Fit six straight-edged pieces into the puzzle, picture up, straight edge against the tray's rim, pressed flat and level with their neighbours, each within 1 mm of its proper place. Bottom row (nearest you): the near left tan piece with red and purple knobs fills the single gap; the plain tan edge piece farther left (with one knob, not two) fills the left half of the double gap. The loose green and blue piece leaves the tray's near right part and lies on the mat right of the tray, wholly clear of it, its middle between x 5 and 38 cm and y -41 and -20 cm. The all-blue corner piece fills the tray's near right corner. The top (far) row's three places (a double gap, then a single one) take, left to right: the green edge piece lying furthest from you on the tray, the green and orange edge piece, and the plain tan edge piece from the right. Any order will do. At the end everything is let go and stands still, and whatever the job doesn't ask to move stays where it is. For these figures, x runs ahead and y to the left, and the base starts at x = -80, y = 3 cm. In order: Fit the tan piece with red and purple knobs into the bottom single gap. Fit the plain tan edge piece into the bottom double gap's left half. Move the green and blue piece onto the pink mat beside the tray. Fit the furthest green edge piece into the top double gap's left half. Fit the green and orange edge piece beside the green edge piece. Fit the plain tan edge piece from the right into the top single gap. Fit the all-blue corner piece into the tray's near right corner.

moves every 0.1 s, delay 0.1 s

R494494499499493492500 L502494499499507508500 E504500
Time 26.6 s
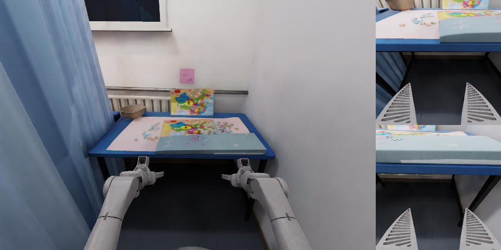C527 R568665407503565576600498498119e554606261 L451663409500564577600500500119e438606262 E500527

R488489498497486484500 L504489497498514517500
R488484497496483480491 L501484496496517522491
R492481496496482479491 L498482495495518522491
R491479495495481479490 L497479495495519522490
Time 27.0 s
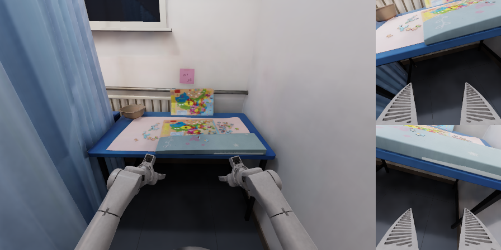C527 R561662405502568573596478518112e562607263 L455660407502567574596521479112e429603267 E500527

R493477495494481479495 L495477494495520523495
R493475496493480478490 L495476493494521524490
R495473497493479478493 L493473494493522524493
R498469498493477478490 L491470495493523523490
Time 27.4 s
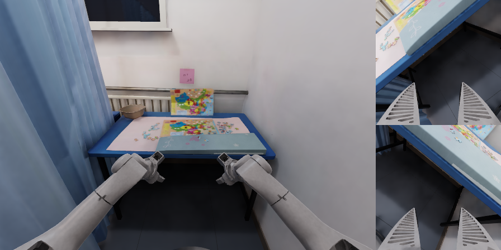C527 R553656400501575566576457549099e577602272 L460654401503575566573544448099e414589280 E500527

R495469497492477479494 L489467497494523523493
R486473490489473479489 L490467497493525522489
R489471490488470478493e536452547 L491463500493525520493
R503461503492473481489e531450542 L493460502494527518490
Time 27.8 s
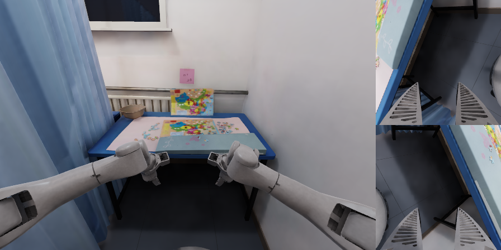C527 R546650394500585553539451578085e588591285 L460649393501585553533550420085e403564296 E500527

R495468499492473484493 L498461502493528517493
R495471496491473485489 L499465499492529515489
R493474495490472487493 L501468498492529513493e497456507
R494477493489471489490e515448526 L500474494491529512490
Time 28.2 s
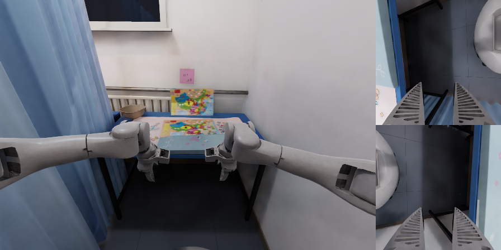C527 R543641389501592539494461592070e597574298 L461640388500592540486540409070e401540303 E500527

R496476494490472490494 L501479490490529511493
R498474499492473492490 L500482490490528509490
R497478495491473493493 L500484488489528508494e507468507
R498481494491474494491e499455516 L501487486489527506491e510468509
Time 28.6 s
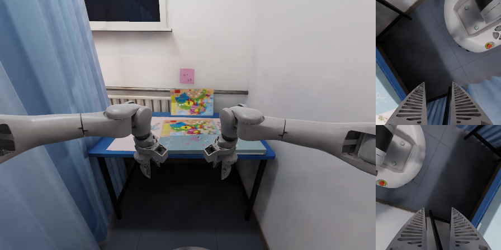C527 R540636383500597523454480586056e601556306 L461634382500597525446521418057e401529305 E500527

R497480495491475495495e495458516 L502480492491526505494
R496479498492476497492 L502484491491525503492
R497483495492477499495 L502490488490524502495
R499489492492480499493 L500493487491521502493e520478512
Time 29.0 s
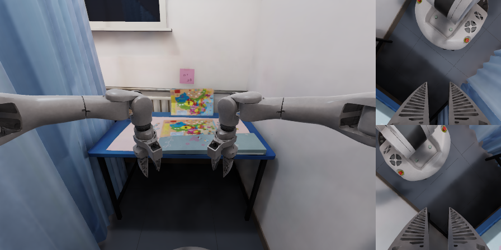C527 R539631379500600508426495567045e599542311 L461630376500600510419506441045e405520308 E500527

R500490493492482499500e487476510 L501489491492519501495
R499491498496489500500 L504488500497511500500
R497492504500496500500 L502495501499504500500
R498497501
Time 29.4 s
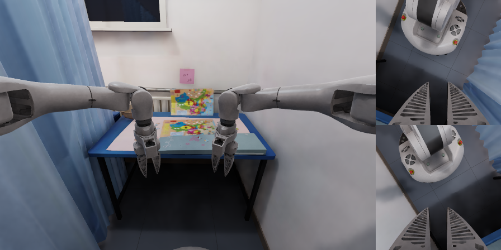C527 R539629376500600499414500552040e596536314 L462627373500600501409500459039e411515312 E500527

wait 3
B505500500
B510500500
B515500500
B519500500
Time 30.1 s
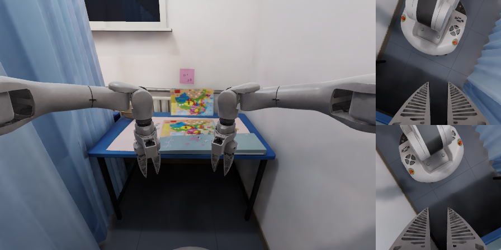C527 R538629380500600499414501551040e595536319 L461628376500600500409500459039e411515315 E500527

B521499500
B522499500
B522499500
B522499500
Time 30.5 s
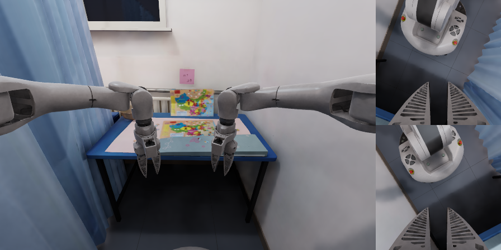C527 R537628379500600499413501550040e595535319 L460627374500600500410500457039e411514312 E500527

B522499500
B522499500
B522499500
B522499500
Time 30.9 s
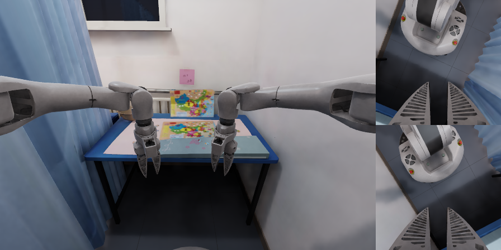C527 R540624381500600499414501551040e596532319 L462623377500600500409500459039e412511316 E500527

B522499500
B522499500
B522499500
B522499500
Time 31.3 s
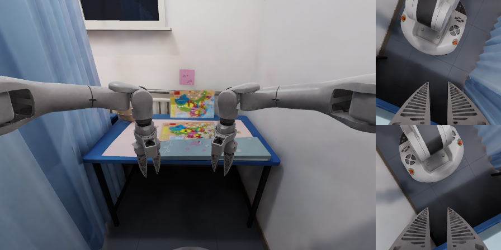C527 R536624379500600499414501551040e592532317 L459623375500600500409500459039e409511313 E500527

B522499500
B522499500
B522499500
B522499500
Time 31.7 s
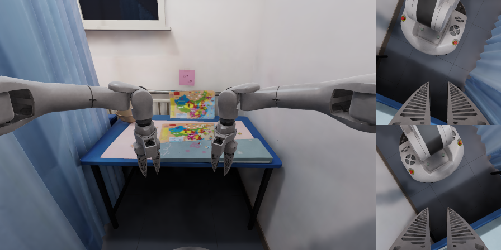C527 R536627381500600499413501550040e593534320 L459626376500600500409500458039e409513314 E500527

B522499500
B522499500
B522499500
B522499500
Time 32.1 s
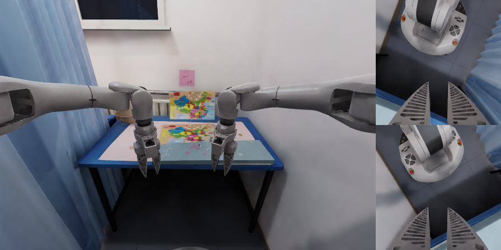C527 R537628380500600499414501551040e594535319 L460627376500600500409500459039e410514315 E500527

B522499500
B522499500
B522499500
B522499500
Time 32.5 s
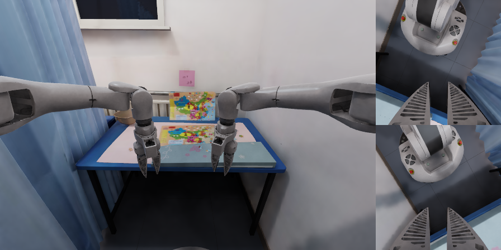C527 R536625380500600499414501551040e593532318 L459624376500600500409500459039e409511315 E500527

B522499500
B522498500
B522498500
B522498500
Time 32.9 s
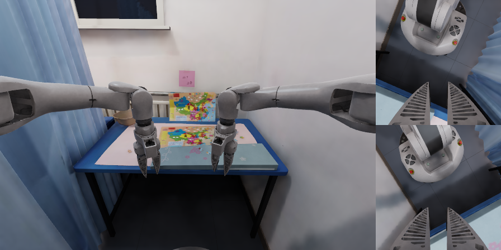C527 R534625383500600499414501551040e591533322 L457625379500600500409500459039e407512318 E500527

B522498500
B522498500
B522498500
B522498500
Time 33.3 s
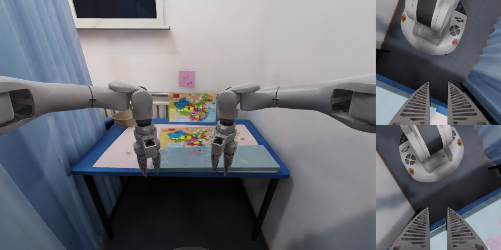C527 R538627381500600499414501550040e595534320 L461626376500600500409500458039e411513314 E500527

B522498500
B522498500
B522498500
B522498500
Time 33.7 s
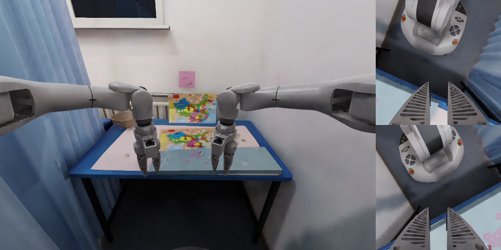C527 R539624378500600499413501550040e597532318 L462624374500600500409500458039e413511312 E500527

B522498500
B522498500
B522498500
B522498501
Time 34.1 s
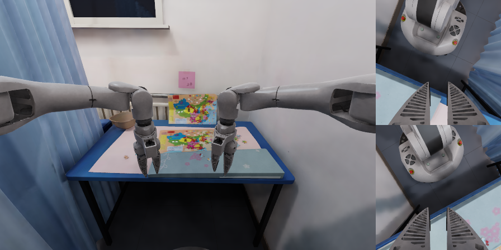C527 R537627381500600499414501551040e594534320 L460626377500600500409500458039e410513315 E500527

B522498500
B522498500
B522498500
B522498500
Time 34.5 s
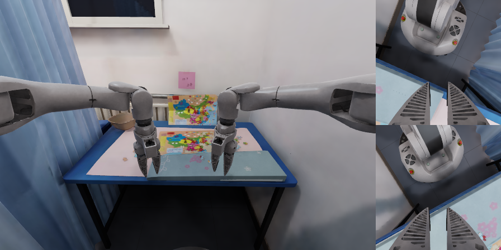C527 R543627379500600499414501551040e599534318 L465626375500600500409500458039e416513314 E500527

B522498500
B522498500
B522498500
B522498500
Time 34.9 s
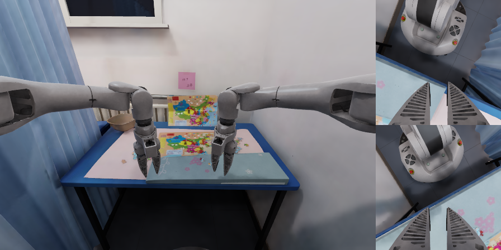C526 R537626381500600499414501551040e593533320 L460625377500600500409500459039e410512316 E500527

B522498500
B522497500
B522497500
B522497500
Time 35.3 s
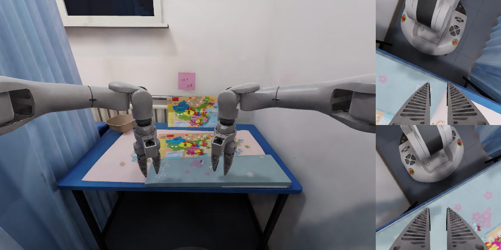C527 R541623382500600499414501550040e598530321 L464622377500600500409500458039e414509316 E500527

B522497500
B522497500
B522497500
B522497500
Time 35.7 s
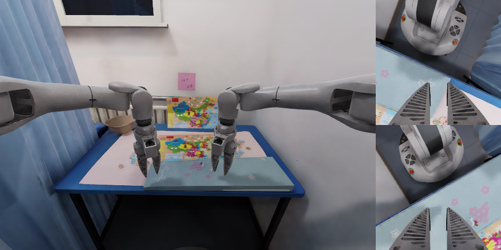C527 R540628380500600499414501551040e597535319 L463627376500600500409500459039e413514315 E500527

B522497500
B522497500
B522497500
B522497500
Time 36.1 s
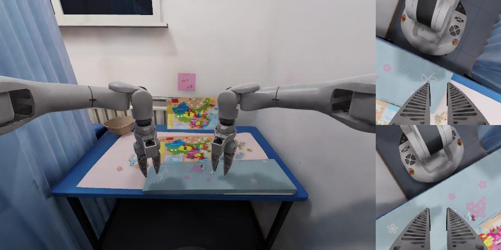C527 R535625379500600499413501550040e592532319 L458624374500600500409500458039e409511313 E500527

B522497500
B522497500
B522497500
B522497500
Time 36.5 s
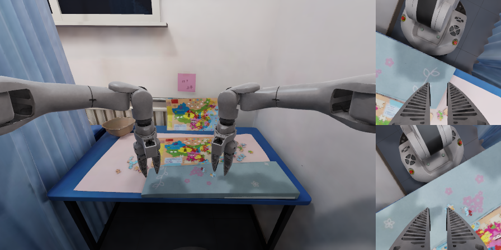C527 R538626381500600499414501550040e595533320 L461625376500600500409500458039e411512315 E500527

B522497500
B522497500
B522497500
B522497500
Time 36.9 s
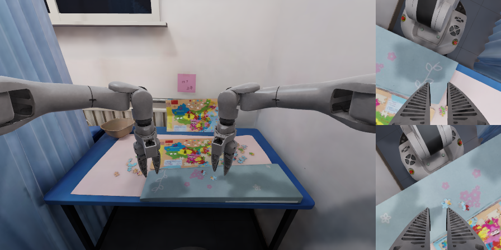C527 R538626379500600499414501551040e595533318 L461625375500600500409500459039e411512313 E500527

B522497500
B522497500
B522497500
B522497500
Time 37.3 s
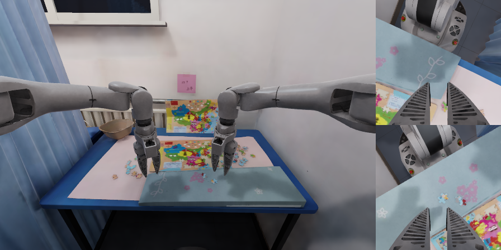C526 R535626380500600499414501551040e591533318 L458625376500600500409500459039e408513315 E500527

B522496500
B522496500
B522496500
B522496500
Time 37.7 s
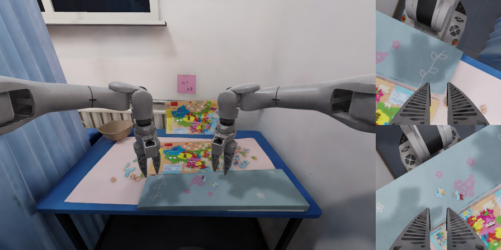C526 R537626382500600499414501551040e594533320 L460625378500600500409500459039e410512317 E500527

B523496500
B522496500
B522496500
B522496500
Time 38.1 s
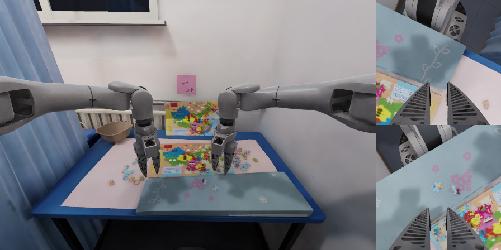C527 R539628381500600499413501550040e596535320 L462627376500600500409500458039e412514314 E500527

B522496500
B522496500
B522496500
B522496500
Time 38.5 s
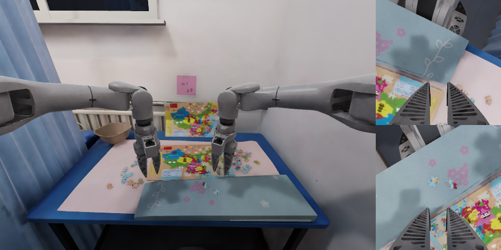C527 R538626380500600499414501550040e595533319 L461625376500600500409500458039e411512314 E500527

B522496500
B522496500
B522496500
B522496500
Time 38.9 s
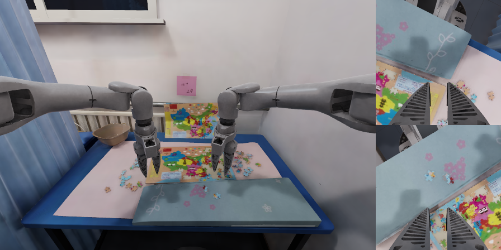C527 R538626378500600499414501550040e595533317 L461625374500600500409500458039e411513312 E500527

B522496500
B522496500
B522496500
B522496500
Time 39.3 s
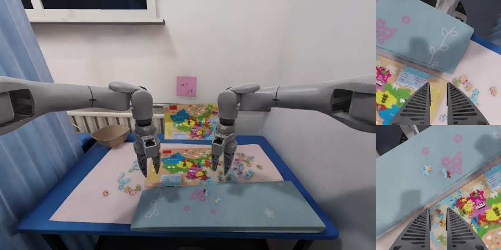C527 R533626378500600499414501551040e589533316 L455625374500600500409500459039e405512313 E500527

B522496500
B522496500
B522496500
B522496500
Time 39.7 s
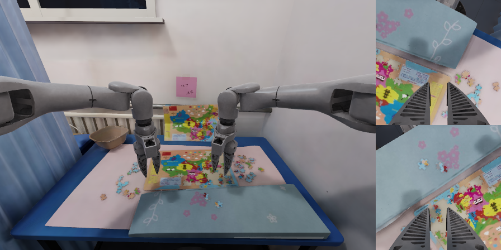C527 R539622385500600499414501551040e596529323 L462621380500600500409500458039e412508319 E500527

B522495500
B522495500
B522495500
B522495500
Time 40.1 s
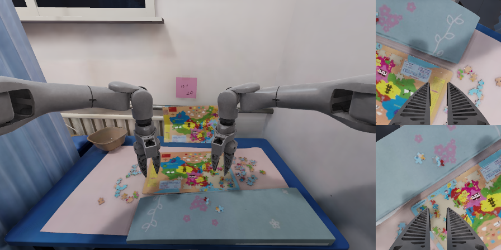C526 R536624382500600499414501551040e593532321 L459623378500600500409500459039e409511317 E500527

B522495500
B517495500
B512495500
B508495500
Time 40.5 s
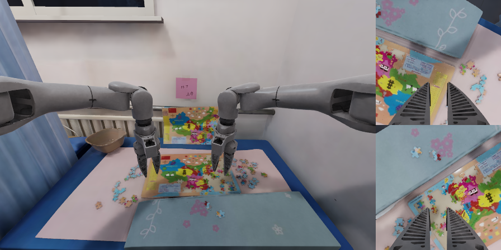C527 R539627381500600499414501551040e596534320 L462626377500600500409500459039e412513316 E500527

B505495500
B503495500
B502495500
hold
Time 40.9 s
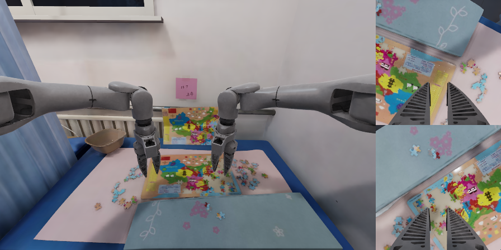C526 R539620382500600499413501550040e597528321 L462619377500600500409500458039e413507315 E500527

hold
R509502502501497500500 L494501501500503500500
R518504504501493500500 L488502501500506500500
R538509508500486500500 L480507495501514500492
R552513511500481501500e511495495 L477513488501520500492e494491494
R560516510500479500500e508496496 L473519478499526500492e492491492
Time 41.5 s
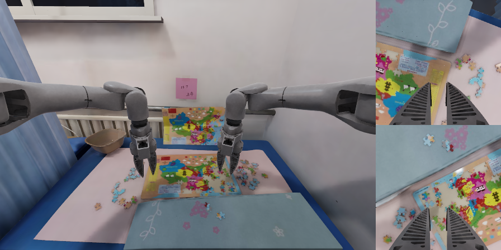C526 R549623384500600500407500536040e599528320 L456622375500600500404500471033e411507313 E500527

R558508514501478500500 L473514479501531500500
R543507508500484500500 L472520472500533500500
R527508501499489501500 L475526465499533500500
R510505501499495501500 L481525466499528499500
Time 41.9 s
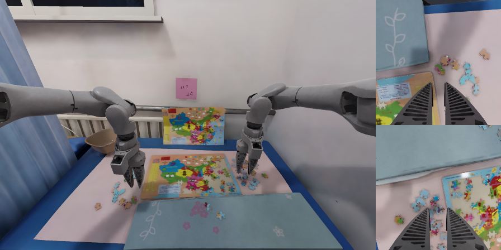C526 R570627388500600501401500511040e600529319 L445629366499600502401499515027e406507310 E500527

R503503498 L486523467498523499500
R498501499 L491518473498516500500e490505491
L496514478498510500500e495500495
L500505493500505500500
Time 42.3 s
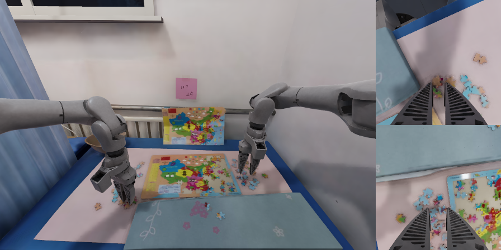C526 R572627389500600500400500509040e598530320 L440638355500600501410500543027e400511305 E500527

Re501495500 L500503499
Re501495500 L500502500
R498497503 L500502499
R498499502
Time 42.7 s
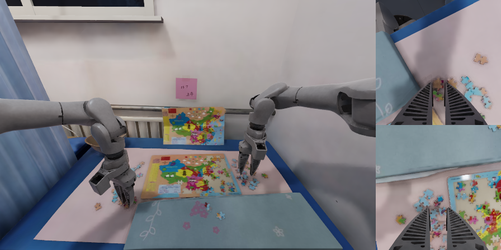C526 R571628388500600500400500508040e598529320 L440638355500600501411499545027e400510305 E500527

hold
hold
hold
hold
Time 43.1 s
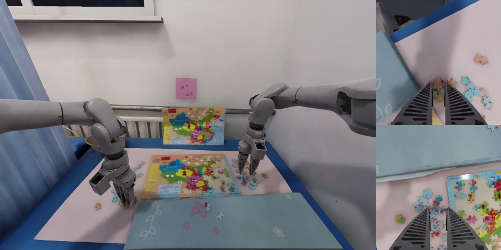C526 R571628388500600500400500508040e598529320 L440639354500600501411499545027e400511305 E500527

hold
hold
L500500499500500499478
L500500499500500499478
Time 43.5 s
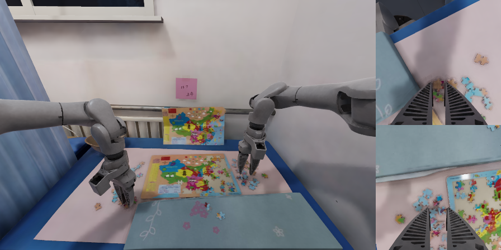C526 R571628388500600500400500508040e598529320 L440639354500600501411500545019e400511305 E500527

L500501499500500500494
L500502499500500500506
L500503500500500500506e503492502
L501503500500500500505e504491503
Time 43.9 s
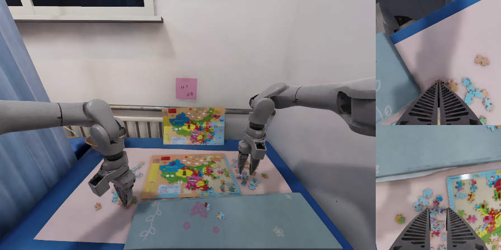C526 R571628388500600500400500508040e598529320 L440640353500600500411500545000e400511304 E500527

L500500500500500500505
L500500500500500500505
L500500500500500500505
L500500500500500500505
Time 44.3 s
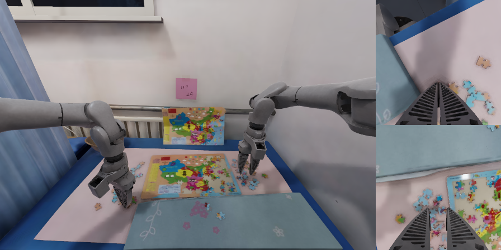C526 R571628388500600500400500508040e598528320 L440640353500600500411500546000e400509305 E500527

L500500500500500500505
L500500500500500500505
L500501500500500500505
L501501500500500500505
L501501500500500500505
L500500500500500500505
L500500500500500500505
L500500500500500500505
L501500499500500500505
L501501498500500500505
L501501497500500500505
L502501496500499499505
L502500495500499499505
L502500494499500499505e502490501
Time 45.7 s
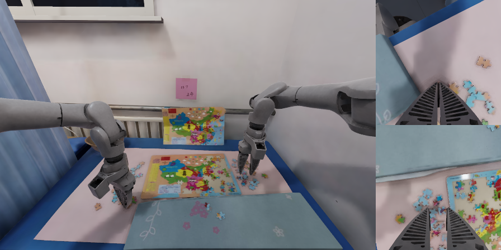C526 R571628388500600500400500508040e598528320 L440640352500600500411500546000e400509305 E500527

L501500496499500500505e504491502
L501496498500501500505
L501497498499500500505
L500500499499500500505
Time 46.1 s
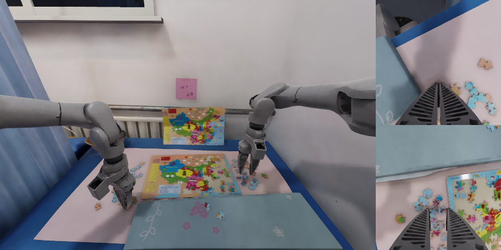C527 R572634387500600500400500510040e598535319 L440647352500600500411500546001e400513306 E500527

L500500500500500500505
L500500500500500500505
L500500500500500500505
L499500501500500500504
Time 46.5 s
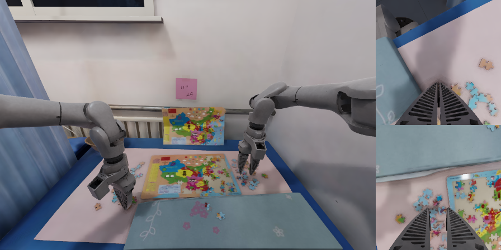C527 R572634387500600500400500510040e598535319 L441647351500600499411501546001e400513306 E500527

hold
hold
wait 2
L500498501
L500496501
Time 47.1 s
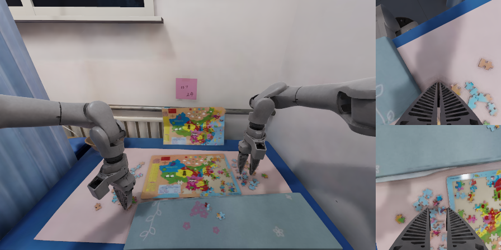C527 R572634387500600500400500510040e598535319 L440647351500600499411500546001e400513306 E500527

L500493502
L501491503
L501493503e504489502
L501496502e505489503
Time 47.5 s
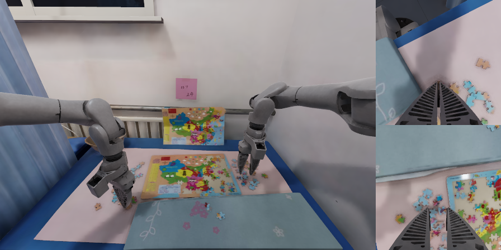C527 R572634387500600500400500510040e598535319 L440645351500600499412501547001e400512306 E500527

L503497505501500500528
L502501503501500500527
L501504499500500500515
L501504498
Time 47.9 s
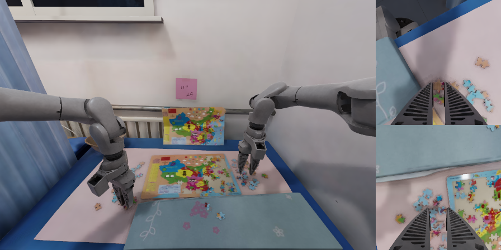C527 R572634387500600500400500510040e598535319 L440644352500600499412500547026e402510306 E500527

L501503497
L501502498
hold
Le501496500
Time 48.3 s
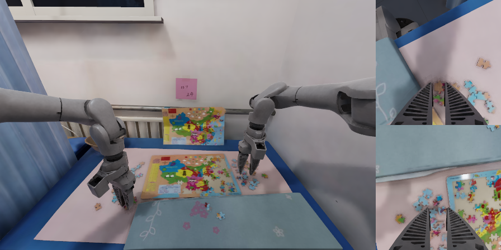C527 R572634387500600500400500510040e598535319 L441645352500600499412500547027e402510306 E500527

Le501496500
L502498503
hold
hold
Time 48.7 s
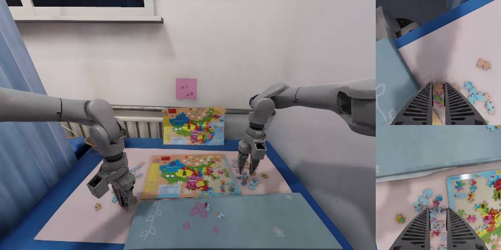C527 R572634387500600500400500510040e598535319 L440645351500600499412500547027e402509306 E500527

hold
hold
hold
hold
L500502502
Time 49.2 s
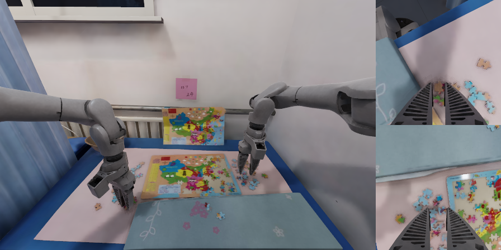C527 R572634387500600500400500510040e598535319 L441645351500600499412500547027e402509307 E500527

L501502504
L500503505500501500500
L500503505
L500502502
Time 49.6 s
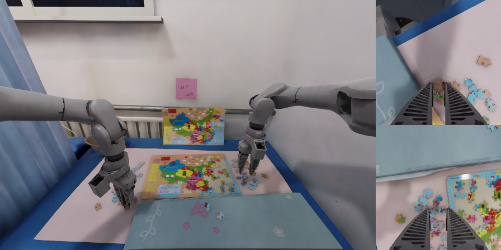C527 R572634387500600500400500510040e598535319 L441646353500600500412500548027e403509307 E500527

Le503496502
Le502496501
L499499504
L500499503
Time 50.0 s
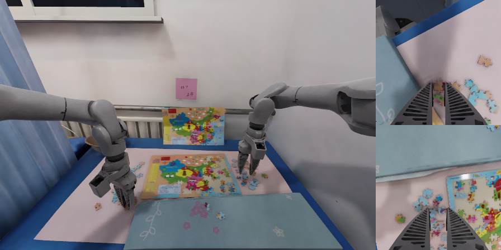C527 R572634387500600500400500510040e598535319 L441646353500600499412501548027e404509308 E500527

hold
hold
hold
L499501499500501500500
L498501498
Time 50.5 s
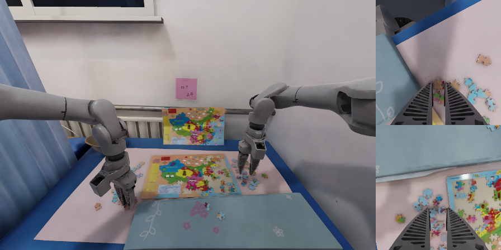C527 R572634387500600500400500510040e598535319 L441646354500600499412500548027e404509308 E500527

L499502498
L500502498
L500502498
L500502499e504494502
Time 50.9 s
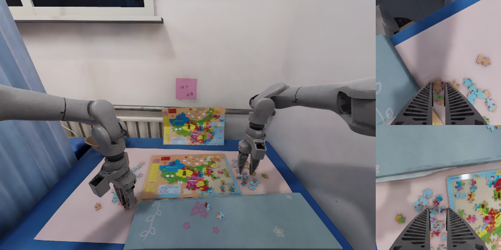C527 R572634387500600500400500510040e598535319 L441646353500600500412500548027e404509308 E500527

L501502499e505493503
L501500503
L501501502
hold
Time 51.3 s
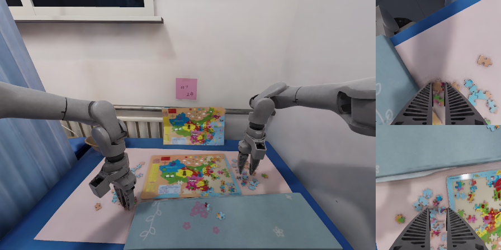C527 R572634387500600500400500510040e598535319 L441647353500600499412500548027e405507309 E500527

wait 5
L500502500
L500502500500501500495
L500501500500501500495
L500500499500501500495
hold
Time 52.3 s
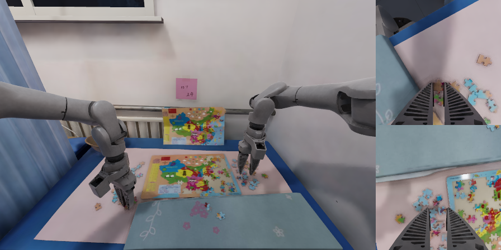C527 R572634387500600500400500510040e598535319 L441647353500600500413500549023e405507309 E500527

hold
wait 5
L500498500500500500495
L500496501500500500509
L503488510500502500500
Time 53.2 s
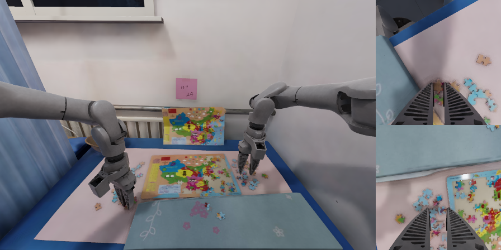C527 R572634387500600500400500510040e598535319 L441646353500600500413500550023e405507309 E500527

L507481519500504500500
L517481525500508500500
L525485523500511500500e532486518
L520492514500508500500e528487514
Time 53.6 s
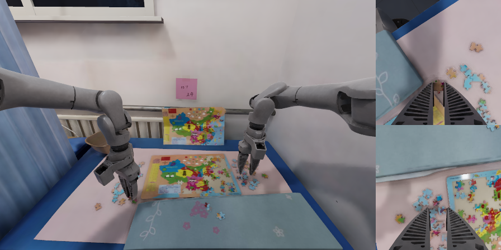C527 R572634387500600500400500510040e598535319 L445640360501600499417501556023e411504312 E500527

L523492517501509500500
L530492519501512500500
L536493516500514500500
L522498508500508501500
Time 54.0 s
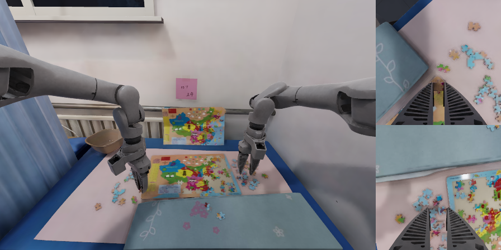C527 R572634387500600500400500510040e598535319 L455637366501600500427501568023e422500317 E500527

L523499507500508500500e529492508
L530498510499511500500e537490509
L539493519501514500500
L525496511501509500500
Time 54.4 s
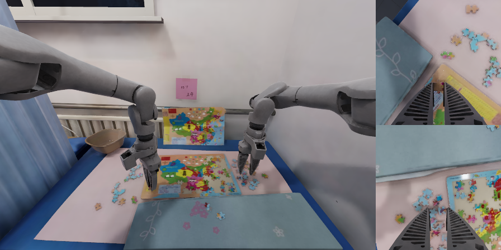C527 R572634387500600500400500510040e598535319 L465636369500600499437501578023e433498320 E500527

L526500507501509499500
L533501509500512499500
L541501509500514499500e539499505
L541504507500514499500e540500503
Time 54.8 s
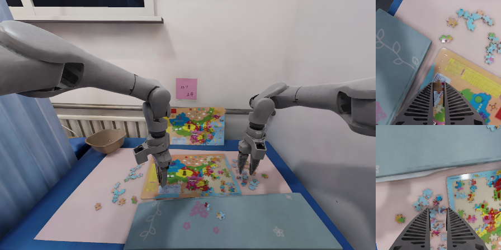C527 R572634387500600500400500510040e598535319 L476635372500600499450501586023e443498322 E500527

L541504508501514499500
L540505507501514500500
L526505502500509500500
L527506500500508499500
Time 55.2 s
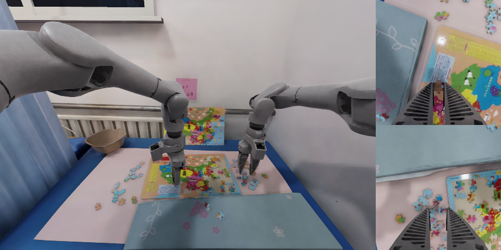C527 R572634387500600500400500510040e598535319 L490637374500600499466501594023e457499323 E500527

L533508501500511499500
L539510499500513499500
L529508499500509499500
L523508497499507500500
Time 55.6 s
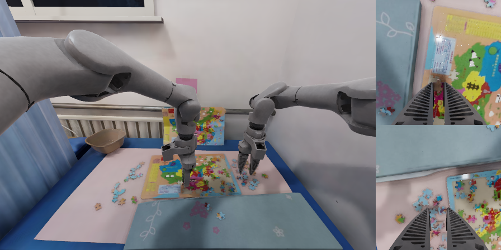C527 R572634387500600500400500510040e598535319 L501639375500600500480501598023e465502323 E500527

L522509497500507500500
L522510496500507499500
L518508497500506499500
L515506498500504500500
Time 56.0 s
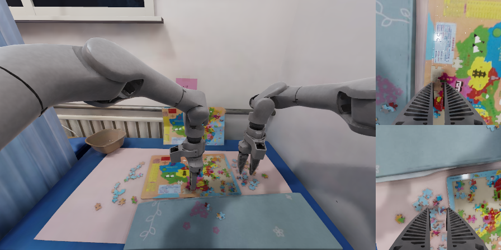C527 R572634387500600500400500510040e598535319 L509642374500600499489501599023e471505322 E500527

L509504499
L507505498500502500500
L506505498
L507505497499502499500
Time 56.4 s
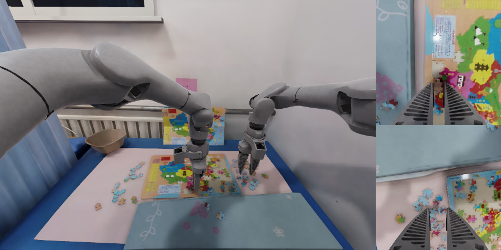C527 R572634387500600500400500510040e598535319 L512643373500600499492501600023e473506322 E500527

L507504499
L507505498500502499500
L507505498
L506504498
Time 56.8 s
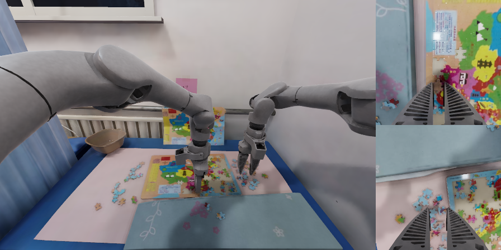C527 R572634387500600500400500510040e598535319 L513644372500600499494501600023e474507321 E500527

L505503499
L504502500
L504501501
L504501501
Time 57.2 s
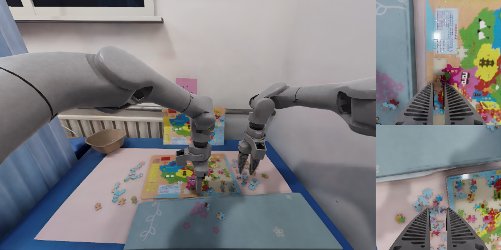C527 R572634387500600500400500510040e598535319 L514645372500600499494501600023e475508321 E500527

L504501500
L503501500
L503500500
L502500500
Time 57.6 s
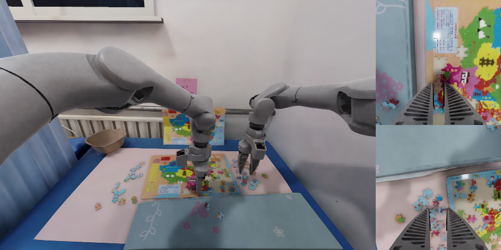C527 R572634387500600500400500510040e598535319 L514645372500600499495501600023e475508321 E500527

hold
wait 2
L500501500501501500500
L499502500501502500500
hold
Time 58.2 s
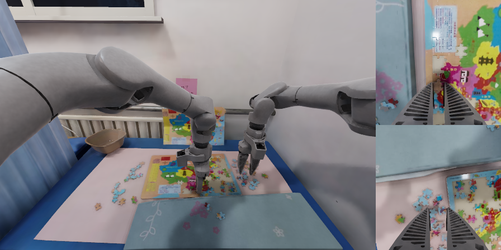C527 R572634387500600500400500510040e598535319 L515646372501600500496500600023e475508321 E500527

L498500502
L498500502
L497500502
L497500502
L498500501
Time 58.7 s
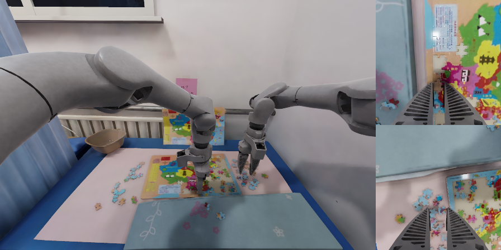C527 R572634387500600500400500510040e598535319 L515646372501600500496500600023e474508322 E500527

hold
hold
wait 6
L500501500500500500514
L500501500500500500506
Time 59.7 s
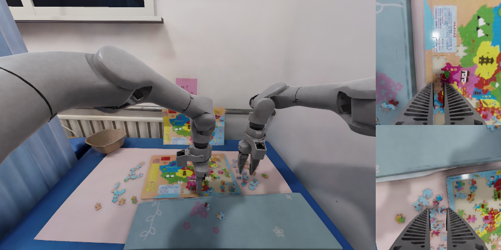C527 R572634387500600500400500510040e598535319 L515646372501600500496500600025e474507322 E500527

hold
hold
hold
hold
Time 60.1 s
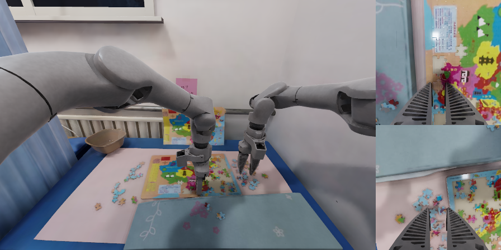C527 R572634387500600500400500510040e598535319 L515646372501600500496500600029e474507322 E500527

hold
L500500500500500500487
L500500500500500500487
L500500500500500500495
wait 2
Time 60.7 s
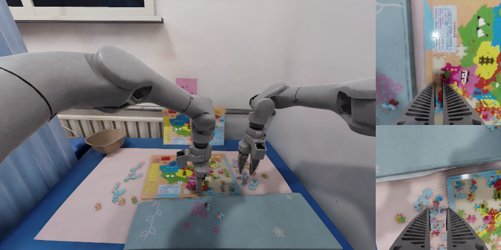C527 R572634387500600500400500510040e598535319 L514646372501600500496500600015e474507322 E500527

hold
hold
L500501500
hold
hold
L500502500
L500502500
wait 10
L501499501
L501497501
L501494501
L501490502
L495487504500497500500
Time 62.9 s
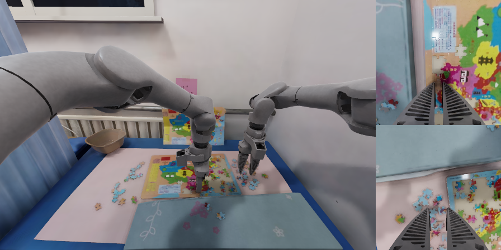C527 R572634387500600500400500510040e598535319 L515645372501600500496500600015e474507321 E500527

L489486504500494500500
L478487500500486500500
L469489497500480500500
L455490494499474500500
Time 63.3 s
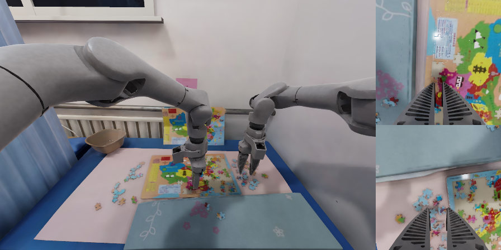C527 R572634387500600500400500510040e598535319 L509641373501600501483499599015e469504322 E500527

L447491493499470500500
L443492492499468501500
L444493491499468500500
L445494490499468500505
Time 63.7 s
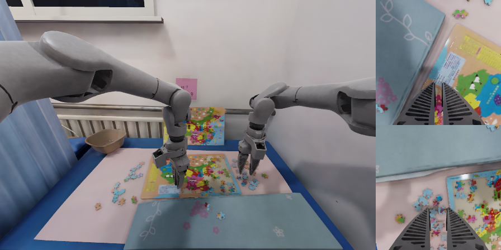C527 R572634387500600500400500510040e598535319 L489638371500600501444499583015e451501323 E500527

L444495491500468500505e458487490
L447495492501468500505e460485487
L451493495502468499500
L451495493501469499500
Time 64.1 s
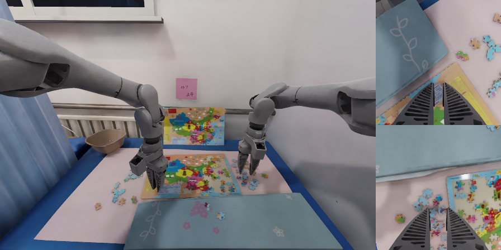C527 R572634387500600500400500510040e598535319 L466638366499600500413499550021e434497320 E500527

L450497492501469499500
L452499491501468498500
L453501490501468498500
L453502490501468499500
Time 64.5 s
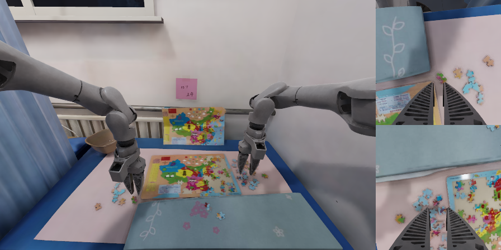C527 R572634387500600500400500510040e598535319 L445638362499600500400499507021e417496312 E500527

L454503489501468499500
L453504488501468498500e458511468
L454505488501468498500e459515465
L460507487501471498500
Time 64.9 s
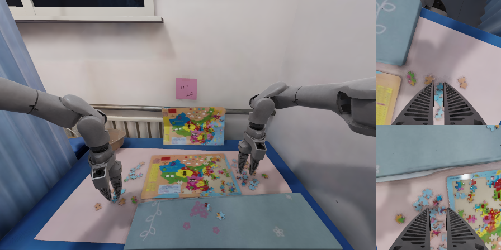C527 R572634387500600500400500510040e598535319 L424641357498600500407499463021e402498302 E500527

L468507490501476499500
L480505494501484499500
L489504496500490499500e487511486
L497504497500495498500e492510492
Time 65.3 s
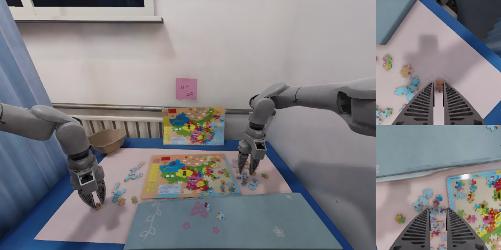C527 R572634387500600500400500510040e598535319 L411644353498600501422499438021e393502293 E500527

L500508497
L501505500
L502502502
L502500503
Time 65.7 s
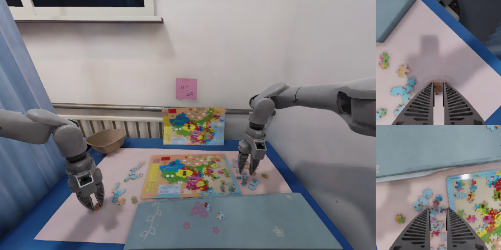C527 R572634387500600500400500510040e598535319 L410646352500600500424500435021e392505292 E500527

L501499503
L502499503
L502499503
L502499502
hold
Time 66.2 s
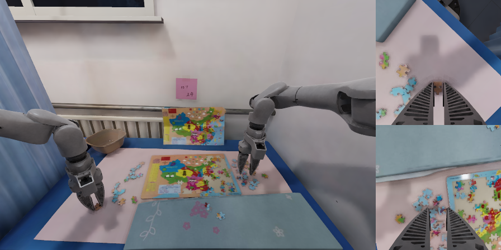C527 R572634387500600500400500510040e598535319 L410646352500600500424500435021e392505292 E500527

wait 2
L501501503
L500502504
L499503502
L500503499
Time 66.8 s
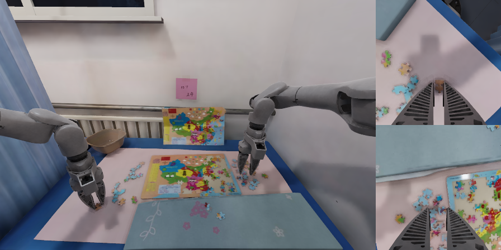C527 R572634387500600500400500510040e598535319 L410646354500600501424500435021e392505292 E500527

L501502498
L501502498
L501502498
L501503498
L500502499
L500502500
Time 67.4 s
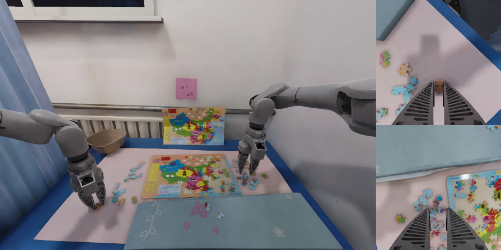C527 R572634387500600500400500510040e598535319 L410647353500600501424500435021e392505293 E500527

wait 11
L500501500
hold
hold
hold
hold
hold
hold
L500502499
L500502499500500501495
L500501500500500501495
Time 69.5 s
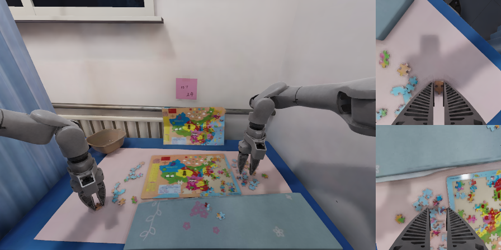C527 R572634387500600500400500510040e598535319 L410647353500600501424500435021e393505293 E500527

L500501500500500500495
L499501499500500500495
hold
hold
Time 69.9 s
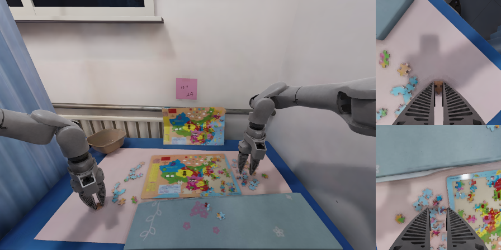C527 R572634387500600500400500510040e598535319 L411647353500600501424500435017e393505294 E500527

L500501499500501500509
hold
hold
hold
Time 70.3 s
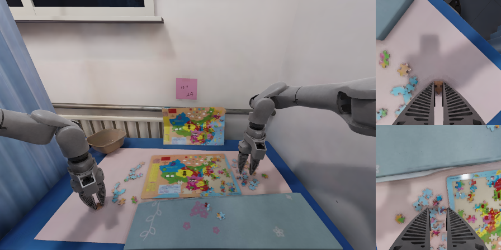C527 R572634387500600500400500510040e598535319 L411647353500600501424500435017e393505293 E500527

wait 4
L499499500
L499497500
L504493504
L508490508500502501500
L520489512500505501500
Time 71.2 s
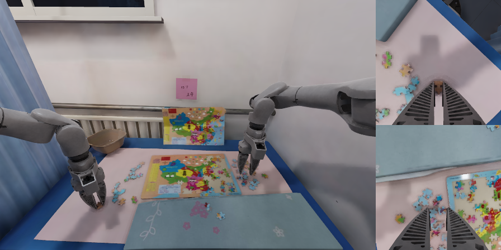C527 R572634387500600500400500510040e598535319 L412646354500600501423501436017e393504294 E500527

L529491512499507501500
L520496506499505501500
L520498504499505501500e508500511
L528498506500507501500
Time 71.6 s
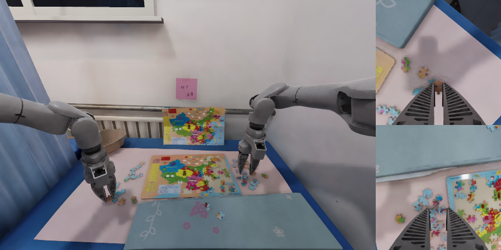C527 R572634387500600500400500510040e598535319 L421642359500600501419500442017e398502299 E500527

L535499506499508500500
L522500503499505500500
L521500505500505501500
L529499507500506501500
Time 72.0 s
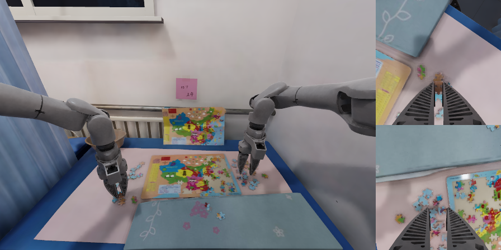C527 R572634387500600500400500510040e598535319 L432641362500600501414500449017e403501304 E500527

L537498508500508500500
L523500504499505500500
L522500505499505501500
L529500506500507501500
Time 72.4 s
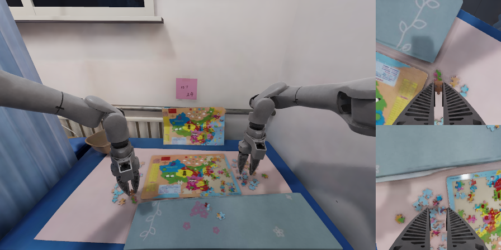C527 R572634387500600500400500510040e598535319 L444640365500600501410501456017e409501310 E500527

L535500506500508501500e519504515
L521501504499505501500e511505510
L519503502499505501500
L527503503499506501500
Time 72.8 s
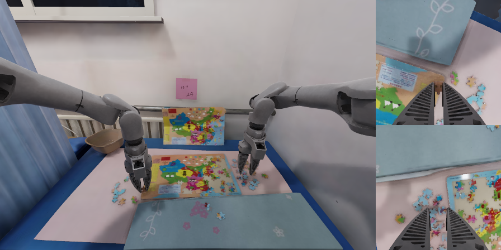C527 R572634387500600500400500510040e598535319 L455640367500600501407500464017e416502314 E500527

L535502505500508500500
L522502503500505501500
L522503502500505501500
L529503504500507500500
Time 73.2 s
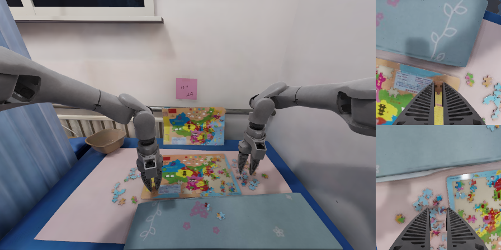C527 R572634387500600500400500510040e598535319 L466640369500600501404500472017e423503319 E500527

L535504505499508500500
L523504502499505501500
L523505501500505501500
L529505503500507501500
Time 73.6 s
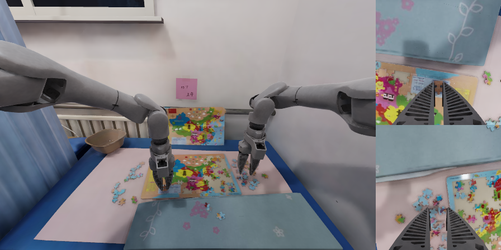C527 R572634387500600500400500510040e598535319 L478641371500600501402501480017e432505322 E500527

L533505503500507501500
L523505501499505501500
L518505500499504501500
L516505500500504501500
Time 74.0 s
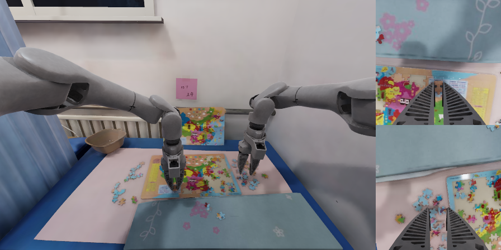C527 R572634387500600500400500510040e598535319 L489643372500600501401500487017e441507325 E500527

L515504499500504500500
L512503500500504500500
L509503502500503501500
L507502502
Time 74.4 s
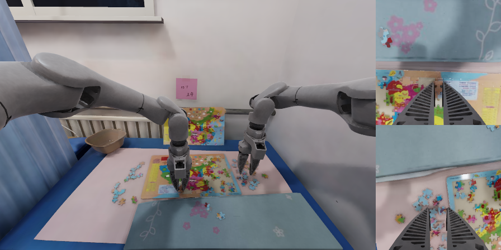C527 R572634387500600500400500510040e598535319 L495644372501600501400501492017e445509326 E500527

L505502500
L504502499500502500500
L504502500
L504502501
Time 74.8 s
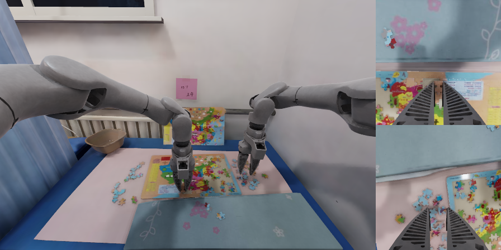C527 R572634387500600500400500510040e598535319 L497645372500600500400501494017e448510326 E500527

L504503501500502501500
L503502501
hold
L498501501
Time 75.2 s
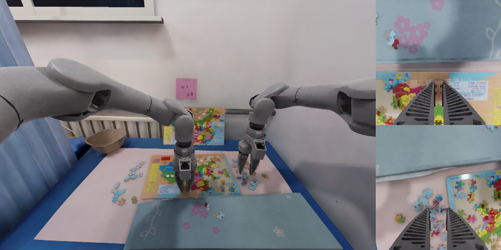C527 R572634387500600500400500510040e598535319 L499645372501600500400501495017e450511326 E500527

L497500501
L498500501
L498500501
hold
hold
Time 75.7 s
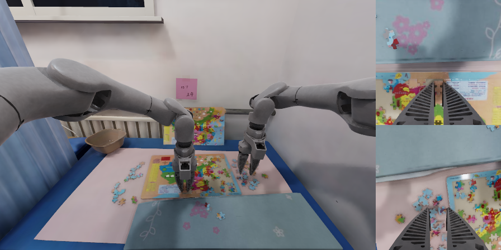C527 R572634387500600500400500510040e598535319 L499645372500600500400500495017e450511326 E500527

hold
hold
L500501498
L500501496
L500501498
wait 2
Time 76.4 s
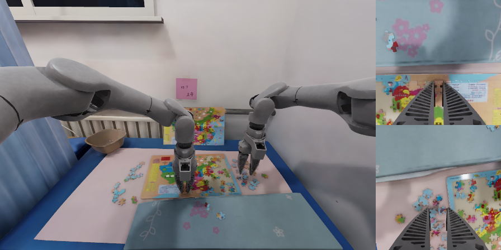C527 R572634387500600500400500510040e598535319 L499646371500600500400500496017e450511326 E500527

hold
hold
hold
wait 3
L500500500501500500514
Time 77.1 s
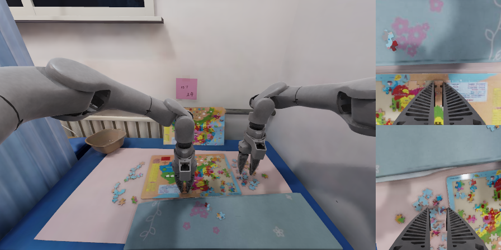C527 R572634387500600500400500510040e598535319 L499646371500600500400500496017e450511326 E500527

L500500500501500500506
hold
hold
hold
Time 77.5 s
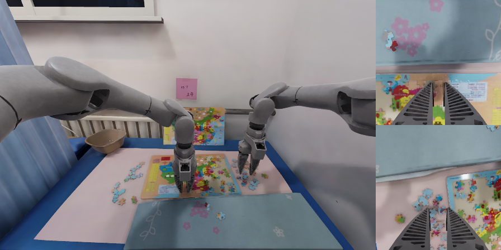C527 R572634387500600500400500510040e598535319 L499646371500600501400500496024e449511326 E500527

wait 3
L500499500
L500499498501500500485
L500500496501500500485
L500500495501500500494
L500500495502500500500
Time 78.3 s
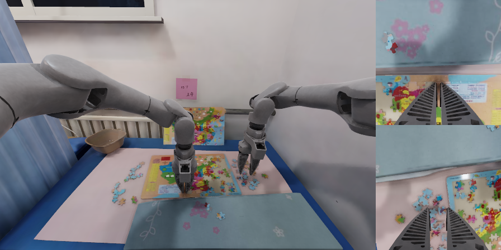C527 R572634387500600500400500510040e598535319 L499645370500600502400500496007e448510326 E500527

L500500495
L500500497
L500501499
L500502499
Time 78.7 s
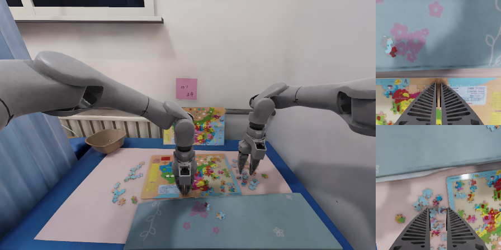C527 R572634387500600500400500510040e598535318 L499646369500600504400500496007e447508326 E500527

L500502499
L500502500
L500502500
L500502499
L500502499
L500502500
hold
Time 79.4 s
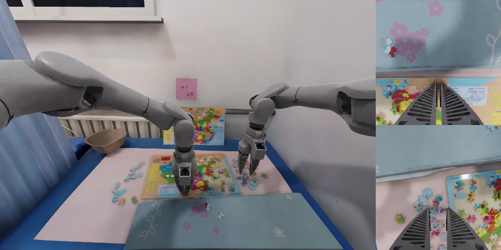C527 R572634387500600500400500510040e598535318 L499646369500600504400500496007e447509326 E500527

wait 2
L501499500498500500500
L501497500497500500500
L502494500
L503491500
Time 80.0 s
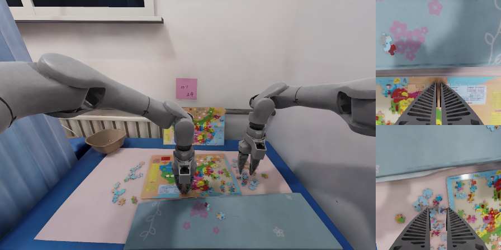C527 R572634387500600500400500510040e598535318 L499646369499600502400500495007e448509326 E500527

L503492502
L502494504
L502495504
L503497503499500500521
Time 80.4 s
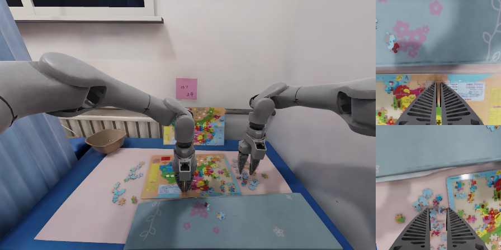C527 R572634387500600500400500510040e598535318 L499644371499600502400500496007e448509326 E500527

L503498503499500500521
L502499501499500500512
L502499499
L502500498
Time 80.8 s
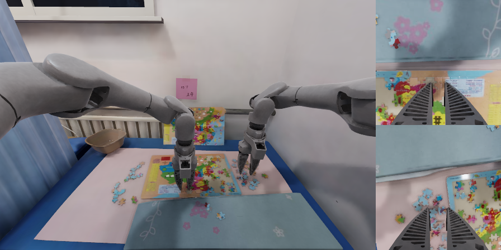C527 R572634387500600500400500510040e598535318 L499643373499600502400499495027e450509326 E500527

L503500498
L503499498
L501499498
hold
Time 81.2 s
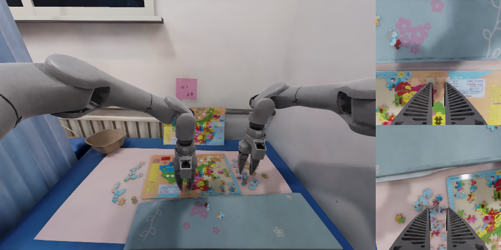C527 R572634387500600500400500510040e598535319 L499643372499600501400499495027e450509326 E500527

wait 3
L496496499500500499505
L492491499500500499505
L483485499500500500506
L476482498500500500505
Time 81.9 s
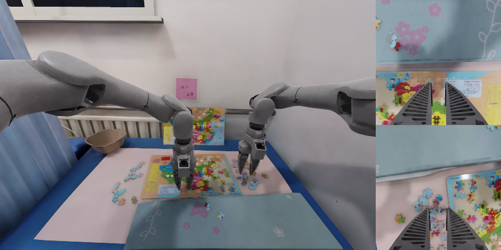C527 R572634387500600500400500510040e598535318 L497641371500600501400500496032e446507325 E500527

L466478497500500500507
L460475497501500500505
L461477498
L468481499
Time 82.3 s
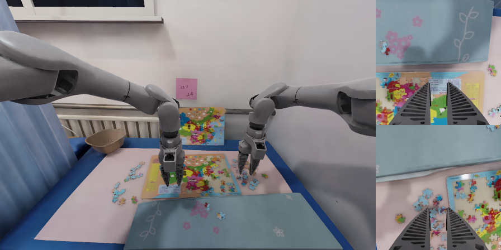C527 R572634387500600500400500510040e598535318 L485632369500600500400500496038e436501322 E500527

L474486500
L481491501
L484494500
L485495500
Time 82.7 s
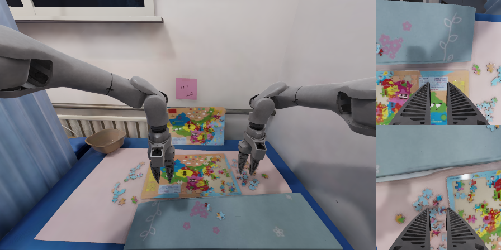C527 R572634387500600500400500510040e598535318 L477627368501600501400501496038e429496318 E500527

L485495500
L487496500
L489498500e500494497
L491498501e501495498
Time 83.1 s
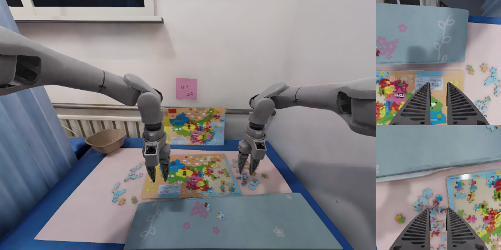C527 R572634387500600500400500510040e598535318 L472625367501600501400501495038e426495317 E500527

L495497502
L495498501
L494499500
L493499501
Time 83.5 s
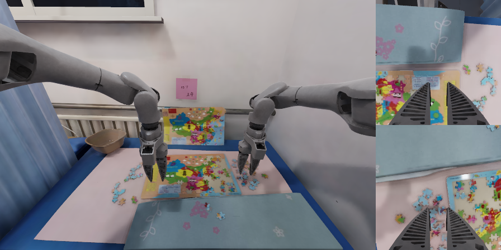C527 R572634387500600500400500510040e598535318 L470624367500600501400500496038e425494316 E500527

L495500501
L497501501
L497502501
L497502501
L498501502
L498501502
L499501502
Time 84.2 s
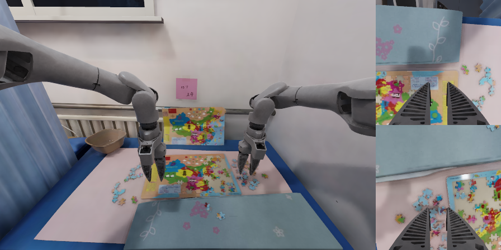C527 R572634387500600500400500510040e598535319 L469624367500600501400500496038e424493315 E500527

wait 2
B506497500
B511499500
B515501500
B518503500
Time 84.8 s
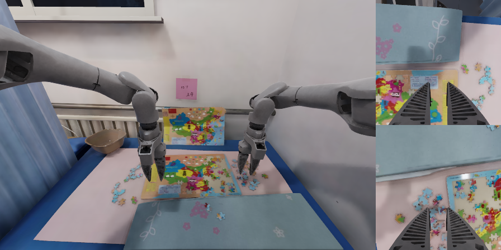C526 R571628389500600500400500508040e598528320 L469617368500600501400500495038e425487315 E500527

B520505500
B520507500
B520509500
B520510500
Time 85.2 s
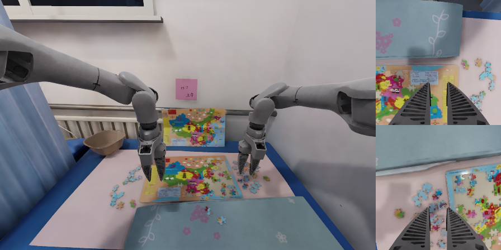C526 R568635383500600500400500509040e594536315 L465625363500600501400500495038e421495310 E500527

B520512500
B520513500
B520514500
B520514500
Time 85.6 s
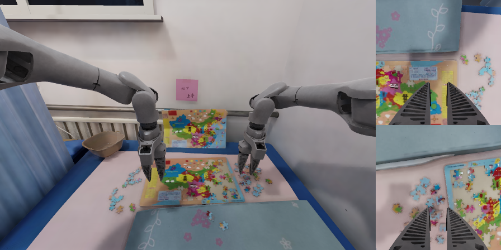C527 R570633386500600500400500509040e596534317 L467623366500600501400500496038e423493314 E500527

B516513500
B516513500
B516513500
B517513500
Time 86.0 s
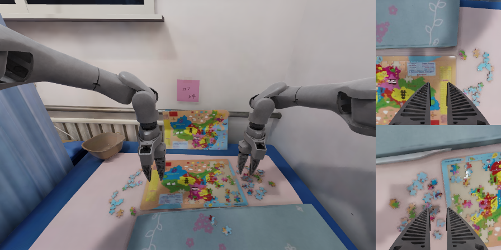C526 R570632388500600500401500510040e596533319 L467622369500600501400500496038e422491317 E500527

B519514500
B520514500
B520514500
B520514500
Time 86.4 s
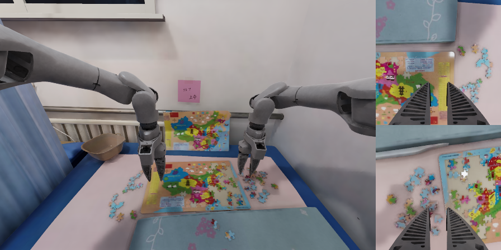C526 R571629386500600500400500510040e597530317 L468619366500600501400500496038e424488314 E500527

B520514500
B520514500
B520514500
B516513500
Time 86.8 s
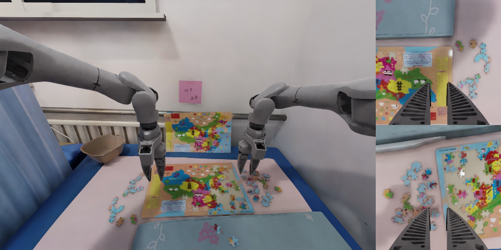C527 R569630392500600500400500509040e596531323 L466620372500600501400500495038e422490319 E500527

B516513500
B516513500
B517513500
B519514500
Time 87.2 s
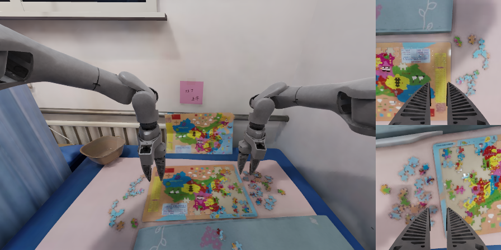C526 R568630389500600500400500509040e594531320 L465620369500600501400500496038e421490317 E500527

B520514500
B520514500
B520514500
B515512500
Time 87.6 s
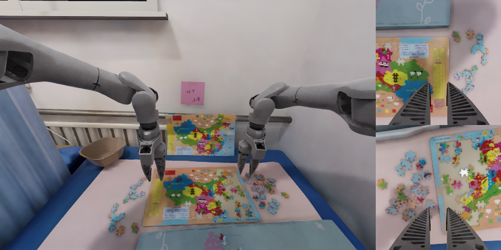C527 R570633386500600500400500509040e597534318 L468623367500600501400500496038e423493314 E500527

B511510500
B507509500
B504507500
B503507500
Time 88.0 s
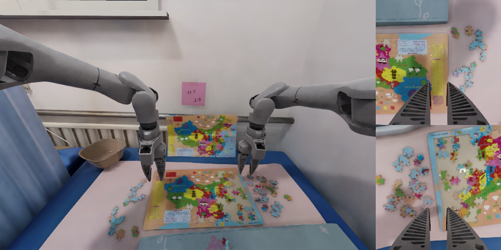C527 R573635389500600500401500511040e599535319 L470624370500600501400500497038e425494318 E500527

B502507500
B502507500
R500500494 B502506500
R499500488500502500500 B502506500
R498502477500504500491 B502506500
R497504469500505500491 B501506500
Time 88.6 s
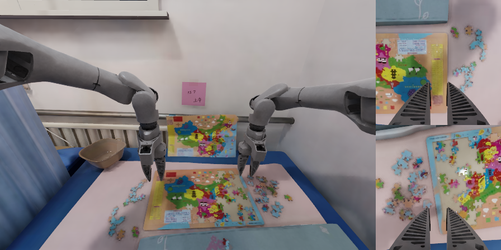C527 R572635385500600500401500512037e603534317 L470624370500600501400500497038e425494318 E500527

R498503477500504500500 B501506500
R498503477501505500500 B501506500
R497505470500506500500 B501506500
R496507464500506500500e523491479 B501506500
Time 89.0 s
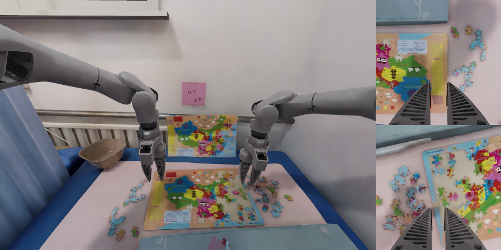C527 R570637374500600500402500518030e612532310 L470624370500600501400500497038e425494318 E500527

R498504475500504500500e515490486 B501506500
R495501479501504501500 B501506500
R494504472501505501500 B501506500
R496507466500506500500 B501506500
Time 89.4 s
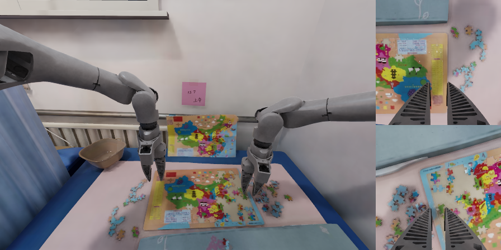C527 R568639362500600500403500524030e619530303 L470624370500600501400500497038e425494318 E500527

R498505476500504500500 B501506500
R498504481500503500500 B501506500
R499505481500503500500e506493491 B501506500
R499505483500503500500e505491493 B501506500
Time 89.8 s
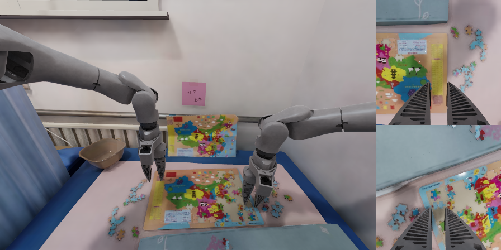C527 R567642351500600499404500529030e624531297 L470624370500600501400500497038e425494318 E500527

R497500491502503500500 B501506500
R497500492 B501506500
R500501495 B501506500
R501501496 B501506500
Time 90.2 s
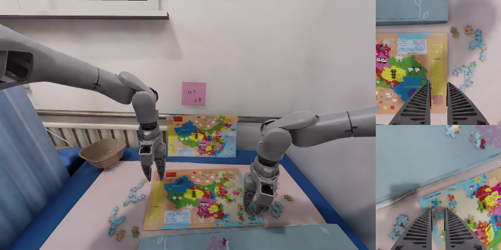C527 R565643346500600500405500532030e625529294 L470624370500600501400500497038e425494318 E500527

R501502495500501500500e500493500 B501506500
R501502494e500491501 B501506500
R498499499 B501506500
R497500498500501500500 B501506500
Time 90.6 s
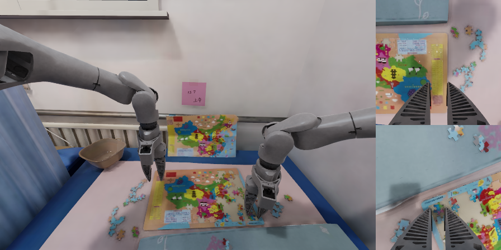C527 R566644344500600500406500533030e626527294 L470624370500600501400500497038e425494318 E500527

R498501497 B501506500
R499502497 B501506500
R500504498 B501506500
R501503498 B501506500
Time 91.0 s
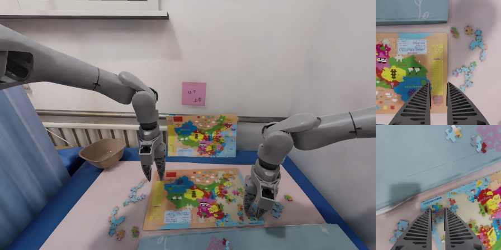C527 R565644344500600500406500534030e626527294 L470624370500600501400500497038e425494318 E500527

R501502499e499495502 B501506500
Re499495502 B501506500
R499499503 B501506500
B501506500
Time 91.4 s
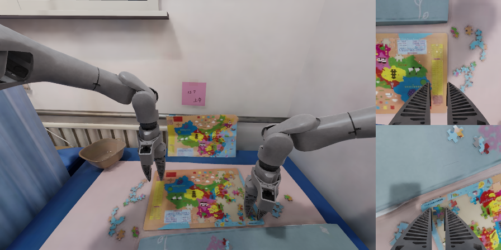C527 R566645343500600500406500533030e625526294 L470624370500600501400500497038e425494318 E500527

B501506500
B501506500
R499500501500500500475 B501506500
R499500500500500500475 B501506500
R499501500500500500492 B501506500
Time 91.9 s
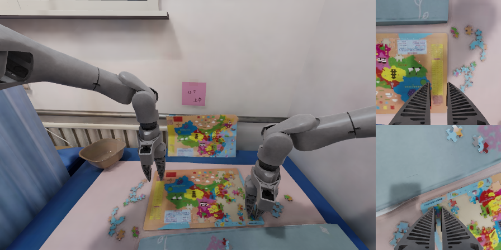C527 R565645343500600500406500534007e625526295 L470624370500600501400500497038e425494318 E500527

R499501500500500500506 B501506500
R500502500500500500506 B501506500
R500503500500500500505 B501506500
R500502500500500500505e498494503 B501506500
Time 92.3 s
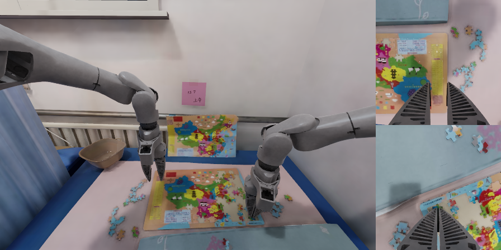C527 R565645343500600500406500534000e625525295 L470624370500600501400500497038e425494318 E500527

R501502500500500500505e498493503 B501506500
R501500502501500499505 B501506500
R501501502501500499505 B501506500
R501501500500500500505 B501506500
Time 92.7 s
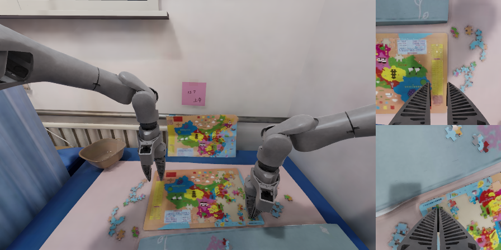C527 R565646343500600500406500534000e625524295 L470624370500600501400500497038e425494318 E500527

R501501500500500500505 B501506500
R501501499500500500505 B501506500
R501501499500500500505 B501506500
R501501500500500500505 B501506500
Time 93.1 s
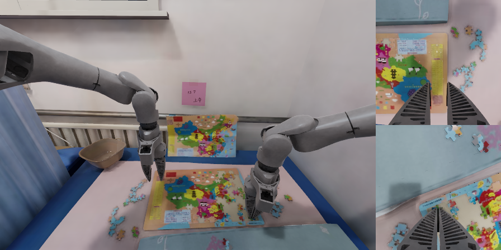C527 R565646343500600500406500534000e625524295 L470624370500600501400500497038e425494318 E500527

R501501501500500500505 B501506500
R501501500500500500505 B501506500
R500501500500500500505 B501506500
R500501500500500500505 B501506500
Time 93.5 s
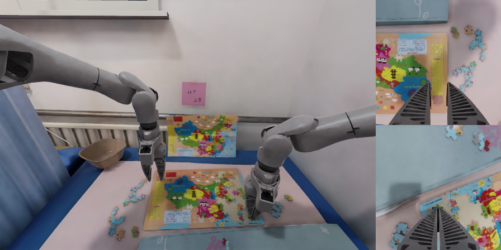C527 R565646343500600500406500534000e625524295 L470624370500600501400500497038e425494318 E500527

R500501500500500500505 B501506500
R500500500500500500505 B501506500
R500500499500500500505 B501506500
R500501499500500500505 B501506500
R500501500500500500505 B501506500
R500501501500500500505 B501506500
R500501500500500500505 B501506500
R500500500500500500505 B501506500
R500500500500500500505 B501506500
R500501500500500500505 B501506500
R500501500500500500505 B501506500
R500501500500500500505 B501506500
R500501500500500500505 B501506500
R500500500500500500505 B501506500
R500500500500500500505 B501506500
R499501501500500500505 B501506500
R498500502500500500505 B501506500
R496499502500500500505 B501506500
R496498502499500500505 B501506500
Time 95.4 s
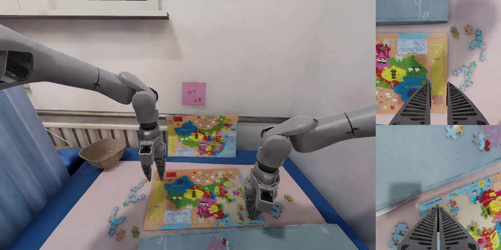C527 R565646344500600501406500534000e625524296 L470624370500600501400500497038e425494318 E500527

R497498501499500500505 B501506500
R499499500500500500505 B501506500
R499501499500500500505 B501506500
R500502500500500500505 B501506500
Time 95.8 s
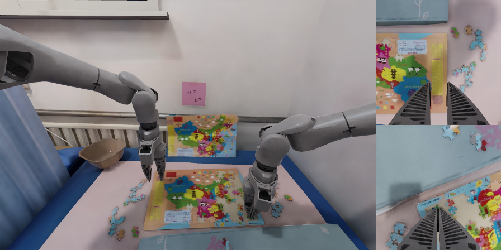C527 R564646344500600500406500534000e624524297 L470624370500600501400500497038e425494318 E500527

R500500500500500500505 B501506500
R500500500500500500505 B501506500
R500500500500500500505 B501506500
R500500500500500500505 B501506500
R500500500500500500505 B501506500
R500500500500500500505 B501506500
R500500500500500500505 B501506500
R500500500500500500505 B501506500
R500498501500500500505 B501506500
R500496501500500500505 B501506500
R500493502500500500505 B501506500
R500490502500500500505 B501506500
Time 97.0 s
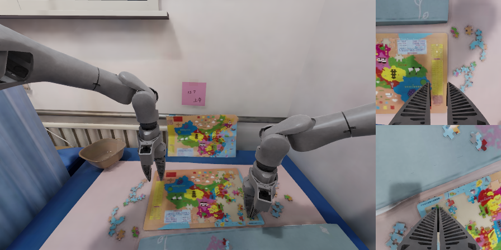C527 R564646344500600500406500534000e624524297 L470624370500600501400500497038e425494318 E500527

R499492502500500500505 B501506500
R499495501500500500505 B501506500
R499499499500500500528 B501506500
R499502499500500500528 B501506500
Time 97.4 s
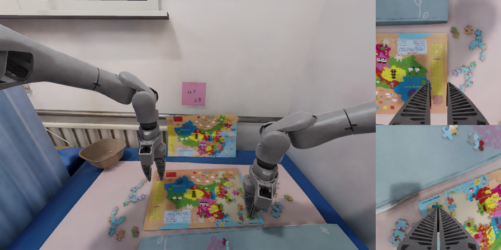C527 R564644345500600501406500534007e624523296 L470624370500600501400500497038e425494318 E500527

R499503499500500500515e498496502 B501506500
R499503498e499496502 B501506500
B501506500
B501506500
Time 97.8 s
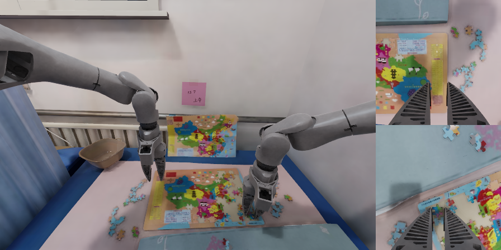C527 R564645344500600501406500534027e624522297 L470624370500600501400500497038e425494318 E500527

B501506500
B501506500
B501506500
B501506500
R502502499 B501506500
R503503500 B501506500
R502503501 B501506500
R502502501 B501506500
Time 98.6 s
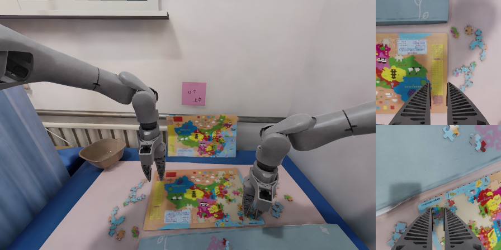C527 R564645344500600501406500535027e624522297 L470624370500600501400500497038e425494318 E500527

R502502499 B501506500
R501502500 B501506500
R501502500 B501506500
R501502500 B501506500
R501502500 B501506500
R500502500 B501506500
B501506500
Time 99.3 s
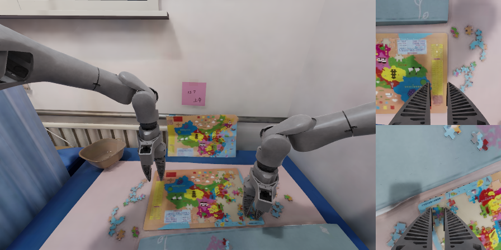C527 R565646344500600501406500535027e624523297 L470624370500600501400500497038e425494318 E500527

B501506500
B501506500
B501506500
B501506500
R500501500 B501506500
R500501500499500500495 B501506500
R500501500499500500495 B501506500
R500501500500500500495 B501506500
R499500499 B501506500
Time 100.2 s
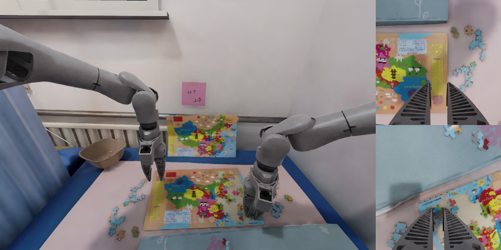C527 R565646344500600500406500534023e624523297 L470624370500600501400500497038e425494318 E500527

B501506500
B501506500
B501506500
B501506500
B501506500
B501506500
R500498501500501500495 B501506500
R500496501500501500495 B501506500
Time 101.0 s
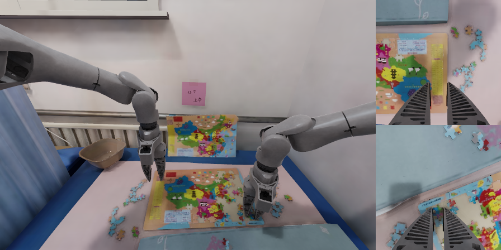C527 R565646344500600500406500534023e624523297 L470624370500600501400500497038e425494318 E500527

R506492502500500500495 B501506500
R512489503500500500509 B501506500
R525490504 B501506500
R534492505 B501506500
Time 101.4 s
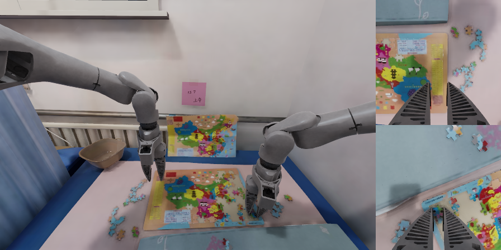C527 R568644344500600500406500535023e625522294 L470624370500600501400500497038e425494318 E500527

R524495505 B501506500
R524496505 B501506500
R533498505 B501506500
R538498506 B501506500
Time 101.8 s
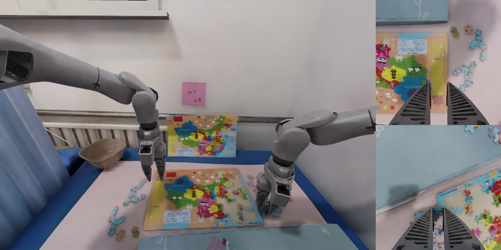C527 R579642345500600500406500535023e629523288 L470624370500600501400500497038e425494318 E500527

R523498504 B501506500
R523500504 B501506500
R531501505 B501506500
R535502505 B501506500
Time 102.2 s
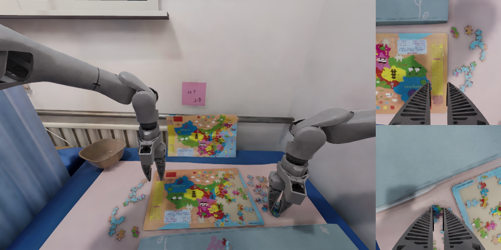C527 R590642346500600500406500535023e631524283 L470624370500600501400500497038e425494318 E500527

R523501503 B501506500
R519502502 B501506500
R518503503e500496499 B501506500
R518504502e500494501 B501506500
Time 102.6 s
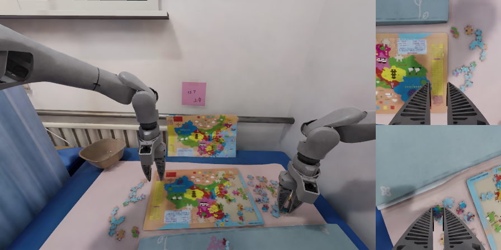C527 R599643347500600500406500535023e632525281 L470624370500600501400500497038e425494318 E500527

R515501505 B501506500
R512500504 B501506500
R509501501 B501506500
R507502500 B501506500
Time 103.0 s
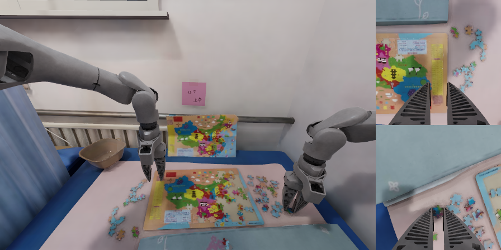C527 R604644348500600500406500535023e632524281 L470624370500600501400500497038e425494318 E500527

R506503500 B501506500
R506503500 B501506500
R506503499 B501506500
R506503500 B501506500
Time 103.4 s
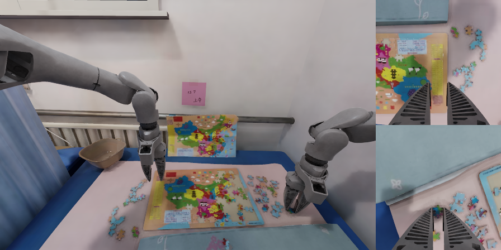C527 R606645349500600500406500535023e632524281 L470624370500600501400500497038e425494318 E500527

R506503500e499495502 B501506500
R504502499e499495502 B501506500
R503498503 B501506500
R502499503 B501506500
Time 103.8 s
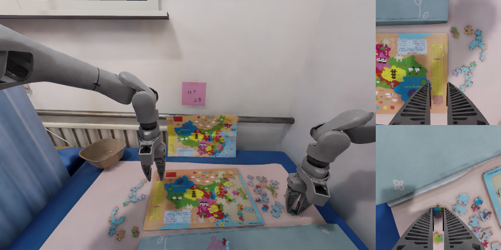C527 R608646348500600500406500535023e632523281 L470624370500600501400500497038e425494318 E500527

R502500502 B501506500
R502500501 B501506500
B501506500
B501506500
B501506500
B501506500
R500501500500500500490 B501506500
R500502500 B501506500
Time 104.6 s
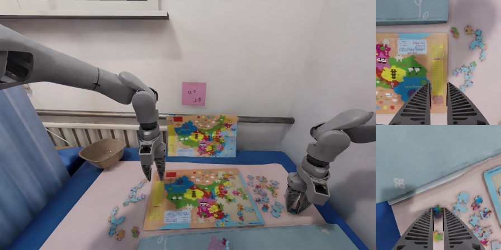C527 R608646348500600500406500535023e632523281 L470624370500600501400500497038e425494318 E500527

R500503500 B501506500
R500503500 B501506500
R500501500500500500514 B501506500
R500500500500500500508 B501506500
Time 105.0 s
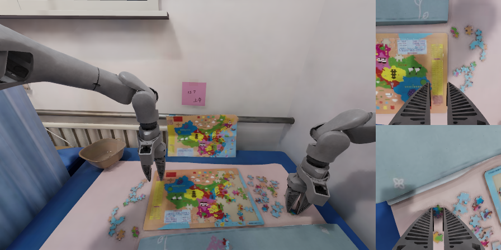C527 R608646348500600500406500535024e632523282 L470624370500600501400500497038e425494318 E500527

R500500500500500500505 B501506500
R499501500 B501506500
R499501500 B501506500
R500500500 B501506500
B501506500
B501506500
B501506500
B501506500
R500498501 B501506500
R500496502 B501506500
R501493502 B501506500
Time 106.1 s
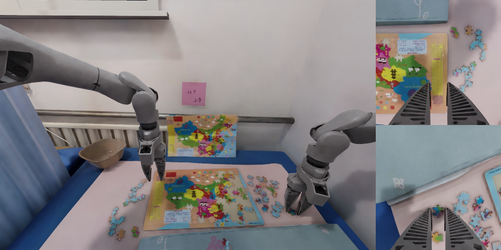C527 R608646348500600500406500535031e632523282 L470624370500600501400500497038e425494318 E500527

R501490503 B501506500
R496486505500503500500 B501506500
R490484507500506500500 B501506500
R480486514500511500500 B501506500
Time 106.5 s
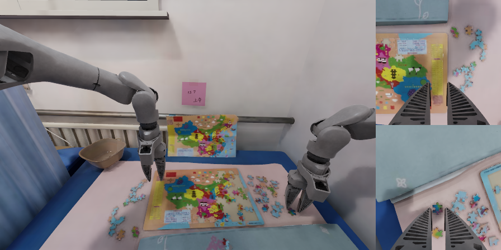C527 R607642349500600499407500537031e631522282 L470624370500600501400500497038e425494318 E500527

R473489518500516500500 B501506500
R465493522500521499500 B501506500
R460496523500525499500 B501506500
R457500524500527499505 B501506500
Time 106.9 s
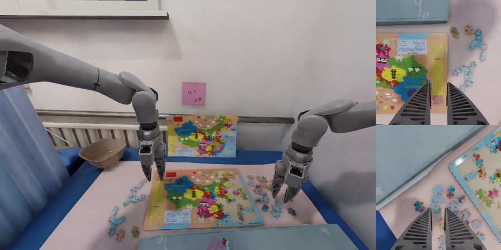C527 R595638357499600500420499560031e628519289 L470624370500600501400500497038e425494318 E500527

R458504523499527499505 B501506500
R458508522499526498500 B501506500
R458511522499526498500 B501506500
R463514519499523499500 B501506500
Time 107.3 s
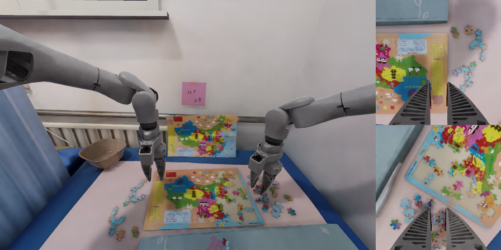C527 R576638368499600500449499586034e620519301 L470624370500600501400500497038e425494318 E500527

R470517515499519499500 B501506500
R480516510499513499500 B501506500
R486514506500509499500 B501506500
R493510502500505500500 B501506500
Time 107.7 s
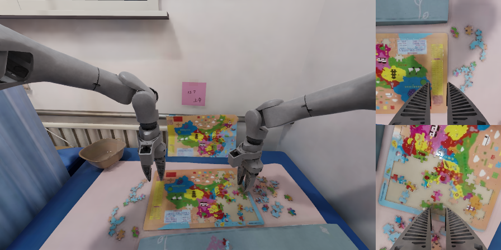C527 R566643375500600500471500596034e611522311 L470624370500600501400500497038e425494318 E500527

R497506500 B501506500
R499503500 B501506500
B501506500
B501506500
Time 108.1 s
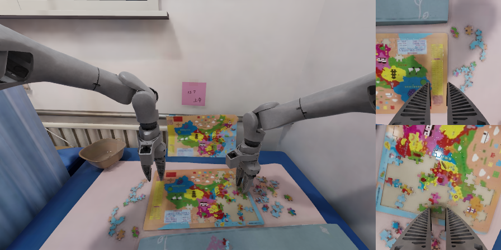C527 R565645375500600500473500596034e609524313 L470624370500600501400500497038e425494318 E500527

B501506500
R499500500500500500471 B501506500
R499500498500500500471 B501506500
R499501498500500500488 B501506500
R500501498500500500506 B501506500
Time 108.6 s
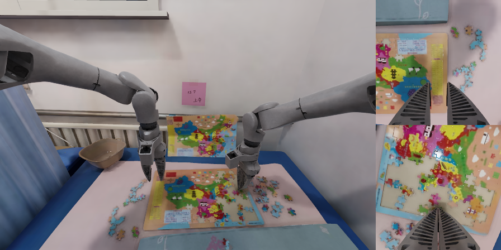C527 R564645375500600500473500596000e609524313 L470624370500600501400500497038e425494318 E500527

R501502499500500500506 B501506500
R501503499500500500506 B501506500
R501503499500500500505 B501506500
R502502499500500500505 B501506500
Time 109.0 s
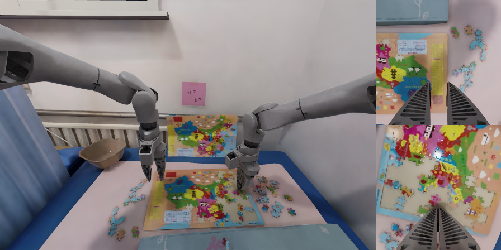C527 R564645375500600500473500596001e609524313 L470624370500600501400500497038e425494318 E500527

R502502499499500500505 B501506500
R502502499499500499505 B501506500
R501502498 B501506500
R501502498 B501506500
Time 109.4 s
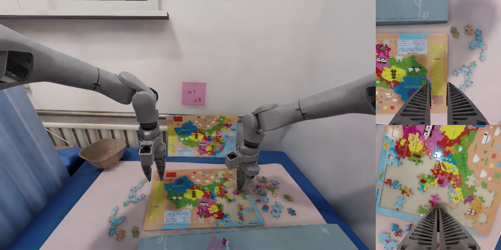C527 R564646375500600500473500596001e609524313 L470624370500600501400500497038e425494318 E500527

R501502499 B501506500
B501506500
B501506500
B501506500
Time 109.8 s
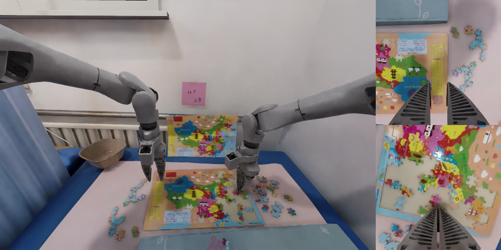C527 R564646374500600500473500596001e609524313 L470624370500600501400500497038e425494318 E500527

B501506500
B501506500
B501506500
B501506500
B501506500
B501506500
B501506500
B501506500
R500501500 B501506500
B501506500
B501506500
B501506500
B501506500
R501501501 B501506500
R501500502 B501506500
R501499503 B501506500
R501499504 B501506500
R500499504 B501506500
R499500504 B501506500
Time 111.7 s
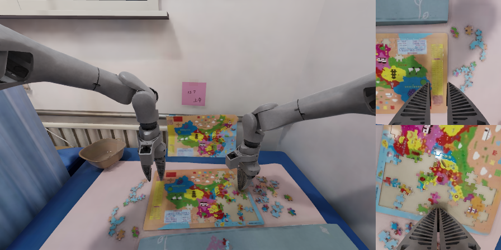C527 R565646375501600499474501597001e609525313 L470624370500600501400500497038e425494318 E500527

R499500504 B501506500
R499500505 B501506500
R499500504 B501506500
R498499503 B501506500
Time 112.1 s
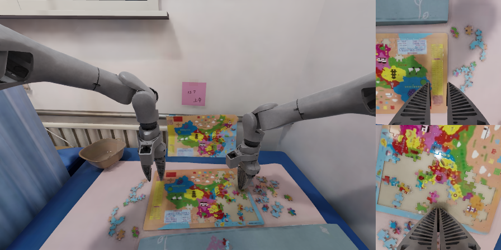C527 R566646376501600499474501597001e608525314 L470624370500600501400500497038e425494318 E500527

R498499502 B501506500
R498498502 B501506500
R500500500 B501506500
B501506500
B501506500
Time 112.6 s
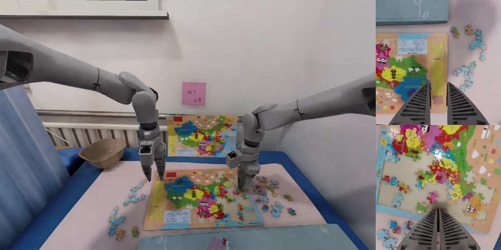C527 R566646376501600499474501596001e608525313 L470624370500600501400500497038e425494318 E500527

B501506500
B501506500
B501506500
B501506500
B501506500
R500498501 B501506500
R500496502 B501506500
R499493503 B501506500
R498490505 B501506500
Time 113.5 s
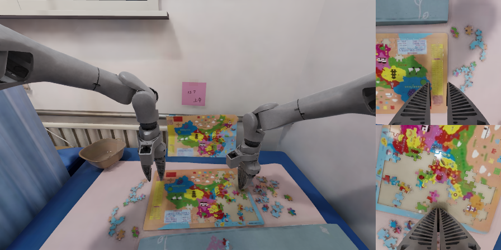C527 R566646376501600499474501596001e608525313 L470624370500600501400500497038e425494318 E500527

R497492506 B501506500
R496494505 B501506500
R495498504500500501535 B501506501
R495501503500500501535 B501506500
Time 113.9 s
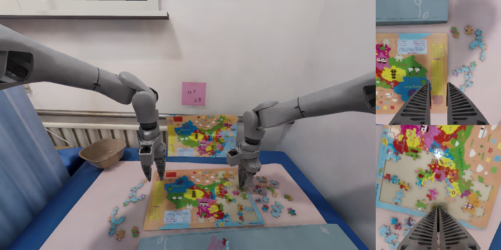C527 R567644377501600499474501597009e608524313 L470624370500600501400500497038e425494318 E500527

R495502500500500501519 B501506500
R495502498 B501506500
R496501499 B501506500
R497500500 B501506500
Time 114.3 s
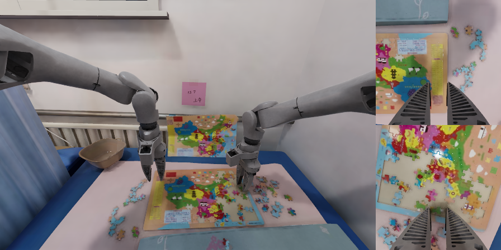C527 R566645377501600499474501597035e608524314 L470624370500600501400500497038e425494318 E500527

R497499500 B501506500
R497499501 B501506500
R498499501 B501506500
R498499501 B501506500
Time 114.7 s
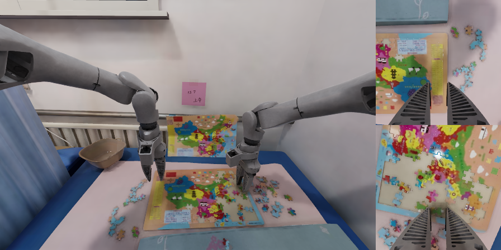C527 R566645377501600499474501597035e608525314 L470624370500600501400500497038e425494318 E500527

R498499501 B501506500
B501506500
B501506500
B501506500
B501506500
R499501500 B501506500
R499502500 B501506500
B501506500
B501506500
B501506500
B501506500
B501506500
B501506500
B501506500
R500501500 B501506500
R500502500500499500500 B501506500
R500502500 B501506500
R500502501 B501506500
R501502501 B501506500
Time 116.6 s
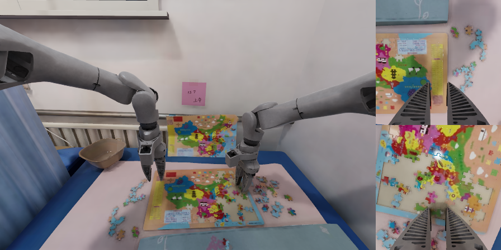C527 R565646377500600499474501596035e608525314 L470624370500600501400500497038e425494318 E500527

R501502500 B501506500
B501506500
B501506500
B501506500
B501506500
B501506500
B501506500
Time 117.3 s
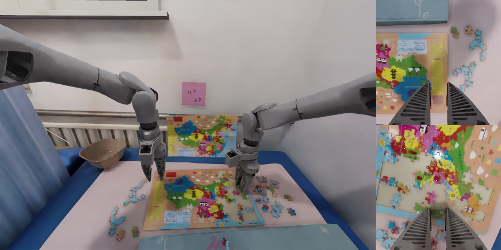C527 R565646377500600499473501596035e608525314 L470624370500600501400500497038e425494318 E500527

R501501500 B501506500
R501502500 B501506500
B501506500
B501506500
B501506500
B501506500
B501506500
B501506500
R501501500500500500495 B501506500
R501501500500500500495 B501506500
R501501500500500500495 B501506500
B501506500
B501506500
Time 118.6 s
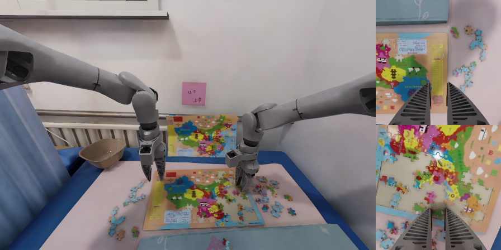C527 R565646378500600500473500596030e608525314 L470624370500600501400500497038e425494318 E500527

B501506500
B501506500
B501506500
B501506500
B501506500
B501506500
B501506500
B501506500
B501506500
R501499499499500500495 B501506500
R501497500499500500495 B501506500
R500496501500498500495 B501506500
R498495502500496500509 B501506500
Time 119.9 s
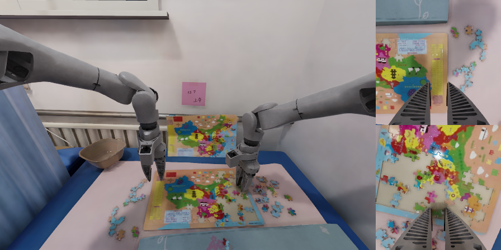C527 R565646377500600499472501596030e608525314 L470624370500600501400500497038e425494318 E500527

R497494504500492500500 B501506500
R497494506500488500500 B501506500
R496495506500484500500 B501506500
R495496506500481500500 B501506500
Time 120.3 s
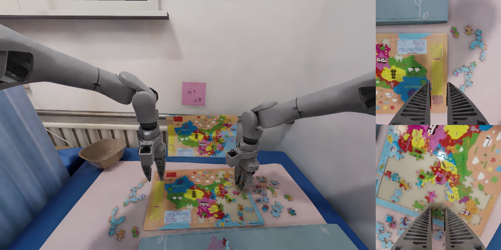C527 R564645378500600499460501592030e607525314 L470624370500600501400500497038e425494318 E500527

R494496506500480500500 B501506500
R494496506500479500500 B501506500
R495497506500479500500 B501506500
R495498505500480500500 B501506500
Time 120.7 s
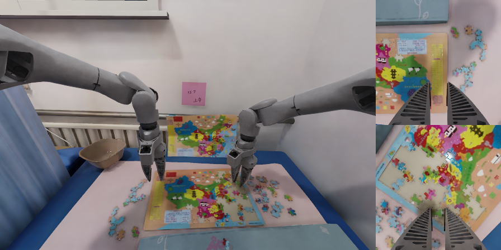C527 R563643381500600499435501576030e605525316 L470624370500600501400500497038e425494318 E500527

R494498505500480500500 B501506500
R493498506500480500500 B501506500
R492497507500480501500 B501506500
R492497507499479501500 B501506500
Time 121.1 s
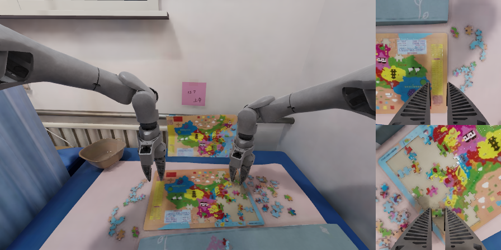C527 R562643383501600499417501555030e602526318 L470624370500600501400500497038e425494318 E500527

R492498506499479501500 B501506500
R491499506500479500500 B501506500
R491499506500480500500 B501506500
R491498506500480501500 B501506500
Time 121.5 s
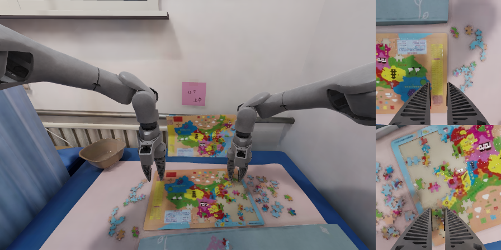C527 R560642386501600499404502528030e596529321 L470624370500600501400500497038e425494318 E500527

R492499505500480501500 B501506500
R492499505499479501500 B501506500
R491499505499479500500 B501506500
R491500503499480500500 B501506500
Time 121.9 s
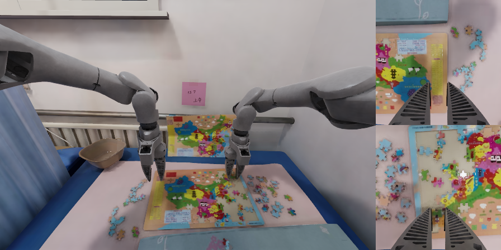C527 R559642389501600500400501499030e588532324 L470624370500600501400500497038e425494318 E500527

R489500503499480501500 B501506500
R490500503499480501500 B501506500
R490500503499480501500 B501506500
R489500504499480501500 B501506500
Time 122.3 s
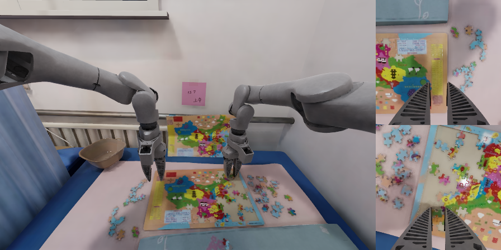C527 R557642391502600500404501470030e579535326 L470624370500600501400500497038e425494318 E500527

R488499505500480501500 B501506500
R488499507500480501500e493485502 B501506500
R489499508500480501500e493484502 B501506500
R486495513502479501500 B501506500
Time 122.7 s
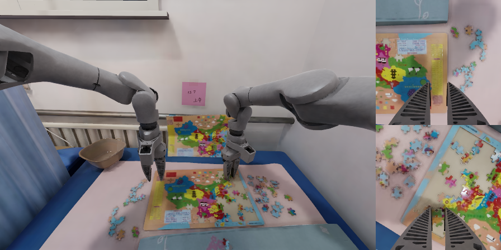C527 R556644391502600497416500445030e575533327 L470624370500600501400500497038e425494318 E500527

R487497511501478501500 B501506500
R490499509501479501500 B501506500
R489500508501479501500 B501506500
R490500507500479501500 B501506500
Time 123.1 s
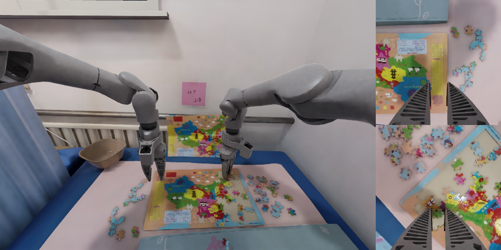C527 R553644395502600499436500423030e573529328 L470624370500600501400500497038e425494318 E500527

R490500508500479501500 B501506500
R490501508500479501500 B501506500
R491501507500479501500 B501506500
R491501507500479501500 B501506500
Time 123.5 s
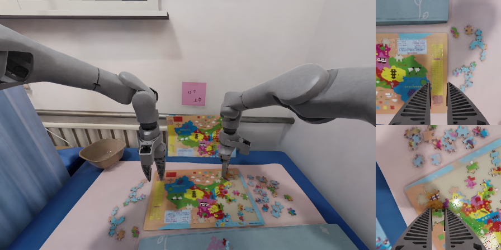C527 R551644397502600499461500408030e573528328 L470624370500600501400500497038e425494318 E500527

R493500504500488501500 B501506500
R493500504500490501500 B501506500
R494501504500487501500 B501506500
R493501504500486501500 B501506500
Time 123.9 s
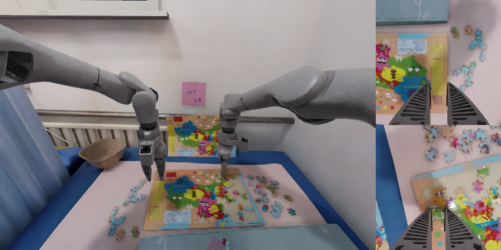C527 R549645399502600499479499402030e573529328 L470624370500600501400500497038e425494318 E500527

R494501504500487501500 B501506500
R495501504500487501500 B501506500
R496501502500492500500 B501506500
R496501501500495500500 B501506500
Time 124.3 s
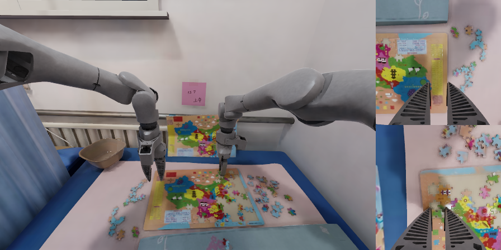C527 R548645401501600499496499400030e573530328 L470624370500600501400500497038e425494318 E500527

R496501502500495500500 B501506500
R497500501500496501500 B501506500
R498500500e498496501 B501506500
B501506500
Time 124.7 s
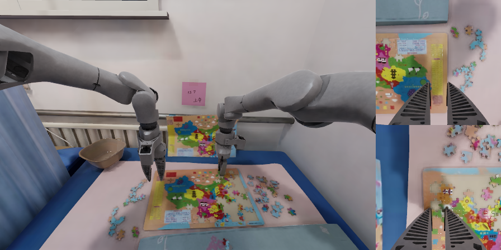C527 R548646401501600499501499400030e573530328 L470624370500600501400500497038e425494318 E500527

R498499501 B501506500
R498499501 B501506500
R498499500 B501506500
R498499500 B501506500
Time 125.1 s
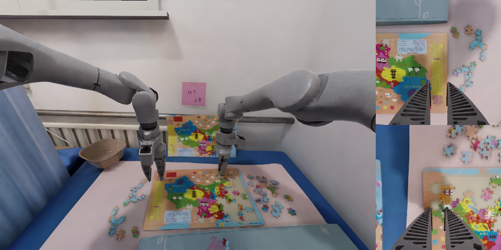C527 R548646401501600499502499400030e573529328 L470624370500600501400500497038e425494318 E500527

R498500500 B501506500
B501506500
B501506500
B501506500
B501506500
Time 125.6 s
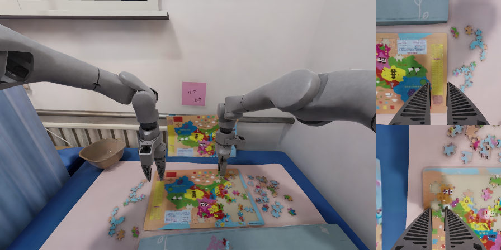C527 R547646401501600499502499400030e572529328 L470624370500600501400500497038e425494318 E500527

B501506500
R499499501 B501506500
R499497502501500500500 B501506500
R500498501 B501506500
B501506500
R502500501 B501506500
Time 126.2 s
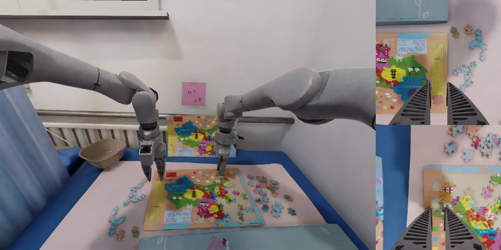C527 R546645401500600500503500400030e572528328 L470624370500600501400500497038e425494318 E500527

R502500501 B501506500
R502500500 B501506500
R501501498 B501506500
R501501499 B501506500
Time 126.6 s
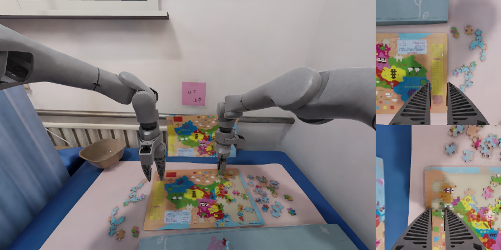C527 R547645401501600500502500400030e573528328 L470624370500600501400500497038e425494318 E500527

B501506500
B501506500
B501506500
B501506500
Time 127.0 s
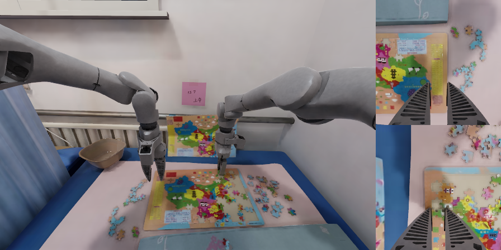C527 R547645401501600500502500400030e573528328 L470624370500600501400500497038e425494318 E500527

R500500499 B501506500
R501500498 B501506500
B501506500
B501506500
R500499502 B501506500
R500499502 B501506500
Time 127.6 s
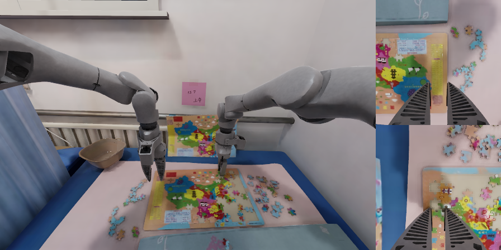C527 R547645401501600500502500400030e573528328 L470624370500600501400500497038e425494318 E500527

B501506500
B501506500
B501506500
B501506500
B501506500
R500501500 B501506500
R500502501 B501506500
B501506500
R499502499 B501506500
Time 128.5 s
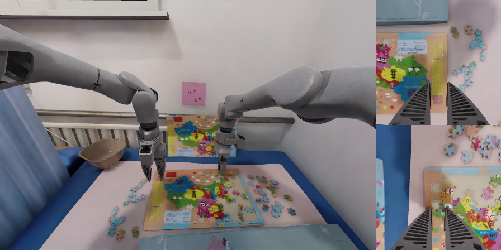C527 R547645402501600501502501400030e573528328 L470624370500600501400500497038e425494318 E500527

R499501498 B501506500
R500501498 B501506500
R500501498 B501506500
B501506500
B501506500
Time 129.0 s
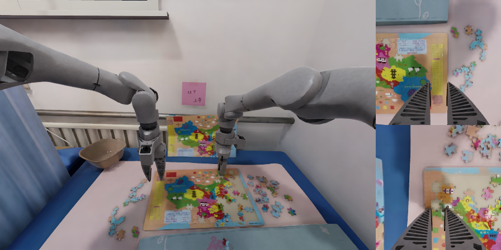C527 R547645401501600500502500400030e573528328 L470624370500600501400500497038e425494318 E500527

B501506500
B501506500
B501506500
B501506500
B501506500
B501506500
B501506500
B501506500
B501506500
B501506500
B501506500
B501506500
B501506500
R501500500 B501506500
B501506500
B501506500
B501506500
B501506500
B501506500
B501506500
B501506500
B501506500
B501506500
B501506500
B501506500
R500501501 B501506500
B501506500
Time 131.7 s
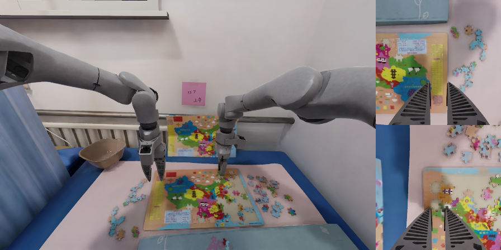C527 R547645401501600500502500400030e573528328 L470624370500600501400500497038e425494318 E500527

B501506500
B501506500
B501506500
B501506500
B501506500
B501506500
R500500500500500500514 B501506500
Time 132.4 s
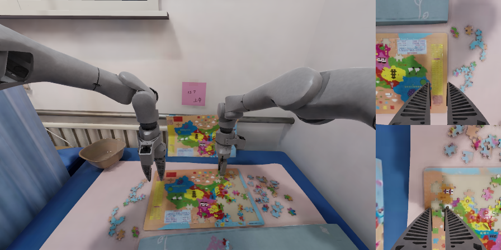C527 R547645401501600500502500400030e573528328 L470624370500600501400500497038e425494318 E500527

R500500500500500500506 B501506500
B501506500
B501506500
B501506500
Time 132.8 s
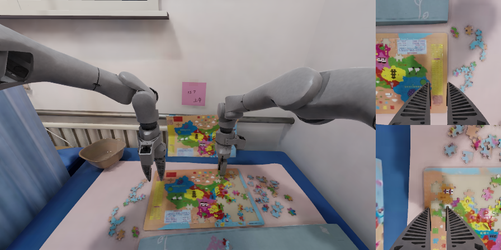C527 R547645401501600500502500400036e573528328 L470624370500600501400500497038e425494318 E500527

B501506500
B501506500
R500500500500500500488 B501506500
R500500500500500500488 B501506500
R500500501500500500495 B501506500
B501506500
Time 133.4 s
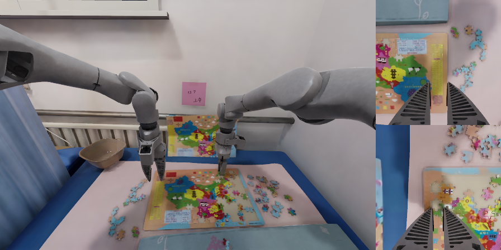C527 R547646401501600500502500400023e573528328 L470624370500600501400500497038e425494318 E500527

B501506500
B501506500
B501506500
R500501499 B501506500
B501506500
R500501500 B501506500
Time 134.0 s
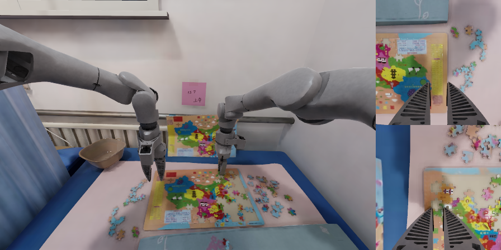C527 R547646401501600500502500400023e573528328 L470624370500600501400500497038e425494318 E500527

B501506500
R500501501 B501506500
B501506500
B501506500
B501506500
B501506500
B501506500
R500501500 B501506500
B501506500
B501506500
B501506500
B501506500
B501506500
B501506500
B501506500
B501506500
B501506500
B501506500
R500499501e500501500 B501506500
R500497502e500498500 B501506500
R500494503 B501506500
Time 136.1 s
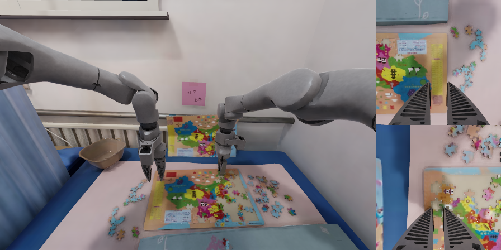C527 R548646402501600500502500400023e573529328 L470624370500600501400500497038e425494318 E500527

R497491503 B501506500
R496491504 B501506500
R496493503 B501506500
R495496502500500501519 B501506500
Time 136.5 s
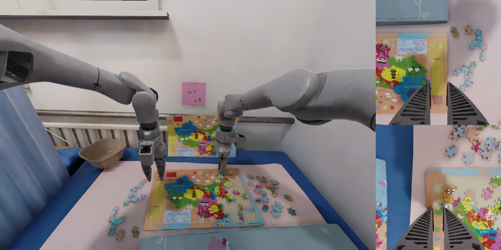C527 R548644403501600500502500400023e572529328 L470624370500600501400500497038e425494318 E500527

R495497502500500501519 B501506500
R496498501500500501510 B501506500
R496499500 B501506500
R496500499 B501506500
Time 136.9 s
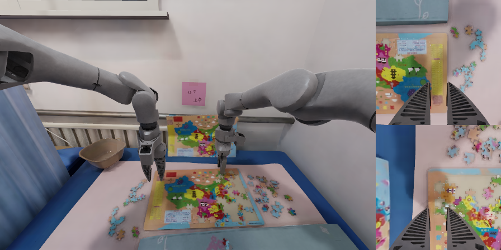C527 R547643403501600501502501400041e571529328 L470624370500600501400500497038e425494318 E500527

R497499499 B501506500
R497499499 B501506500
R497499501 B501506500
R498499501 B501506500
B501506500
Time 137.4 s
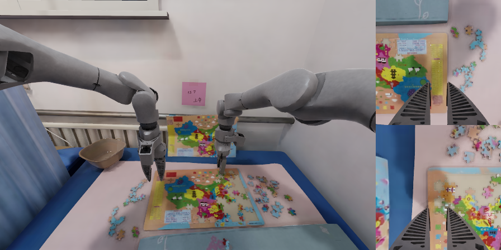C527 R547643403500600500502500400041e571529328 L470624370500600501400500497038e425494318 E500527

B501506500
B501506500
B501506500
R500502499500500500466 B501506500
R500504499500500500466 B501506500
R501505500500500500484 B501506500
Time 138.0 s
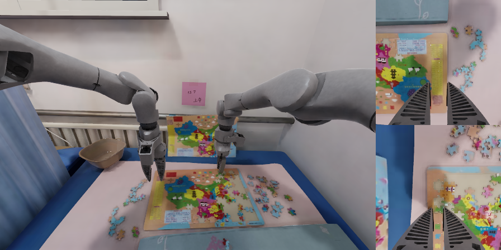C527 R546643403500600500502500400011e571529328 L470624370500600501400500497038e425494318 E500527

R501505500500500500507 B501506500
R501506499500500500505 B501506500
R502505499 B501506500
R502504498 B501506500
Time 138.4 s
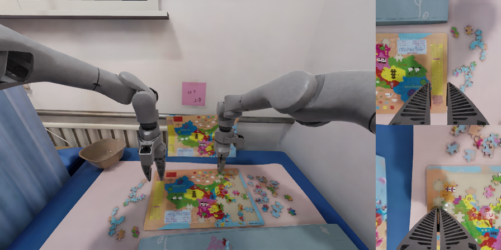C527 R546645403500600500502500400002e572530328 L470624370500600501400500497038e425494318 E500527

R501503499 B501506500
R501502500 B501506500
R501502501 B501506500
R501502501 B501506500
R502502501 B501506500
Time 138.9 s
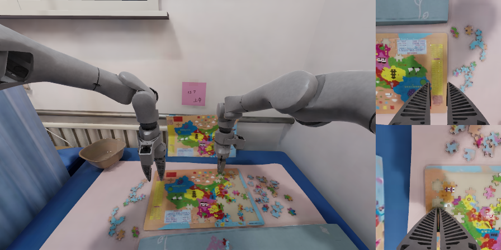C527 R546646402500600500502500400002e572530328 L470624370500600501400500497038e425494318 E500527

R501502500 B501506500
R501502500 B501506500
R501502500 B501506500
B501506500
B501506500
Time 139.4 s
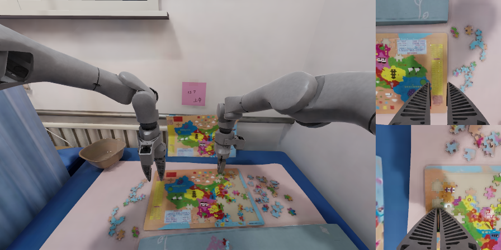C527 R546646402500600500502500400002e572530328 L470624370500600501400500497038e425494318 E500527

B501506500
B501506500
B501506500
B501506500
B501506500
B501506500
B501506500
R500501500 B501506500
B501506501
R499501500 B501506500
B501506500
R498501499 B501506500
R498501499 B501506500
R498499500 B501506500
R497497501 B501506500
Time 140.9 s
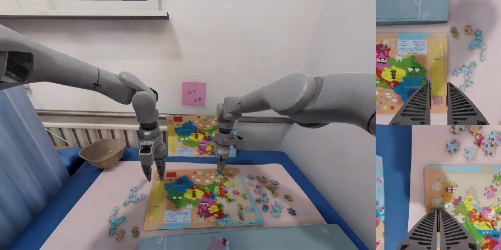C527 R546646403500600501502501400002e571530328 L470624370500600501400500497038e425494318 E500527

R497494502 B501506500
R497491502 B501506500
R499493501 B501506500
R500494500 B501506500
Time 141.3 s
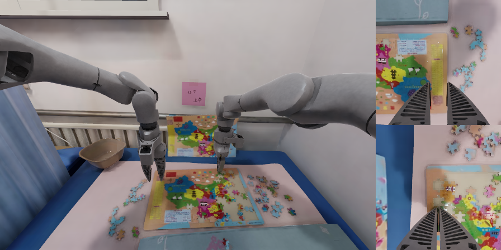C527 R546645403500600500502500400002e571531328 L470624370500600501400500497038e425494318 E500527

R500495500500500500538 B501506500
R501497500500500500538 B501506500
R501498500500500500521 B501506500
B501506500
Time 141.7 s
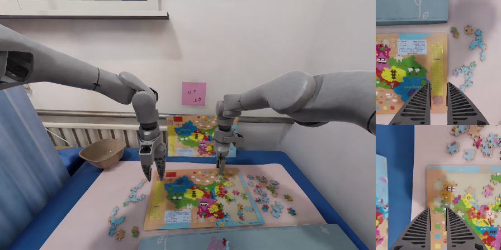C527 R546644403500600500502500400038e571530328 L470624370500600501400500497038e425494318 E500527

R501498501 B501506500
B501506500
B501506500
B501506500
B501506500
B501506500
B501506500
R500502499500500500467 B501506500
R500504499500500500467 B501506500
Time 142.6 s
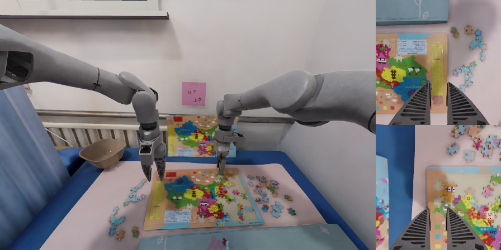C527 R546643403500600500502500400031e571529328 L470624370500600501400500497038e425494318 E500527

R500506500500500500485 B501506500
R500506500500500500507 B501506500
R500506498500500500505 B501506500
R499505498 B501506500
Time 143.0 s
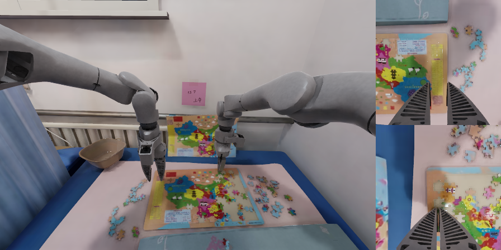C527 R547645403500600500502500400002e571530328 L470624370500600501400500497038e425494318 E500527

R500504498 B501506500
R500503500 B501506500
R500503500 B501506500
R500503500 B501506500
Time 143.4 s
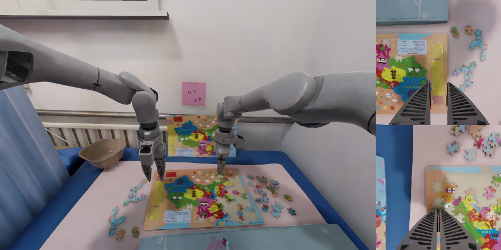C527 R547645403500600501502501400003e571530328 L470624370500600501400500497038e425494318 E500527

R500503499 B501506500
R499503499 B501506500
R499503499 B501506500
R499503499 B501506500
R500502499 B501506500
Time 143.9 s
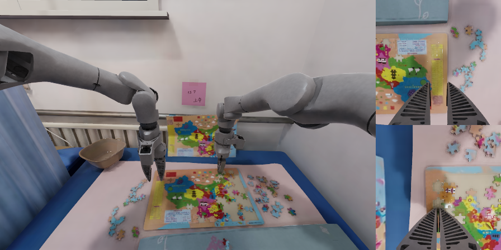C527 R547646403500600500502500400003e571531328 L470624370500600501400500497038e425494318 E500527

B501506500
B501506500
B501506500
R499501500 B501506500
R498501500 B501506500
R497501499 B501506500
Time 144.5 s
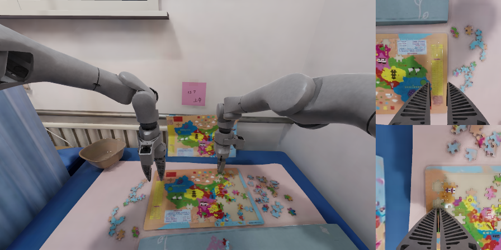C527 R546646403500600501502501400003e571531328 L470624370500600501400500497038e425494318 E500527

R497501499 B501506500
R497501499 B501506500
R498501498 B501506500
R498501498 B501506500
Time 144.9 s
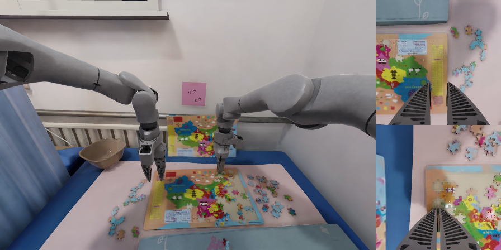C527 R546646403501600501502501400003e571531328 L470624370500600501400500497038e425494318 E500527

R498501499 B501506500
R500500500 B501506500
B501506500
B501506500
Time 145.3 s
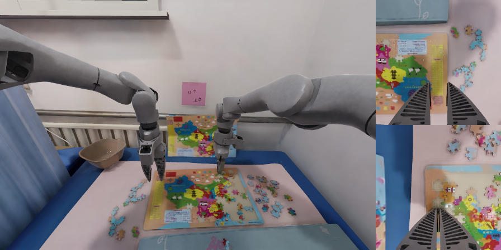C527 R546646403501600501502501400003e571531328 L470624370500600501400500497038e425494318 E500527

B501506500
B501506500
B501506500
B501506500
B501506500
R499498501 B501506500
R499496502 B501506500
R498494502 B501506500
R498492502 B501506500
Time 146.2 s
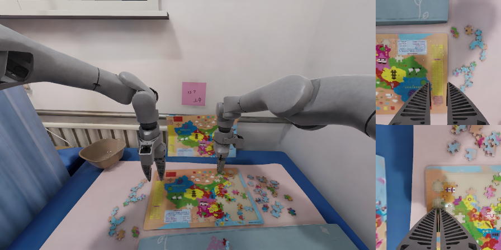C527 R546645403500600500502500400003e570532328 L470624370500600501400500497038e425494318 E500527

R499492502 B501506500
R500493502 B501506500
R500496501501500500539 B501506500
R500498501501500500539 B501506500
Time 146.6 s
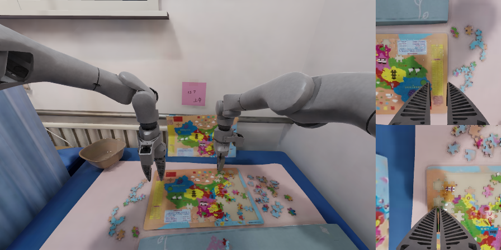C527 R546643403500600500502500400012e570530328 L470624370500600501400500497038e425494318 E500527

R501498502501500499521 B501506500
R501498503 B501506500
R501498502 B501506500
R501499501 B501506500
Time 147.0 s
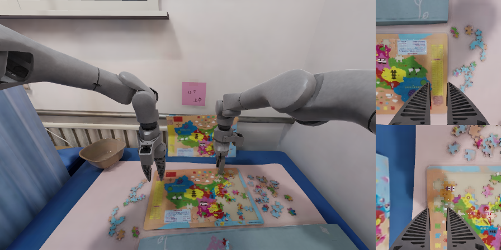C527 R545643403501600501502501400040e571529328 L470624370500600501400500497038e425494318 E500527

B501506500
B501506500
B501506500
B501506500
B501506500
R501498502 B501506500
R500496503 B501506500
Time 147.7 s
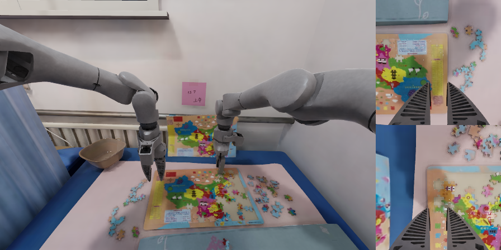C527 R545643404501600501502501400040e570529328 L470624370500600501400500497038e425494318 E500527

R500494502 B501506500
R499493500 B501506500
R504493497499502501500 B501506500
R509493494499504501500 B501506500
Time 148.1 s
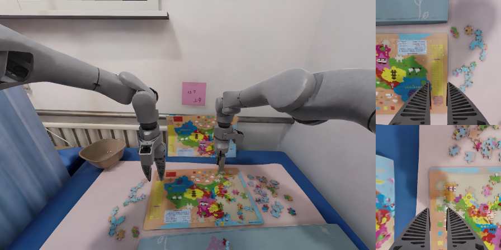C527 R546640405501600501502501400040e571528328 L470624370500600501400500497038e425494318 E500527

R521494488500508500500 B501506500
R529495483500511500500 B501506500
R522496487499508500500 B501506500
R522497488500509501495 B501506500
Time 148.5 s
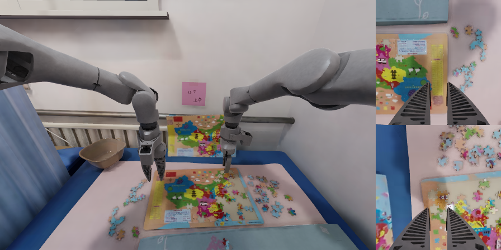C527 R554638400501600501491501400040e577519327 L470624370500600501400500497038e425494318 E500527

R527499484500511501495 B501506500
R535499481499513500500 B501506500
R522498488500509500500 B501506500
R521499487500509501500 B501506500
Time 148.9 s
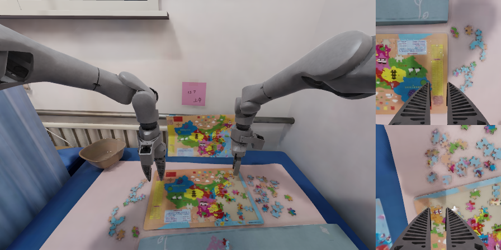C527 R564638394501600501477501403036e585513324 L470624370500600501400500497039e425494318 E500527

R526500483500511501500 B501506500
R534501481499513500500 B501506500
R521500487499509501500 B501506500
R521501487500509501493 B501506500
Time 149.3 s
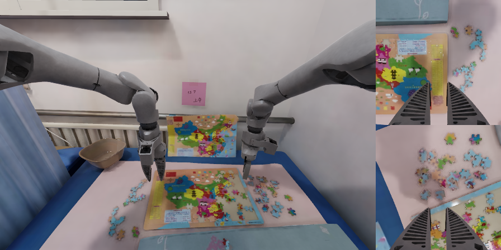C527 R574638388501600501464501407036e593509320 L470624370500600501400500497039e425494318 E500527

R526502483500511501493 B501506500
R532502480500513500500 B501506500
R520500487500508500500e521503489 B501506500
R521501487499508501500e522506488 B501506500
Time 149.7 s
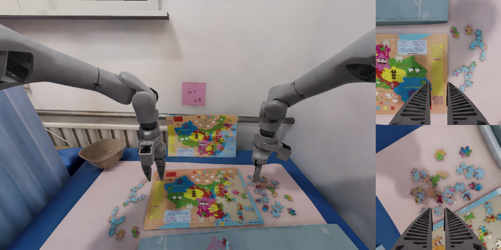C527 R585639383502600501451502413028e600507316 L470624370500600501400500497039e425494318 E500527

R527505482499512501500 B501506500
R533507479500513501500 B501506500
R520503486500509501500 B501506500
R520503487500509501500 B501506500
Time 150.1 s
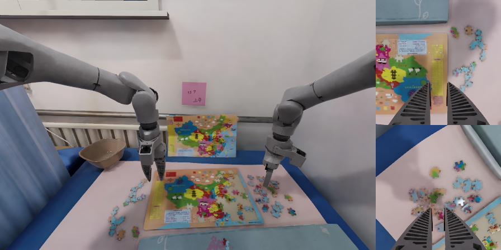C527 R595640376501600501440502420028e608509311 L470624370500600501400500497039e425494318 E500527

R525504484500511501500 B501506500
R529506481499512501500e524511482 B501506500
R519504487500509501500e519512486 B501506500
R517506487500508501500 B501506500
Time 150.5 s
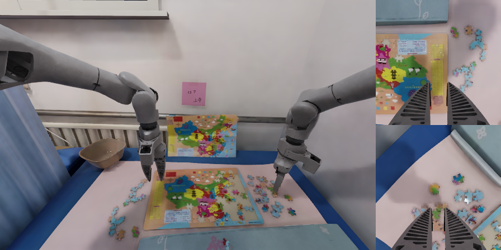C527 R605641371501600501429502429028e615510306 L470624370500600501400500497039e425494318 E500527

R515505488499507501500 B501506500
R514504489499506501500 B501506500
R511503492500505500500 B501506500
R509503494500504500500e509509491 B501506500
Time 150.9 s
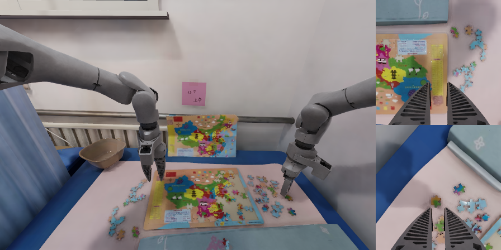C527 R611643367501600501423501436028e619512302 L470624370500600501400500497039e425494318 E500527

R504502496e507510493 B501506500
R503504493499503501500 B501506500
R503504493 B501506500
R502504496500502501500 B501506500
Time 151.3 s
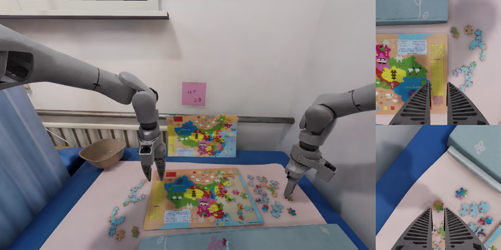C527 R614643366502600501421502439028e621515299 L470624370500600501400500497039e425494318 E500527

R502504496 B501506500
R503503496500502501500 B501506500
R501502497 B501506500
R499503499 B501506500
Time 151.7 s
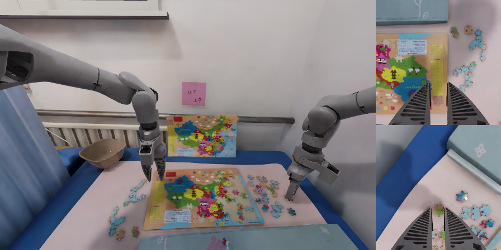C527 R616644364501600501420501440028e622515298 L470624370500600501400500497039e425494318 E500527

R498504499 B501506500
R498504499 B501506500
R498502500 B501506500
R498502500 B501506500
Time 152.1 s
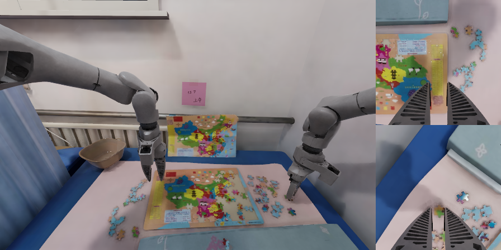C527 R616645364501600501420502441028e622516298 L470624370500600501400500497039e425494318 E500527

R497502500 B501506500
R497501499 B501506500
R498501500 B501506500
B501506500
B501506500
B501506500
B501506500
R498501500 B501506500
R496503500499500501500 B501506500
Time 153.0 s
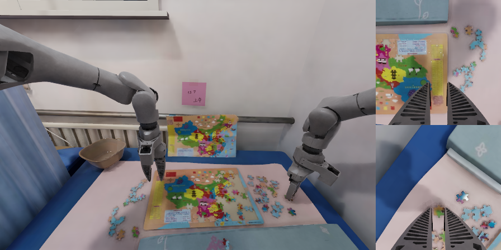C527 R616645364501600501419501441028e622516298 L470624370500600501400500497039e425494318 E500527

R496503501 B501506500
R498502501 B501506500
R499502500 B501506500
B501506500
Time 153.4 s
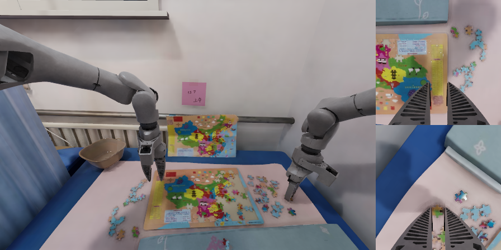C527 R615646364500600500419500441028e622517299 L470624370500600501400500497039e425494318 E500527

R500501501 B501506500
B501506500
R500501502 B501506500
R500501502 B501506500
B501506500
B501506500
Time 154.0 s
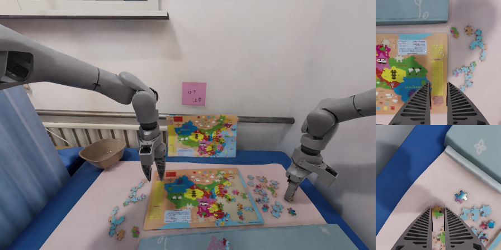C527 R614647364500600500419500441028e622517299 L470624370500600501400500497039e425494318 E500527

B501506500
B501506500
B501506500
R500501501 B501506500
R500502501 B501506500
R501501501500500499495 B501506500
R501501501500500499495 B501506500
R500501500500500500495 B501506500
R500501499500500500495 B501506500
R500501500500500500495 B501506500
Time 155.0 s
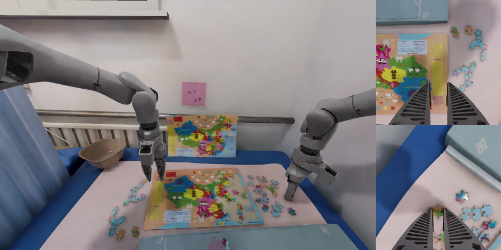C527 R615647364500600500419500441023e621517299 L470624370500600501400500497039e425494318 E500527

B501506500
B501506500
B501506500
R500501499500500500509 B501506500
B501506500
B501506500
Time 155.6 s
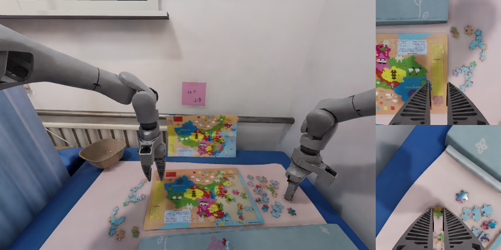C527 R615647364500600500419500441023e621517299 L470624370500600501400500497039e425494318 E500527

B501506500
R500499500 B501506500
R500497501 B501506500
R495493503500498500500 B501506500
R491490505500496500500 B501506500
R482490512500491500500 B501506500
R474491517500488499500 B501506500
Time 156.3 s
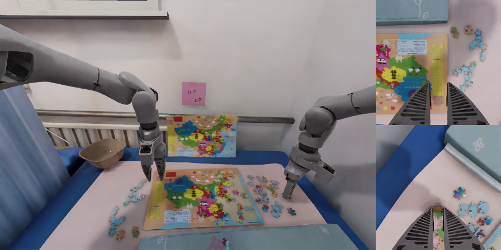C527 R612645366500600500422500438023e620516301 L470624370500600501400500497039e425494318 E500527

R469494520500486499500 B501506500
R469497519500486499500 B501506500
R470498518500486500500 B501506500
R470498518500486500500 B501506500
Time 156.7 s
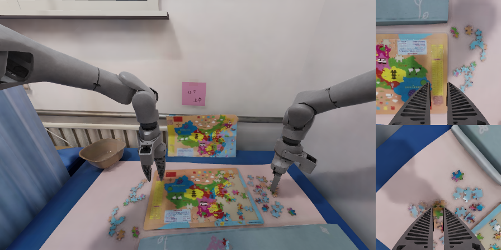C527 R600642373500600500434500425023e614514307 L470624370500600501400500497039e425494318 E500527

R469498519500486499500 B501506500
R469499518500486499500 B501506500
R469500518500486500500 B501506500
R469500519500486500500 B501506500
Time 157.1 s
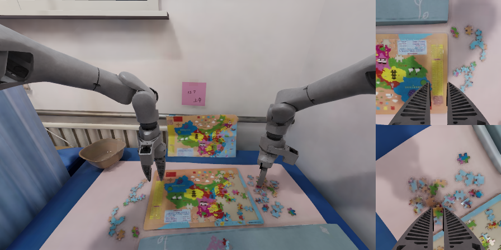C527 R587641381500600500450500414023e606514314 L470624370500600501400500497039e425494318 E500527

R469500518500487499500 B501506500
R469502518500487499500 B501506500
R468503518500486500500 B501506500
R469503518500486500500 B501506500
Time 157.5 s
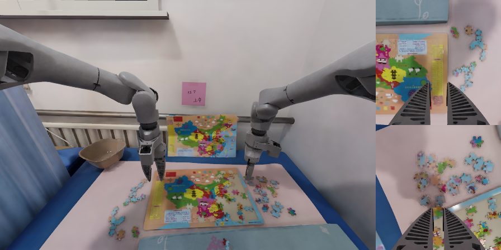C527 R575641389500600500466500406023e597517320 L470624370500600501400500497039e425494318 E500527

R468504518500486500500 B501506500
R469505517500486499500 B501506500
R472505515500488499500 B501506500
R480504510500492500500 B501506500
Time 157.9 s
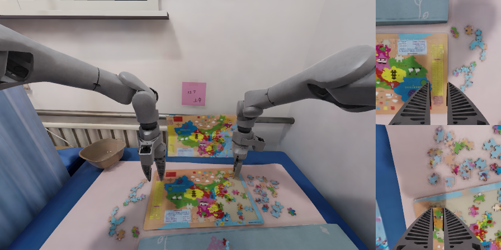C527 R563642396500600500484500401023e588521324 L470624370500600501400500497039e425494318 E500527

R484504508500493500500 B501506500
R486504508499493500500 B501506500
R486504508500494500500 B501506500
R489504506500495499500e485506503 B501506500
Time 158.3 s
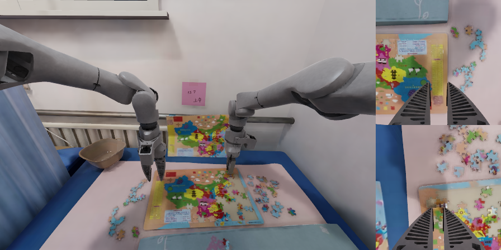C527 R557643400499600500494500400023e582526326 L470624370500600501400500497039e425494318 E500527

R491503505500496499500e486504503 B501506500
R492501505500497500500 B501506500
R495502502500497500500 B501506500
R497503501 B501506500
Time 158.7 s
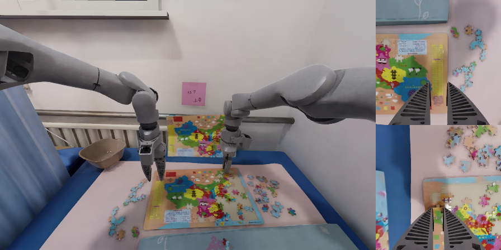C527 R553644402499600500499500400023e577528327 L470624370500600501400500497039e425494318 E500527

R497503502 B501506500
R498503503500498499500 B501506500
R497503502500497499500 B501506500
R497502501 B501506500
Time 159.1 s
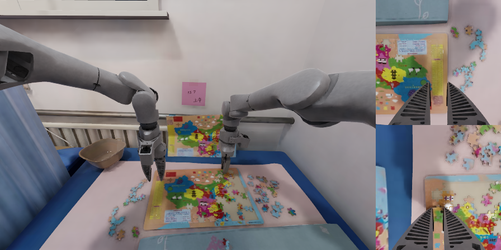C527 R551644403500600500501500400023e576530327 L470624370500600501400500497039e425494318 E500527

R499501501 B501506500
B501506500
B501506500
B501506500
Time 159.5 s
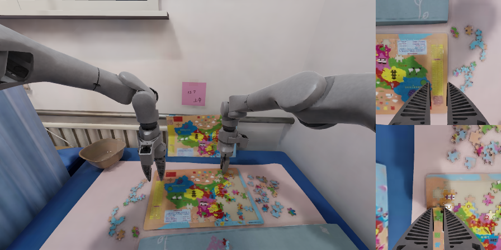C527 R551645403500600500502500400023e575531327 L470624370500600501400500497039e425494318 E500527

B501506500
B501506500
B501506500
R501502499 B501506500
R502503499 B501506500
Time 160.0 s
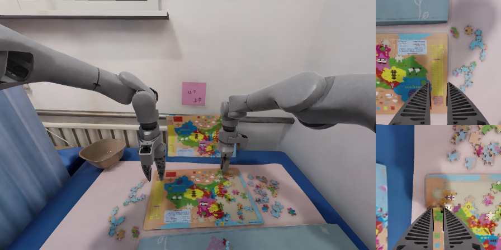C527 R551645403500600500502500400023e575531327 L470624370500600501400500497039e425494318 E500527

R502502500 B501506500
R501501501 B501506500
B501506500
B501506500
B501506500
B501506500
B501506500
B501506500
R501501500 B501506500
B501506500
B501506500
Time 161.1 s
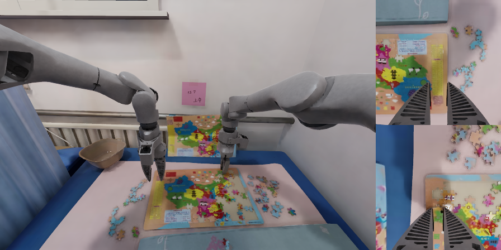C527 R551645403500600500503500400023e575531327 L470624370500600501400500497039e425494318 E500527

B501506500
B501506500
B501506500
R501500500500500500514 B501506500
R501500500500500500506 B501506500
B501506500
B501506500
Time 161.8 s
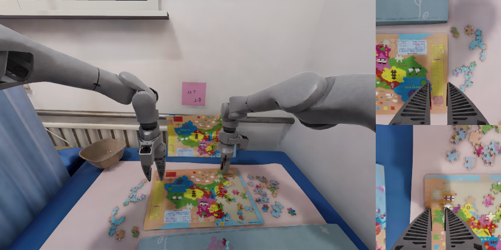C527 R551646403500600500502500400031e575531327 L470624370500600501400500497039e425494318 E500527

B501506500
B501506500
B501506500
R500500500500500500487 B501506500
R500500500500500500487 B501506500
R500500500500500500495 B501506500
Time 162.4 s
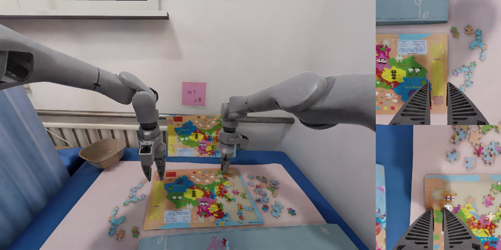C527 R551646403500600500503500400018e575531327 L470624370500600501400500497039e425494318 E500527

B501506500
B501506500
B501506500
B501506500
R500501500 B501506500
R500502500 B501506500
R500502500 B501506500
R500502500 B501506500
R500502500 B501506500
R500502500 B501506500
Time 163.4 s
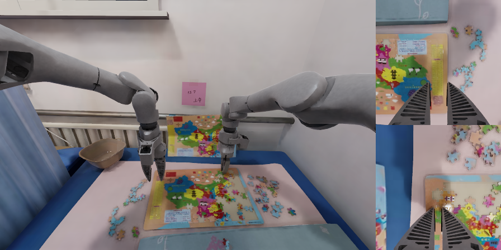C527 R551646403500600500502500400015e575531327 L470624370500600501400500497039e425494318 E500527

R499502499 B501506500
B501506500
B501506500
B501506500
R499499501 B501506500
R499497502 B501506500
R500493502 B501506500
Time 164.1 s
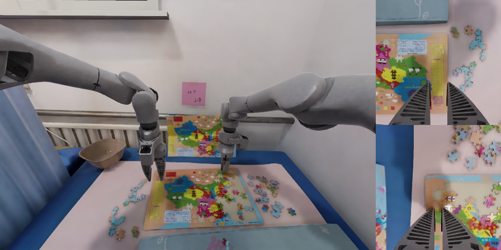C527 R551646403500600500502500400015e575532327 L470624370500600501400500497039e425494318 E500527

R500491503 B501506500
R499487503 B501506500
R499484502 B501506500
R504485498 B501506500
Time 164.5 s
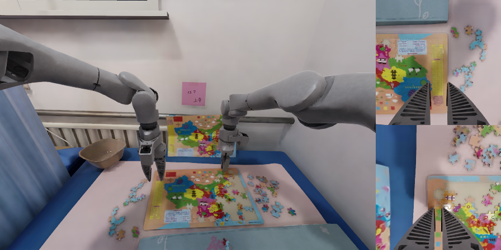C527 R551642404500600500503500400015e575530327 L470624370500600501400500497039e425494318 E500527

R510487496500502500500 B501506500
R520491493500505500500 B501506500
R528493490500506500500e519471495 B501506500
R533495487500507500507e522471493 B501506500
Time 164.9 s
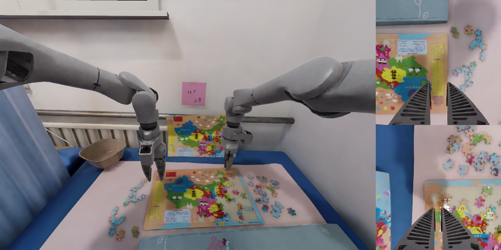C527 R557639401501600499500499400015e580523326 L470624370500600501400500497039e425494318 E500527

R530494488501506501507 B501506500
R529497487501506501500 B501506500
R531499487500506500500 B501506500
R531500486500507500500 B501506500
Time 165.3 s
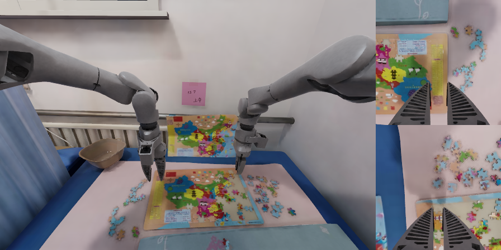C527 R569639395501600500493500400021e589515323 L470624370500600501400500497039e425494318 E500527

R530501487500507500500 B501506500
R530502486500506501505 B501506500
R530503486500506501505 B501506500
R528504487500506501500 B501506500
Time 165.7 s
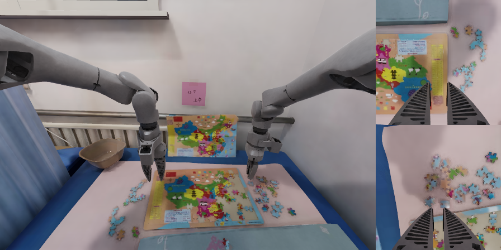C527 R581640389501600499485500401024e596512319 L470624370500600501400500497039e425494318 E500527

R515501494501504501500e517503492 B501506500
R512502495501503500500e516505492 B501506500
R515504493500504500500 B501506500
R515506492500503500500 B501506500
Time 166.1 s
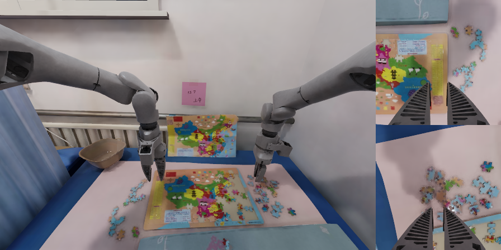C527 R588641385500600500480500402025e603512316 L470624370500600501400500497039e425494318 E500527

R512505495500502500500 B501506500
R509502496 B501506500
R508502498500502500500 B501506500
R506502498e508506496 B501506500
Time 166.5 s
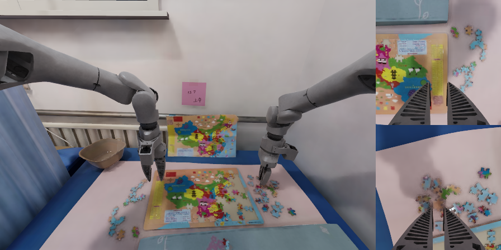C527 R593643383501600500477500403025e605512314 L470624370500600501400500497039e425494318 E500527

R505502499e508507496 B501506500
R505504496 B501506500
R504503496500502501500 B501506500
R502502498 B501506500
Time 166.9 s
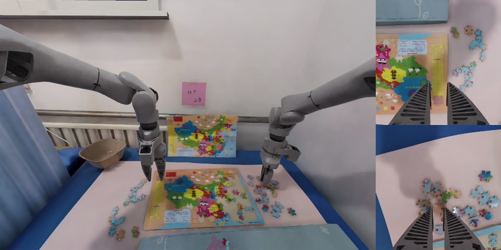C527 R595644382501600500476500403025e608514313 L470624370500600501400500497039e425494318 E500527

R501502499 B501506500
R500502500 B501506500
B501506500
B501506500
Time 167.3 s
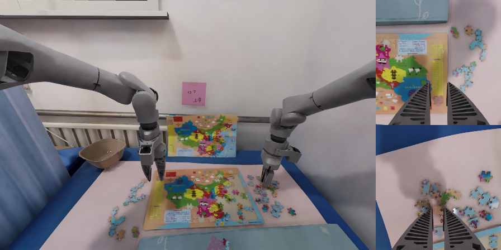C527 R595645382500600500476500403025e608514312 L470624370500600501400500497039e425494318 E500527

B501506500
B501506500
R501501501499501500481 B501506500
R501500502499500500481 B501506500
R499501502500500500493 B501506500
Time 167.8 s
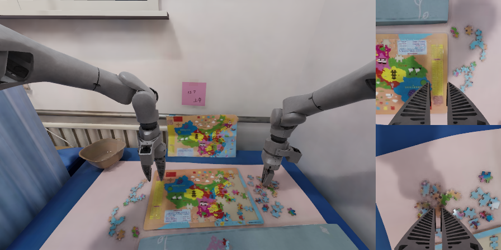C527 R596645382500600500475500403006e608515312 L470624370500600501400500497039e425494318 E500527

R498502502500499500506 B501506500
R498503501500499500505 B501506500
R498503501500500500505 B501506500
R498502501500500500505 B501506500
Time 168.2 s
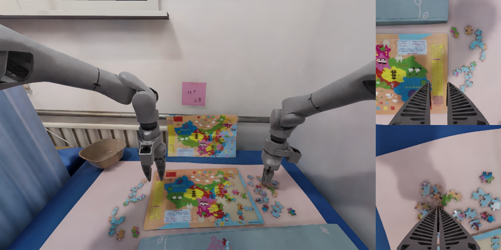C527 R596646382501600500475500403000e608516313 L470624370500600501400500497039e425494318 E500527

R498501501500500500505 B501506500
R499501501500500500505 B501506500
R499501501500500500505 B501506500
R499501501500500500505 B501506500
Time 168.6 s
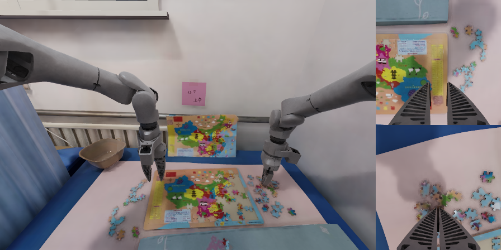C527 R596647382501600500475500403000e607516313 L470624370500600501400500497039e425494318 E500527

R499501501500500500505 B501506500
R499500501500499500505 B501506500
R500500500500500500505 B501506500
R500500500500500500505 B501506500
R500500500500500500505 B501506500
R500500500500500500505 B501506500
R500500502500500500505 B501506500
R500499503500501500505 B501506500
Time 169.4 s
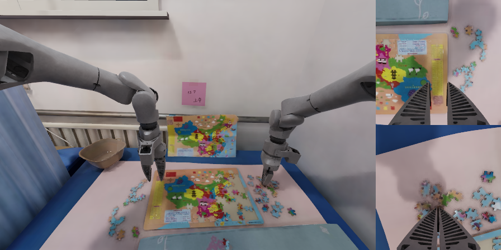C527 R596647383501600500475500403000e607516313 L470624370500600501400500497039e425494318 E500527

R500500503500500500505 B501506500
R500500503500500500505 B501506500
R500500504500500500505 B501506500
R500501504500499500505 B501506500
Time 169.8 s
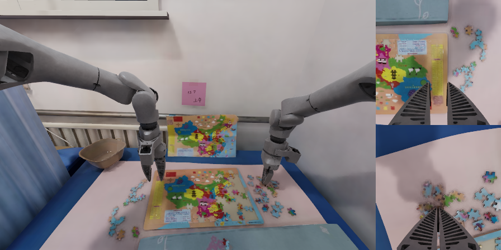C527 R597647384501600500474500404000e607517314 L470624370500600501400500497039e425494318 E500527

R499501504500499500505 B501506500
R499500504500499500505 B501506500
R499500502500499500505 B501506500
R499499501500499500505 B501506500
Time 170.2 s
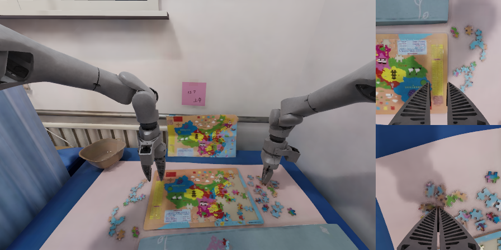C527 R597647385501600500474500404000e606518314 L470624370500600501400500497039e425494318 E500527

R499499499500499500505 B501506500
R498499498500499500505 B501506500
R498499497500500501505 B501506500
R500500497500500500505 B501506500
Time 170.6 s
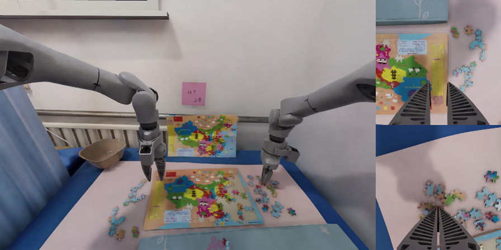C527 R596647385501600500475500403000e607517314 L470624370500600501400500497039e425494318 E500527

R500500497500500500505 B501506500
R500500497499500500505 B501506500
R501500497499500500505 B501506500
R501500498500500500505 B501506500
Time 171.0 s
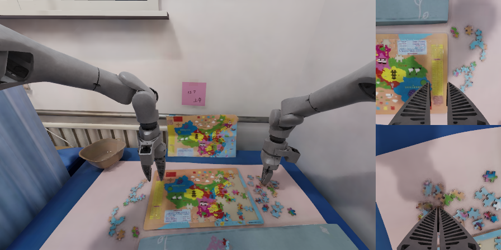C527 R596647384501600500475500403000e607517314 L470624370500600501400500497039e425494318 E500527

R500501499500500500505 B501506500
R500501499500500500505 B501506500
R500500500500500500505 B501506500
R500500500500500500505 B501506500
R500499500500500500505 B501506500
R500498500500500500505 B501506500
R500498500500500500505 B501506500
R501499500500500500505 B501506500
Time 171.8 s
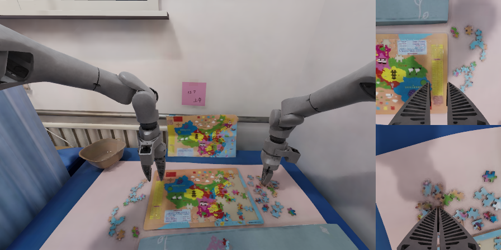C527 R596647383500600500475500403000e607517313 L470624370500600501400500497039e425494318 E500527

R501499500500500500505 B501506500
R501499500500500500505 B501506500
R500499500500500500505 B501506500
R500500500500500500505 B501506500
R500500500500500500505 B501506500
R500499500500500500505 B501506500
R500499500500500500505 B501506500
R500498499500500500505 B501506500
R500498498500500500505 B501506500
R500499499500500500526 B501506500
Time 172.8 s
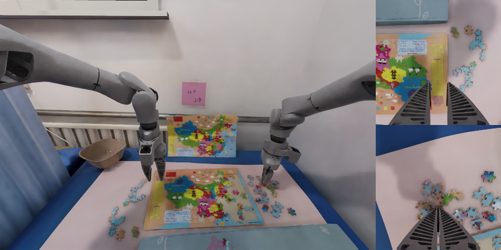C527 R596646383500600500475500403000e608516313 L470624370500600501400500497039e425494318 E500527

R501500500500500500526 B501506500
R501500501500500500514 B501506500
B501506500
B501506500
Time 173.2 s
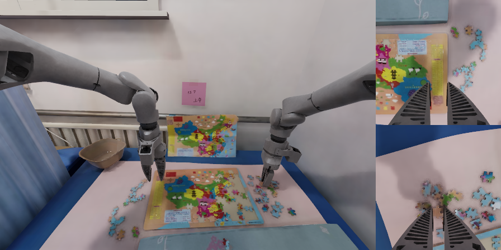C527 R596646383500600500475500403025e608516313 L470624370500600501400500497039e425494318 E500527

B501506500
B501506500
B501506500
B501506500
B501506500
B501506500
R499501500 B501506500
R498501500 B501506500
R498501501 B501506500
B501506500
B501506500
B501506500
B501506500
B501506500
B501506500
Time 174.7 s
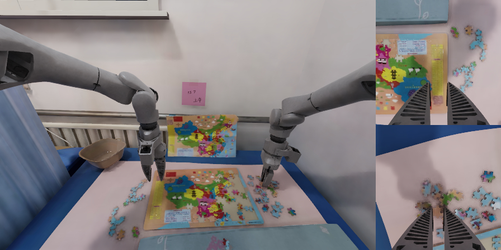C527 R596646383500600500475500403025e607516313 L470624370500600501400500497039e425494318 E500527

B501506500
R500501500 B501506500
R500502500500499500500 B501506500
B501506500
B501506500
R501501500 B501506500
R501502500 B501506500
R500502500 B501506500
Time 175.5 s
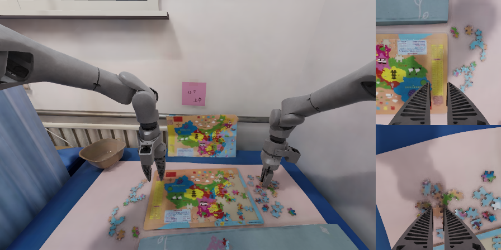C527 R595647383500600500475500403025e607516313 L470624370500600501400500497039e425494318 E500527

B501506500
B501506500
B501506500
B501506500
B501506500
R501501500 B501506500
R501502500 B501506500
R500501500500500500495 B501506500
R500501500500500500495 B501506500
B501506500
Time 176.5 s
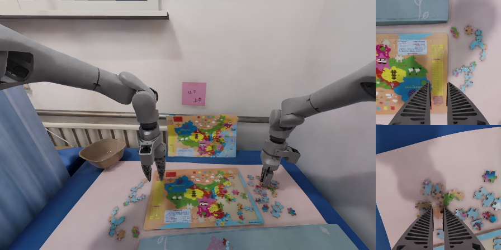C527 R595647383500600500476500403023e607517313 L470624370500600501400500497039e425494318 E500527

B501506500
B501506500
B501506500
B501506500
B501506500
B501506500
B501506500
R500499500500500500495 B501506500
R501497501500500500495 B501506500
R501495502500500500495 B501506500
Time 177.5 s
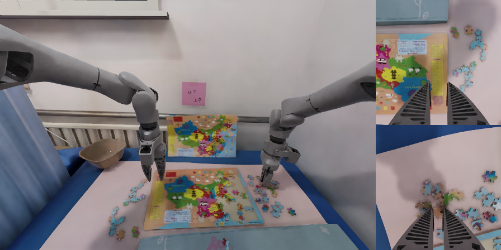C527 R595647383500600500476500403021e607517313 L470624370500600501400500497039e425494318 E500527

R501493503500500500509 B501506500
R500495502 B501506500
R500497501 B501506500
B501506500
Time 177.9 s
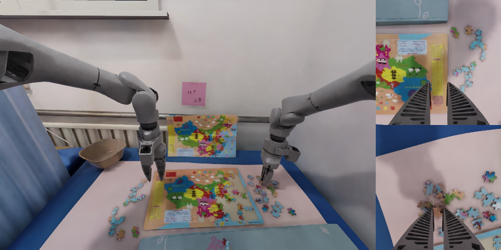C527 R596646384500600500476501403021e607516313 L470624370500600501400500497039e425494318 E500527

B501506500
B501506500
B501506500
B501506500
B501506500
B501506500
B501506500
R496496502499499500500 B501506500
R491493504500498500500 B501506500
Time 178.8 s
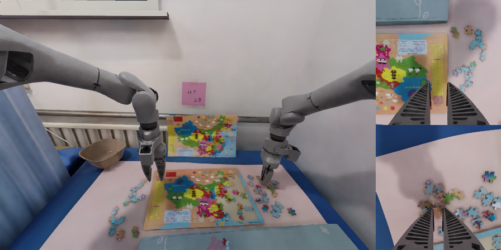C527 R596645384500600500476500403021e607516314 L470624370500600501400500497039e425494318 E500527

R480493511500496500500 B501506500
R473494515500494500500 B501506500
R468497517500493500500 B501506500
R467500517500492500500 B501506500
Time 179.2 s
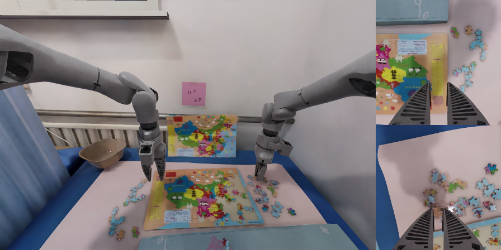C527 R588642389500600500482500402021e602516317 L470624370500600501400500497039e425494318 E500527

R470502515500493500500 B501506500
R470503514500493500500 B501506500
R470504514500493500500 B501506500
R472505513499494500500 B501506500
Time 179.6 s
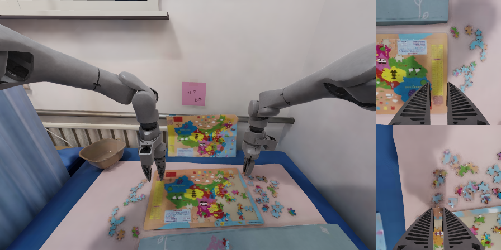C527 R576641396500600501492501400021e594519321 L470624370500600501400500497039e425494318 E500527

R482504507499497500500e481507508 B501506500
R485505506500497500500e484504506 B501506500
R484504508501496500500 B501506500
R484505507500497500500 B501506500
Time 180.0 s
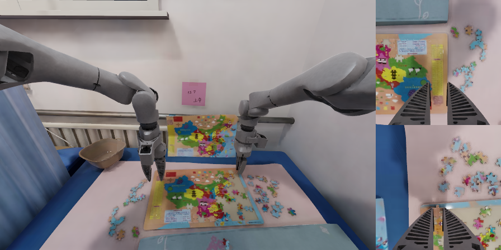C527 R569642400501600500497500400021e587523324 L470624370500600501400500497039e425494318 E500527

R488505503 B501506500
R489504503500498500500 B501506500
R492504502 B501506500
R494504501 B501506500
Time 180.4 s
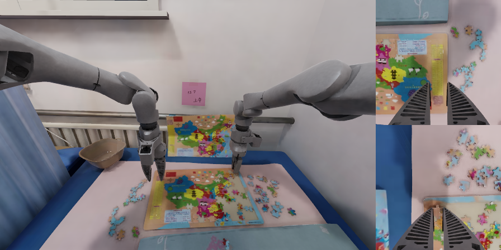C527 R565643402501600501500501400021e584526326 L470624370500600501400500497039e425494318 E500527

R495504501499499500500 B501506500
R494504501 B501506500
R493504502500499501500 B501506500
R494504501 B501506500
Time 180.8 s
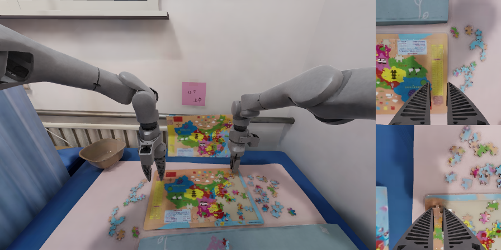C527 R563644403501600500501500400021e582528326 L470624370500600501400500497039e425494318 E500527

R496503501500499500500 B501506500
R497503500 B501506500
R498502499 B501506500
R499502499 B501506500
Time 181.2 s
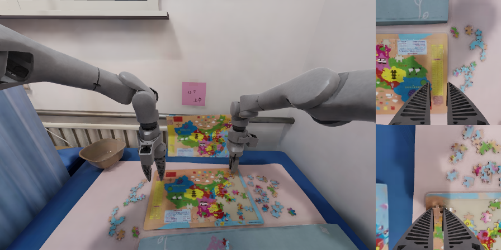C527 R562644403501600500502500400021e581529326 L470624370500600501400500497039e425494318 E500527

R499502500 B501506500
R499502500 B501506500
R498501499e497497501 B501506500
Re498496501 B501506500
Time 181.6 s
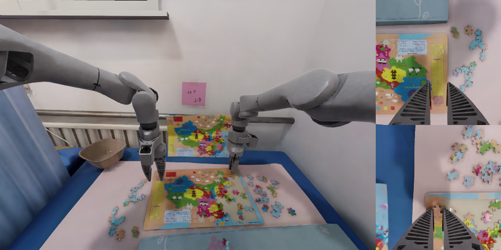C527 R562645403501600500502500400021e581529326 L470624370500600501400500497039e425494318 E500527

R499498502 B501506500
B501506500
B501506500
B501506500
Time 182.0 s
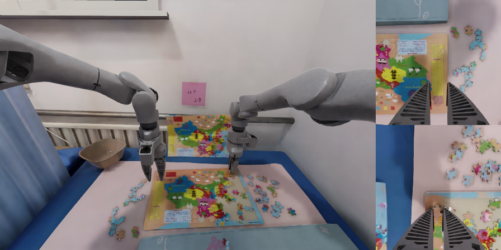C527 R562645403501600500503500400021e580529326 L470624370500600501400500497039e425494318 E500527

B501506500
B501506500
B501506500
R499502501 B501506500
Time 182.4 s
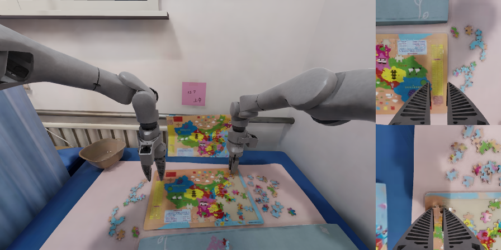C527 R562645403501600500502500400021e580529326 L470624370500600501400500497039e425494318 E500527

R498503501 B501506500
R498504499 B501506500
R499503498 B501506500
R499502497 B501506500
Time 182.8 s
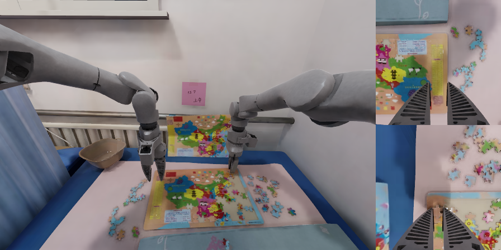C527 R562645404501600501502501400021e580529326 L470624370500600501400500497039e425494318 E500527

R499502497 B501506500
R499502498 B501506500
B501506500
B501506500
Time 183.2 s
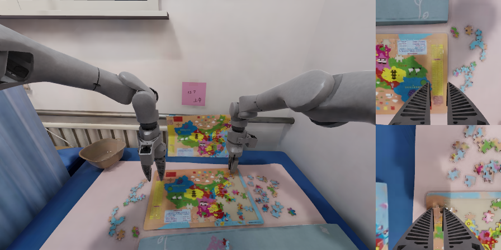C527 R562645404501600500502500400021e580530326 L470624370500600501400500497039e425494318 E500527

B501506500
B501506500
R499500498 B501506500
R499500498 B501506500
B501506500
R501499502 B501506500
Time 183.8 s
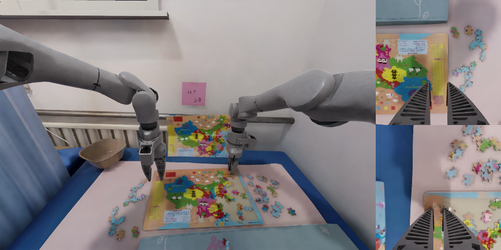C527 R561646402501600500503500400021e580529326 L470624370500600501400500497039e425494318 E500527

R501499502 B501506500
R501499502 B501506500
R501499502 B501506500
B501506500
B501506500
B501506500
B501506500
R500500501 B501506500
B501506500
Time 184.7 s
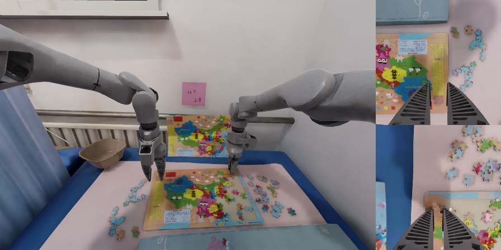C527 R561645403501600500502500400021e580529326 L470624370500600501400500497039e425494318 E500527

B501506500
R499502499 B501506500
B501506500
B501506500
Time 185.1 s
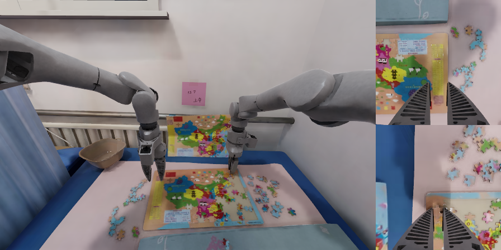C527 R561645403501600500502500400021e580529326 L470624370500600501400500497039e425494318 E500527

B501506500
B501506500
R499500500500499501500 B501506500
R499500499 B501506500
B501506500
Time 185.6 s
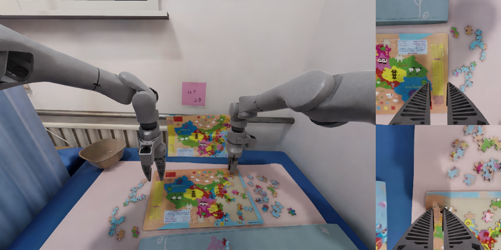C527 R561646403500600500503500400021e580530326 L470624370500600501400500497039e425494318 E500527

B501506500
B501506500
B501506500
B501506500
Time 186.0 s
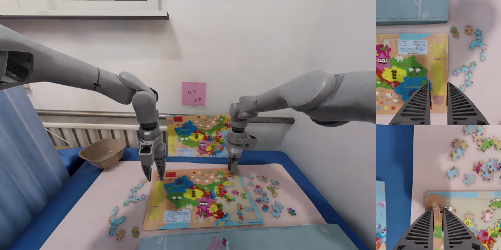C527 R561646403500600500503500400021e580529326 L470624370500600501400500497039e425494318 E500527

B501506500
B501506500
B501506500
B501506500
B501506500
B501506500
B501506500
B501506500
R500500501 B501506500
B501506500
B501506500
B501506500
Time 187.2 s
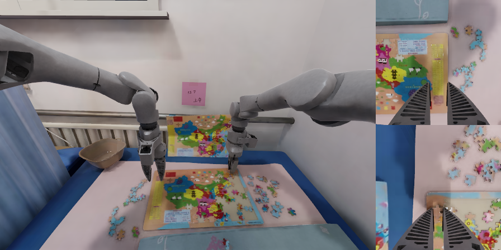C527 R561645404500600501503501400021e580529326 L470624370500600501400500497039e425494319 E500527

B501506500
B501506500
B501506500
B501506500
R500500500499500500514 B501506500
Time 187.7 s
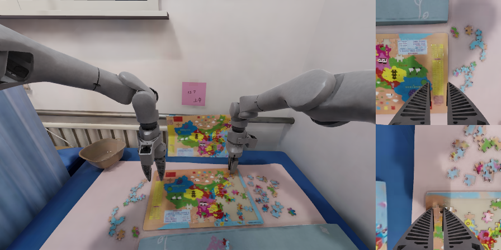C527 R561645403500600500503500400021e580529326 L470624370500600501400500497039e425494319 E500527

R500500500499500500506 B501506500
B501506500
B501506500
B501506500
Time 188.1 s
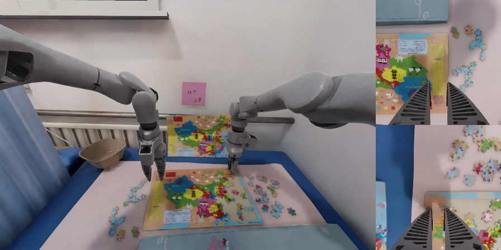C527 R561646403500600499503499400028e580530326 L470624370500600501400500497039e425494319 E500527

B501506500
B501506500
R500500500500500500489 B501506500
R500501500500500500489 B501506500
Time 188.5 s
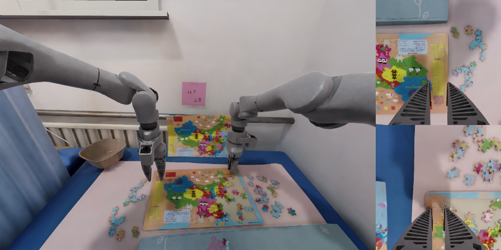C527 R561645403500600500503500400024e580530326 L470624370500600501400500497039e425494319 E500527

B501506500
B501506500
B501506500
B501506500
B501506500
R500501500 B501506500
R500502500 B501506500
B501506500
B501506500
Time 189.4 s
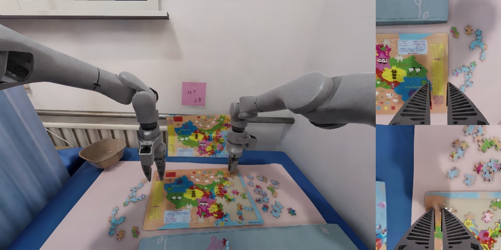C527 R561646403500600499503499400015e580531326 L470624370500600501400500497039e425494319 E500527

R500501501 B501506500
B501506500
B501506500
B501506500
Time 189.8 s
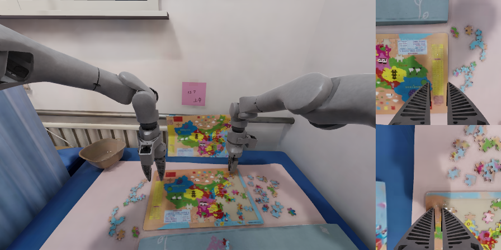C527 R561646403500600500503500400015e580531326 L470624370500600501400500497039e425494319 E500527

B501506500
R500499500 B501506500
R500497501 B501506500
R500493502 B501506500
R500491503 B501506500
R500487503 B501506500
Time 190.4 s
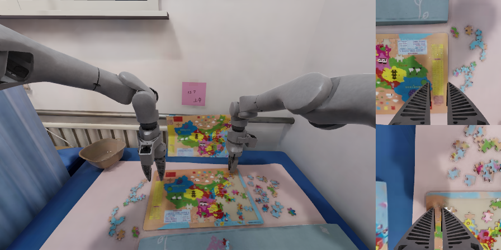C527 R561645404500600499503499400015e580530326 L470624370500600501400500497039e425494319 E500527

R500484502 B501506500
R505488495501501500500 B501506500
R512494489500503500500 B501506500
R522498482500506500507 B501506500
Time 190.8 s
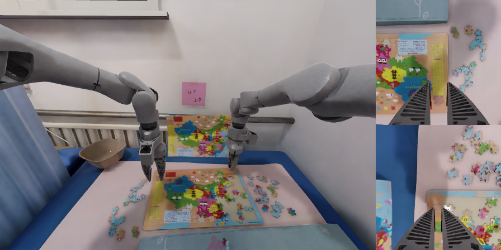C527 R562641403500600500503500400015e582525326 L470624370500600501400500497039e425494319 E500527

R527501478500508500507 B501506500
R527501476500508500500 B501506500
R525501479500507500508 B501506500
R522502481500506500507 B501506500
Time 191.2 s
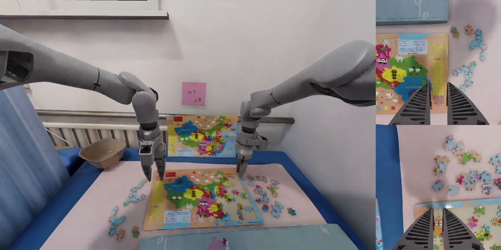C527 R570642394500600500495500400023e590516323 L470624370500600501400500497039e425494319 E500527

R519502484500505500500 B501506500
R515502487500505500500 B501506500
R513501490500504500500 B501506500
R509501493 B501506500
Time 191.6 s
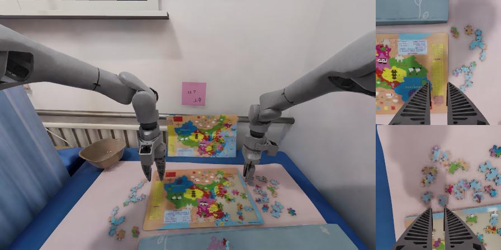C527 R576643388500600500489500401027e596512320 L470624370500600501400500497039e425494319 E500527

R508501495 B501506500
R508502495500503500500e510504496 B501506500
R508502495e510505496 B501506500
R507503494 B501506500
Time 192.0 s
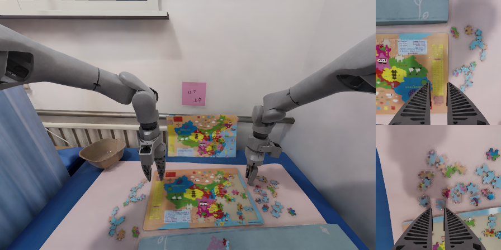C527 R578644386500600501487501401027e598512318 L470624370500600501400500497039e425494319 E500527

R506503495 B501506500
R506502496499502499500 B501506500
R506501497 B501506500
R504502498 B501506500
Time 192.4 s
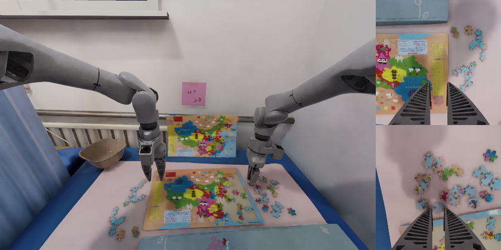C527 R580645385500600500486500401027e600513318 L470624370500600501400500497039e425494319 E500527

R503504497e505505498 B501506500
R503503498e505505498 B501506500
R503502497 B501506500
R502501497 B501506500
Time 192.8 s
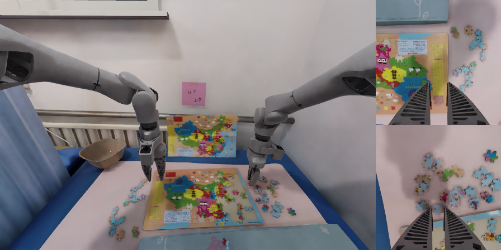C527 R580645385500600500485500401027e601514317 L470624370500600501400500497039e425494319 E500527

R502500498 B501506500
R502500499 B501506500
B501506500
B501506500
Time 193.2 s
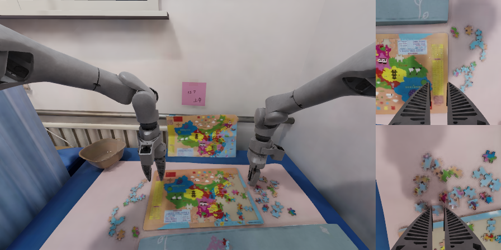C527 R581645384500600500485500401027e601514317 L470624370500600501400500497039e425494319 E500527

B501506500
B501506500
R501502500 B501506500
R502504501501499500500 B501506500
R502503501 B501506500
R500503500 B501506500
R500502500 B501506500
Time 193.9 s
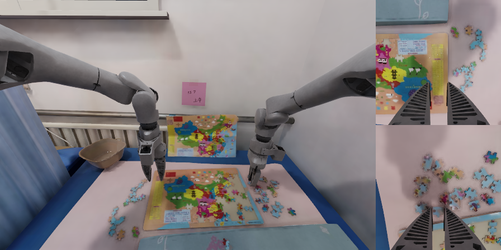C527 R581646384500600500485500401027e601514317 L470624370500600501400500497039e425494319 E500527

R500503500 B501506500
R500503500 B501506500
R500502500 B501506500
R500502501 B501506500
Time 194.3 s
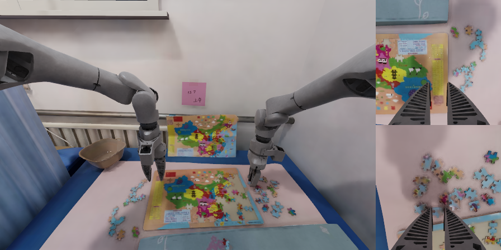C527 R581647384500600500485500401027e601515317 L470624370500600501400500497039e425494319 E500527

B501506500
B501506500
B501506500
B501506500
B501506500
B501506500
R500501500 B501506500
B501506500
B501506500
B501506500
B501506500
B501506500
B501506500
R500502500 B501506500
R500502500500500500495 B501506500
R500502499500500500495 B501506500
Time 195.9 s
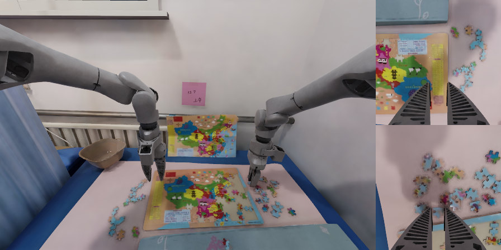C527 R581647384500600500485501401028e601515317 L470624370500600501400500497039e425494318 E500527

R500502500500500500495 B501506500
R500500500500500500495 B501506500
B501506500
B501506500
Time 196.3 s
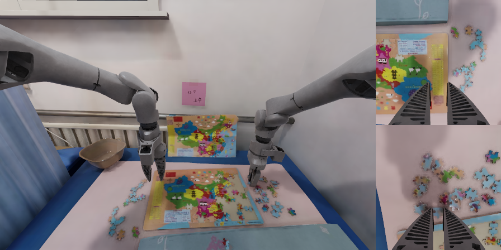C527 R581647384500600500486500401023e601515317 L470624370500600501400500497039e425494318 E500527

B501506500
B501506500
R500500500500500500509 B501506500
B501506500
B501506500
B501506500
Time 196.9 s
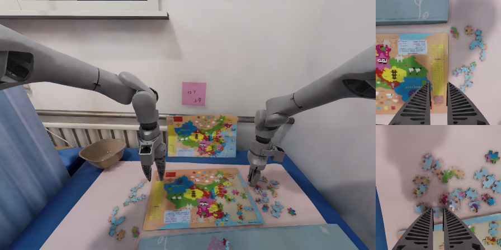C527 R581647384500600500486500401023e601515317 L470624370500600501400500497039e425494319 E500527

R500498500 B501506500
R501496501 B501506500
R499491496 B501506500
R497488490 B501506500
R494488479500498500500 B501506500
R491489470500497500500 B501506500
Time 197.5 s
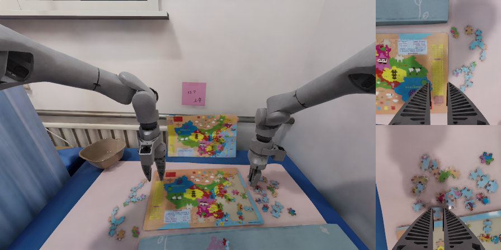C527 R580644381500600500487500401023e602511316 L470624370500600501400500497039e425494319 E500527

R493492479 B501506500
R493494479500498500500 B501506500
R492496471500497500500e514491488 B501506500
R490495464500496501500e516491485 B501506500
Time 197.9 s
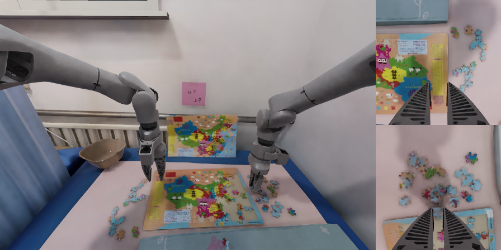C527 R577642371501600500492500400023e605505312 L470624370500600501400500497039e425494319 E500527

R494496479 B501506500
R494497479500498500500 B501506500
R492499472500497499500 B501506500
R491500467500497500500 B501506500
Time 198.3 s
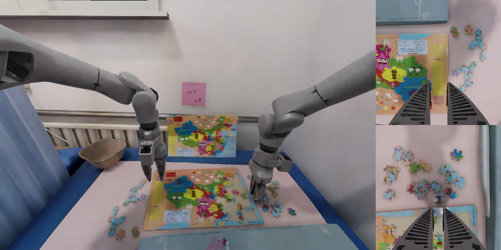C527 R573642360500600501496501400023e609503308 L470624370500600501400500497039e425494319 E500527

R494499478e510501492 B501506500
R495500483500499500500e509504494 B501506500
R495502484500498500500 B501506500
R495504483 B501506500
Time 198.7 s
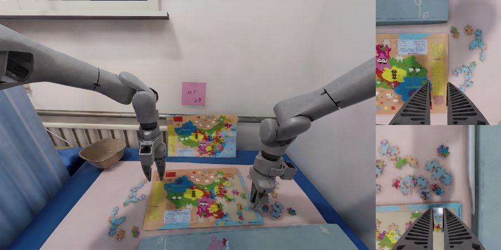C527 R571642351500600501500501400023e612502305 L470624370500600501400500497039e425494319 E500527

R497502487500499500500 B501506500
R498501489 B501506500
R499500492499499500500 B501506500
R499501494e505506498 B501506500
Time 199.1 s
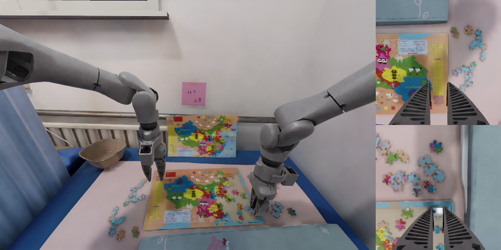C527 R569643347500600501502501400023e613502304 L470624370500600501400500497039e425494319 E500527

R499502495e506508498 B501506500
R499503493 B501506500
R499503493 B501506500
R498502495 B501506500
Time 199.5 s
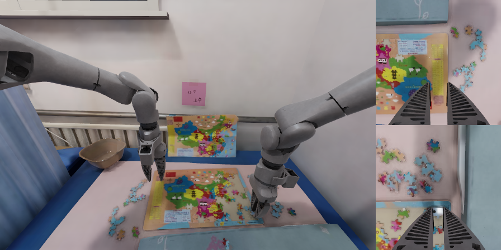C527 R569644345500600500502500400023e614504304 L470624370500600501400500497039e425494319 E500527

R498502495 B501506500
R498501497 B501506500
R498500498 B501506500
B501506500
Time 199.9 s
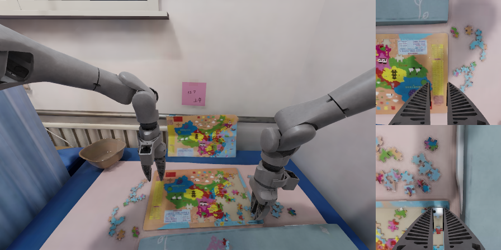C527 R568645344500600500503500400023e615504304 L470624370500600501400500497039e425494319 E500527

B501506500
B501506500
R499501500 B501506500
R499502500 B501506500
B501506500
B501506500
B501506500
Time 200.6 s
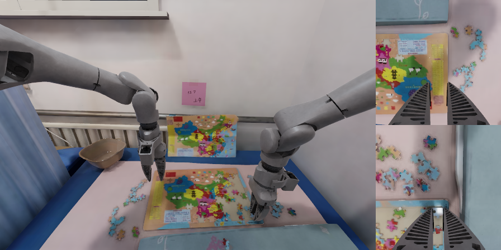C527 R568645343500600500502500400023e614505304 L470624370500600501400500497039e425494319 E500527

B501506500
B501506500
B501506500
R501500501500499500500 B501506500
R502500502 B501506500
R501500502 B501506500
R501500501 B501506500
B501506500
B501506500
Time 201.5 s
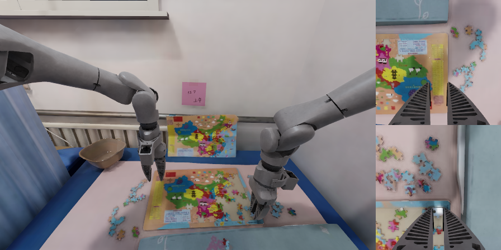C527 R568645344500600500503500400023e614505304 L470624370500600501400500497039e425494319 E500527

B501506500
R500500499 B501506500
B501506500
B501506500
B501506500
B501506500
B501506500
R499501499 B501506500
B501506500
B501506500
B501506500
B501506500
B501506500
B501506500
B501506500
B501506500
B501506500
B501506500
B501506500
R500500500500499500514 B501506500
R500500500500499500506 B501506500
B501506500
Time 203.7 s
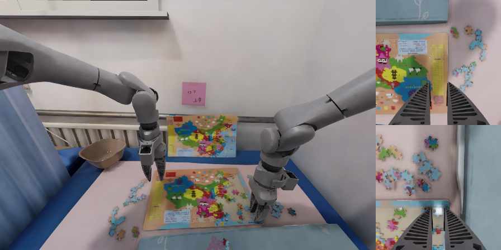C527 R568645344500600500503500400030e614505304 L470624370500600501400500497039e425494319 E500527

B501506500
B501506500
B501506500
B501506500
R500500500500500500487 B501506500
R500500500500500500487 B501506500
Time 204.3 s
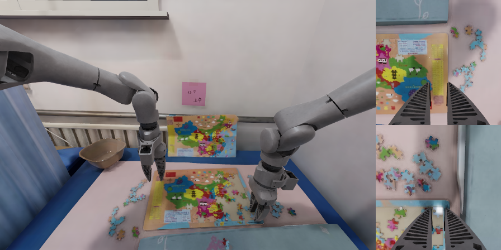C527 R568645344500600500504500400025e614505304 L470624370500600501400500497039e425494319 E500527

R500500500500500500495 B501506500
B501506500
B501506500
B501506500
B501506500
R500501500501500499500 B501506500
R500502500 B501506500
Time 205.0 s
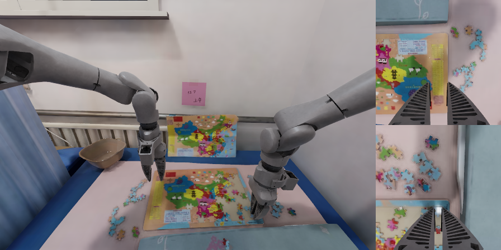C527 R568645344500600501504501400015e614504304 L470624370500600501400500497039e425494319 E500527

B501506500
B501506500
R499501501 B501506500
Re503505499 B501506500
Re504505498 B501506500
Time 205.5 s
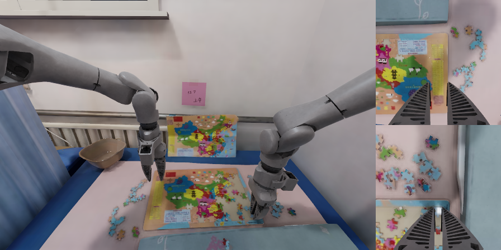C527 R568646344501600501504501400015e614505304 L470624370500600501400500497039e425494319 E500527

R501501499 B501506500
B501506500
B501506500
R500501500 B501506500
B501506500
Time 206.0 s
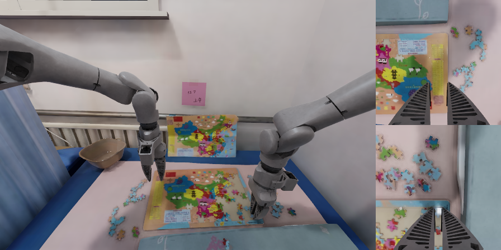C527 R568646344501600501504501400015e615506304 L470624370500600501400500497039e425494319 E500527

B501506500
B501506500
B501506500
B501506500
B501506500
B501506500
B501506500
B501506500
B501506500
R500501500 B501506500
B501506500
B501506500
B501506500
B501506500
B501506500
R500499501 B501506500
R500497501499500500500 B501506500
R500494502 B501506500
R499491504 B501506500
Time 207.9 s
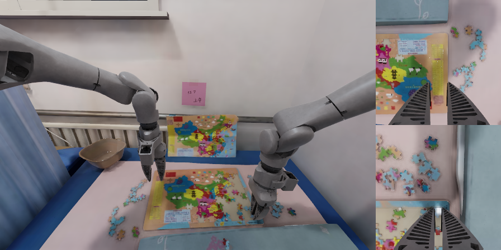C527 R569646343501600500504500400015e615506304 L470624370500600501400500497039e425494319 E500527

R499492505 B501506500
R499494505 B501506500
R499496504500500501519 B501506500
R499498503500500501519 B501506500
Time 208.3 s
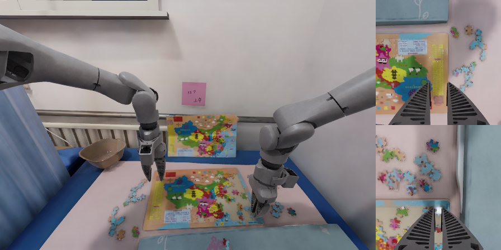C527 R569643344501600500504500400019e615505304 L470624370500600501400500497039e425494319 E500527

R500499502500500500510 B501506500
B501506500
B501506500
B501506500
B501506500
B501506500
B501506500
R500489504500500500505 B501506500
R500477508500500500505 B501506500
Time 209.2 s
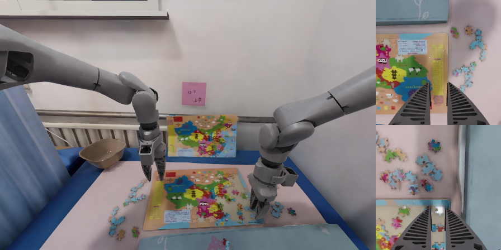C527 R569642345501600500504500400033e615503303 L470624370500600501400500497039e425494319 E500527

R501461519501500501505 B501506500
R502451527 B501506500
R502462526 B501506500
R501478520 B501506500
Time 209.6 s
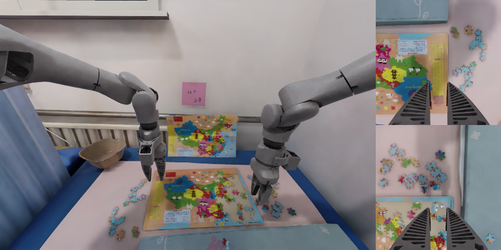C527 R569628351500600499504499400038e614497300 L470624370500600501400500497039e425494319 E500527

R499491510 B501506500
R499497505 B501506500
R499499502 B501506500
R499499502 B501506500
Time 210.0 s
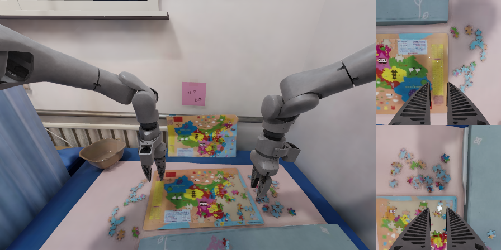C527 R570624354500600500503500400038e614495300 L470624370500600501400500497039e425494319 E500527

R499499502 B501506500
B501506500
B501506500
B501506500
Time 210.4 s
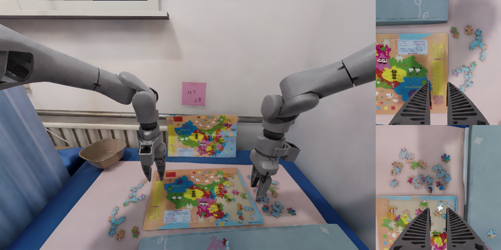C527 R570624354500600500504500400038e614495300 L470624370500600501400500497039e425494319 E500527

B501506500
B501506500
B501506500
B501506500
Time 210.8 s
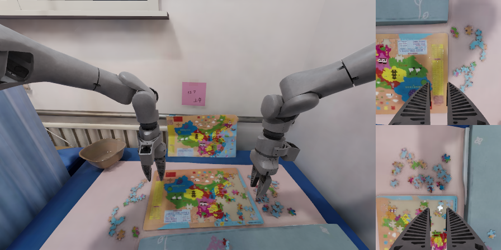C527 R570624355500600500504500400038e614495300 L470624370500600501400500497039e425494319 E500527

B501506500
B501506500
B501506500
B501506500
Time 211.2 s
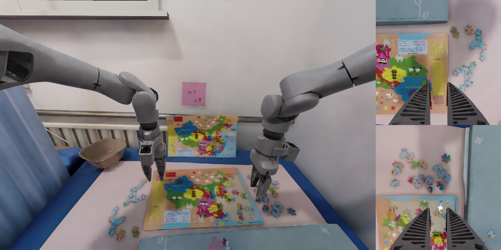C527 R570624355500600500504500400038e614495300 L470624370500600501400500497039e425494319 E500527

B501506500
B501506500
B501506500
done
